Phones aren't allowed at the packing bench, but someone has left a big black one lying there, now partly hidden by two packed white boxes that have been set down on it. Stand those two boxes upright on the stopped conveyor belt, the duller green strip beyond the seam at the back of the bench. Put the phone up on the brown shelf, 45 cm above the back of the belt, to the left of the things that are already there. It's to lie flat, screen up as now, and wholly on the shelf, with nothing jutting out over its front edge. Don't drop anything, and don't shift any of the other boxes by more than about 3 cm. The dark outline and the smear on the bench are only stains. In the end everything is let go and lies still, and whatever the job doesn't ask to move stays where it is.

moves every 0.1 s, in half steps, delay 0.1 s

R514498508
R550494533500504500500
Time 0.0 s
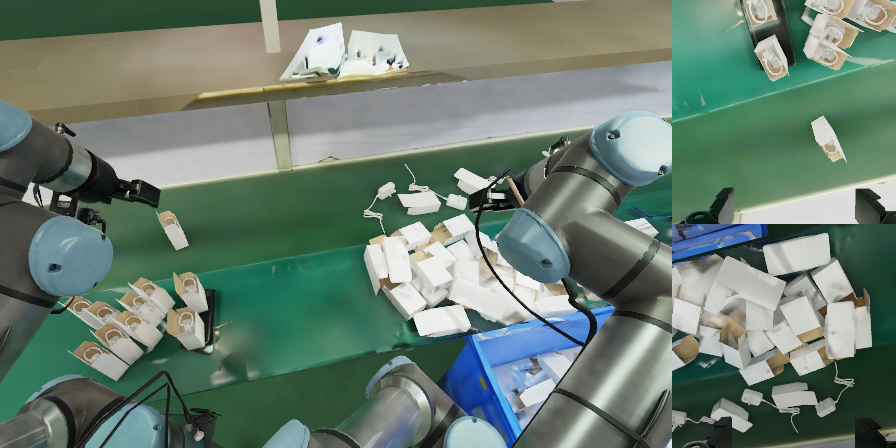C551 R582622360504587550400502504088 L405628367500589546400497506087

R606488566500508500500
R668488603500512500500
R723496627500516500500
R688500606500514500500
R712514608500516500500
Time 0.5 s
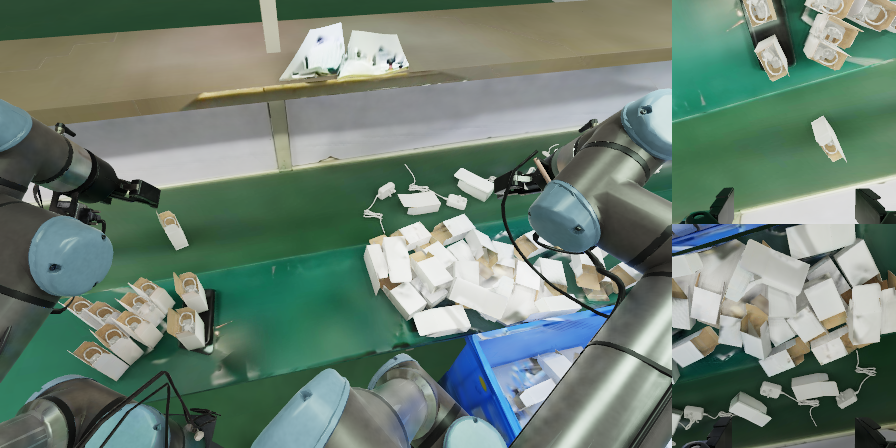C551 R599621371505587549400502508088 L405628367500589546400497506087

R720526604500516500500
R717536598501516498500
R685536581501514498500
R632528555501510498500
R581518532
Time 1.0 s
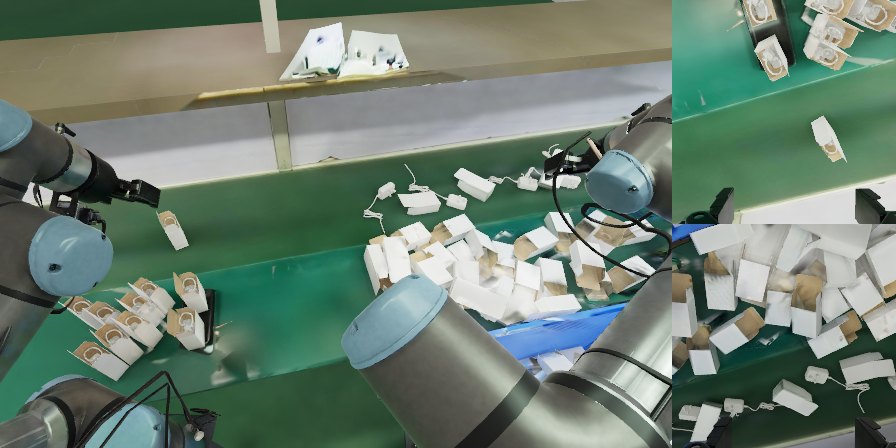C551 R632626387510587549401502516088 L405628367500589546400497506087

R543508516
R522502507
R512500504
R506498502
R504498501
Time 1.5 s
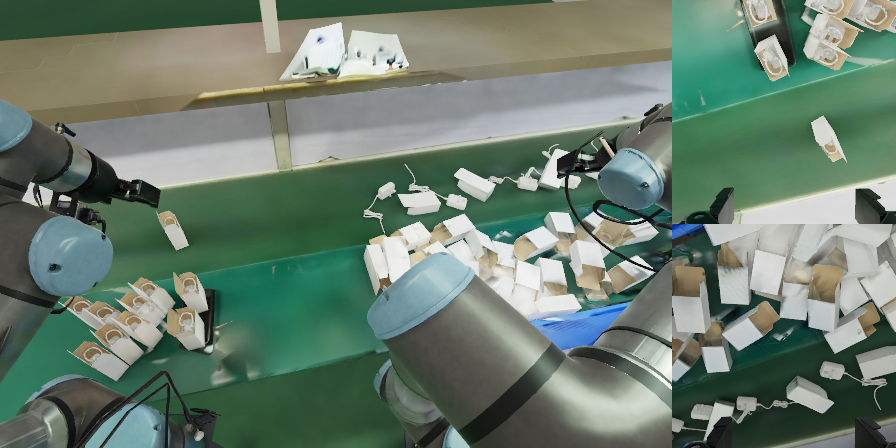C551 R637627389511587549402502518088 L405628367500589546400497506087

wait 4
L505526504494496498500
L514594511478482493500
L526684512458464486500
L532770501438444483500
L527736498445450486500
L522764474440440487500
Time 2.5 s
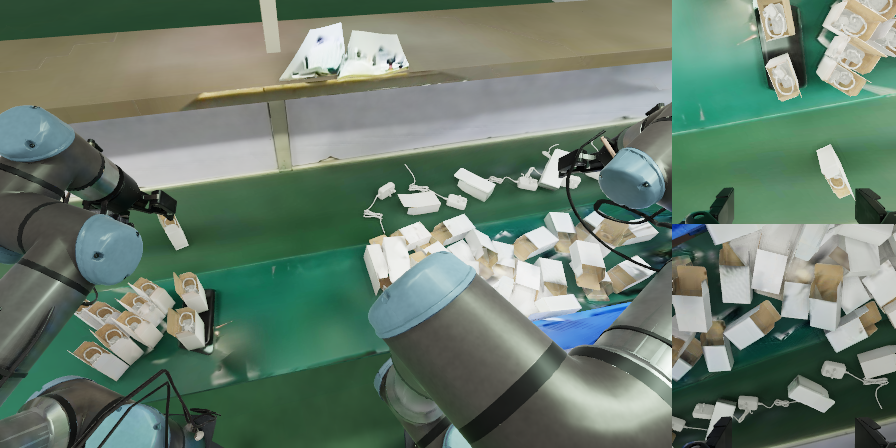C551 R637627389511587549402502518088 L407646369500595532400502494087

L514752455439440491500
L509718449448446493500
L506658456461460495500
L501598468476474499500
L501552483487486500500
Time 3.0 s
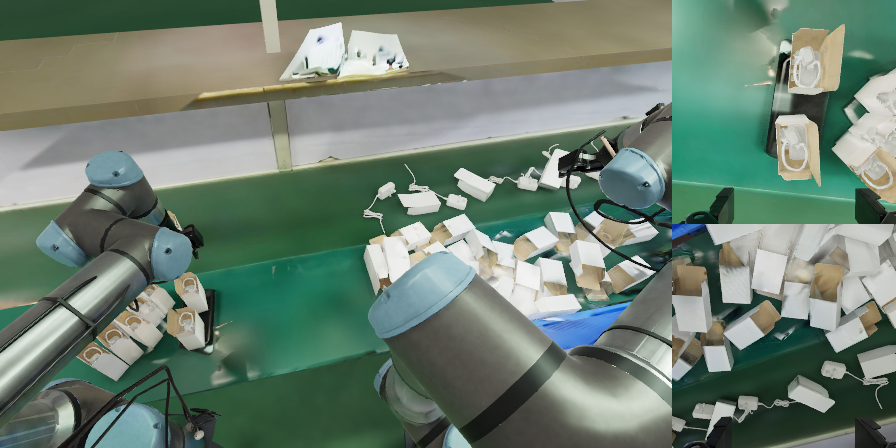C551 R637627389511587549402502518088 L410680364500600504406501466087

L500526490493494500500
L501512496
L500506497
hold
hold
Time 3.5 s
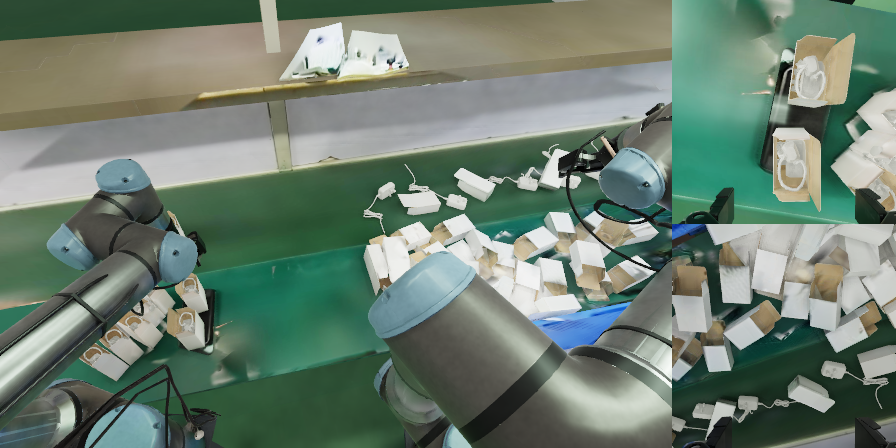C551 R637627389511587549402502518088 L410685362500600500407500462087

hold
L500514497500500500482
L501526496500500500482
L502536494500500500482
L502542491
L503540492500500500492
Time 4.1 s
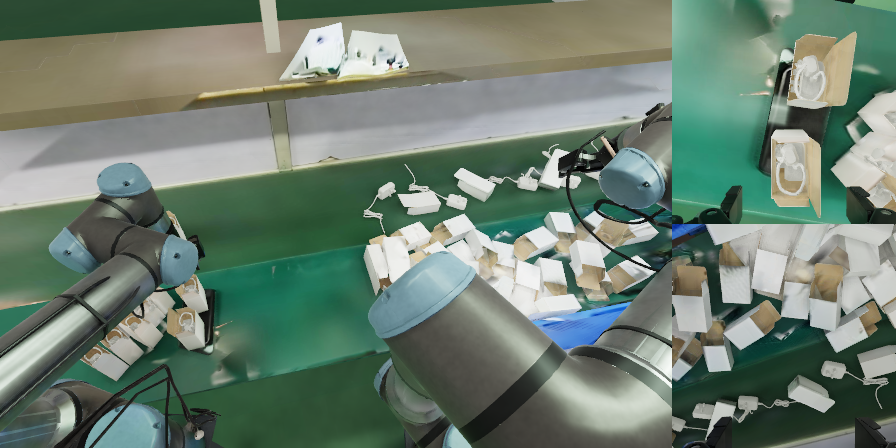C551 R637627389511587549402502518088 L410688361500600500407500462069

L503540492
L504542495
L504546498
L503548500
L503548500
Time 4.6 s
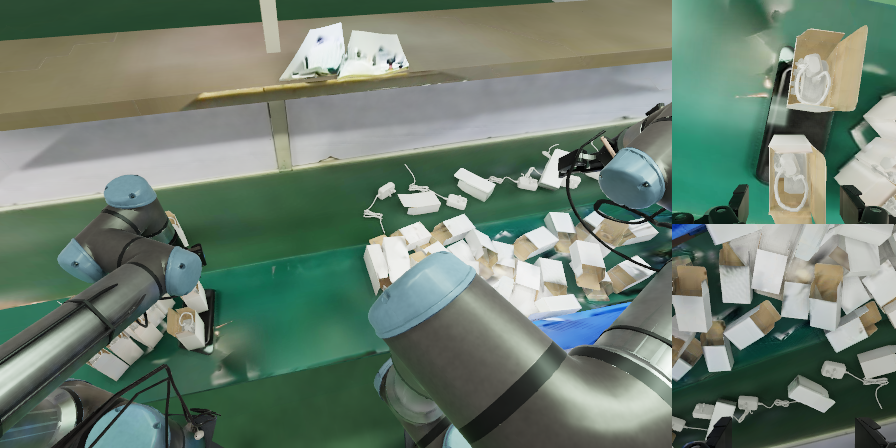C551 R637627389511587549402502518088 L410694360500600500407500462069

L503550500
L503540500
L503540500
L504540501
L503540502
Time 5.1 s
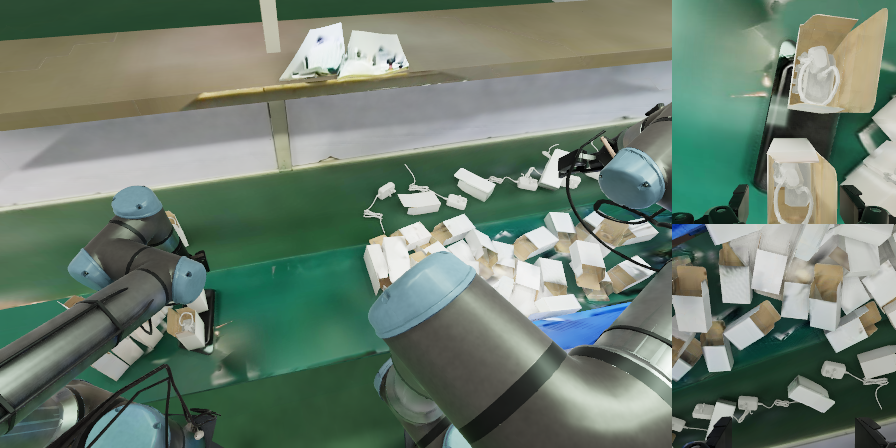C551 R637627389511587549402502518088 L410700360500600500407500462069

L503534502
L503532502
L504530501
L504526501
L503518500500500500460
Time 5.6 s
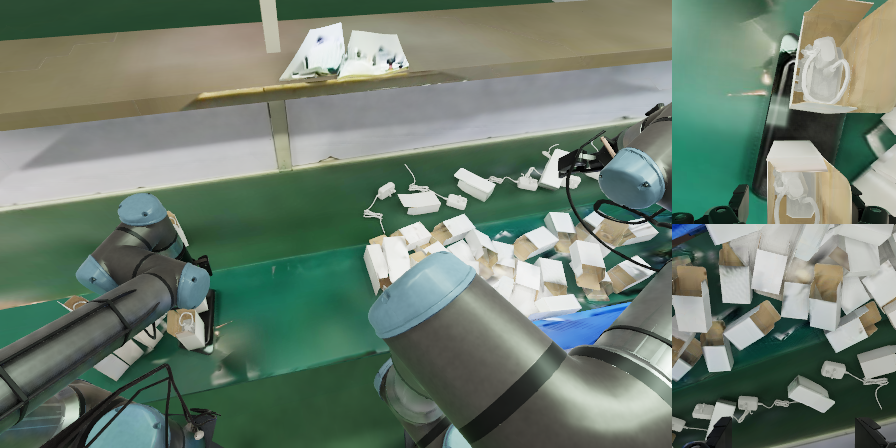C551 R637627389511587549402502518088 L410705361500600500407500462069

L502512501500500500460
L502506501500500500460
hold
L502502501500500500466
L502500501500500500481
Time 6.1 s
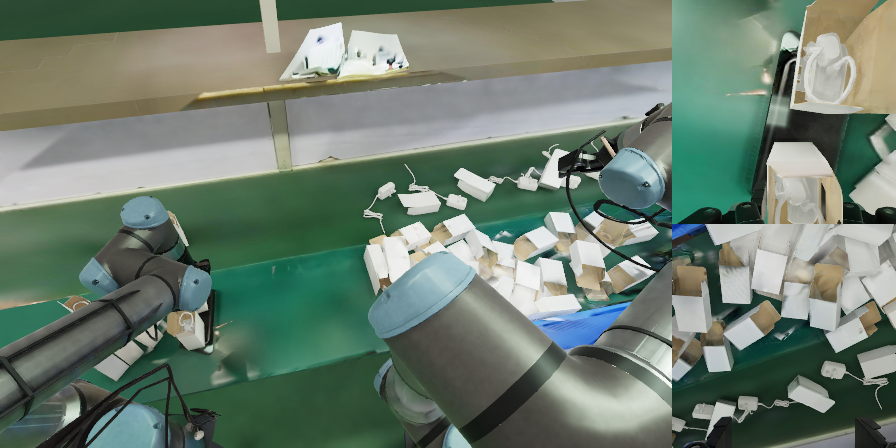C551 R637627389511587549402502518088 L411707361500600500407500462042

L502500501500500500484
L502500501500500500484
L502500501500500500484
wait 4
L500482500
L500466500
L500450500
L502440501
L502452501
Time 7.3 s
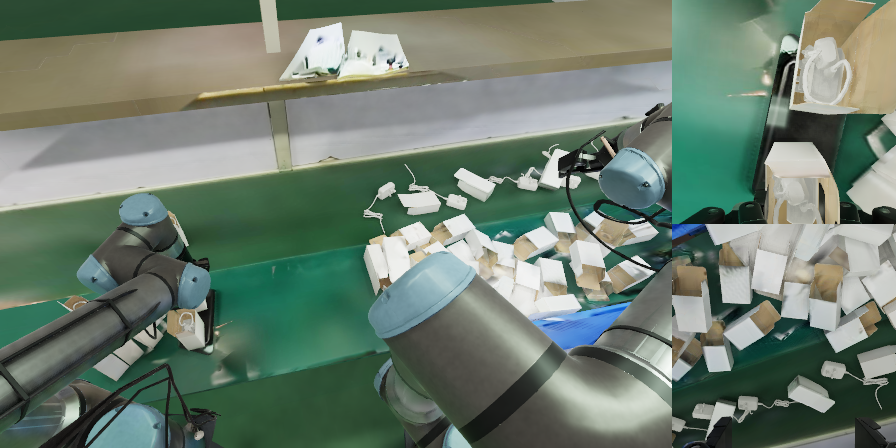C551 R637627389511587549402502518088 L411704360500600500407500462041

L502466501
L502480501
L502488501
L502494501
hold
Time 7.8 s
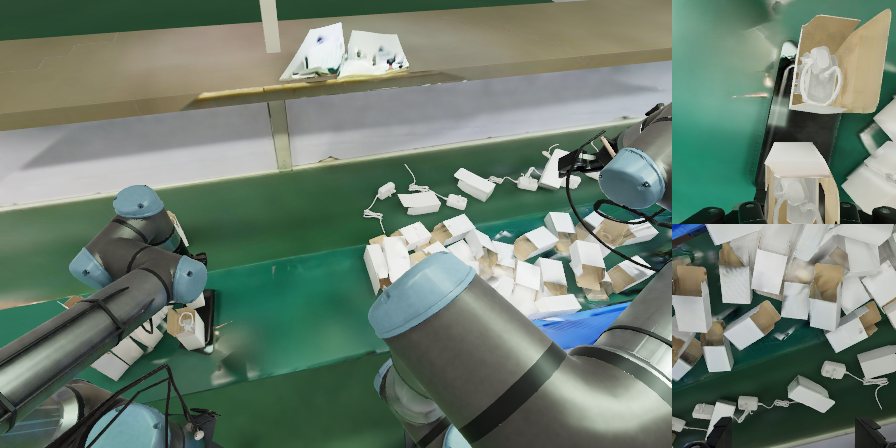C551 R637627389511587549402502518088 L411699360500600500407500462041

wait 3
L502500514
L506494548
L513490595500504500490
L518490652
L520498699500508500490
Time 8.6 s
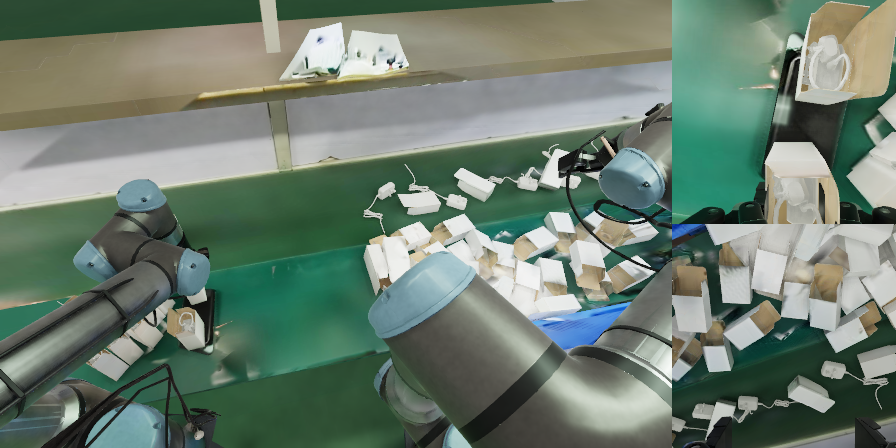C551 R637627389511587549402502518088 L412698368500600500407500463041

L518512727500508500490
L513530734500508500490
L506540716500508500490
L502542670500506500490
L498532614
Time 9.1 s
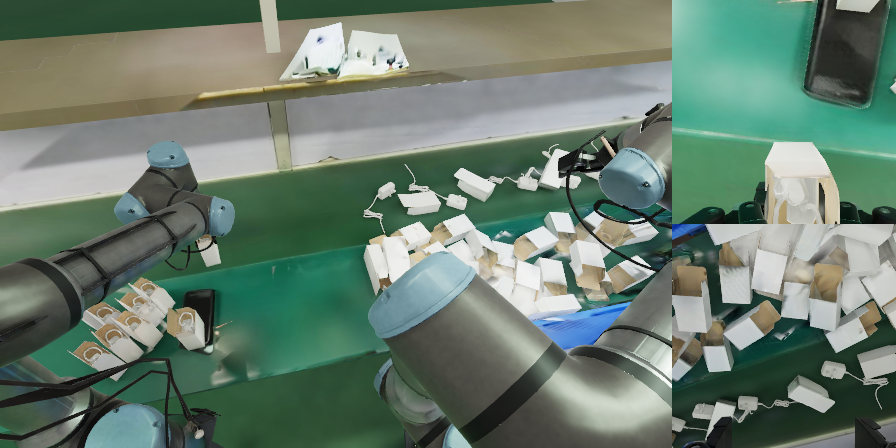C551 R637627389511587549402502518088 L414701400500600500406500467041

L496522568
L496512535
L498506516
L497504508
L498502503
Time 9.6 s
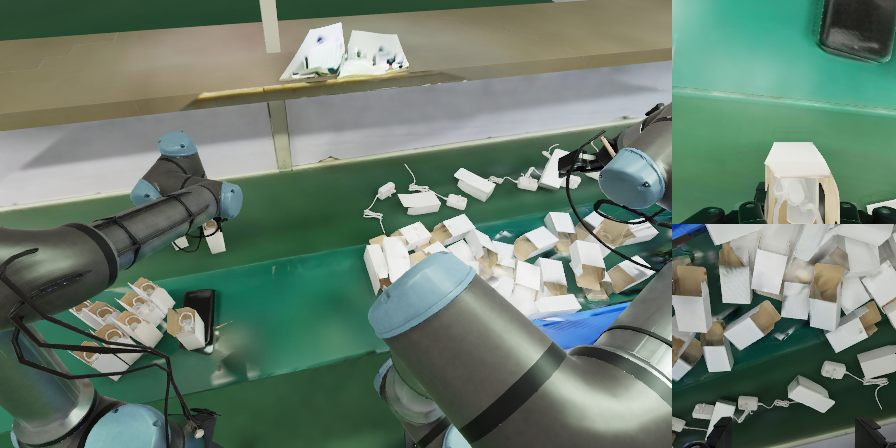C551 R637627389511587549402502518088 L414703408500600500405500468041

hold
hold
L498512499
L500524497
L500536497
L500538497
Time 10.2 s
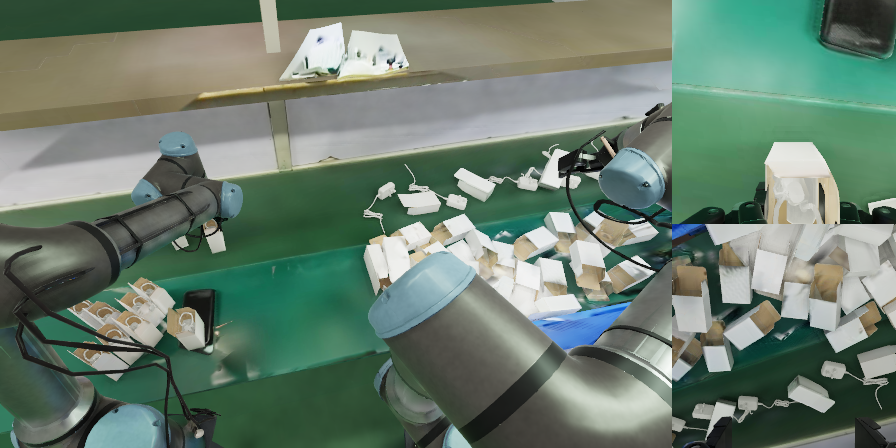C551 R637627389511587549402502518088 L414705409500600500405500468041

L500536497
L500534497
L500530497
L500526497
L500520497500500500528
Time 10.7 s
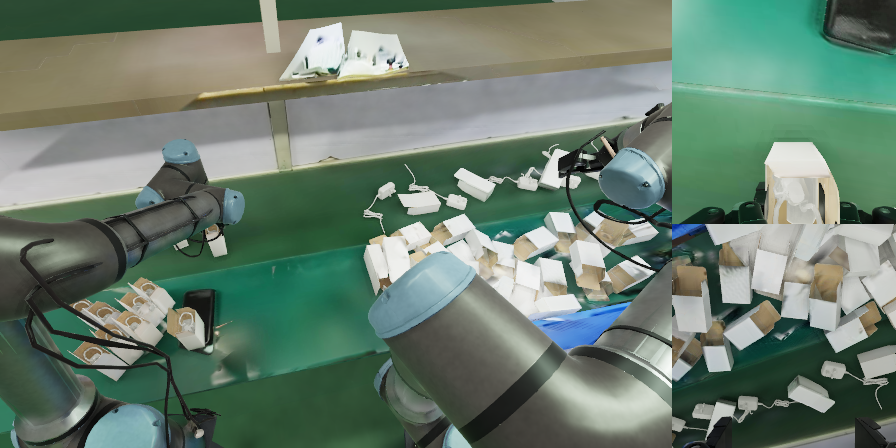C551 R637627389511587549402502518088 L414709409500600500405500468041

L500512497500500500528
L500508497500500500528
L501504496500500500528
L499504494500500500523
L499502494500500500508
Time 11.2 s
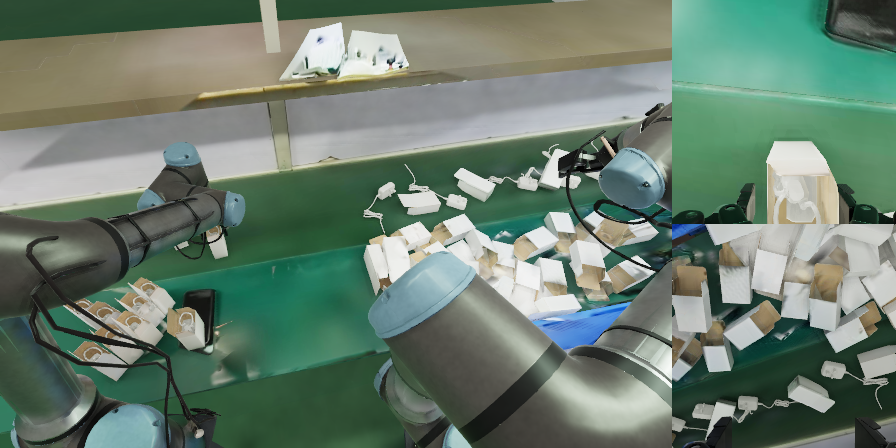C551 R637627389511587549402502518088 L414711409500600500405500468064

L500502497
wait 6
L500480497
L500458497
L500424497
L500394500
L502376501
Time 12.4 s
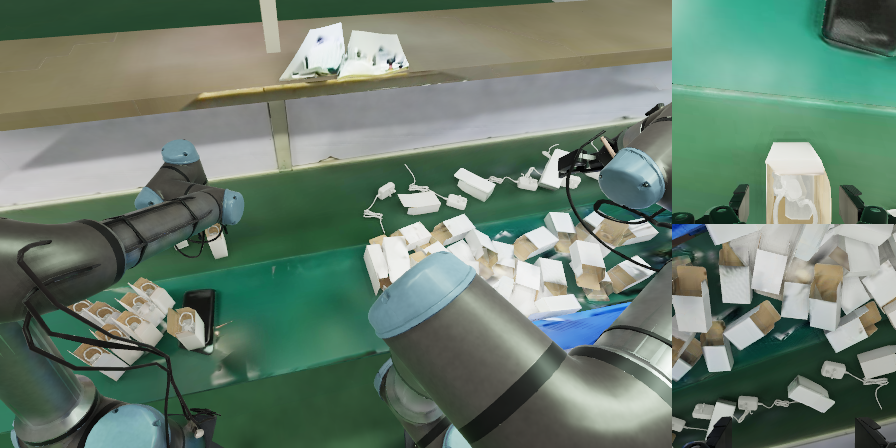C551 R637627389511587549402502518088 L414707408500600500405500468068

L502368501
L502378501
L500392500
L500422500
L500450500
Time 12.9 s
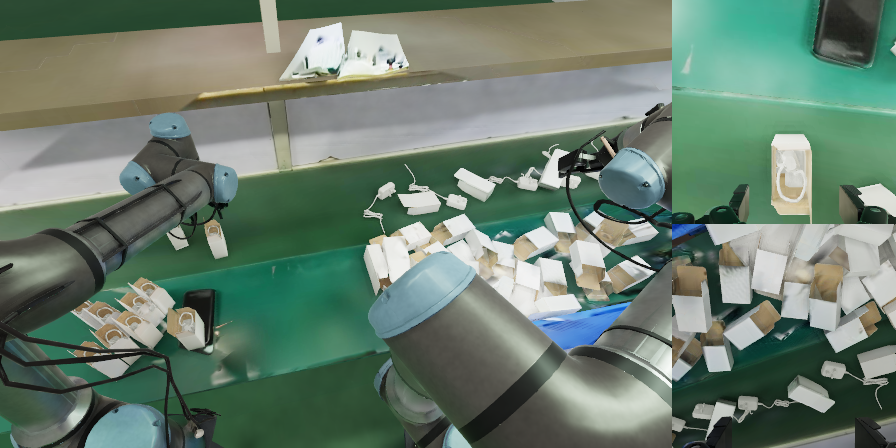C551 R637627389511587549402502518088 L414690409500600500405500468068

L500470500
L502484501
L502490501
L502494501
L502496501
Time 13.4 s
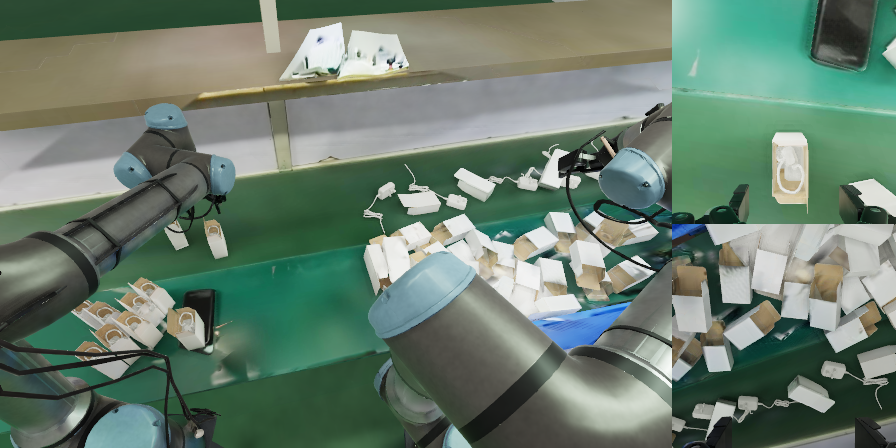C551 R637627389511587549402502518088 L414685408500600500405500468068

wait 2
L503492490
L509482462
L517468418500502500500
L523458367
L525454318499506502500
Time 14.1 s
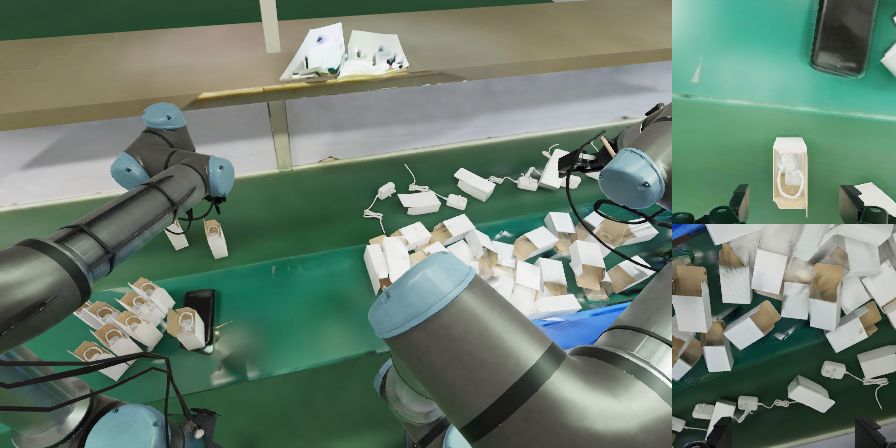C551 R637627389511587549402502518088 L415683405500600501405500468068

L523458279499506502500
L515472250499506502500
L503492238500506500500
L497504296
L488522305500506500500
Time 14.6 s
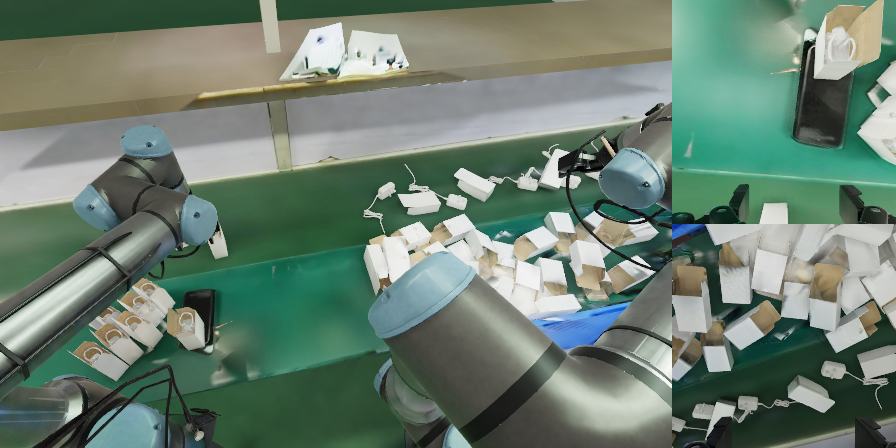C551 R637627389511587549402502518088 L419676368500600501404500471068

L480538319
L475550328
L475554348497504500500
L477550385
L484536422
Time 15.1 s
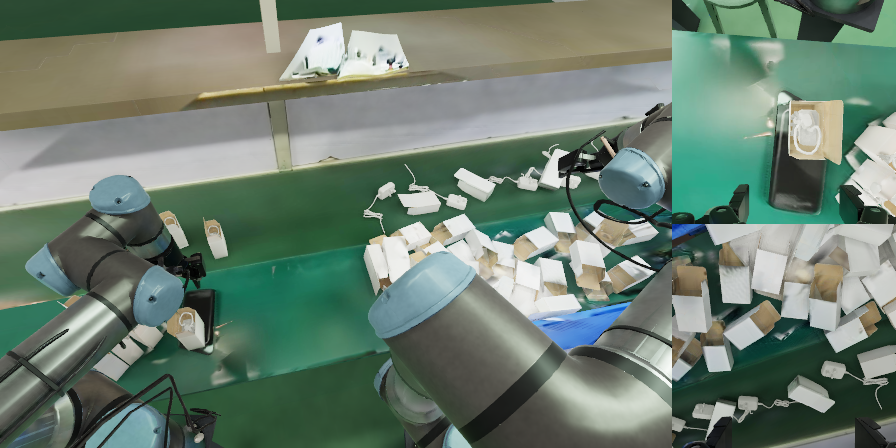C551 R637627389511587549402502518088 L416681345500600501404500473068

L490524454
L494514475
L497508488
L499506494
L500504497
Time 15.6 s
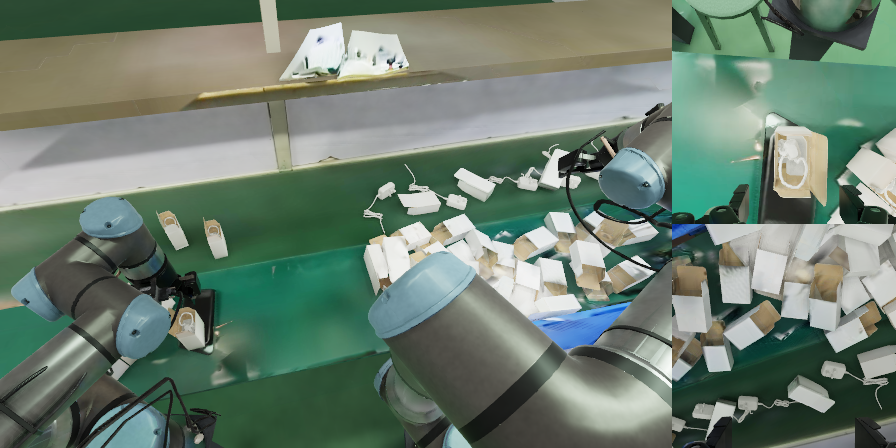C551 R637627389511587549402502518088 L415684338500600500404500474068

L498504499
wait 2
L499514494
L497524490
L498534486
L499540484
L499538484
L500540490
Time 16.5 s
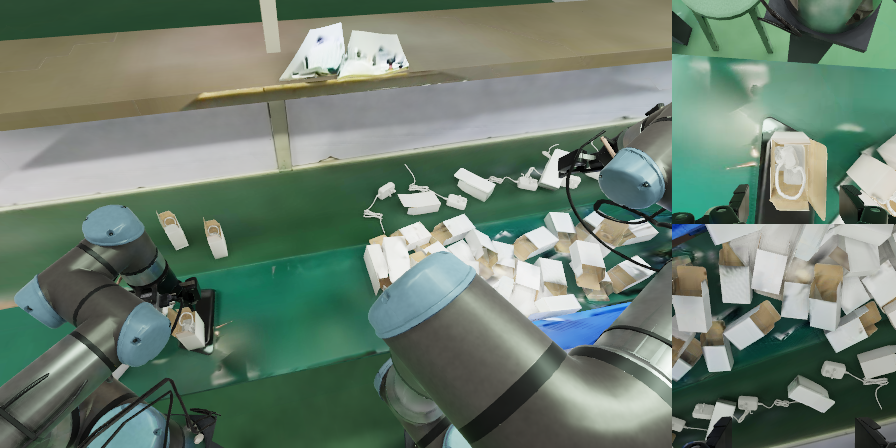C551 R637627389511587549402502518088 L414688336500600500404500474068

L500542493
L501546496
L501548498
L501550498
L503550500
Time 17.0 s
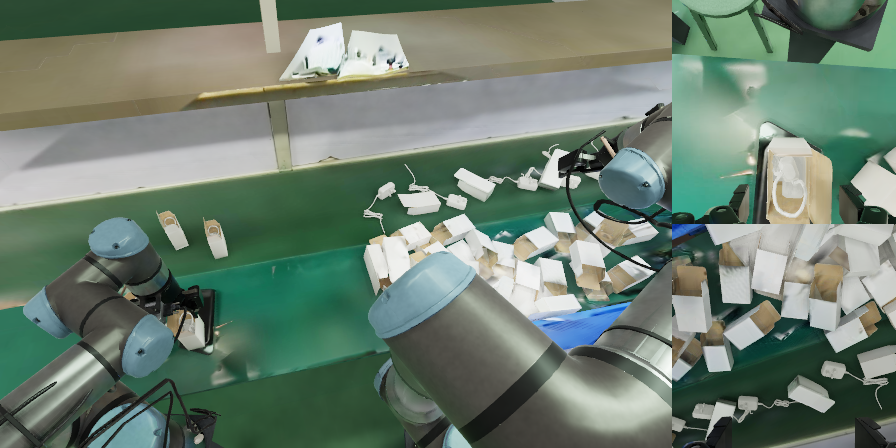C551 R637627389511587549402502518088 L414695335500600500404500474068

L503542500
L503542500
L502542501
L502542501
L502538501
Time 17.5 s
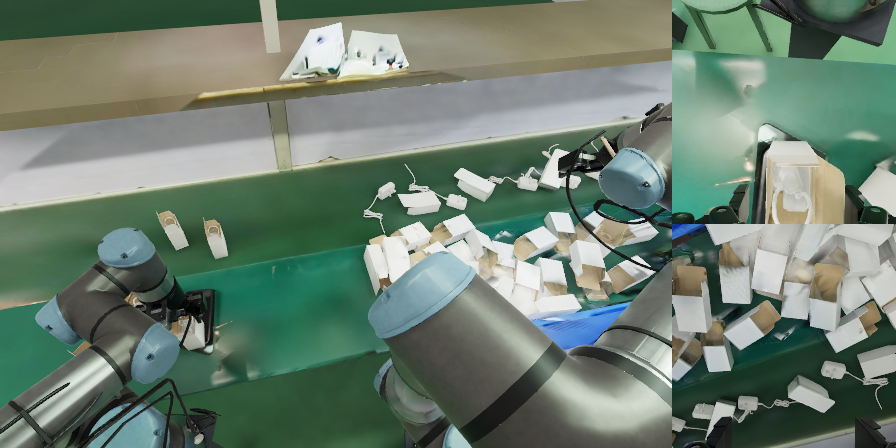C551 R637627389511587549402502518088 L414702335500600500404500474068

L502536501
L503532500
L503526500
L503520500500498500460
L502512501500498500460
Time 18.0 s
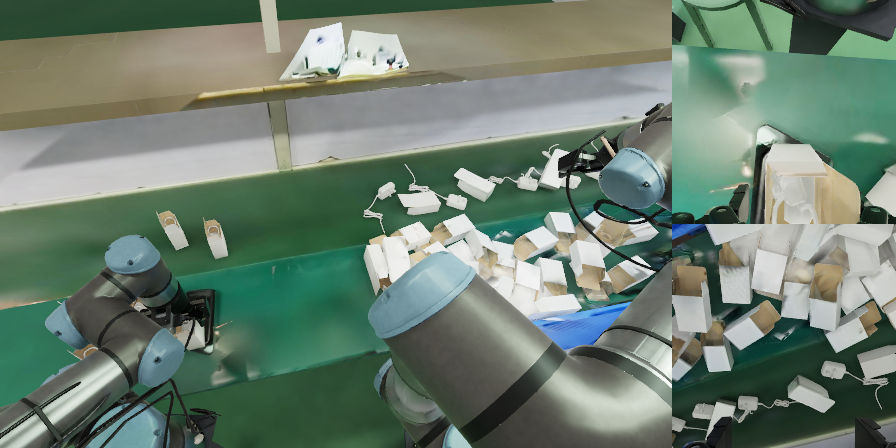C551 R637627389511587549402502518088 L415706335500600500404500474068

L502508501500500500460
L500504500
L500502500500500500467
L500502500500500500481
L500502500500500500484
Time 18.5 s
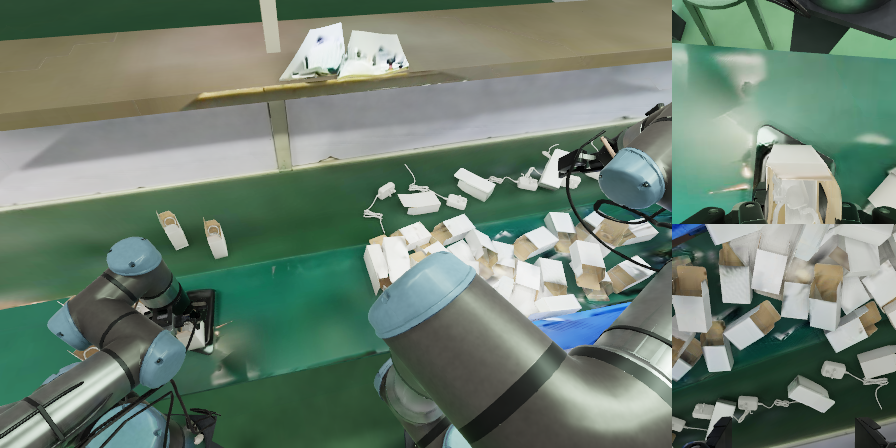C551 R637627389511587549402502518088 L415707335500600500404500473040

L500502500500500500484
L500502500500500500484
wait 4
L500484500
L500466500
L500452500
L502442501
L502454501
L500468500
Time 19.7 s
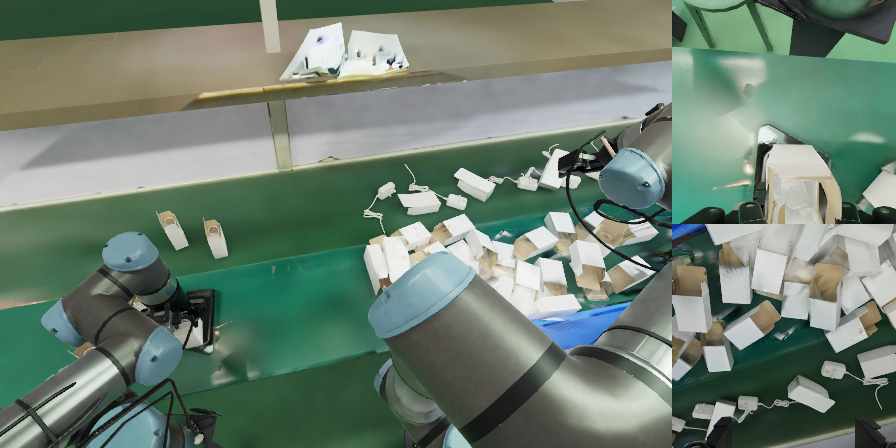C551 R637627389511587549402502518088 L415703335500600500404500473040

L500480500
L500490500
L502494501
L502496501
hold
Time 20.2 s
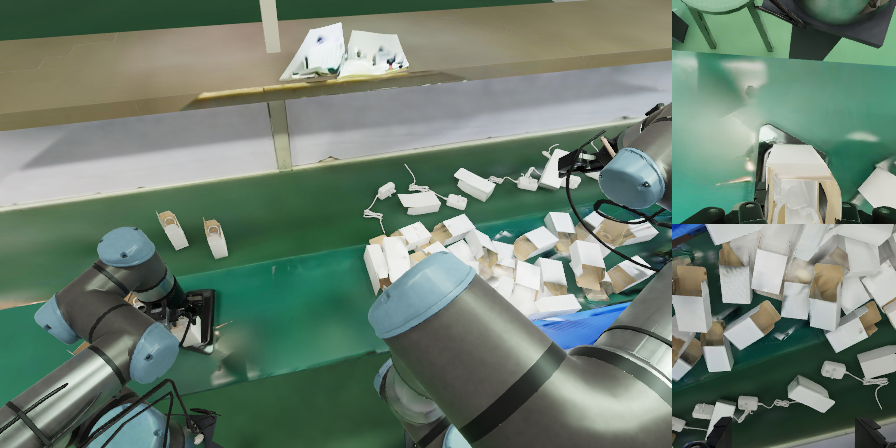C551 R637627389511587549402502518088 L415699335500600500404500473040

hold
L504494508500498500490
L514484528500492500490
L526468558500482500490
L544454597500472500490
L561444637500460500490
L577444677500452500490
L590454712502444501490
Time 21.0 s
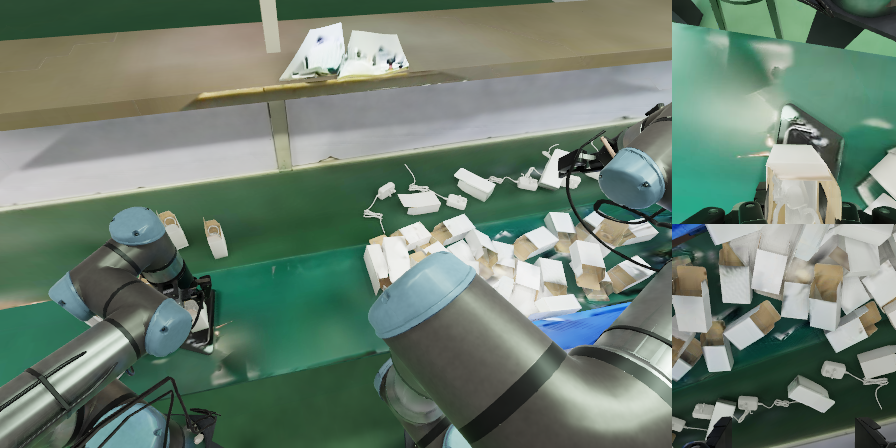C551 R637627389511587549402502518088 L421693347500600500408500461040

L597472740502438501490
L575488693502452501490
L576508704500450500490
L573530711500448500490
L575550725500446500490
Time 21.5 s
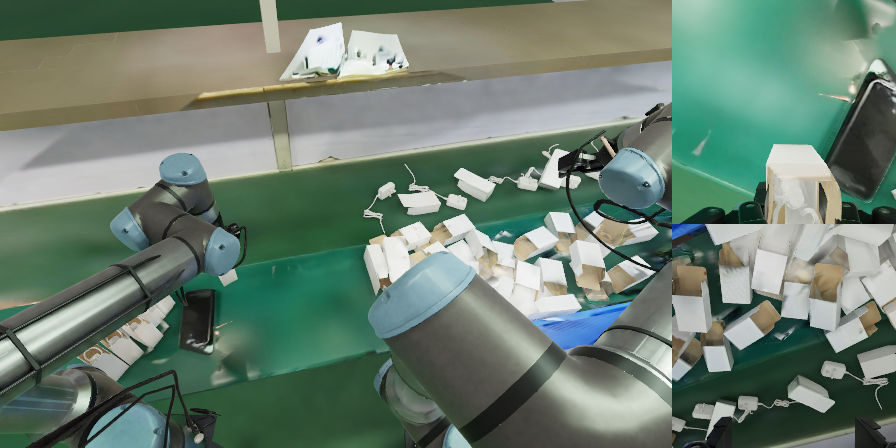C551 R637627389511587549402502518088 L433690379500600500422500437040

L571568727500446500490
L563580711500450500490
L550580679500456500490
L537566633500468500490
L522548587500478500490
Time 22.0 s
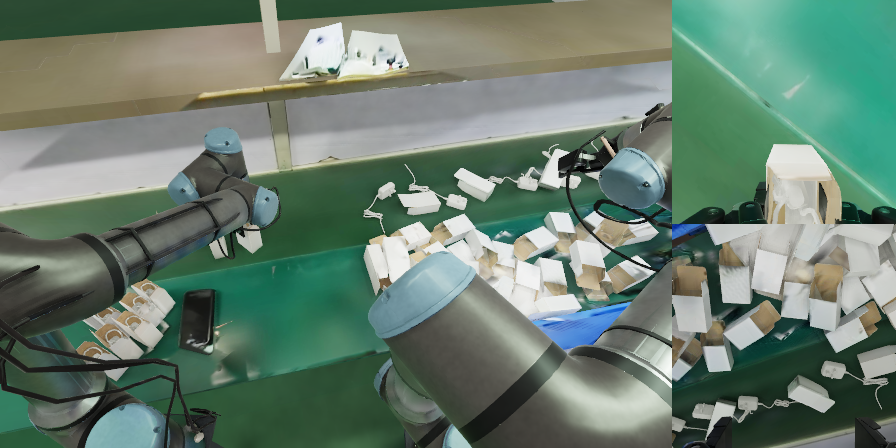C551 R637627389511587549402502518088 L443700409500600500441499419040

L511530551500488500490
L505516526501494498490
L502508514
L500504507
L499504504
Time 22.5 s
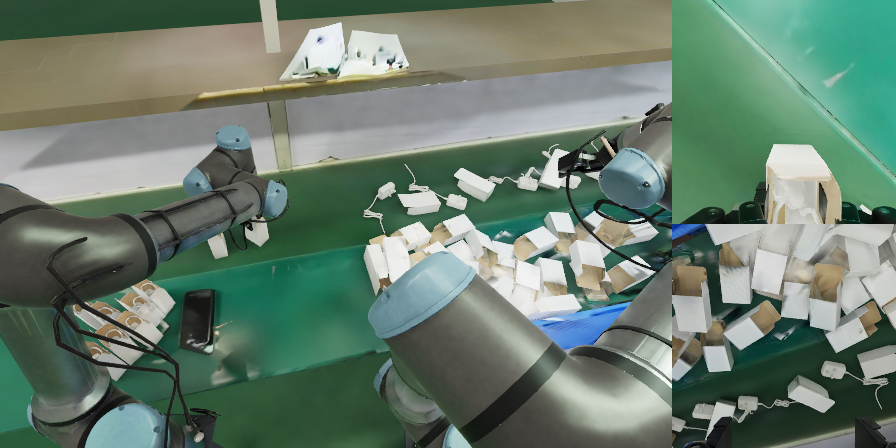C551 R637627389511587549402502518088 L445703415500600500445500416040

L500502503
L499502502
L499514502
L499526502
L498538499
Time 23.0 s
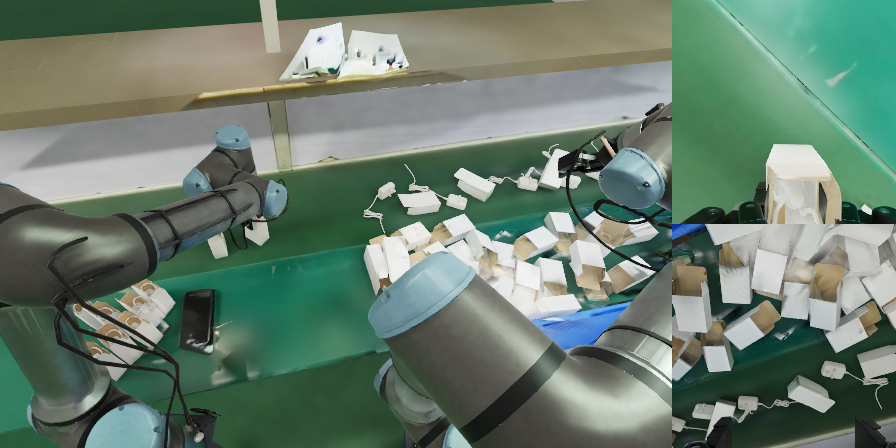C551 R637627389511587549402502518088 L445704416500600500445501416040

L498540499
L498538499
L498536499
L498530499
L498528499
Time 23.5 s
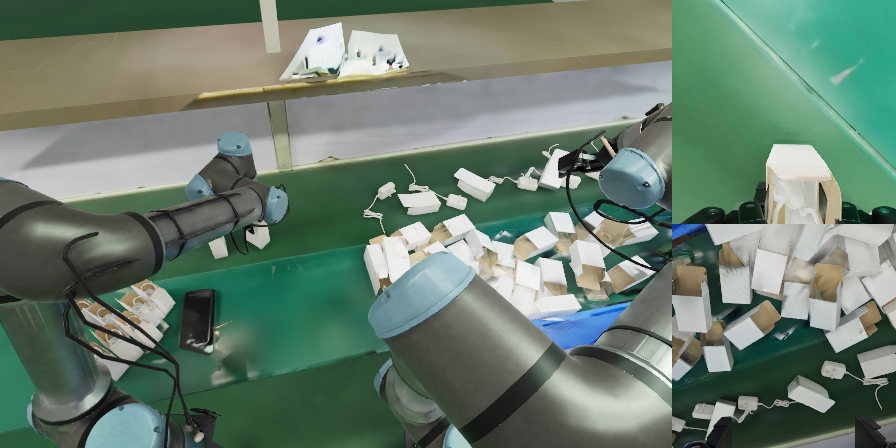C551 R637627389511587549402502518088 L445708416500600500445501416040

L498520499499500502529
L498514499499500502529
L498510499499500502529
L498506499499500502529
L498504499500500500524
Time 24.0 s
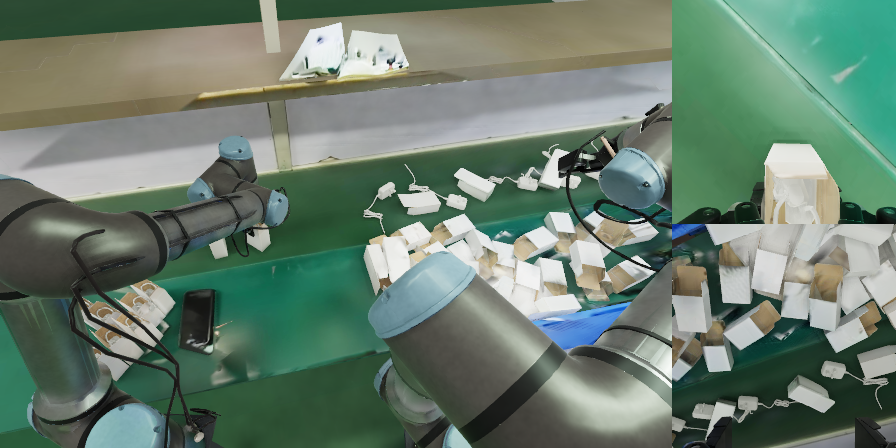C551 R637627389511587549402502518088 L444711416500600500445500416060

L500504500500500500508
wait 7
L501472498
L500444500
L500402500
L502366501
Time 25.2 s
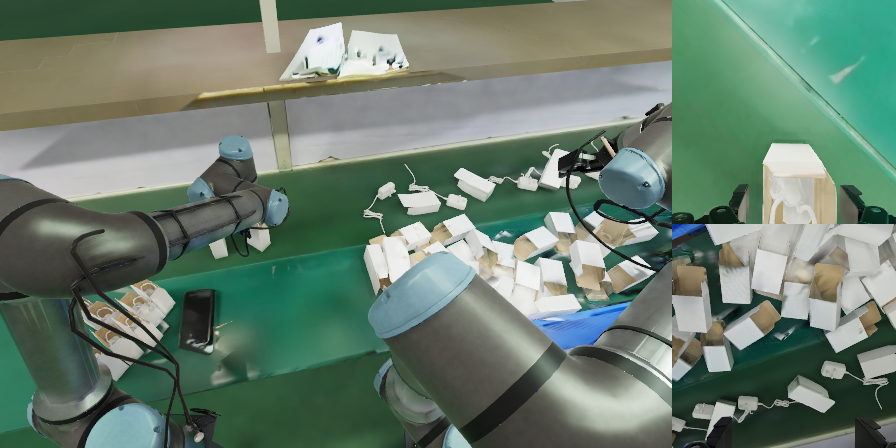C551 R637627389511587549402502518088 L444708416500600500445500416069

L500364500
L500368500
L500402500
L500434500
L500462500
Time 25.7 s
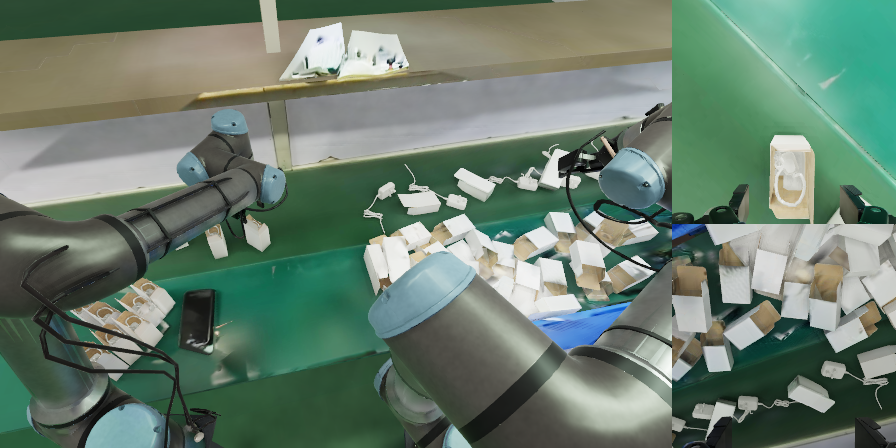C551 R637627389511587549402502518088 L444691416500600500445500416069

L500478500
L500488500
L500496500
hold
hold
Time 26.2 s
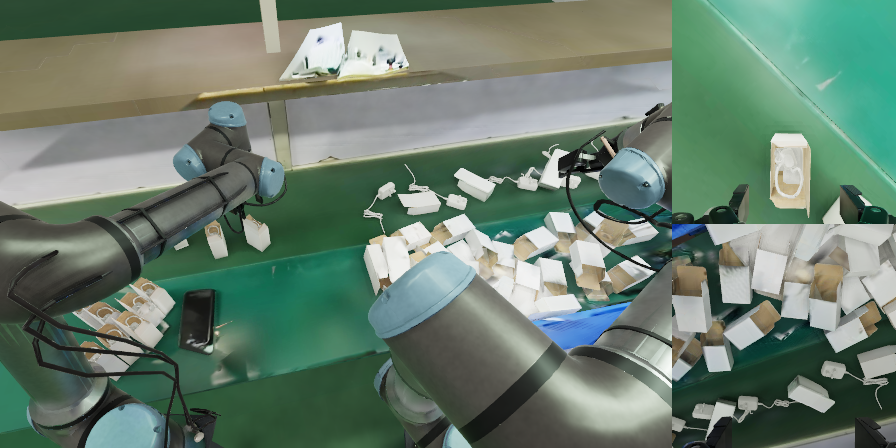C551 R637627389511587549402502518088 L444688416500600500445500416069

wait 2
L494500491500496500500
L477492457500486503500
L449486408499472504500
L417480351500458507500
L387486296500442510500
L362500252500430513500
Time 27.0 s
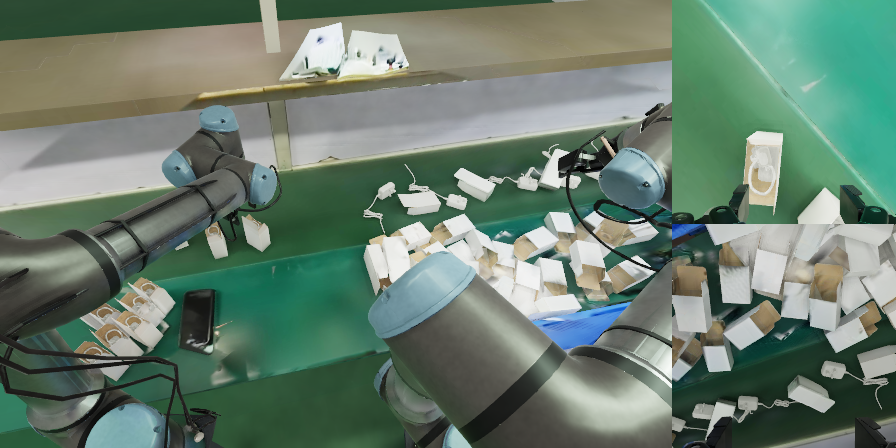C551 R637627389511587549402502518088 L439686406499600500454499411069

L388506297500444510500
L379526279502438511500
L374548273502436511500
L400544318501450508500
L395560312503446510500
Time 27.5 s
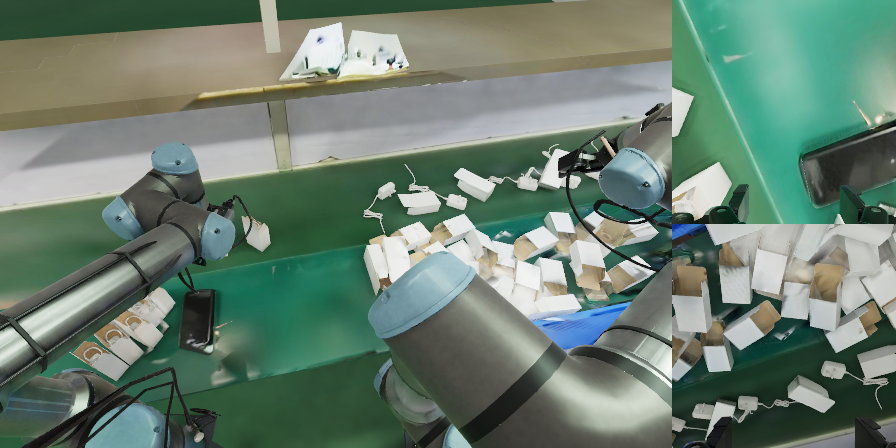C551 R637627389511587549402502518088 L421687373493600499485498401069

L399572320503448510500
L404578332503450510500
L423568363503460510500
L447550407501472506500
L468532446502484504500
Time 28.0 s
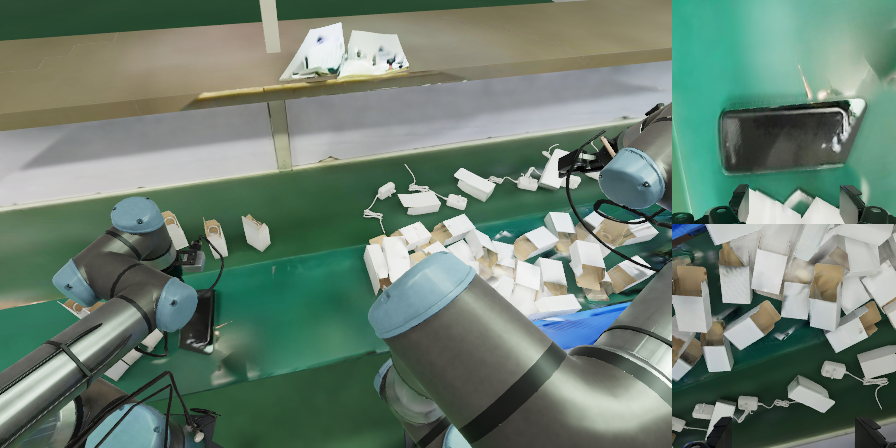C551 R637627389511587549402502518088 L405697346489599498513500401069

L482518471500492503500
L491510486
L496506492
L498504496
L500504497
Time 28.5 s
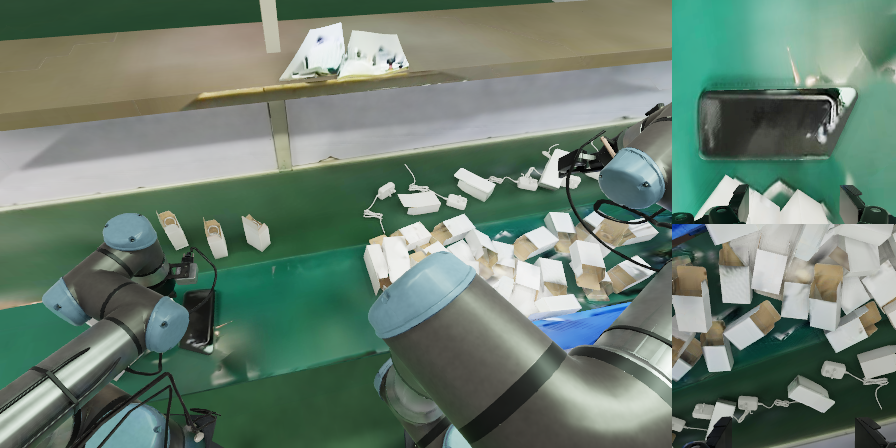C551 R637627389511587549402502518088 L404699342488599498516500401069

L498502499
hold
L496514499
L493526500
L490536500
L487544500
L487546500
L487548500
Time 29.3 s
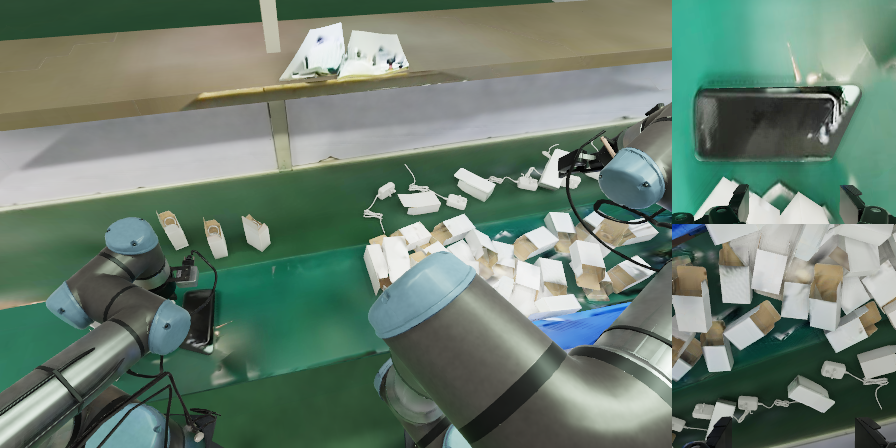C551 R637627389511587549402502518088 L403703342488599498516500401069

L486550499
L486550499
L486550499499500502500
L484550501
L487550500
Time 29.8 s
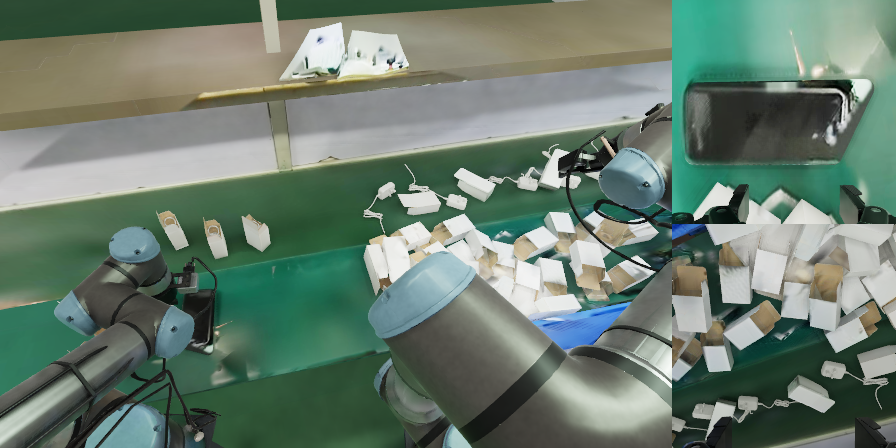C551 R637627389511587549402502518088 L401711343488599498516500401069

L487548500498500503500
L487544500
L490534500
L490532500
L491530498
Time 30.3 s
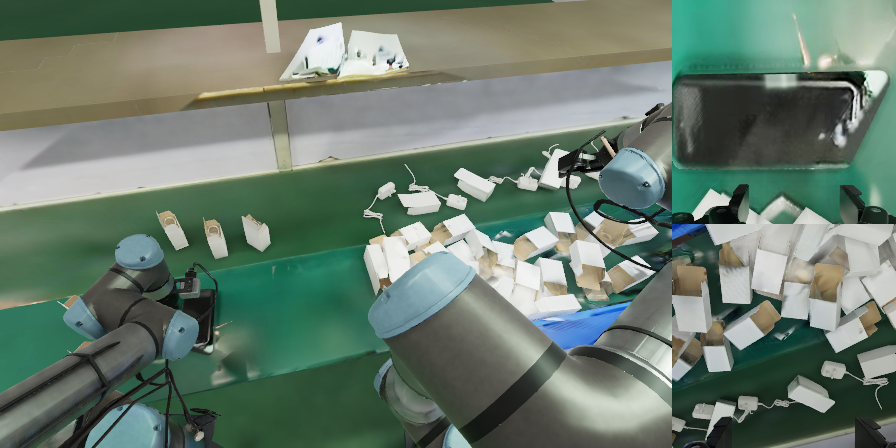C551 R637627389511587549402502518088 L399717343487599498516500401069

L491528498
L491528498
L492526497
L492524497
L492522497
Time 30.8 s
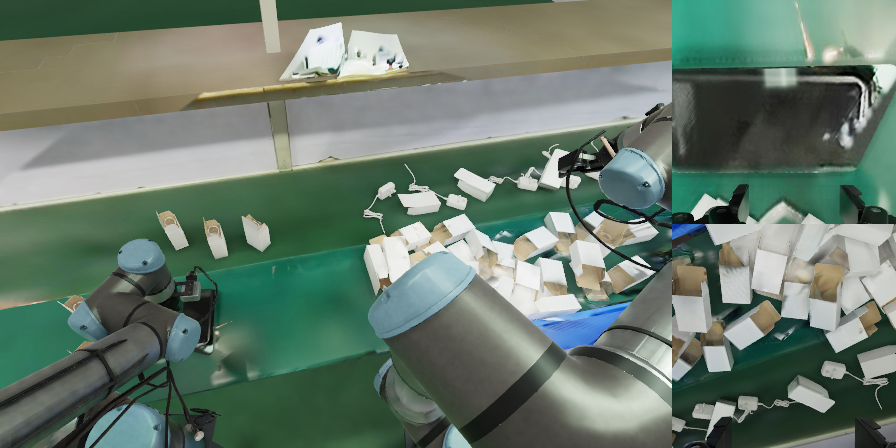C551 R637627389511587549402502518088 L398721343486599498516500401069

L494520498
L494518498
L494516498
L494514498
L494514498
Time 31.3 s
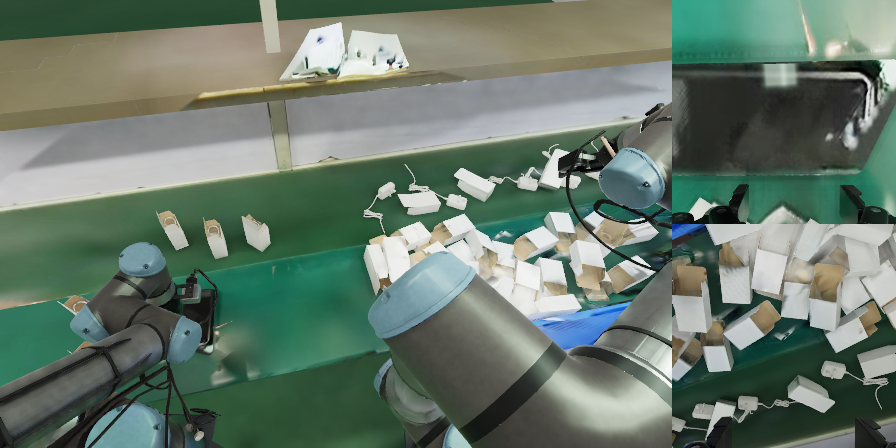C551 R637627389511587549402502518088 L398723343486599498516500401069

L496510499
L497510498
L497510498
L497510498
L497510498
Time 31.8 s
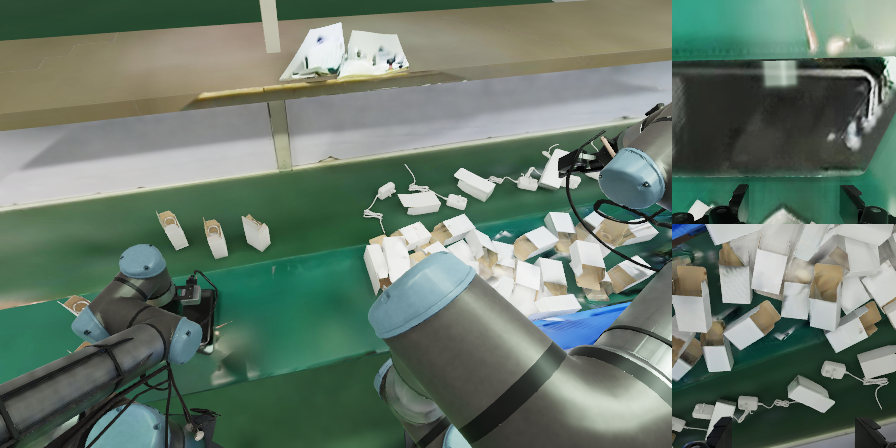C551 R637627389511587549402502518088 L397725343486599498516500401069

L497510498
L497510498
L497508498
L498508499
L498508499
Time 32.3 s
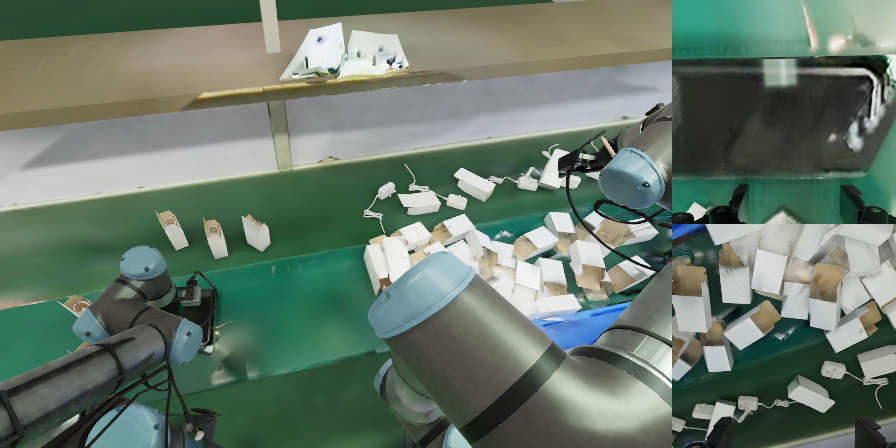C551 R637627389511587549402502518088 L397726343486599497516500401069

L498510499
L498510499
L497510498
L497508498
L497506498
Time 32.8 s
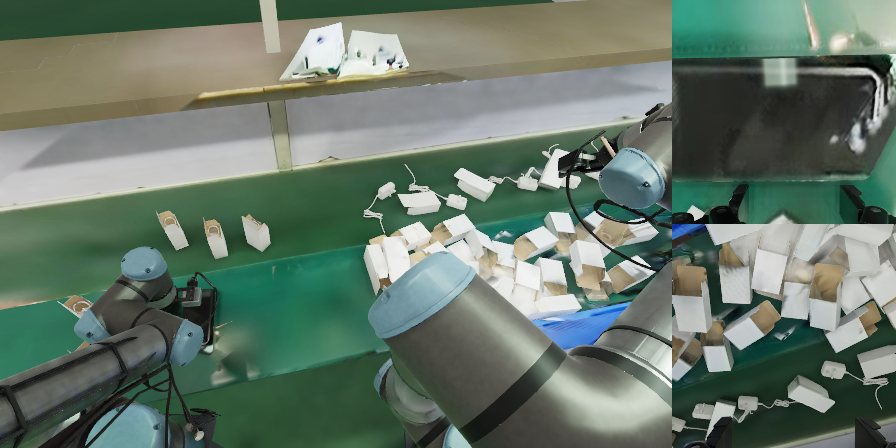C551 R637627389511587549402502518088 L397727343486599497516500401069

L498504499
hold
hold
L498502499
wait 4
L498502499
L500504500
hold
hold
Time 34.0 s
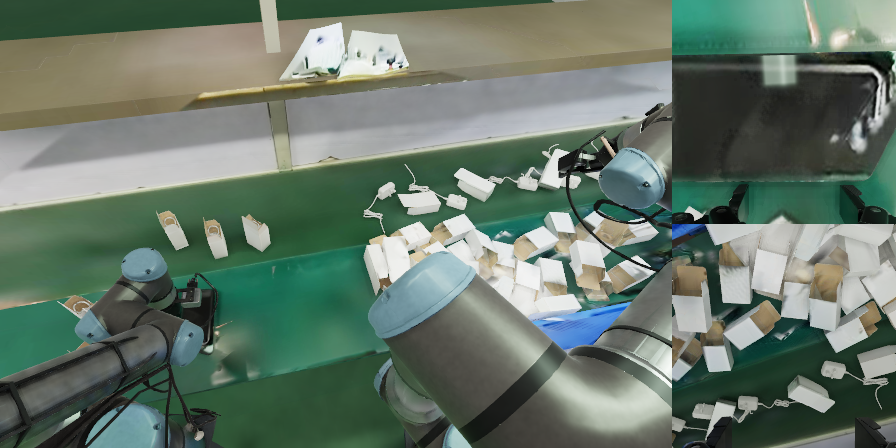C551 R637627389511587549402502518088 L397728342486599497516499401069

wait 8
L500502500
hold
hold
hold
hold
hold
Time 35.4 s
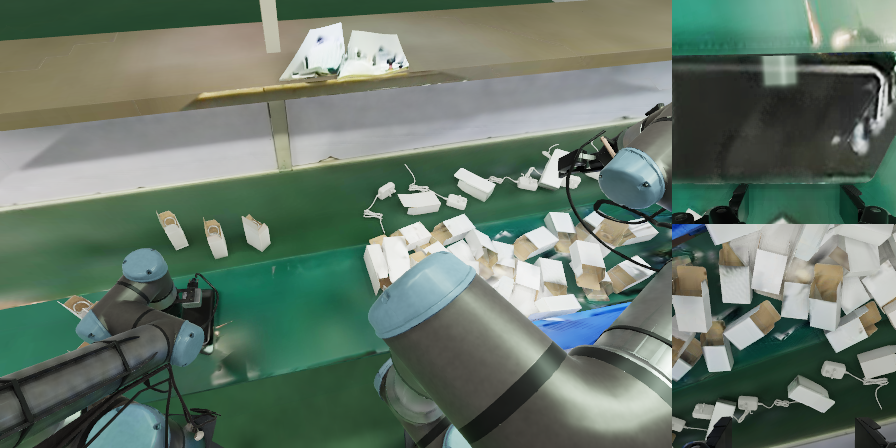C551 R637627389511587549402502518088 L397728343486599498516500401069

L501500498501502498500
L501496498501502496500
L507498500503502490500
L514498501505500481500
L521498506504502478500
L527500508504504475500
L532500511503510480500
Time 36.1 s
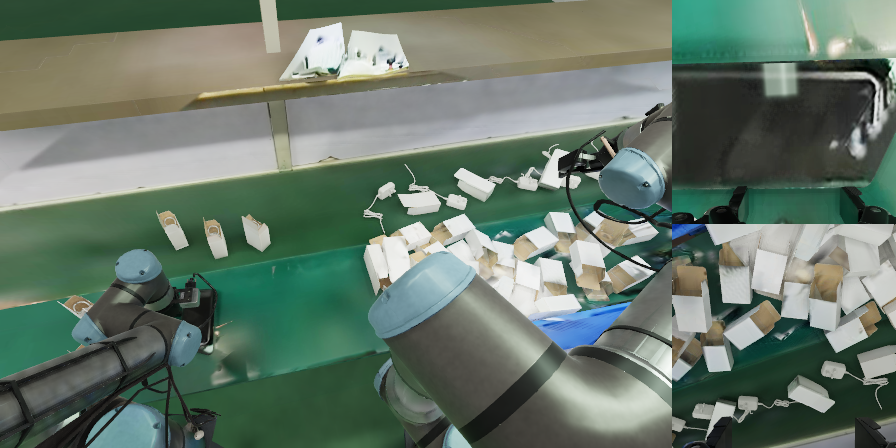C551 R637627389511587549402502518088 L399728343494600499515500401069

L537500513501514486500
L542500514502518491500
L545498517501520496500
L548498516501522498500
L549498515501522498500
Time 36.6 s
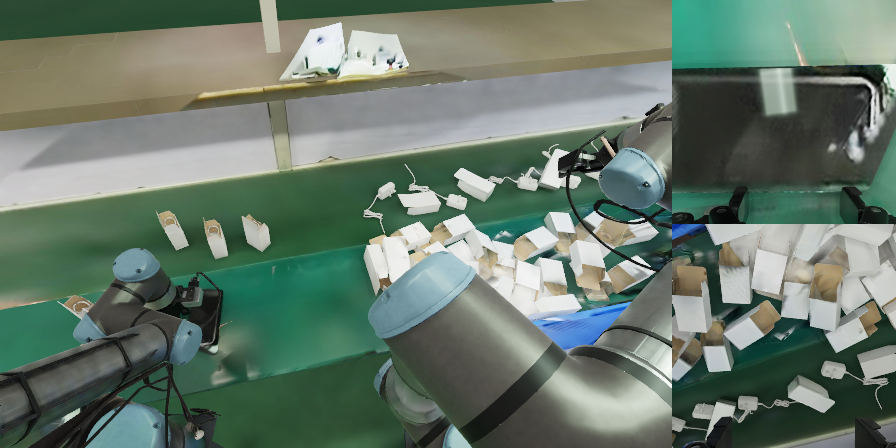C551 R637627389511587549402502518088 L404728345499600500507500400069

L547498514500524500500
L500500500500500500500
L500500500500500500500
L494500498
L494500498
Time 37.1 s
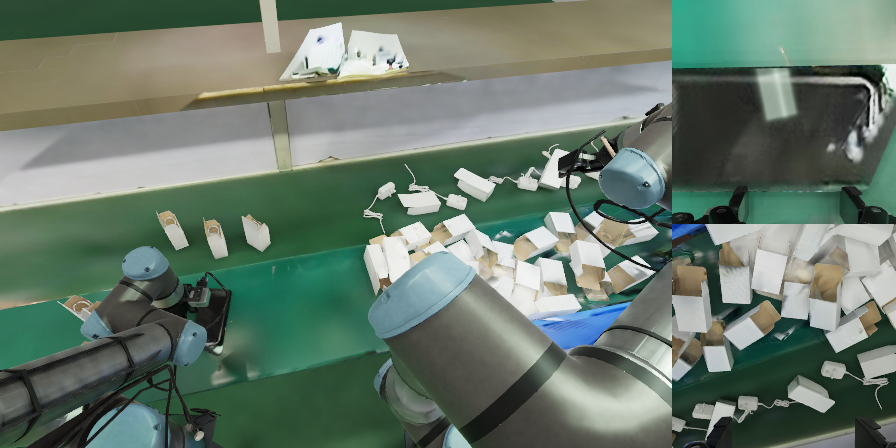C551 R637627389511587549402502518088 L407728345499600500502500400069

L496500499
hold
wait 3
L500500500500500500493
L500500500500500500493
L500500500500500500493
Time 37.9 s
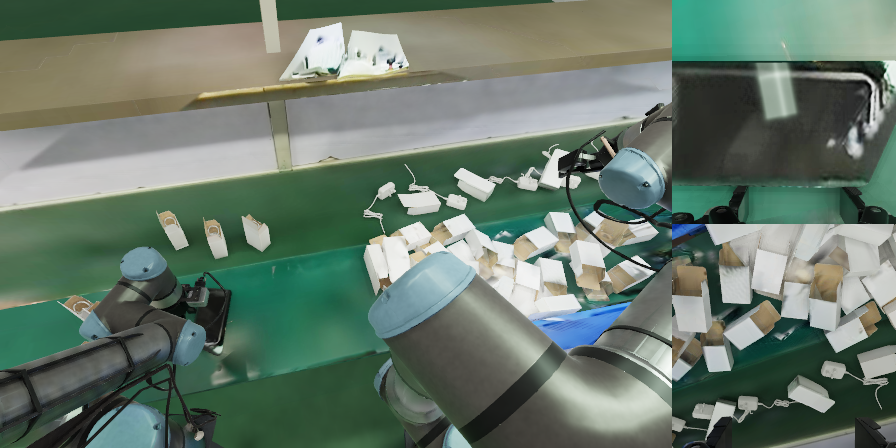C551 R637627389511587549402502518088 L406728345499600500503500400069

hold
hold
L500500500500500500504
L500488500500500500505
L502490501500500500505
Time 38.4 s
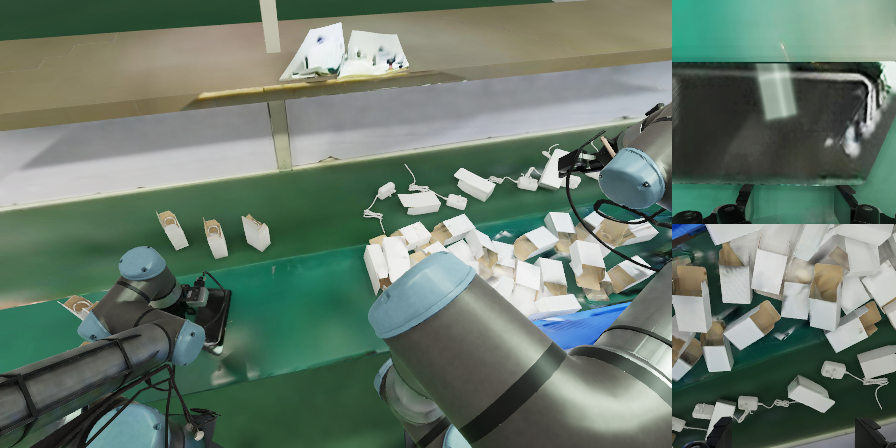C551 R637627389511587549402502518088 L406728345500600500503500400062

L502490501500500500505
L502492501
L502494501
L502496501
hold
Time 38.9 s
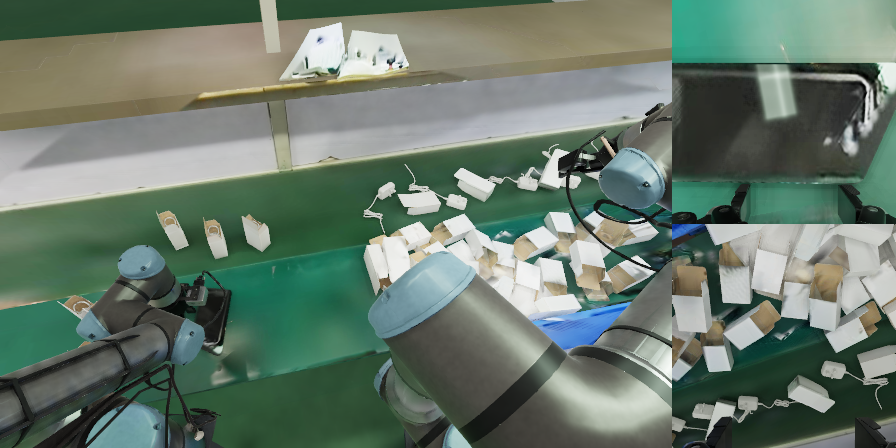C551 R637627389511587549402502518088 L406726345500600500503500400067

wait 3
L500502510
L495506526500504500500
L493510535
L493508532
L495508524
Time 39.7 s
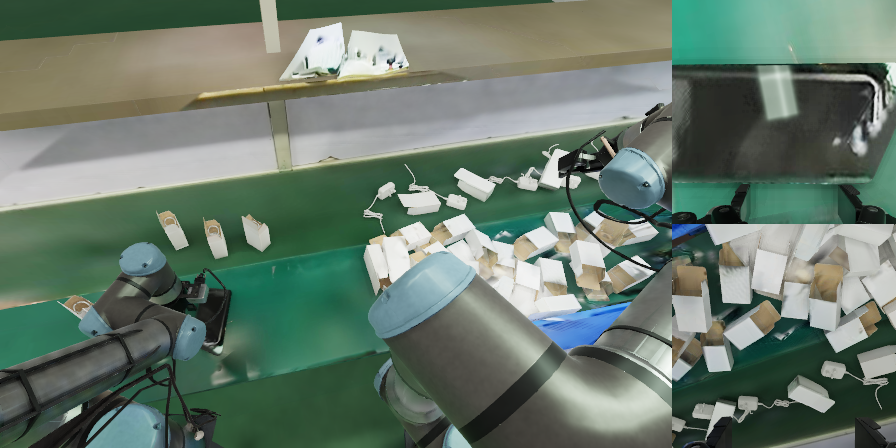C551 R637627389511587549402502518088 L406727348500600500502500400067

L495504514
L497504508
L498502503
hold
hold
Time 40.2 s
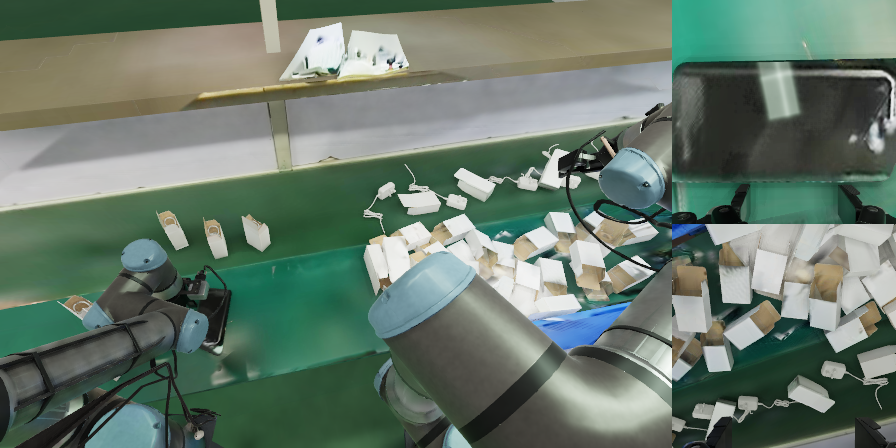C551 R637627389511587549402502518088 L406727350500600500502500400067

hold
L500502500
L500504500
L503504500
L506504499
L508502499
L514502498
L520502500500506500500
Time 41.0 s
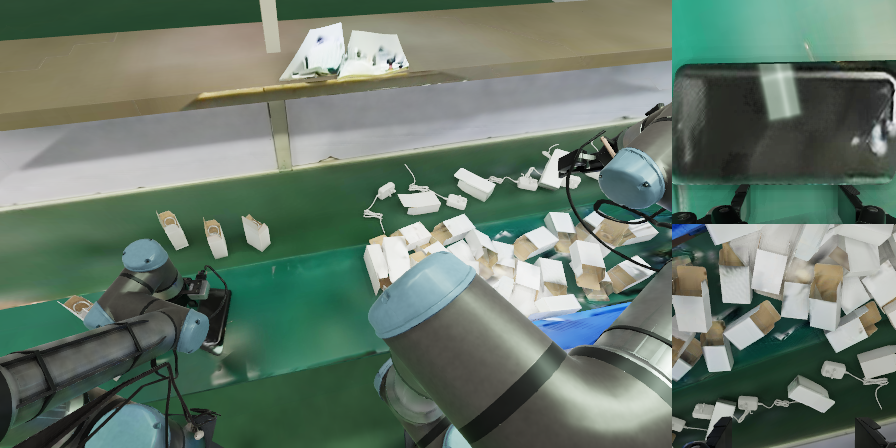C551 R637627389511587549402502518088 L406727350500600500502500400067

L524502501500508500500
L532502501500514500500
L538502503500516500500
L542502504500520500500
L545502504500520500500
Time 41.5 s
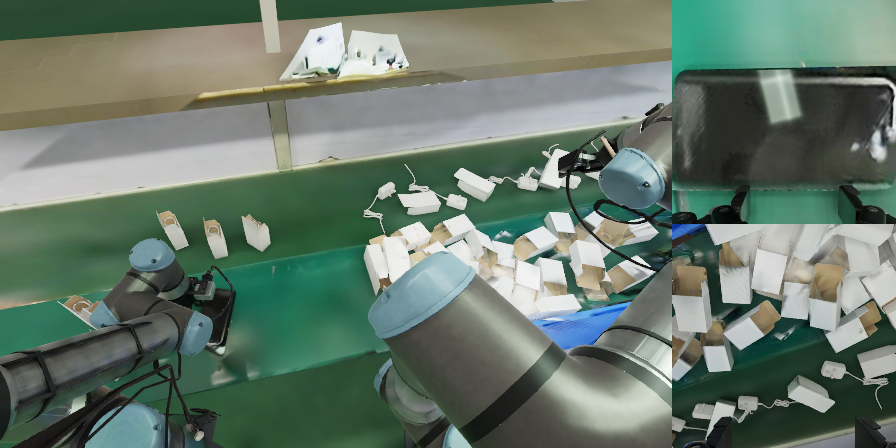C551 R637627389511587549402502518088 L411728350500600500496500400067

L546500505500520500500
L548500504500520500500
L548500504500520500500
L549500502500522500500
L549500502498522499500
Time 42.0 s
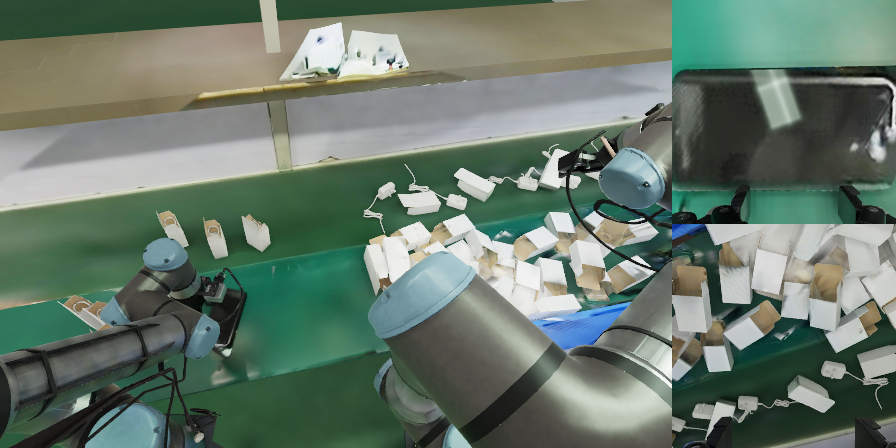C551 R637627389511587549402502518088 L418728351500600500486500401067

L549500502498522499500
L548500499500520500500
L547500498500520500500
L548502494500516500500
L546502492500510500500
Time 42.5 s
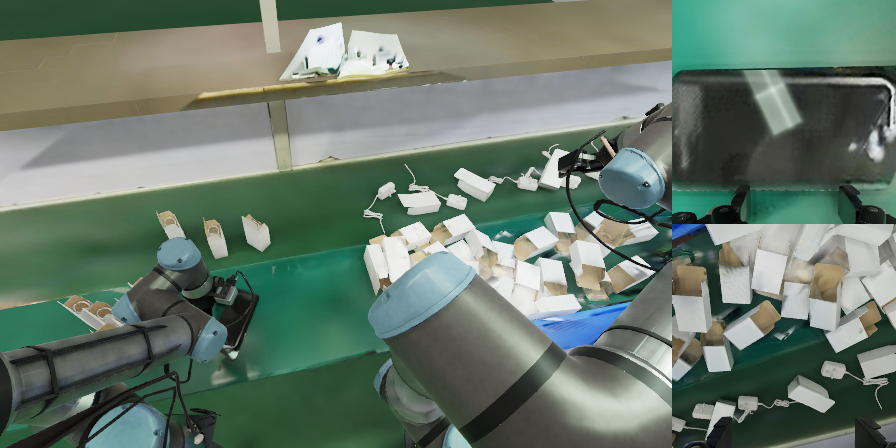C551 R637627389511587549402502518088 L425728351500600500475500403067

L546502490500506500500
L547502488
L547502485
L547500485
L547500485
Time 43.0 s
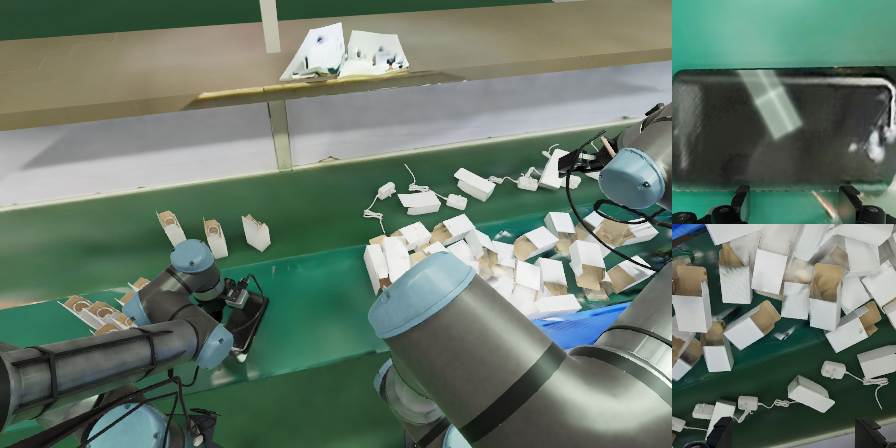C551 R637627389511587549402502518088 L432728350500600500473500404067

L545500484
L545500484
L545500484
L544502486
L544502486
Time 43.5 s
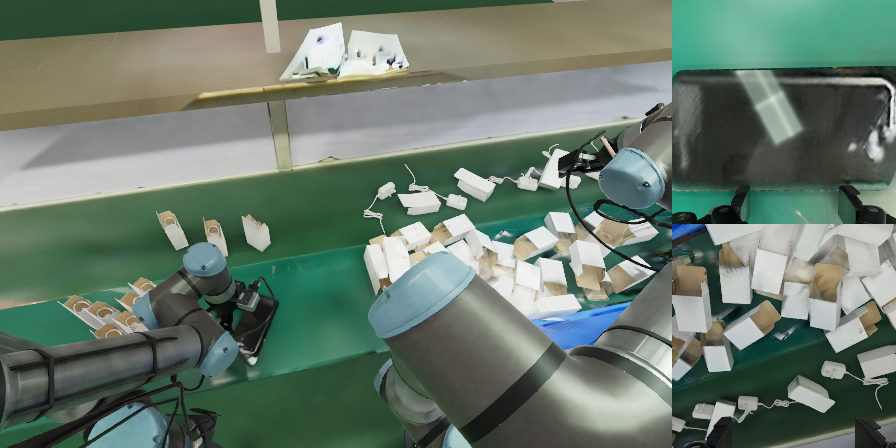C551 R637627389511587549402502518088 L439728348500600501473501404067

L544502486
L545502484
L547500485
L547500485
L545500487
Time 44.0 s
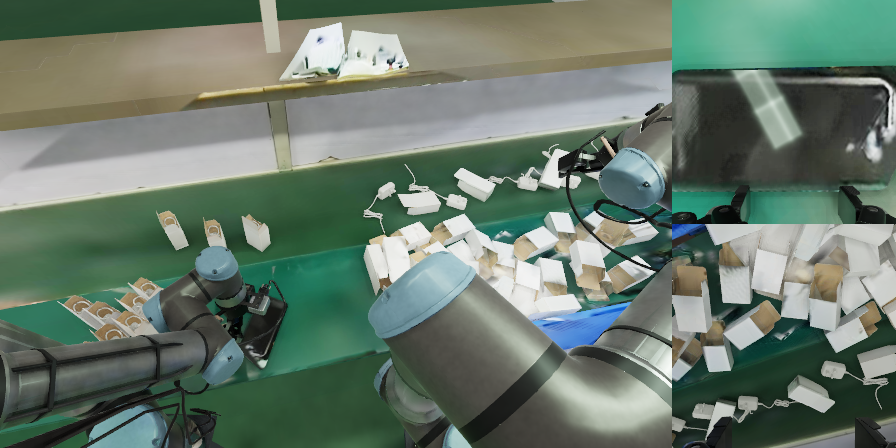C551 R637627389511587549402502518088 L445728346500600500473500404067

L545500487
L545500487
L545500487
L548500486
L548500486
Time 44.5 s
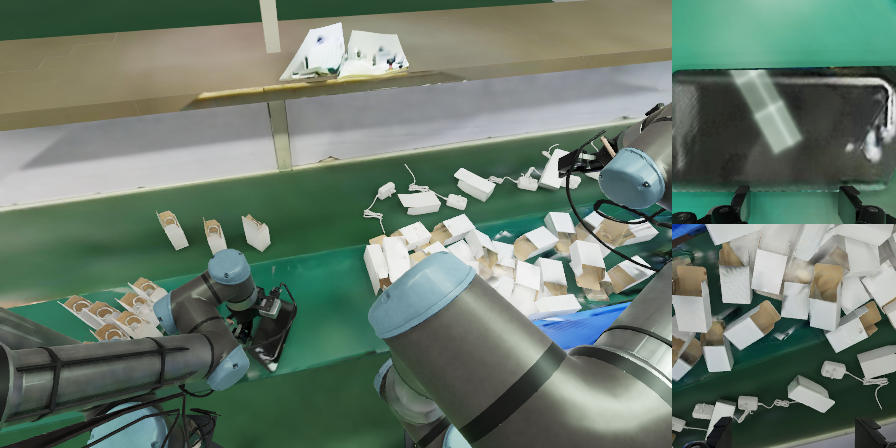C551 R637627389511587549402502518088 L452728344500600500473500404067

L548500486
L547500485
L545500487
L545500487
L545500487
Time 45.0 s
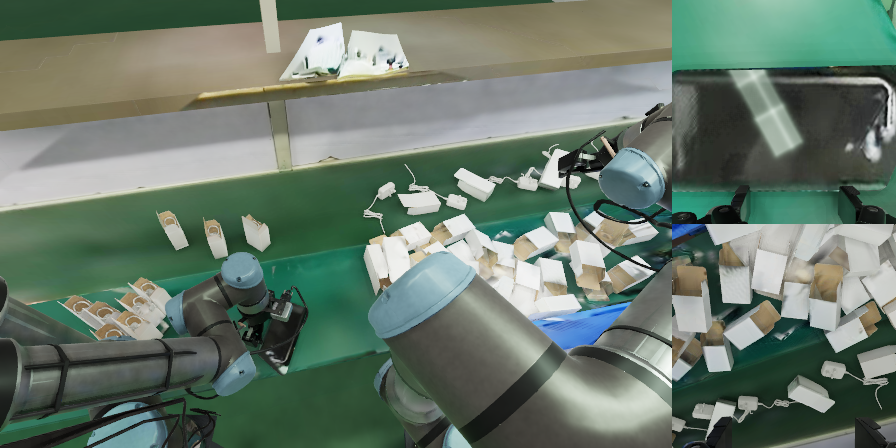C551 R637627389511587549402502518088 L458728342500600500473500404067

L545500487
L547500485
L547500485
L548500486
L548500486
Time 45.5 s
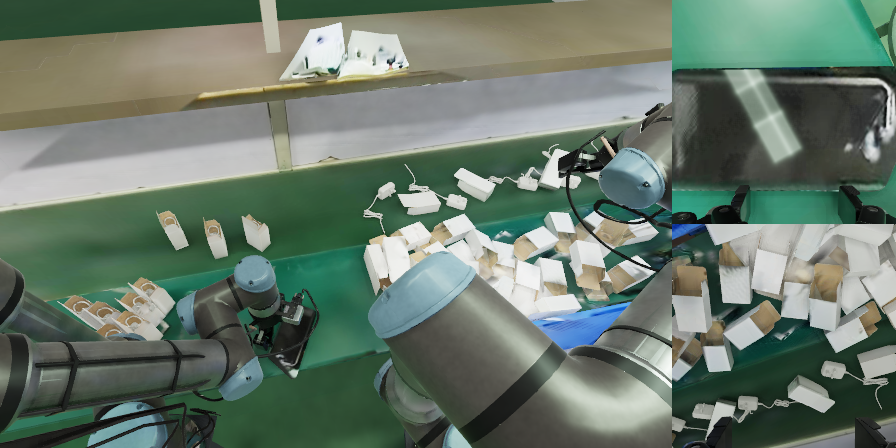C551 R637627389511587549402502518088 L466728340500600500473500404067

L547500488
L500500500
hold
L492500501
L490500503
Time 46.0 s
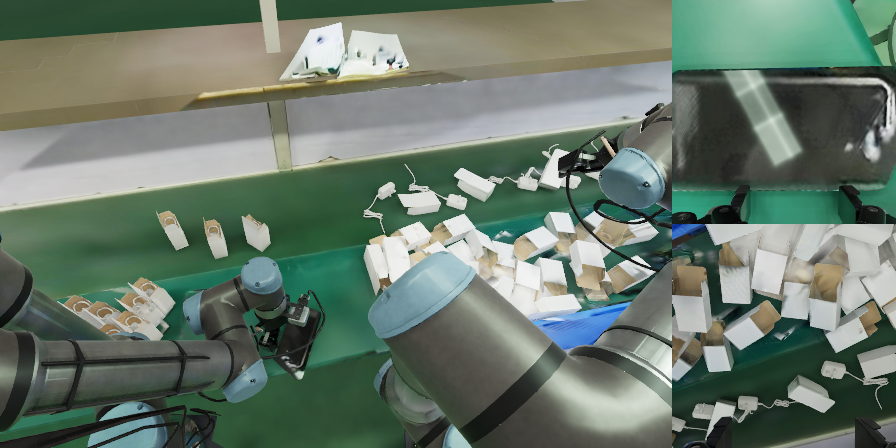C551 R637627389511587549402502518088 L468727339500600500473500404067

L492500501
L494500501
L496502499
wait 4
L497500500
L496502505
L497502508
L497500508
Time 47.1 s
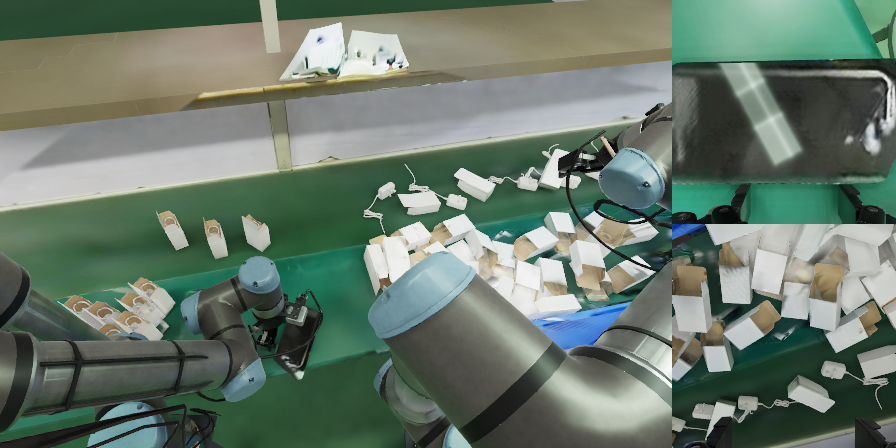C551 R637627389511587549402502518088 L466728340500600500473500404067

L498500506
L499498504
L500500503
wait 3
L503500500
L506500499
L508500499
L512500497
L515498497
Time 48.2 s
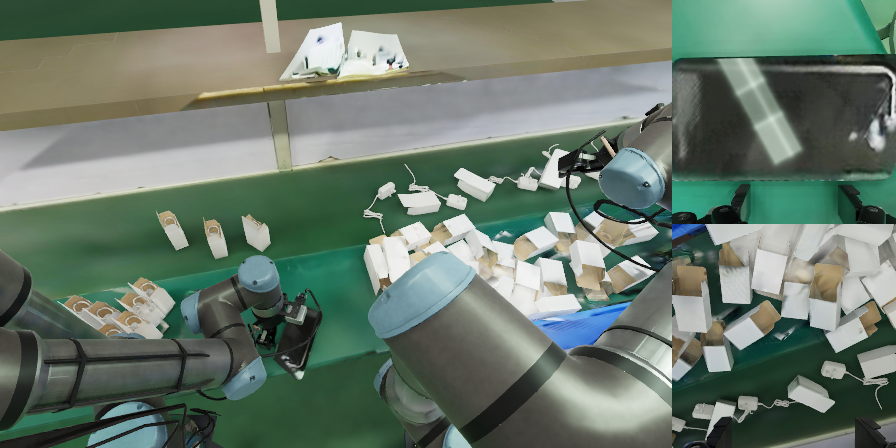C551 R637627389511587549402502518088 L466728340500600500473500404067

L522498494
L526498492
L532498491
L536500489
L538500489
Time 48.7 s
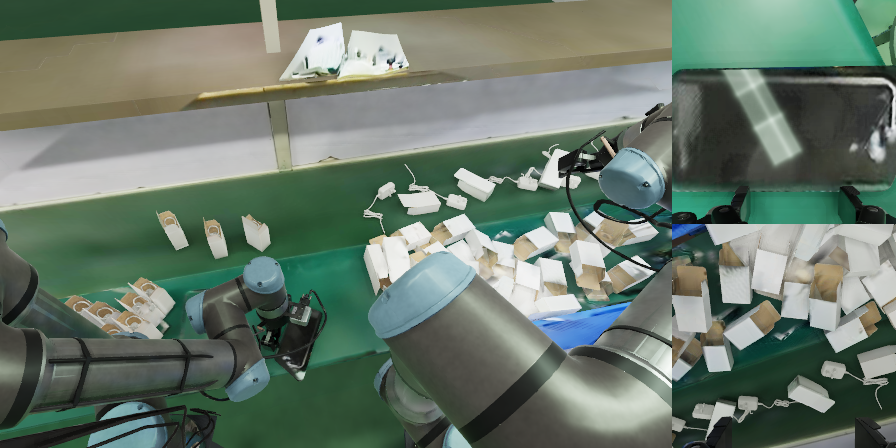C551 R637627389511587549402502518088 L470728340500600500473500404067

L540500487
L542500487
L542498487
L542498487
L542498487
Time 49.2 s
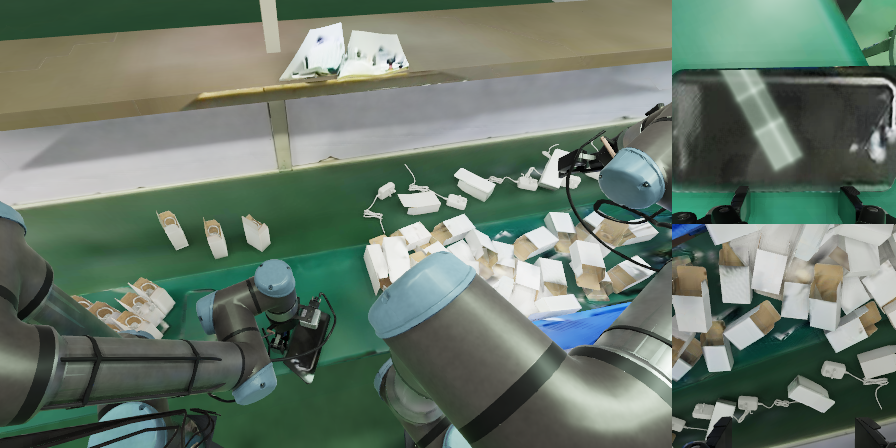C551 R637627389511587549402502518088 L476728338500600500473500404067

L538498489
L534500491
L529500492
L522500494
L514500495
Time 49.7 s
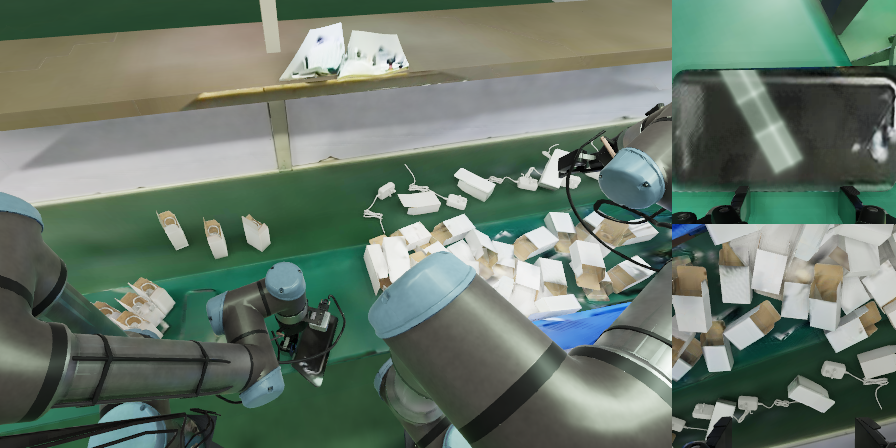C551 R637627389511587549402502518088 L480728336500600500473500404067

L507500498
L497496500
L492492501
L489478504
L486464505
L489446492500506500500
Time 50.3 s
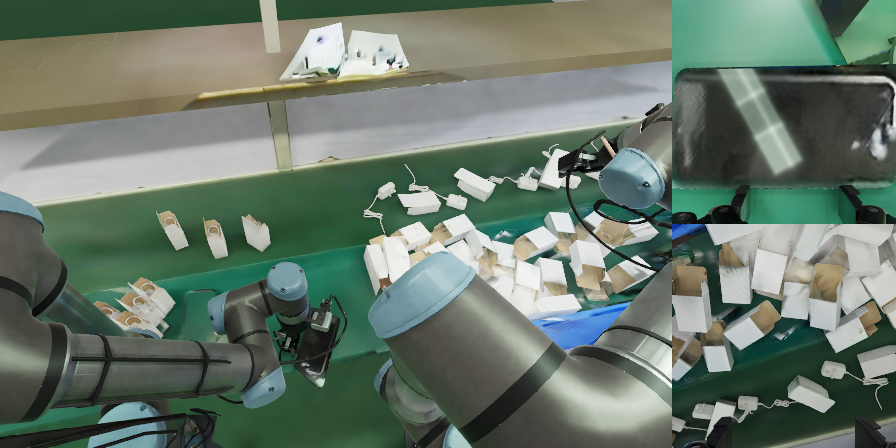C551 R637627389511587549402502518088 L480727336500600500473500404067

L494430478500512500500
L497404460500522500500
L500384444500530500500
L500370434500534500500
L500362427500538500500
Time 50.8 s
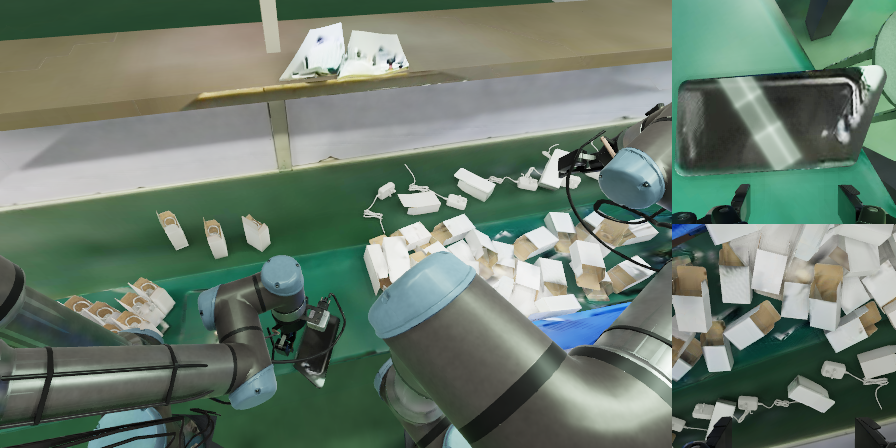C551 R637627389511587549402502518088 L480716333500600500465500406067

L500374434500534500495
L499388442500530500495
L499420459500522500495
L499448472500514500490
L499472484500508500500
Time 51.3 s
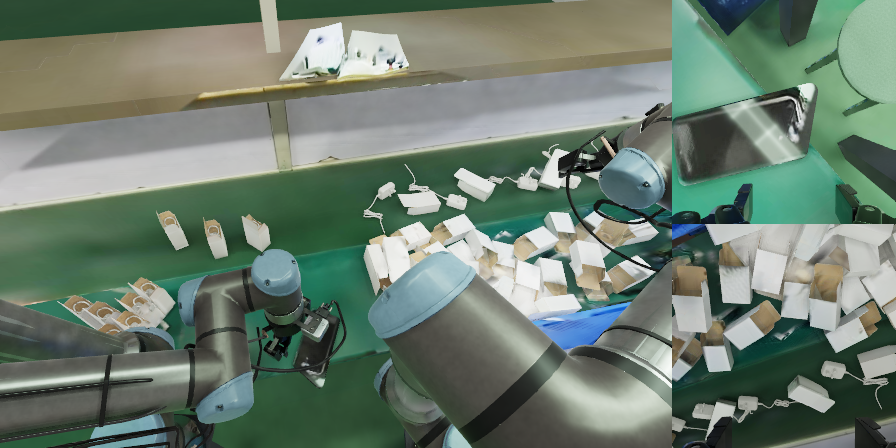C551 R637627389511587549402502518088 L480698324500600500451500413062

L499486492
L501492496
L500496497500500500504
L501496498500500500505
L501498498500500500505
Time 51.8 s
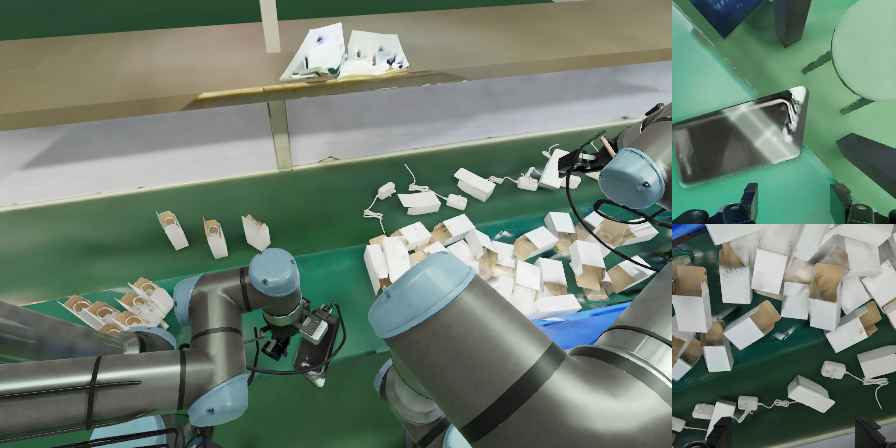C551 R637627389511587549402502518088 L480696322500600500448500414056

L501498498500500500505
hold
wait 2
L500504497500504503500
L498518489502516514500
L495540476504534528500
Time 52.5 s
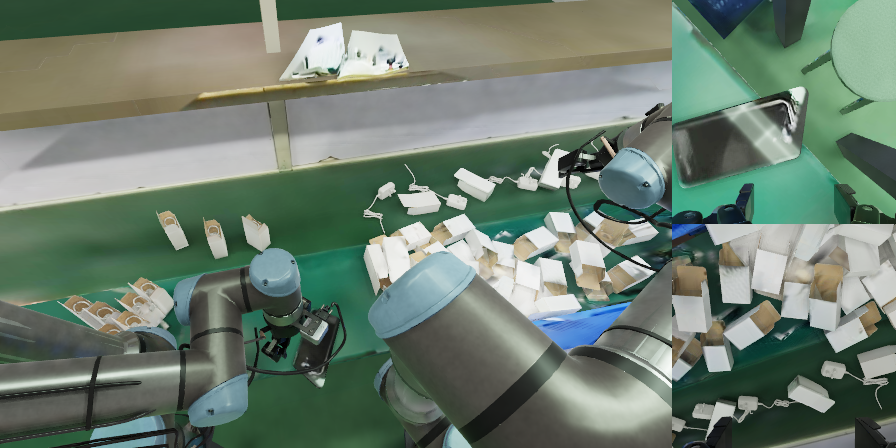C551 R637627389511587549402502518088 L480696322499600500448500415062

L491566463509556547500
L484584452513580565500
L478594446517602583500
L476592446522622600500
L476582452528640612500
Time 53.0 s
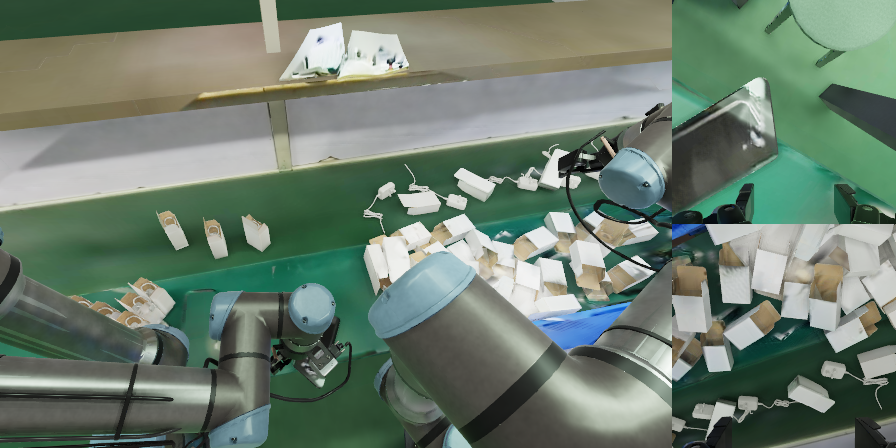C551 R637627389511587549402502518088 L478707315471595512422484439062

L484562458532652623500
L501540463536660631500
L524516465543664636500
L547496461547662636500
L572480452552654633500
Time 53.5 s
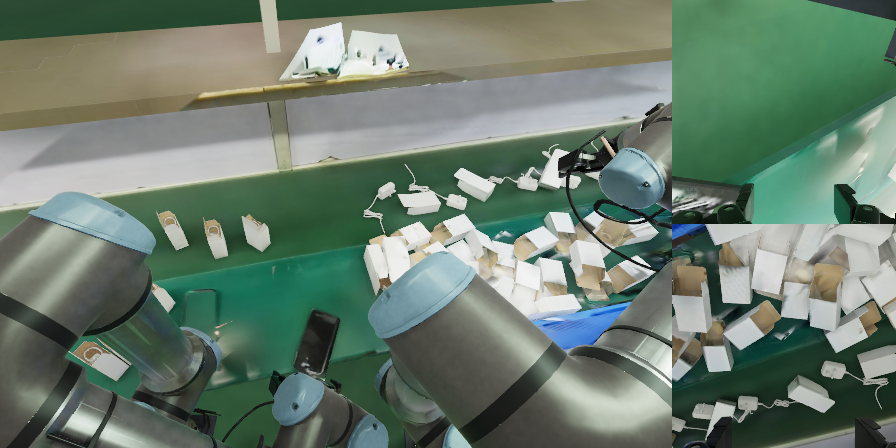C551 R637627389511587549402502518088 L477715309448563557421439494062

L587472438554642627500
L596470427556626615500
L592472422554608601500
L581476423548586582500
L560484438538562559500
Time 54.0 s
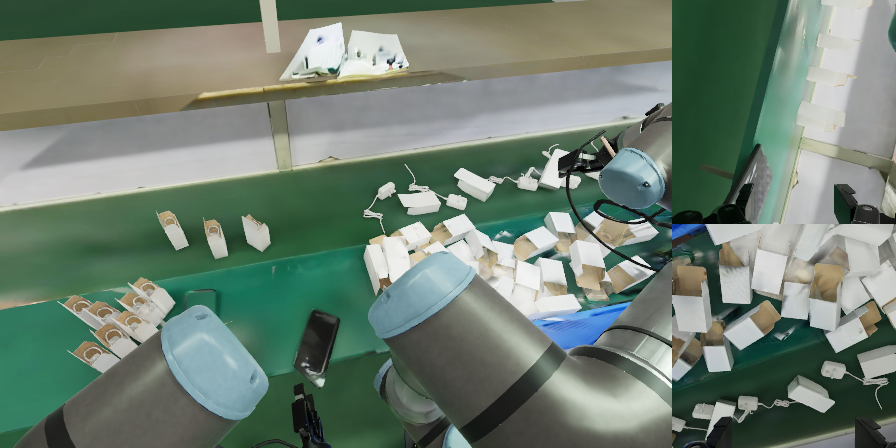C551 R637627389511587549402502518088 L490711299485512598483402509062

L540490457525540537500
L522494474514524521500
L512498487507512510500
L505498494504506505500
hold
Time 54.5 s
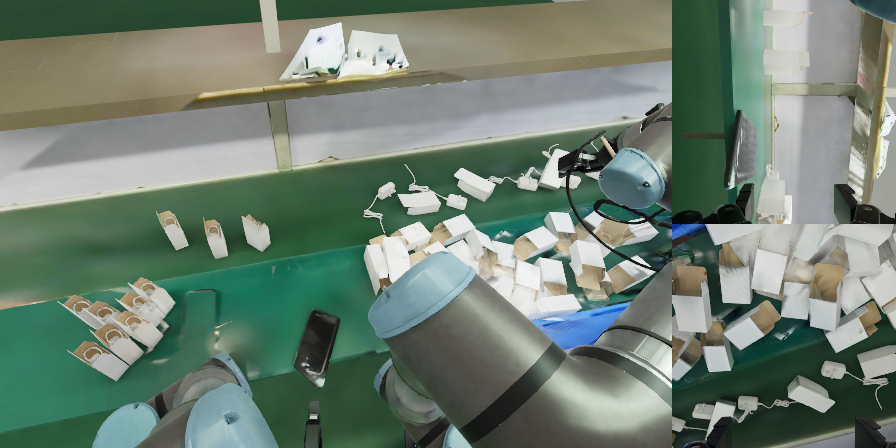C551 R637627389511587549402502518088 L495710294501501600499400501062

hold
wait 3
L498510509
L499520514
L500530520
L499538524
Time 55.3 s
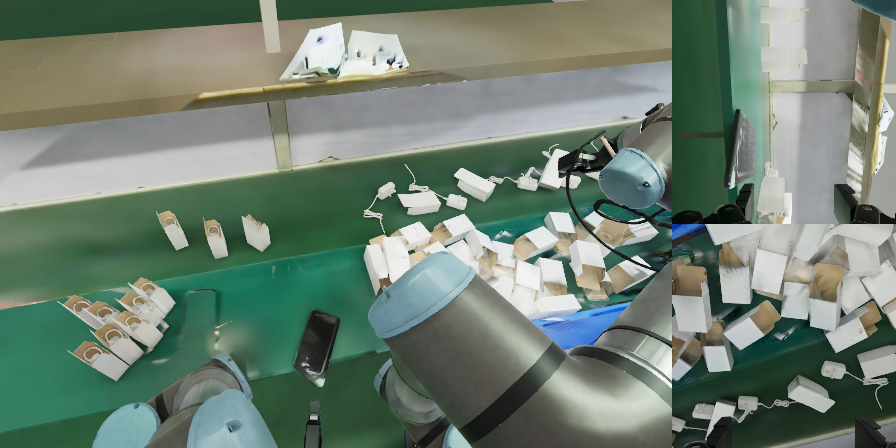C551 R637627389511587549402502518088 L495711295502500600500400500062

L500532520
L500532520
L499534522
L499536524
L499538527
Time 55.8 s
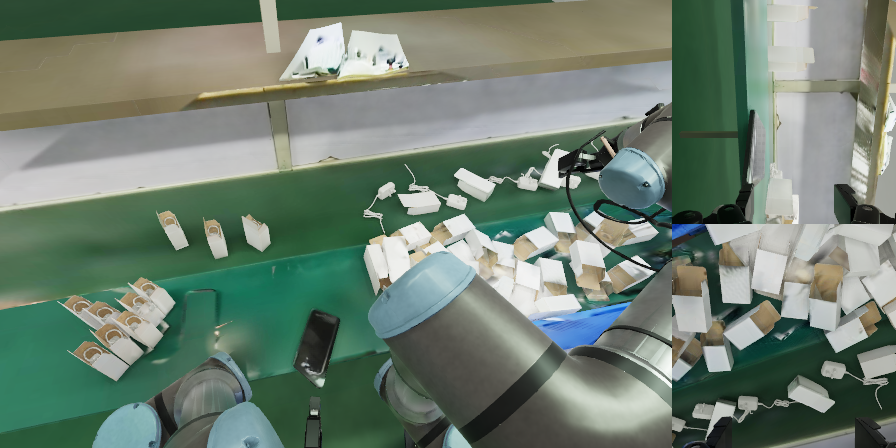C551 R637627389511587549402502518088 L495716298502500600500400500062

L498540529
L498540529
L499536524
L500530530
L499524534
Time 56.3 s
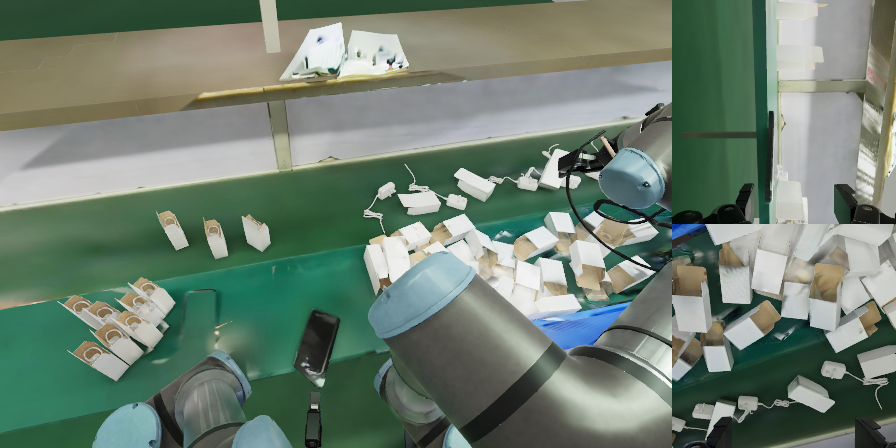C551 R637627389511587549402502518088 L495722302502500600500400500062

L500520540
L500518543
L500518546
L501514536
L499512537
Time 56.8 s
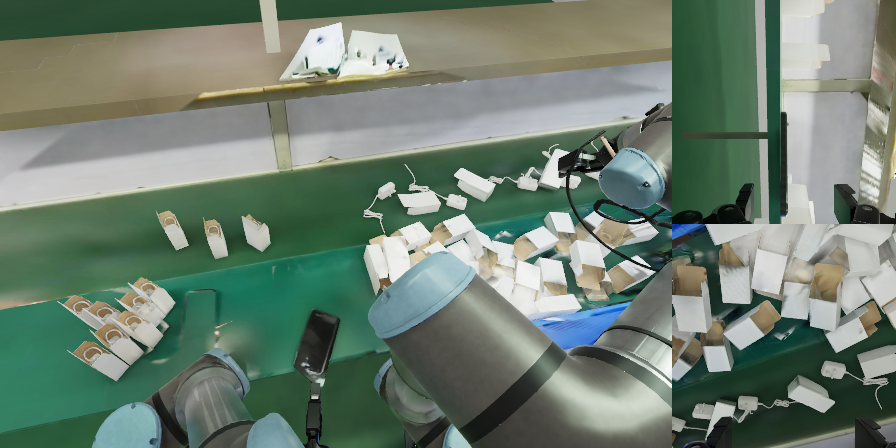C551 R637627389511587549402502518088 L495725308502500600500400500062

L501508538
L501506536
L501504531
L500502523500500500460
L499502514500500500460
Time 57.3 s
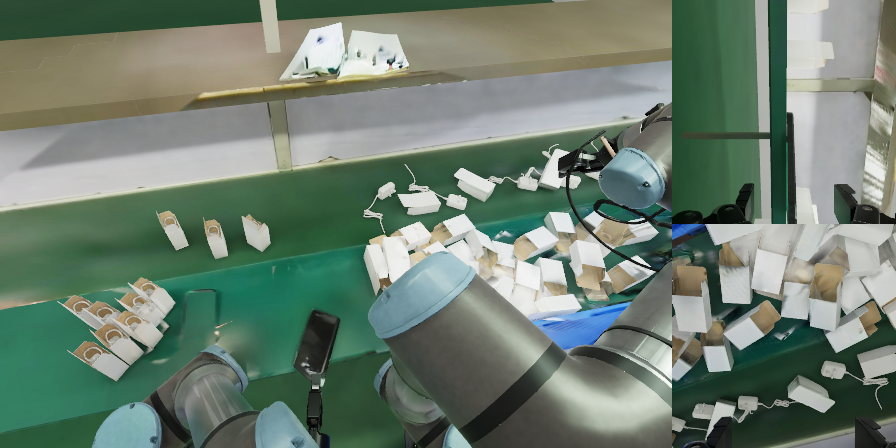C551 R637627389511587549402502518088 L495726313502500600500400500062

L500502507500500500460
L499502504
L500502503500498500460
L499502502500498500463
L500500500500498500478
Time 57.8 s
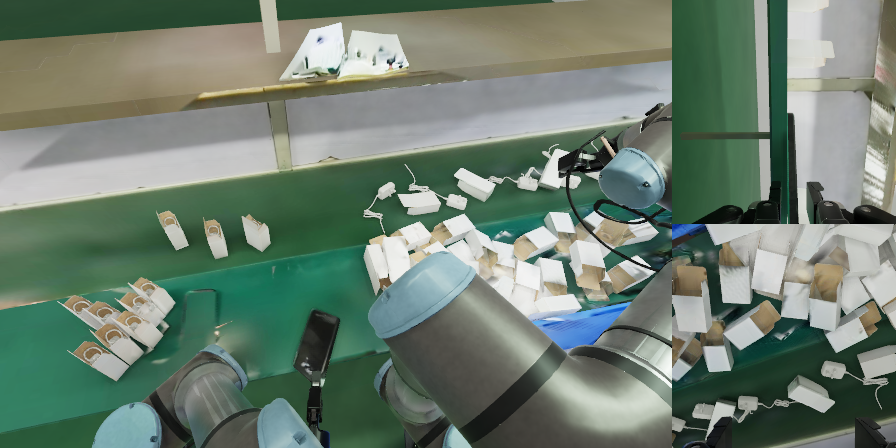C551 R637627389511587549402502518088 L494726314502500600500400500021

L500500500498500499478
L500500500498500499485
L500500500498500499490
L500500500498500499490
L501500498498500499490
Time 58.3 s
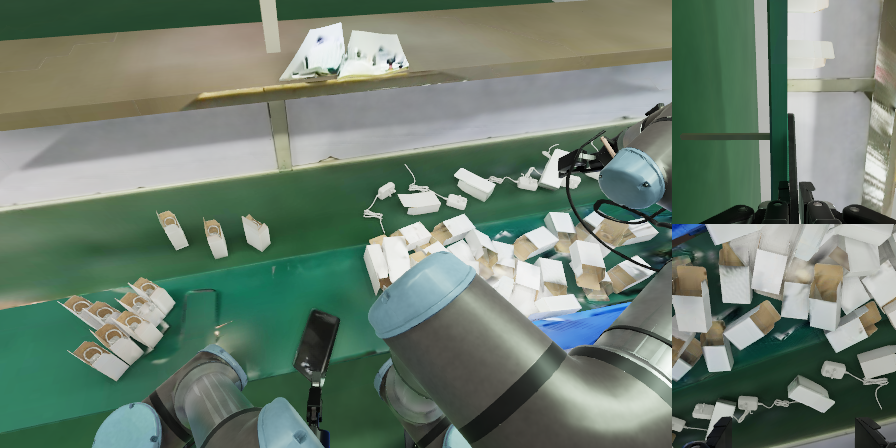C551 R637627389511587549402502518088 L494726314502500600501400500010

hold
hold
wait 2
L500492500
L500482500
L499460504
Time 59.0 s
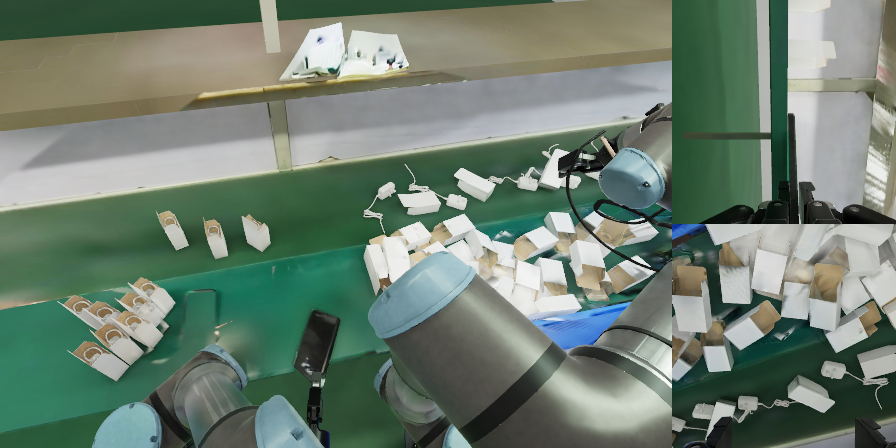C551 R637627389511587549402502518088 L495726314502501600500400501010

L500442507
L498430509
L499422512
L498440509
L498458509
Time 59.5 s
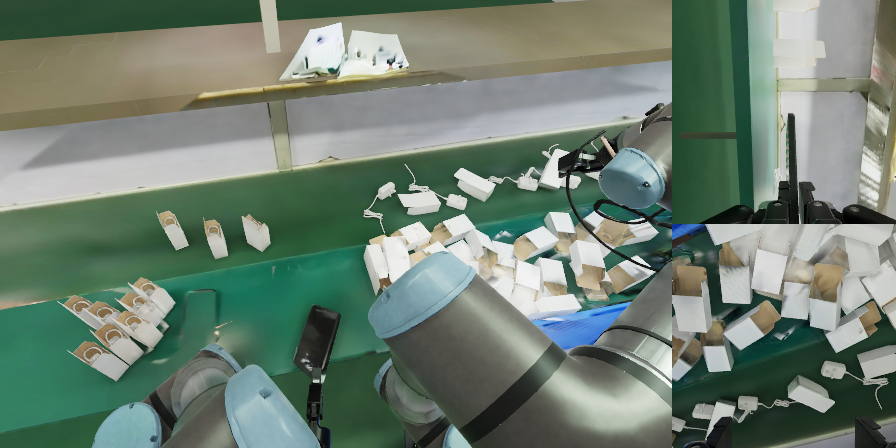C551 R637627389511587549402502518088 L495717314502501600500400501010

L498476506
L499488504
L498494503
L498496503
L498498503
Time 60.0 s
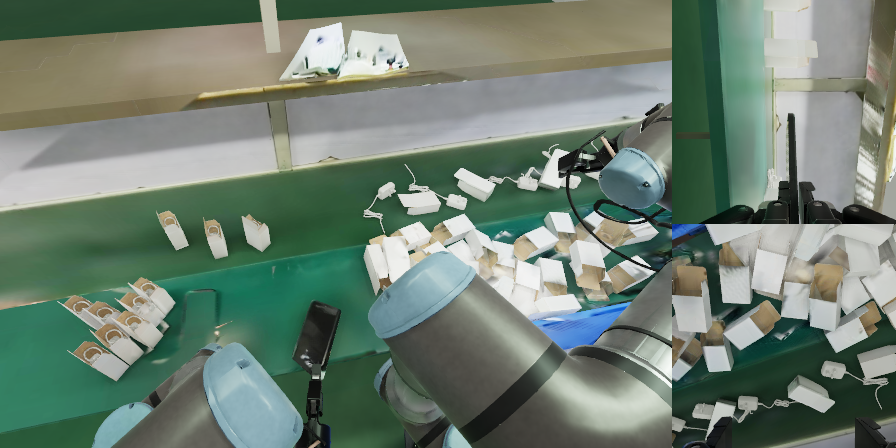C551 R637627389511587549402502518088 L495713315502501600500400501010

hold
L484478518502494501490
L471458535502490501490
L448428558502484501490
L431404578502478501490
L417386593502474501490
L408376601502472501490
L427402580502478501490
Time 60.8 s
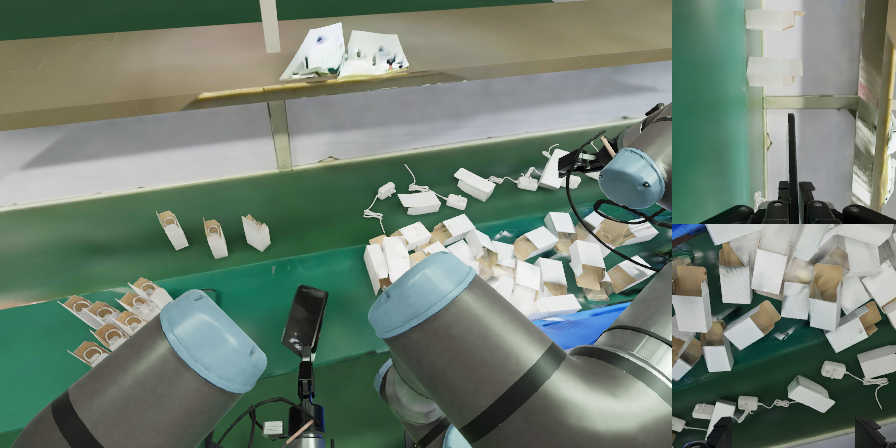C551 R637627389511587549402502518088 L487702323493500600500400500010

L425400581500478500490
L423396585500476500490
L414386593500474500490
L408376601502472501490
L428402578502478501490
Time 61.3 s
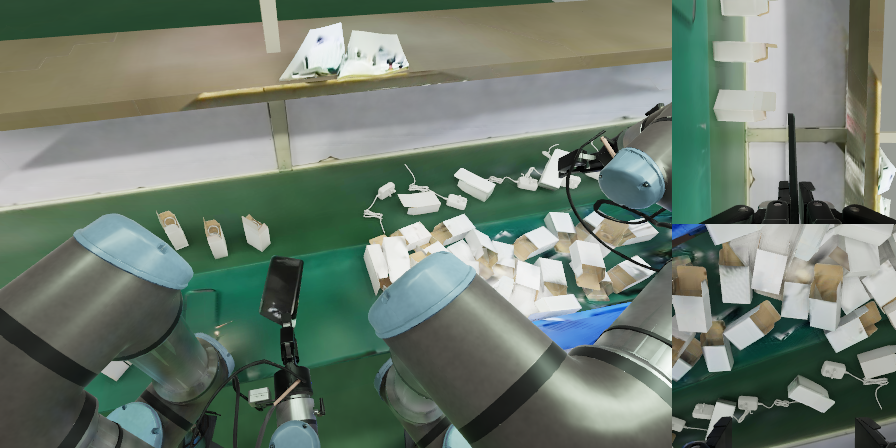C551 R637627389511587549402502518088 L476686337481500598500400500010

L425400579502478501490
L421396581500478500490
L411386588500474500490
L403378594500472500490
L421404573500478500490
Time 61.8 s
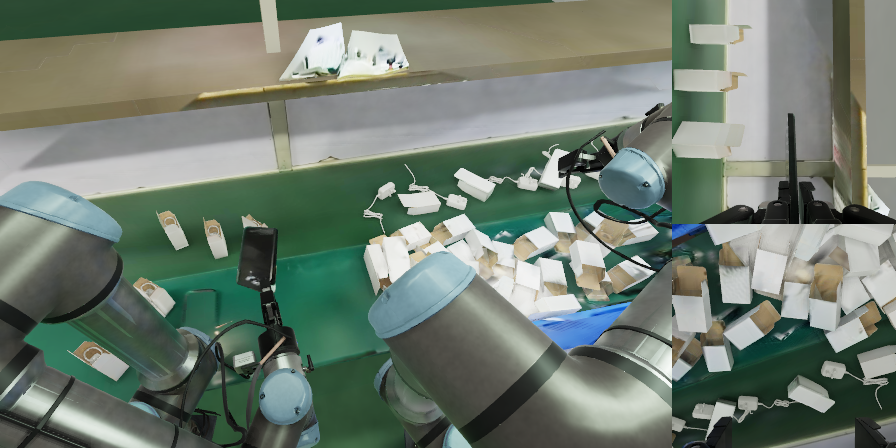C551 R637627389511587549402502518088 L464670349469500595500400500010

L419402574500478500490
L415398576500478503490
L404388583500474503490
L395380588500472503490
L417406570500478500490
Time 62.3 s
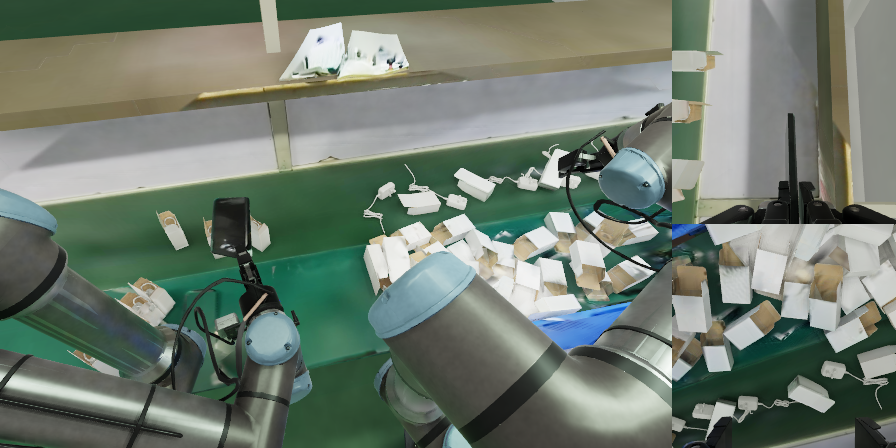C551 R637627389511587549402502518088 L449653363456500590500400500010

L411404571500478500490
L405402571500478500490
L395392578500474500490
L386384584500472500490
L410410565499478502490
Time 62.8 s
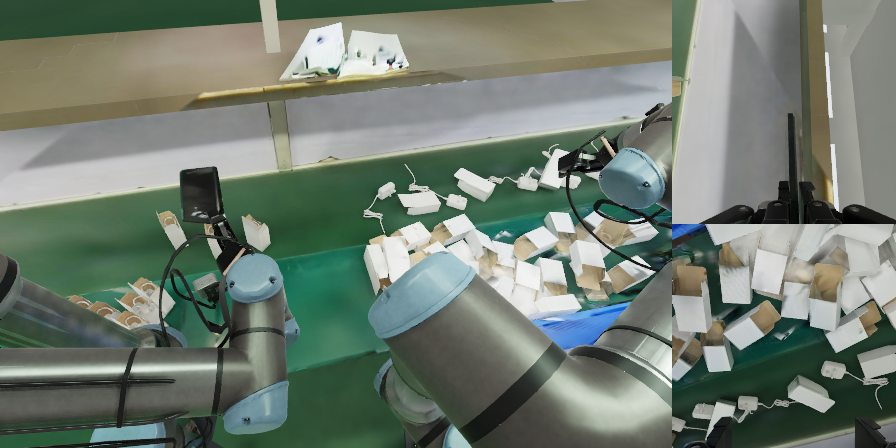C551 R637627389511587549402502518087 L435637374445500583500400500010

L406406567499478502490
L405404568499478502490
L396394577499474502490
L387386582499472502490
L410410565502478501490
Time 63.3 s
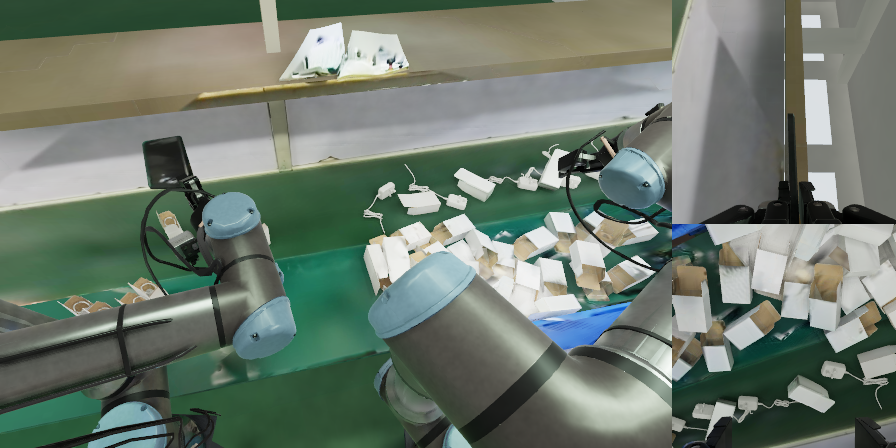C551 R637627389511587549402502518087 L420622385435500576500400500010

L409408567502478501490
L408406568500478500490
L412412566500478500490
L417416563499480502490
L438440546499486502490
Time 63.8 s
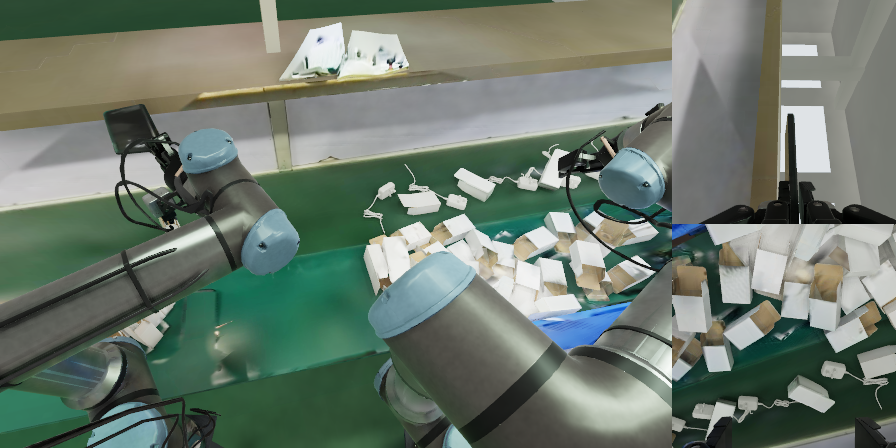C551 R637627389511587549402502518087 L407608395426500568499400500010

L460462530499490502490
L477480517
L488492509
L495496506
hold
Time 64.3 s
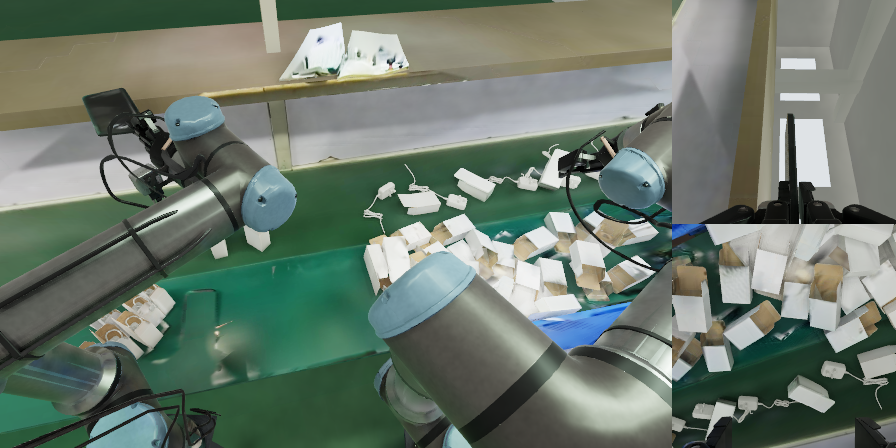C551 R637627389511587549402502518087 L402603398424500565500400500010

hold
hold
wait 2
L498502519
L489508567
L471518631
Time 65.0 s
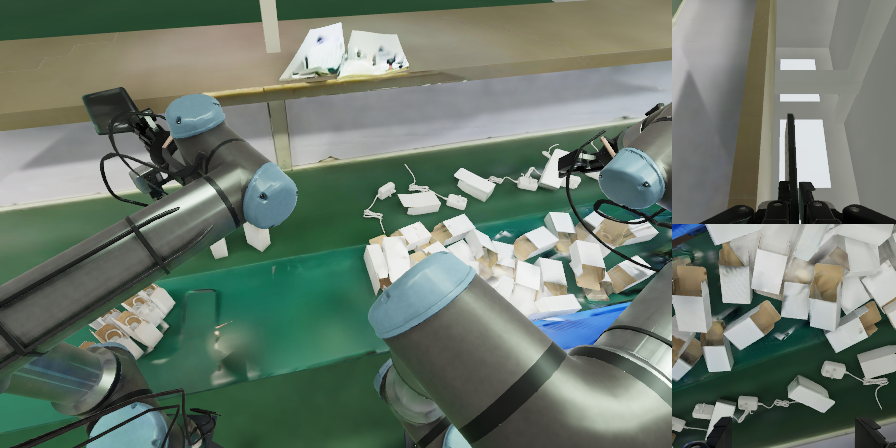C551 R637627389511587549402502518087 L402603400424500564500400500010

L445532687
L423544713
L420546691
L436538637
L456526584
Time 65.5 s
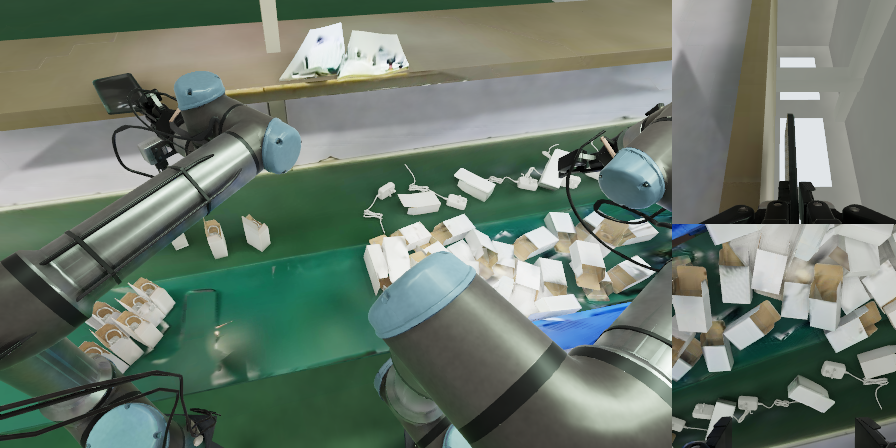C551 R637627389511587549402502518087 L393608427424500564501400501010

L476514545
L489506522
L496502509
hold
L503498492
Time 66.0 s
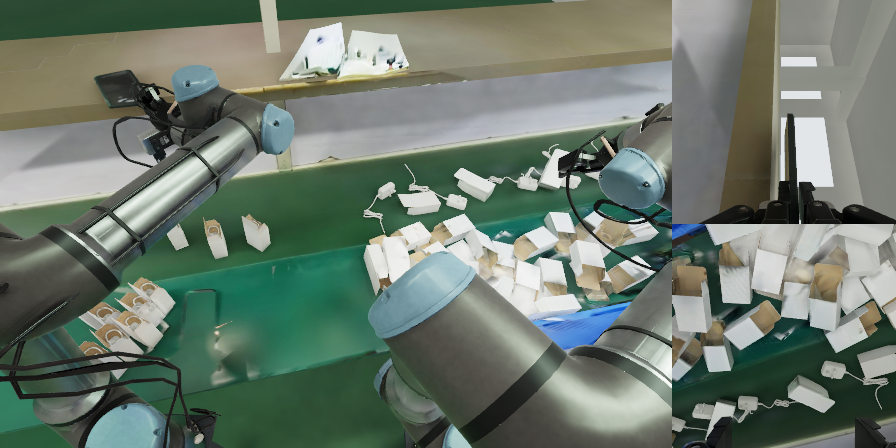C551 R637627389511587549402502518087 L389610433424500564500400500010

L504498491
L506496489
L506496489
L507496488
L507496488
L507496488
L507496488
L507496488
L507496488
L506498489
L503498492
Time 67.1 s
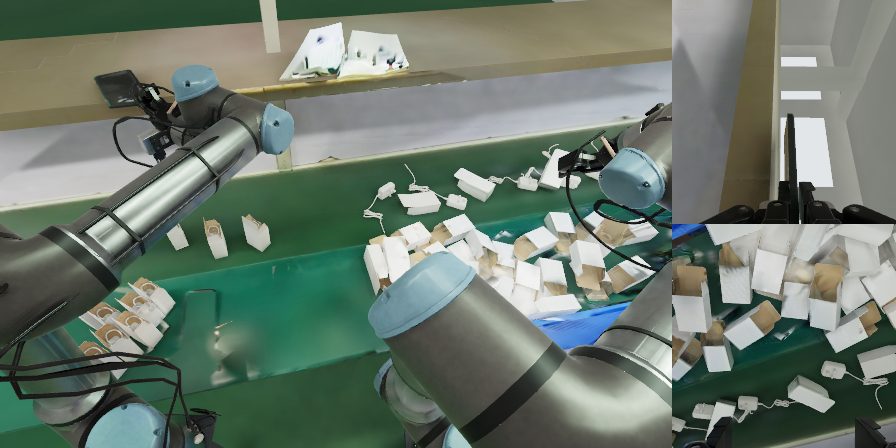C551 R637627389511587549402502518087 L390610433424500564500400500010

hold
hold
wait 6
L497504508
L499506512
L498508513
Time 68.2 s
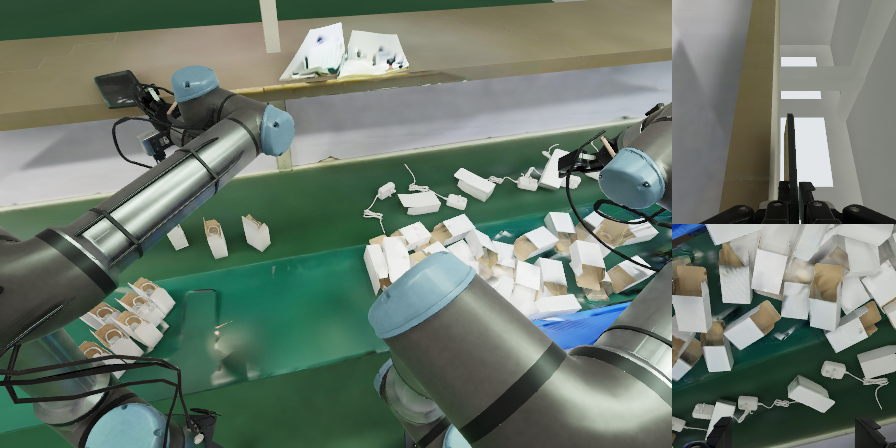C551 R637627389511587549402502518087 L390610432424500564500400500010

L498508516
L498508516
L498506513
L498506513
L499506512
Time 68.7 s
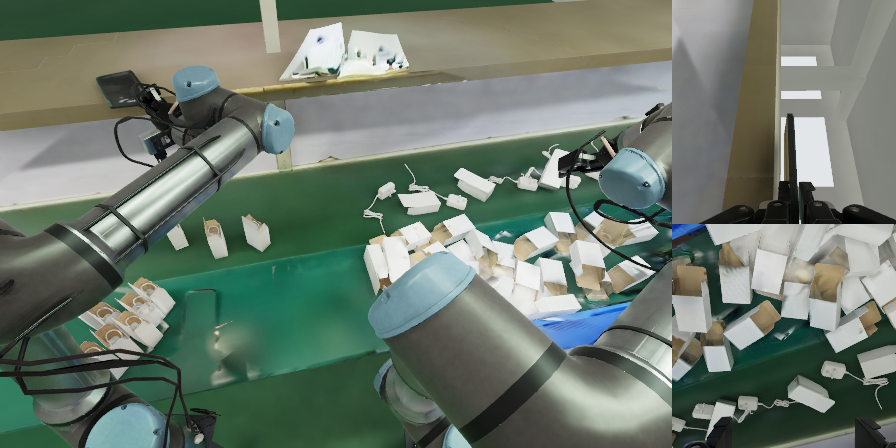C551 R637627389511587549402502518087 L389611435424500564500400500010

L498504509
L500506507
L500506507
L499506504
L499506504
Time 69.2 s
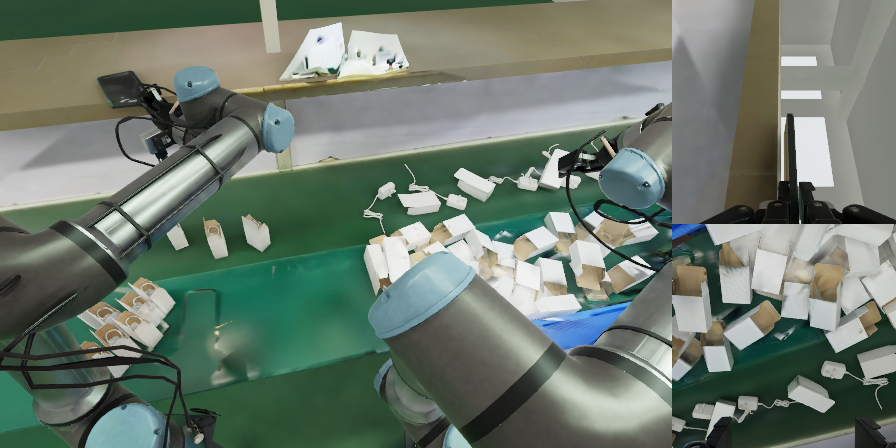C551 R637627389511587549402502518087 L389612436424500564500400500010

L500508503
L500508503
L500510503
L500508503
L500508503
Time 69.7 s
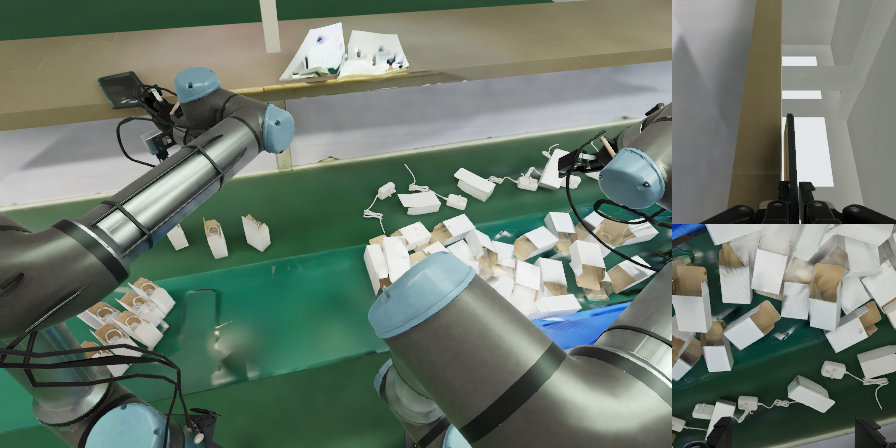C551 R637627389511587549402502518087 L389613436424500564500400500010

L500508500
L500510500
L500508500
L500506500
L501504498
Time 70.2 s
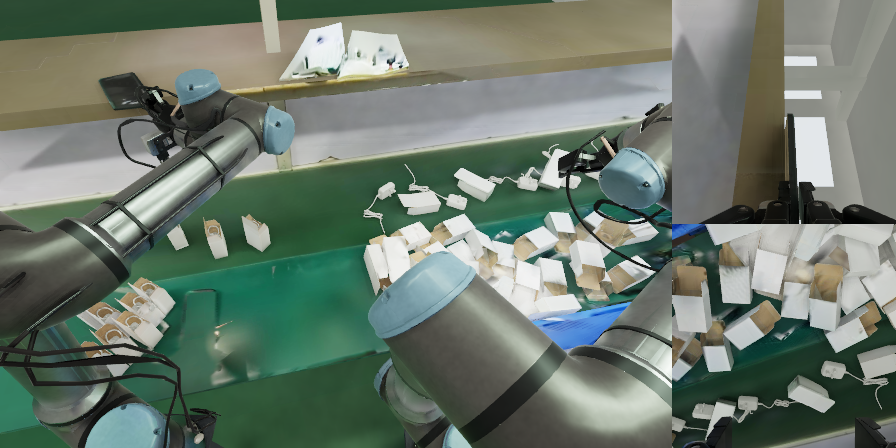C551 R637627389511587549402502518087 L389614437424500564500400500010

L501504498
hold
hold
L501504498
L501504498
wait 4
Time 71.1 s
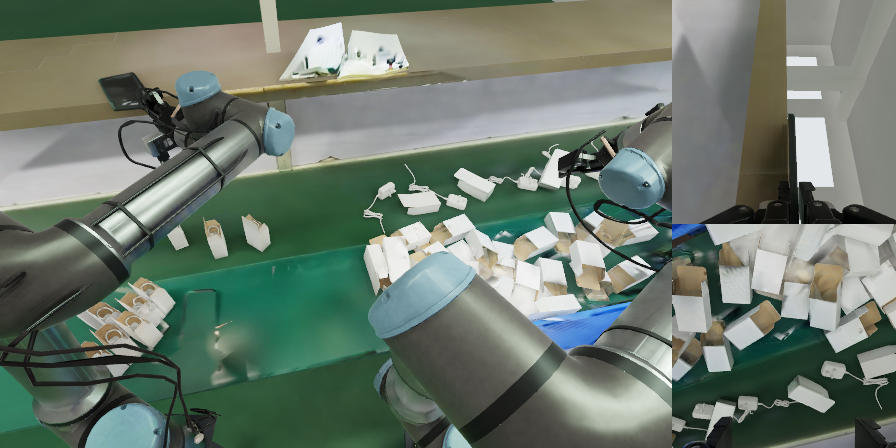C551 R637627389511587549402502518087 L389615437424500564500400500010

L500502500500500500540
L500502500500500500540
L500502500500500500540
L500502500500500500540
L500500500500500500540
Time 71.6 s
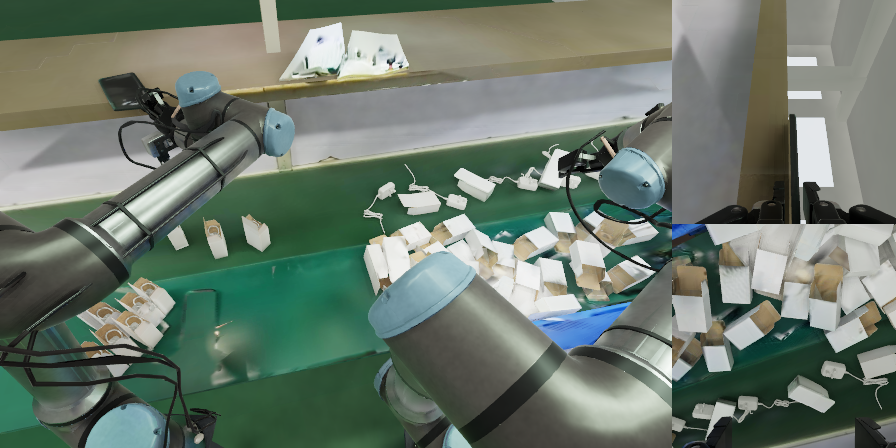C551 R637627389511587549402502518087 L389615437423500564500400500024

L500500500500500500532
L502500501500500500517
L502500501500500500513
L500500500500500500509
hold
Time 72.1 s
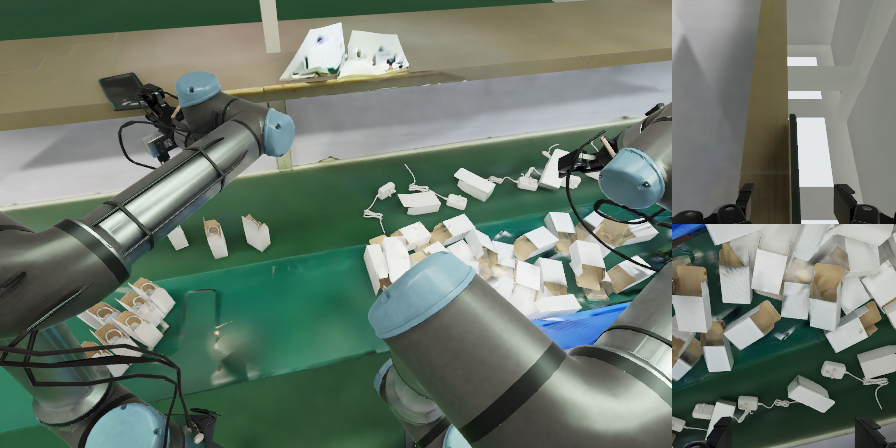C551 R637627389511587549402502518087 L389615437423500564500400500064

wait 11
L495502494500510500500
L488506486498520499500
L483508477498530499500
L478510473497538498500
L477512470497540498500
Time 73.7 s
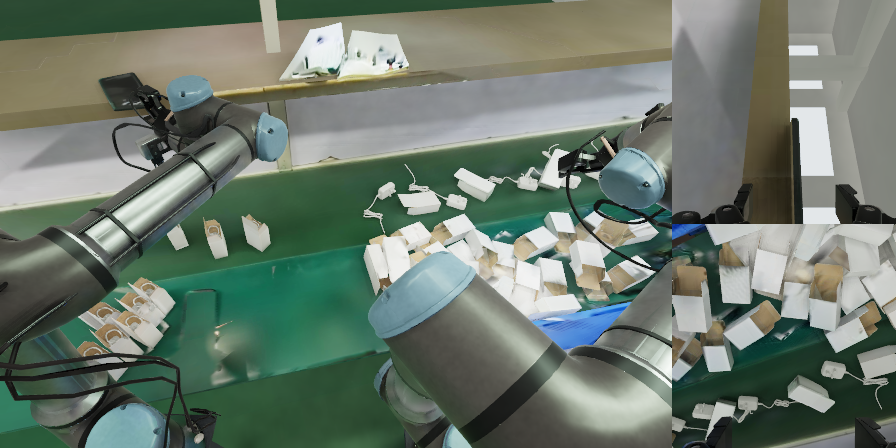C551 R637627389511587549402502518087 L387616435429501571500400501063

L476514469497542498500
L475514466497544498500
L475514466497542498500
L475516466497546498500
L475518466497548498500
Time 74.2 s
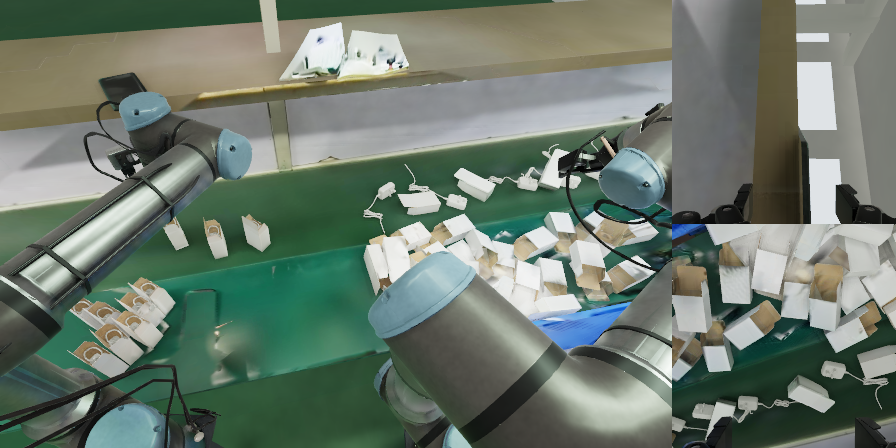C551 R637627389511587549402502518087 L384617430447503585499400503063

L479518471497542498500
L486526479497544498500
L492534487497544498500
L496530492498536499500
L498524503498528499500
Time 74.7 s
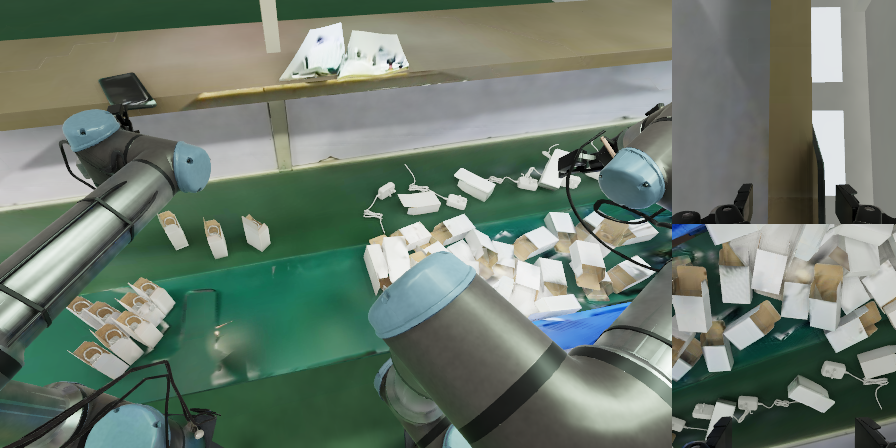C551 R637627389511587549402502518087 L381621427468505595499400505063

L496518512500522500500
L495510519500514500500
L493506525500510500500
L493502530
L492498534
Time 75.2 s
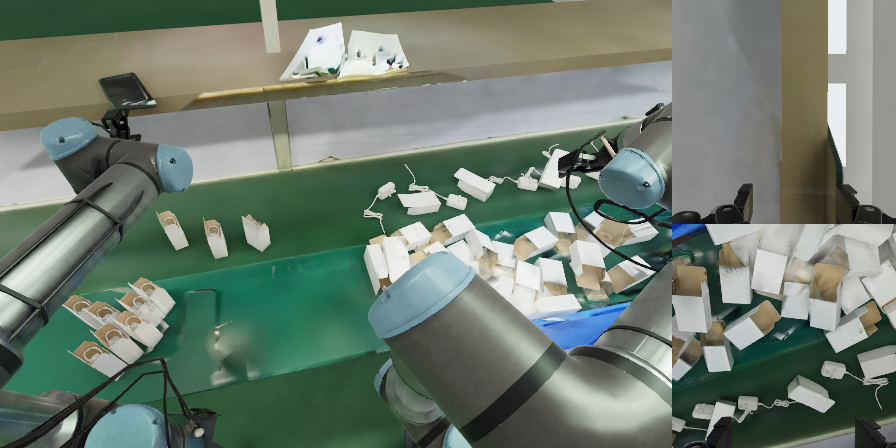C551 R637627389511587549402502518087 L381623429477505597499400505063

L491498538
L490498540
L491500541
L491500541
L491500541
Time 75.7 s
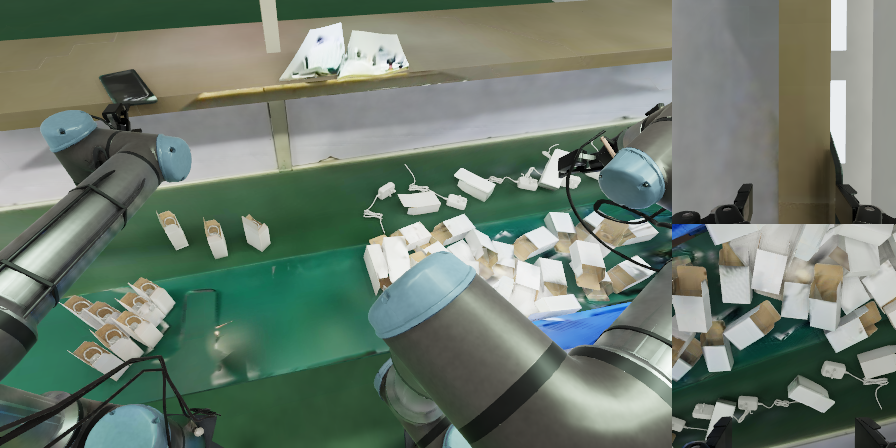C551 R637627389511587549402502518087 L379623434478505597499400505063

L490500543
L490500543
L490500543
L490502543
L490500540
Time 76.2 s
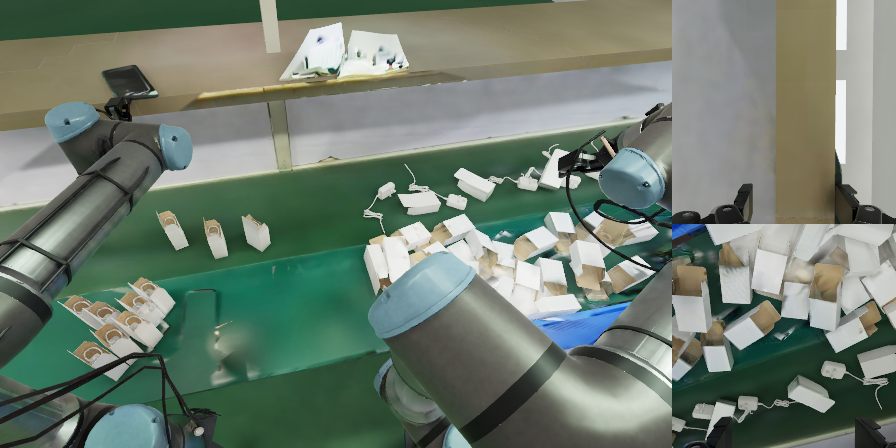C551 R637627389511587549402502518087 L378623441478505597499400505063

L490500540
L490500540
L490500540
L491502538
L493502532
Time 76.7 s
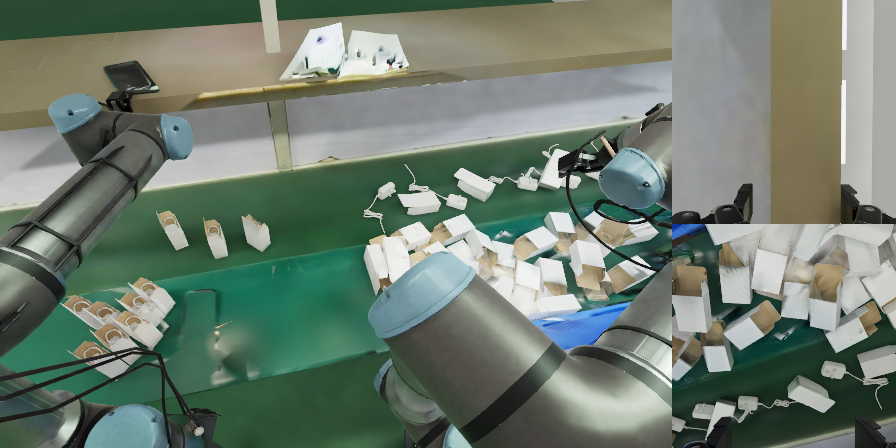C551 R637627389511587549402502518087 L377623446478505597499400505064

L494502528
L495500516
L498500509
L502500491497500500500
L505498476497502500500
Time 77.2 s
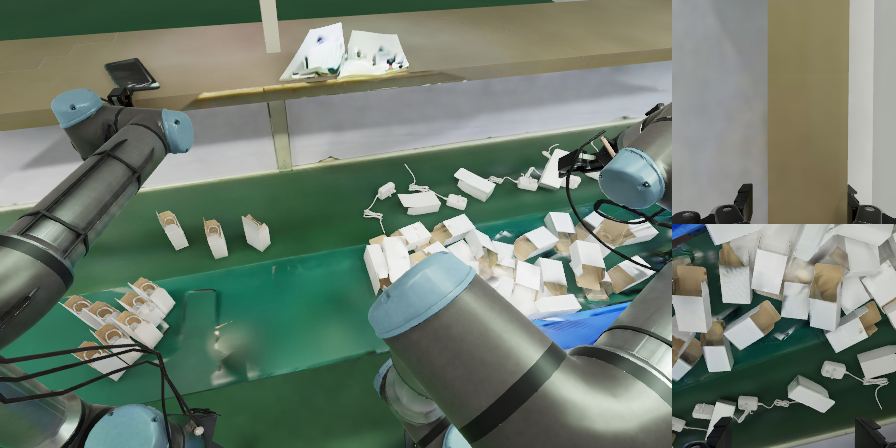C551 R637627389511587549402502518087 L376623449478505597499400505063

L508498466496504499500
L512496458496506499500
L511496463496506499500
L511496463496506499500
L510496460496506499500
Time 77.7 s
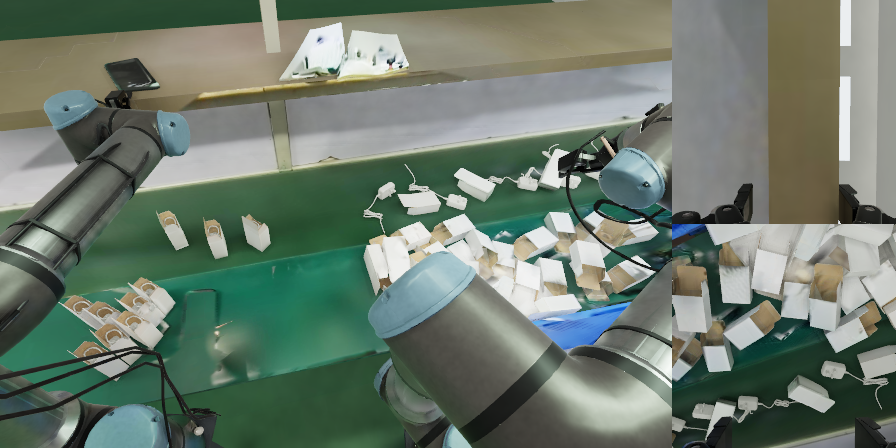C551 R637627389511587549402502518087 L377622444480507598499400507063

L512496458494506501500
L512494454494508501500
L512494454494508501500
L512494451493508500500
L510494454496506499500
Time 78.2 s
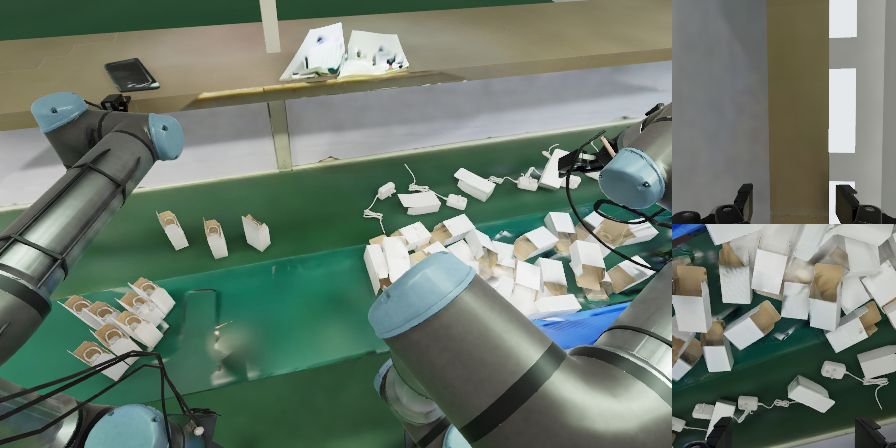C551 R637627389511587549402502518087 L379622439483510598499400510063

L510460450491510498500
L514424445488516499500
L514390445484520498500
L514362445482522497500
L513350447481522498500
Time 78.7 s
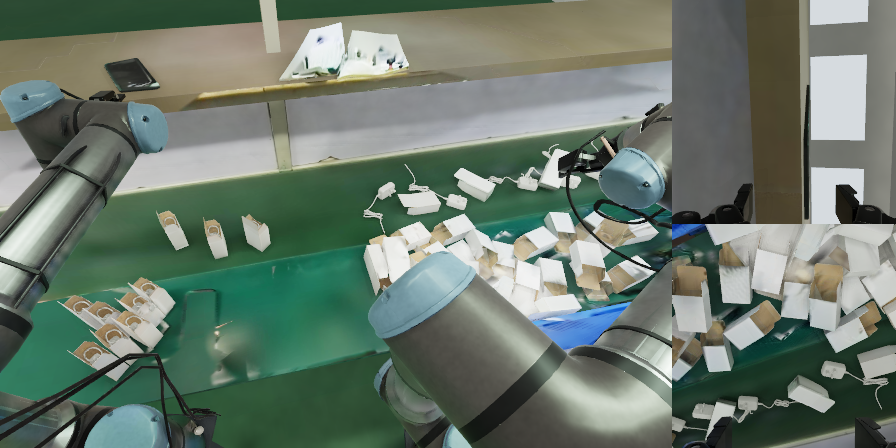C551 R637627389511587549402502518087 L380615431490515598499401515063

L513346447481522498500
L512360454484520498500
L510380460486518499500
L508418473491512498500
L503448482494508498500
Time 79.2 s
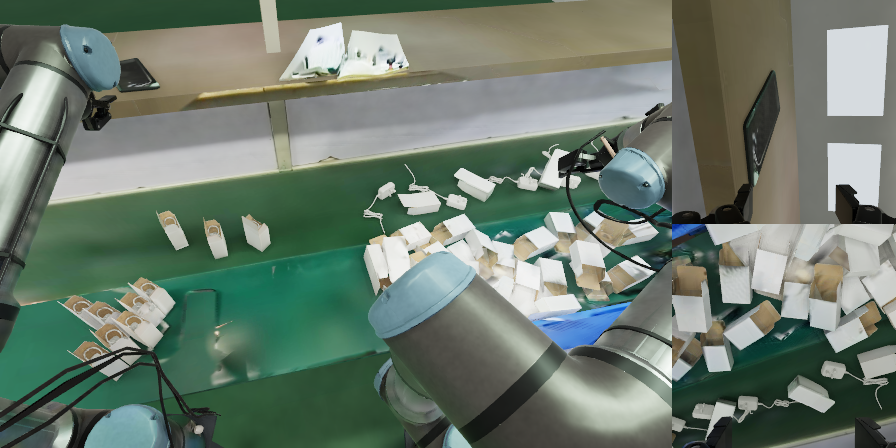C551 R637627389511587549402502518087 L382593424500524597501403524063

L502472491
L501486496
L500494500
hold
hold
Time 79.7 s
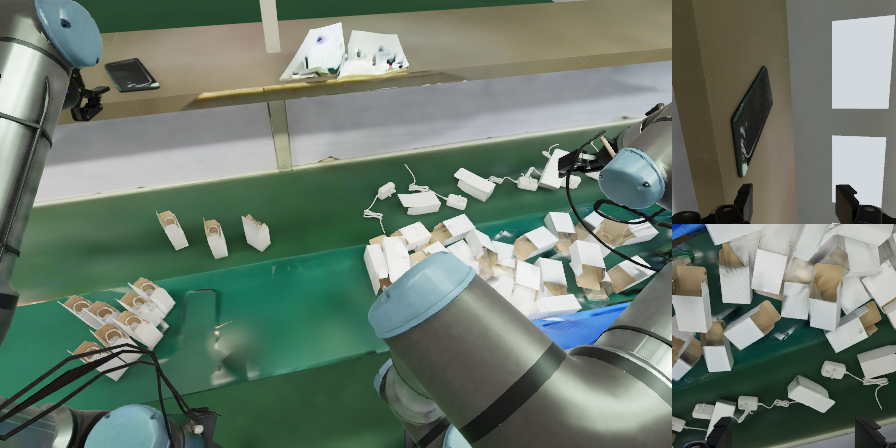C551 R637627389511587549402502518087 L383588422503526597501403526063

hold
hold
hold
hold
hold
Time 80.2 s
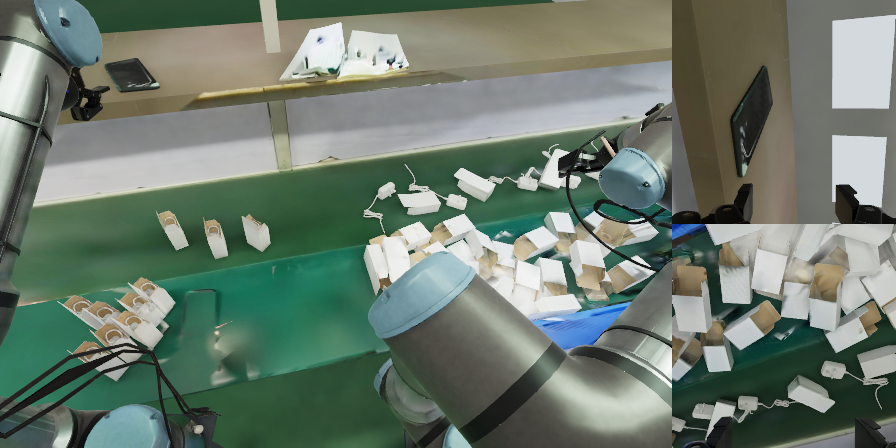C551 R637627389511587549402502518087 L383588422503526596500403526063

hold
hold
hold
hold
hold
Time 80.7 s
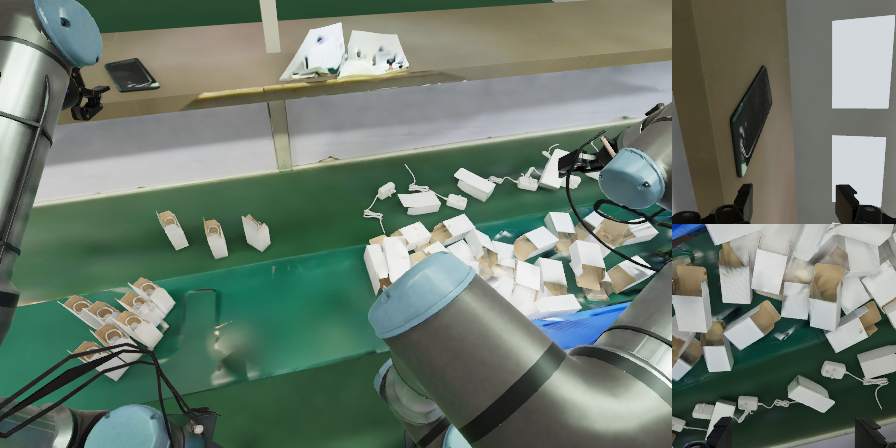C551 R637627389511587549402502518087 L383588423503526597500403526063

hold
hold
hold
hold
hold
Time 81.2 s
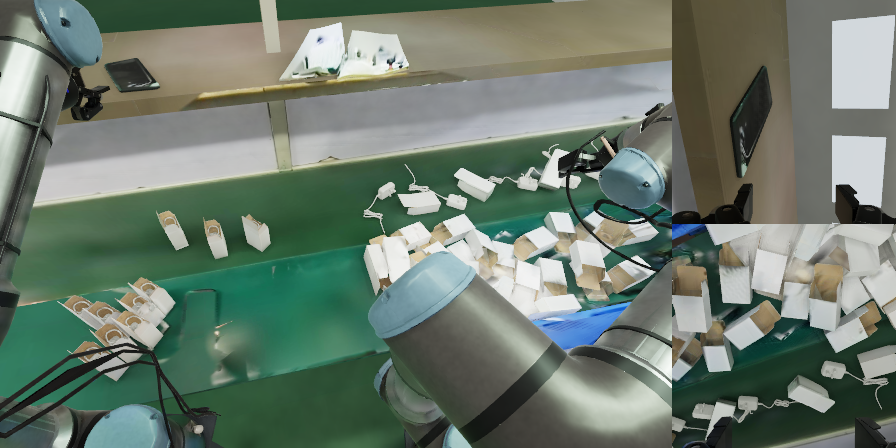C551 R637627389511587549402502518087 L383588423503526597500403526063

done
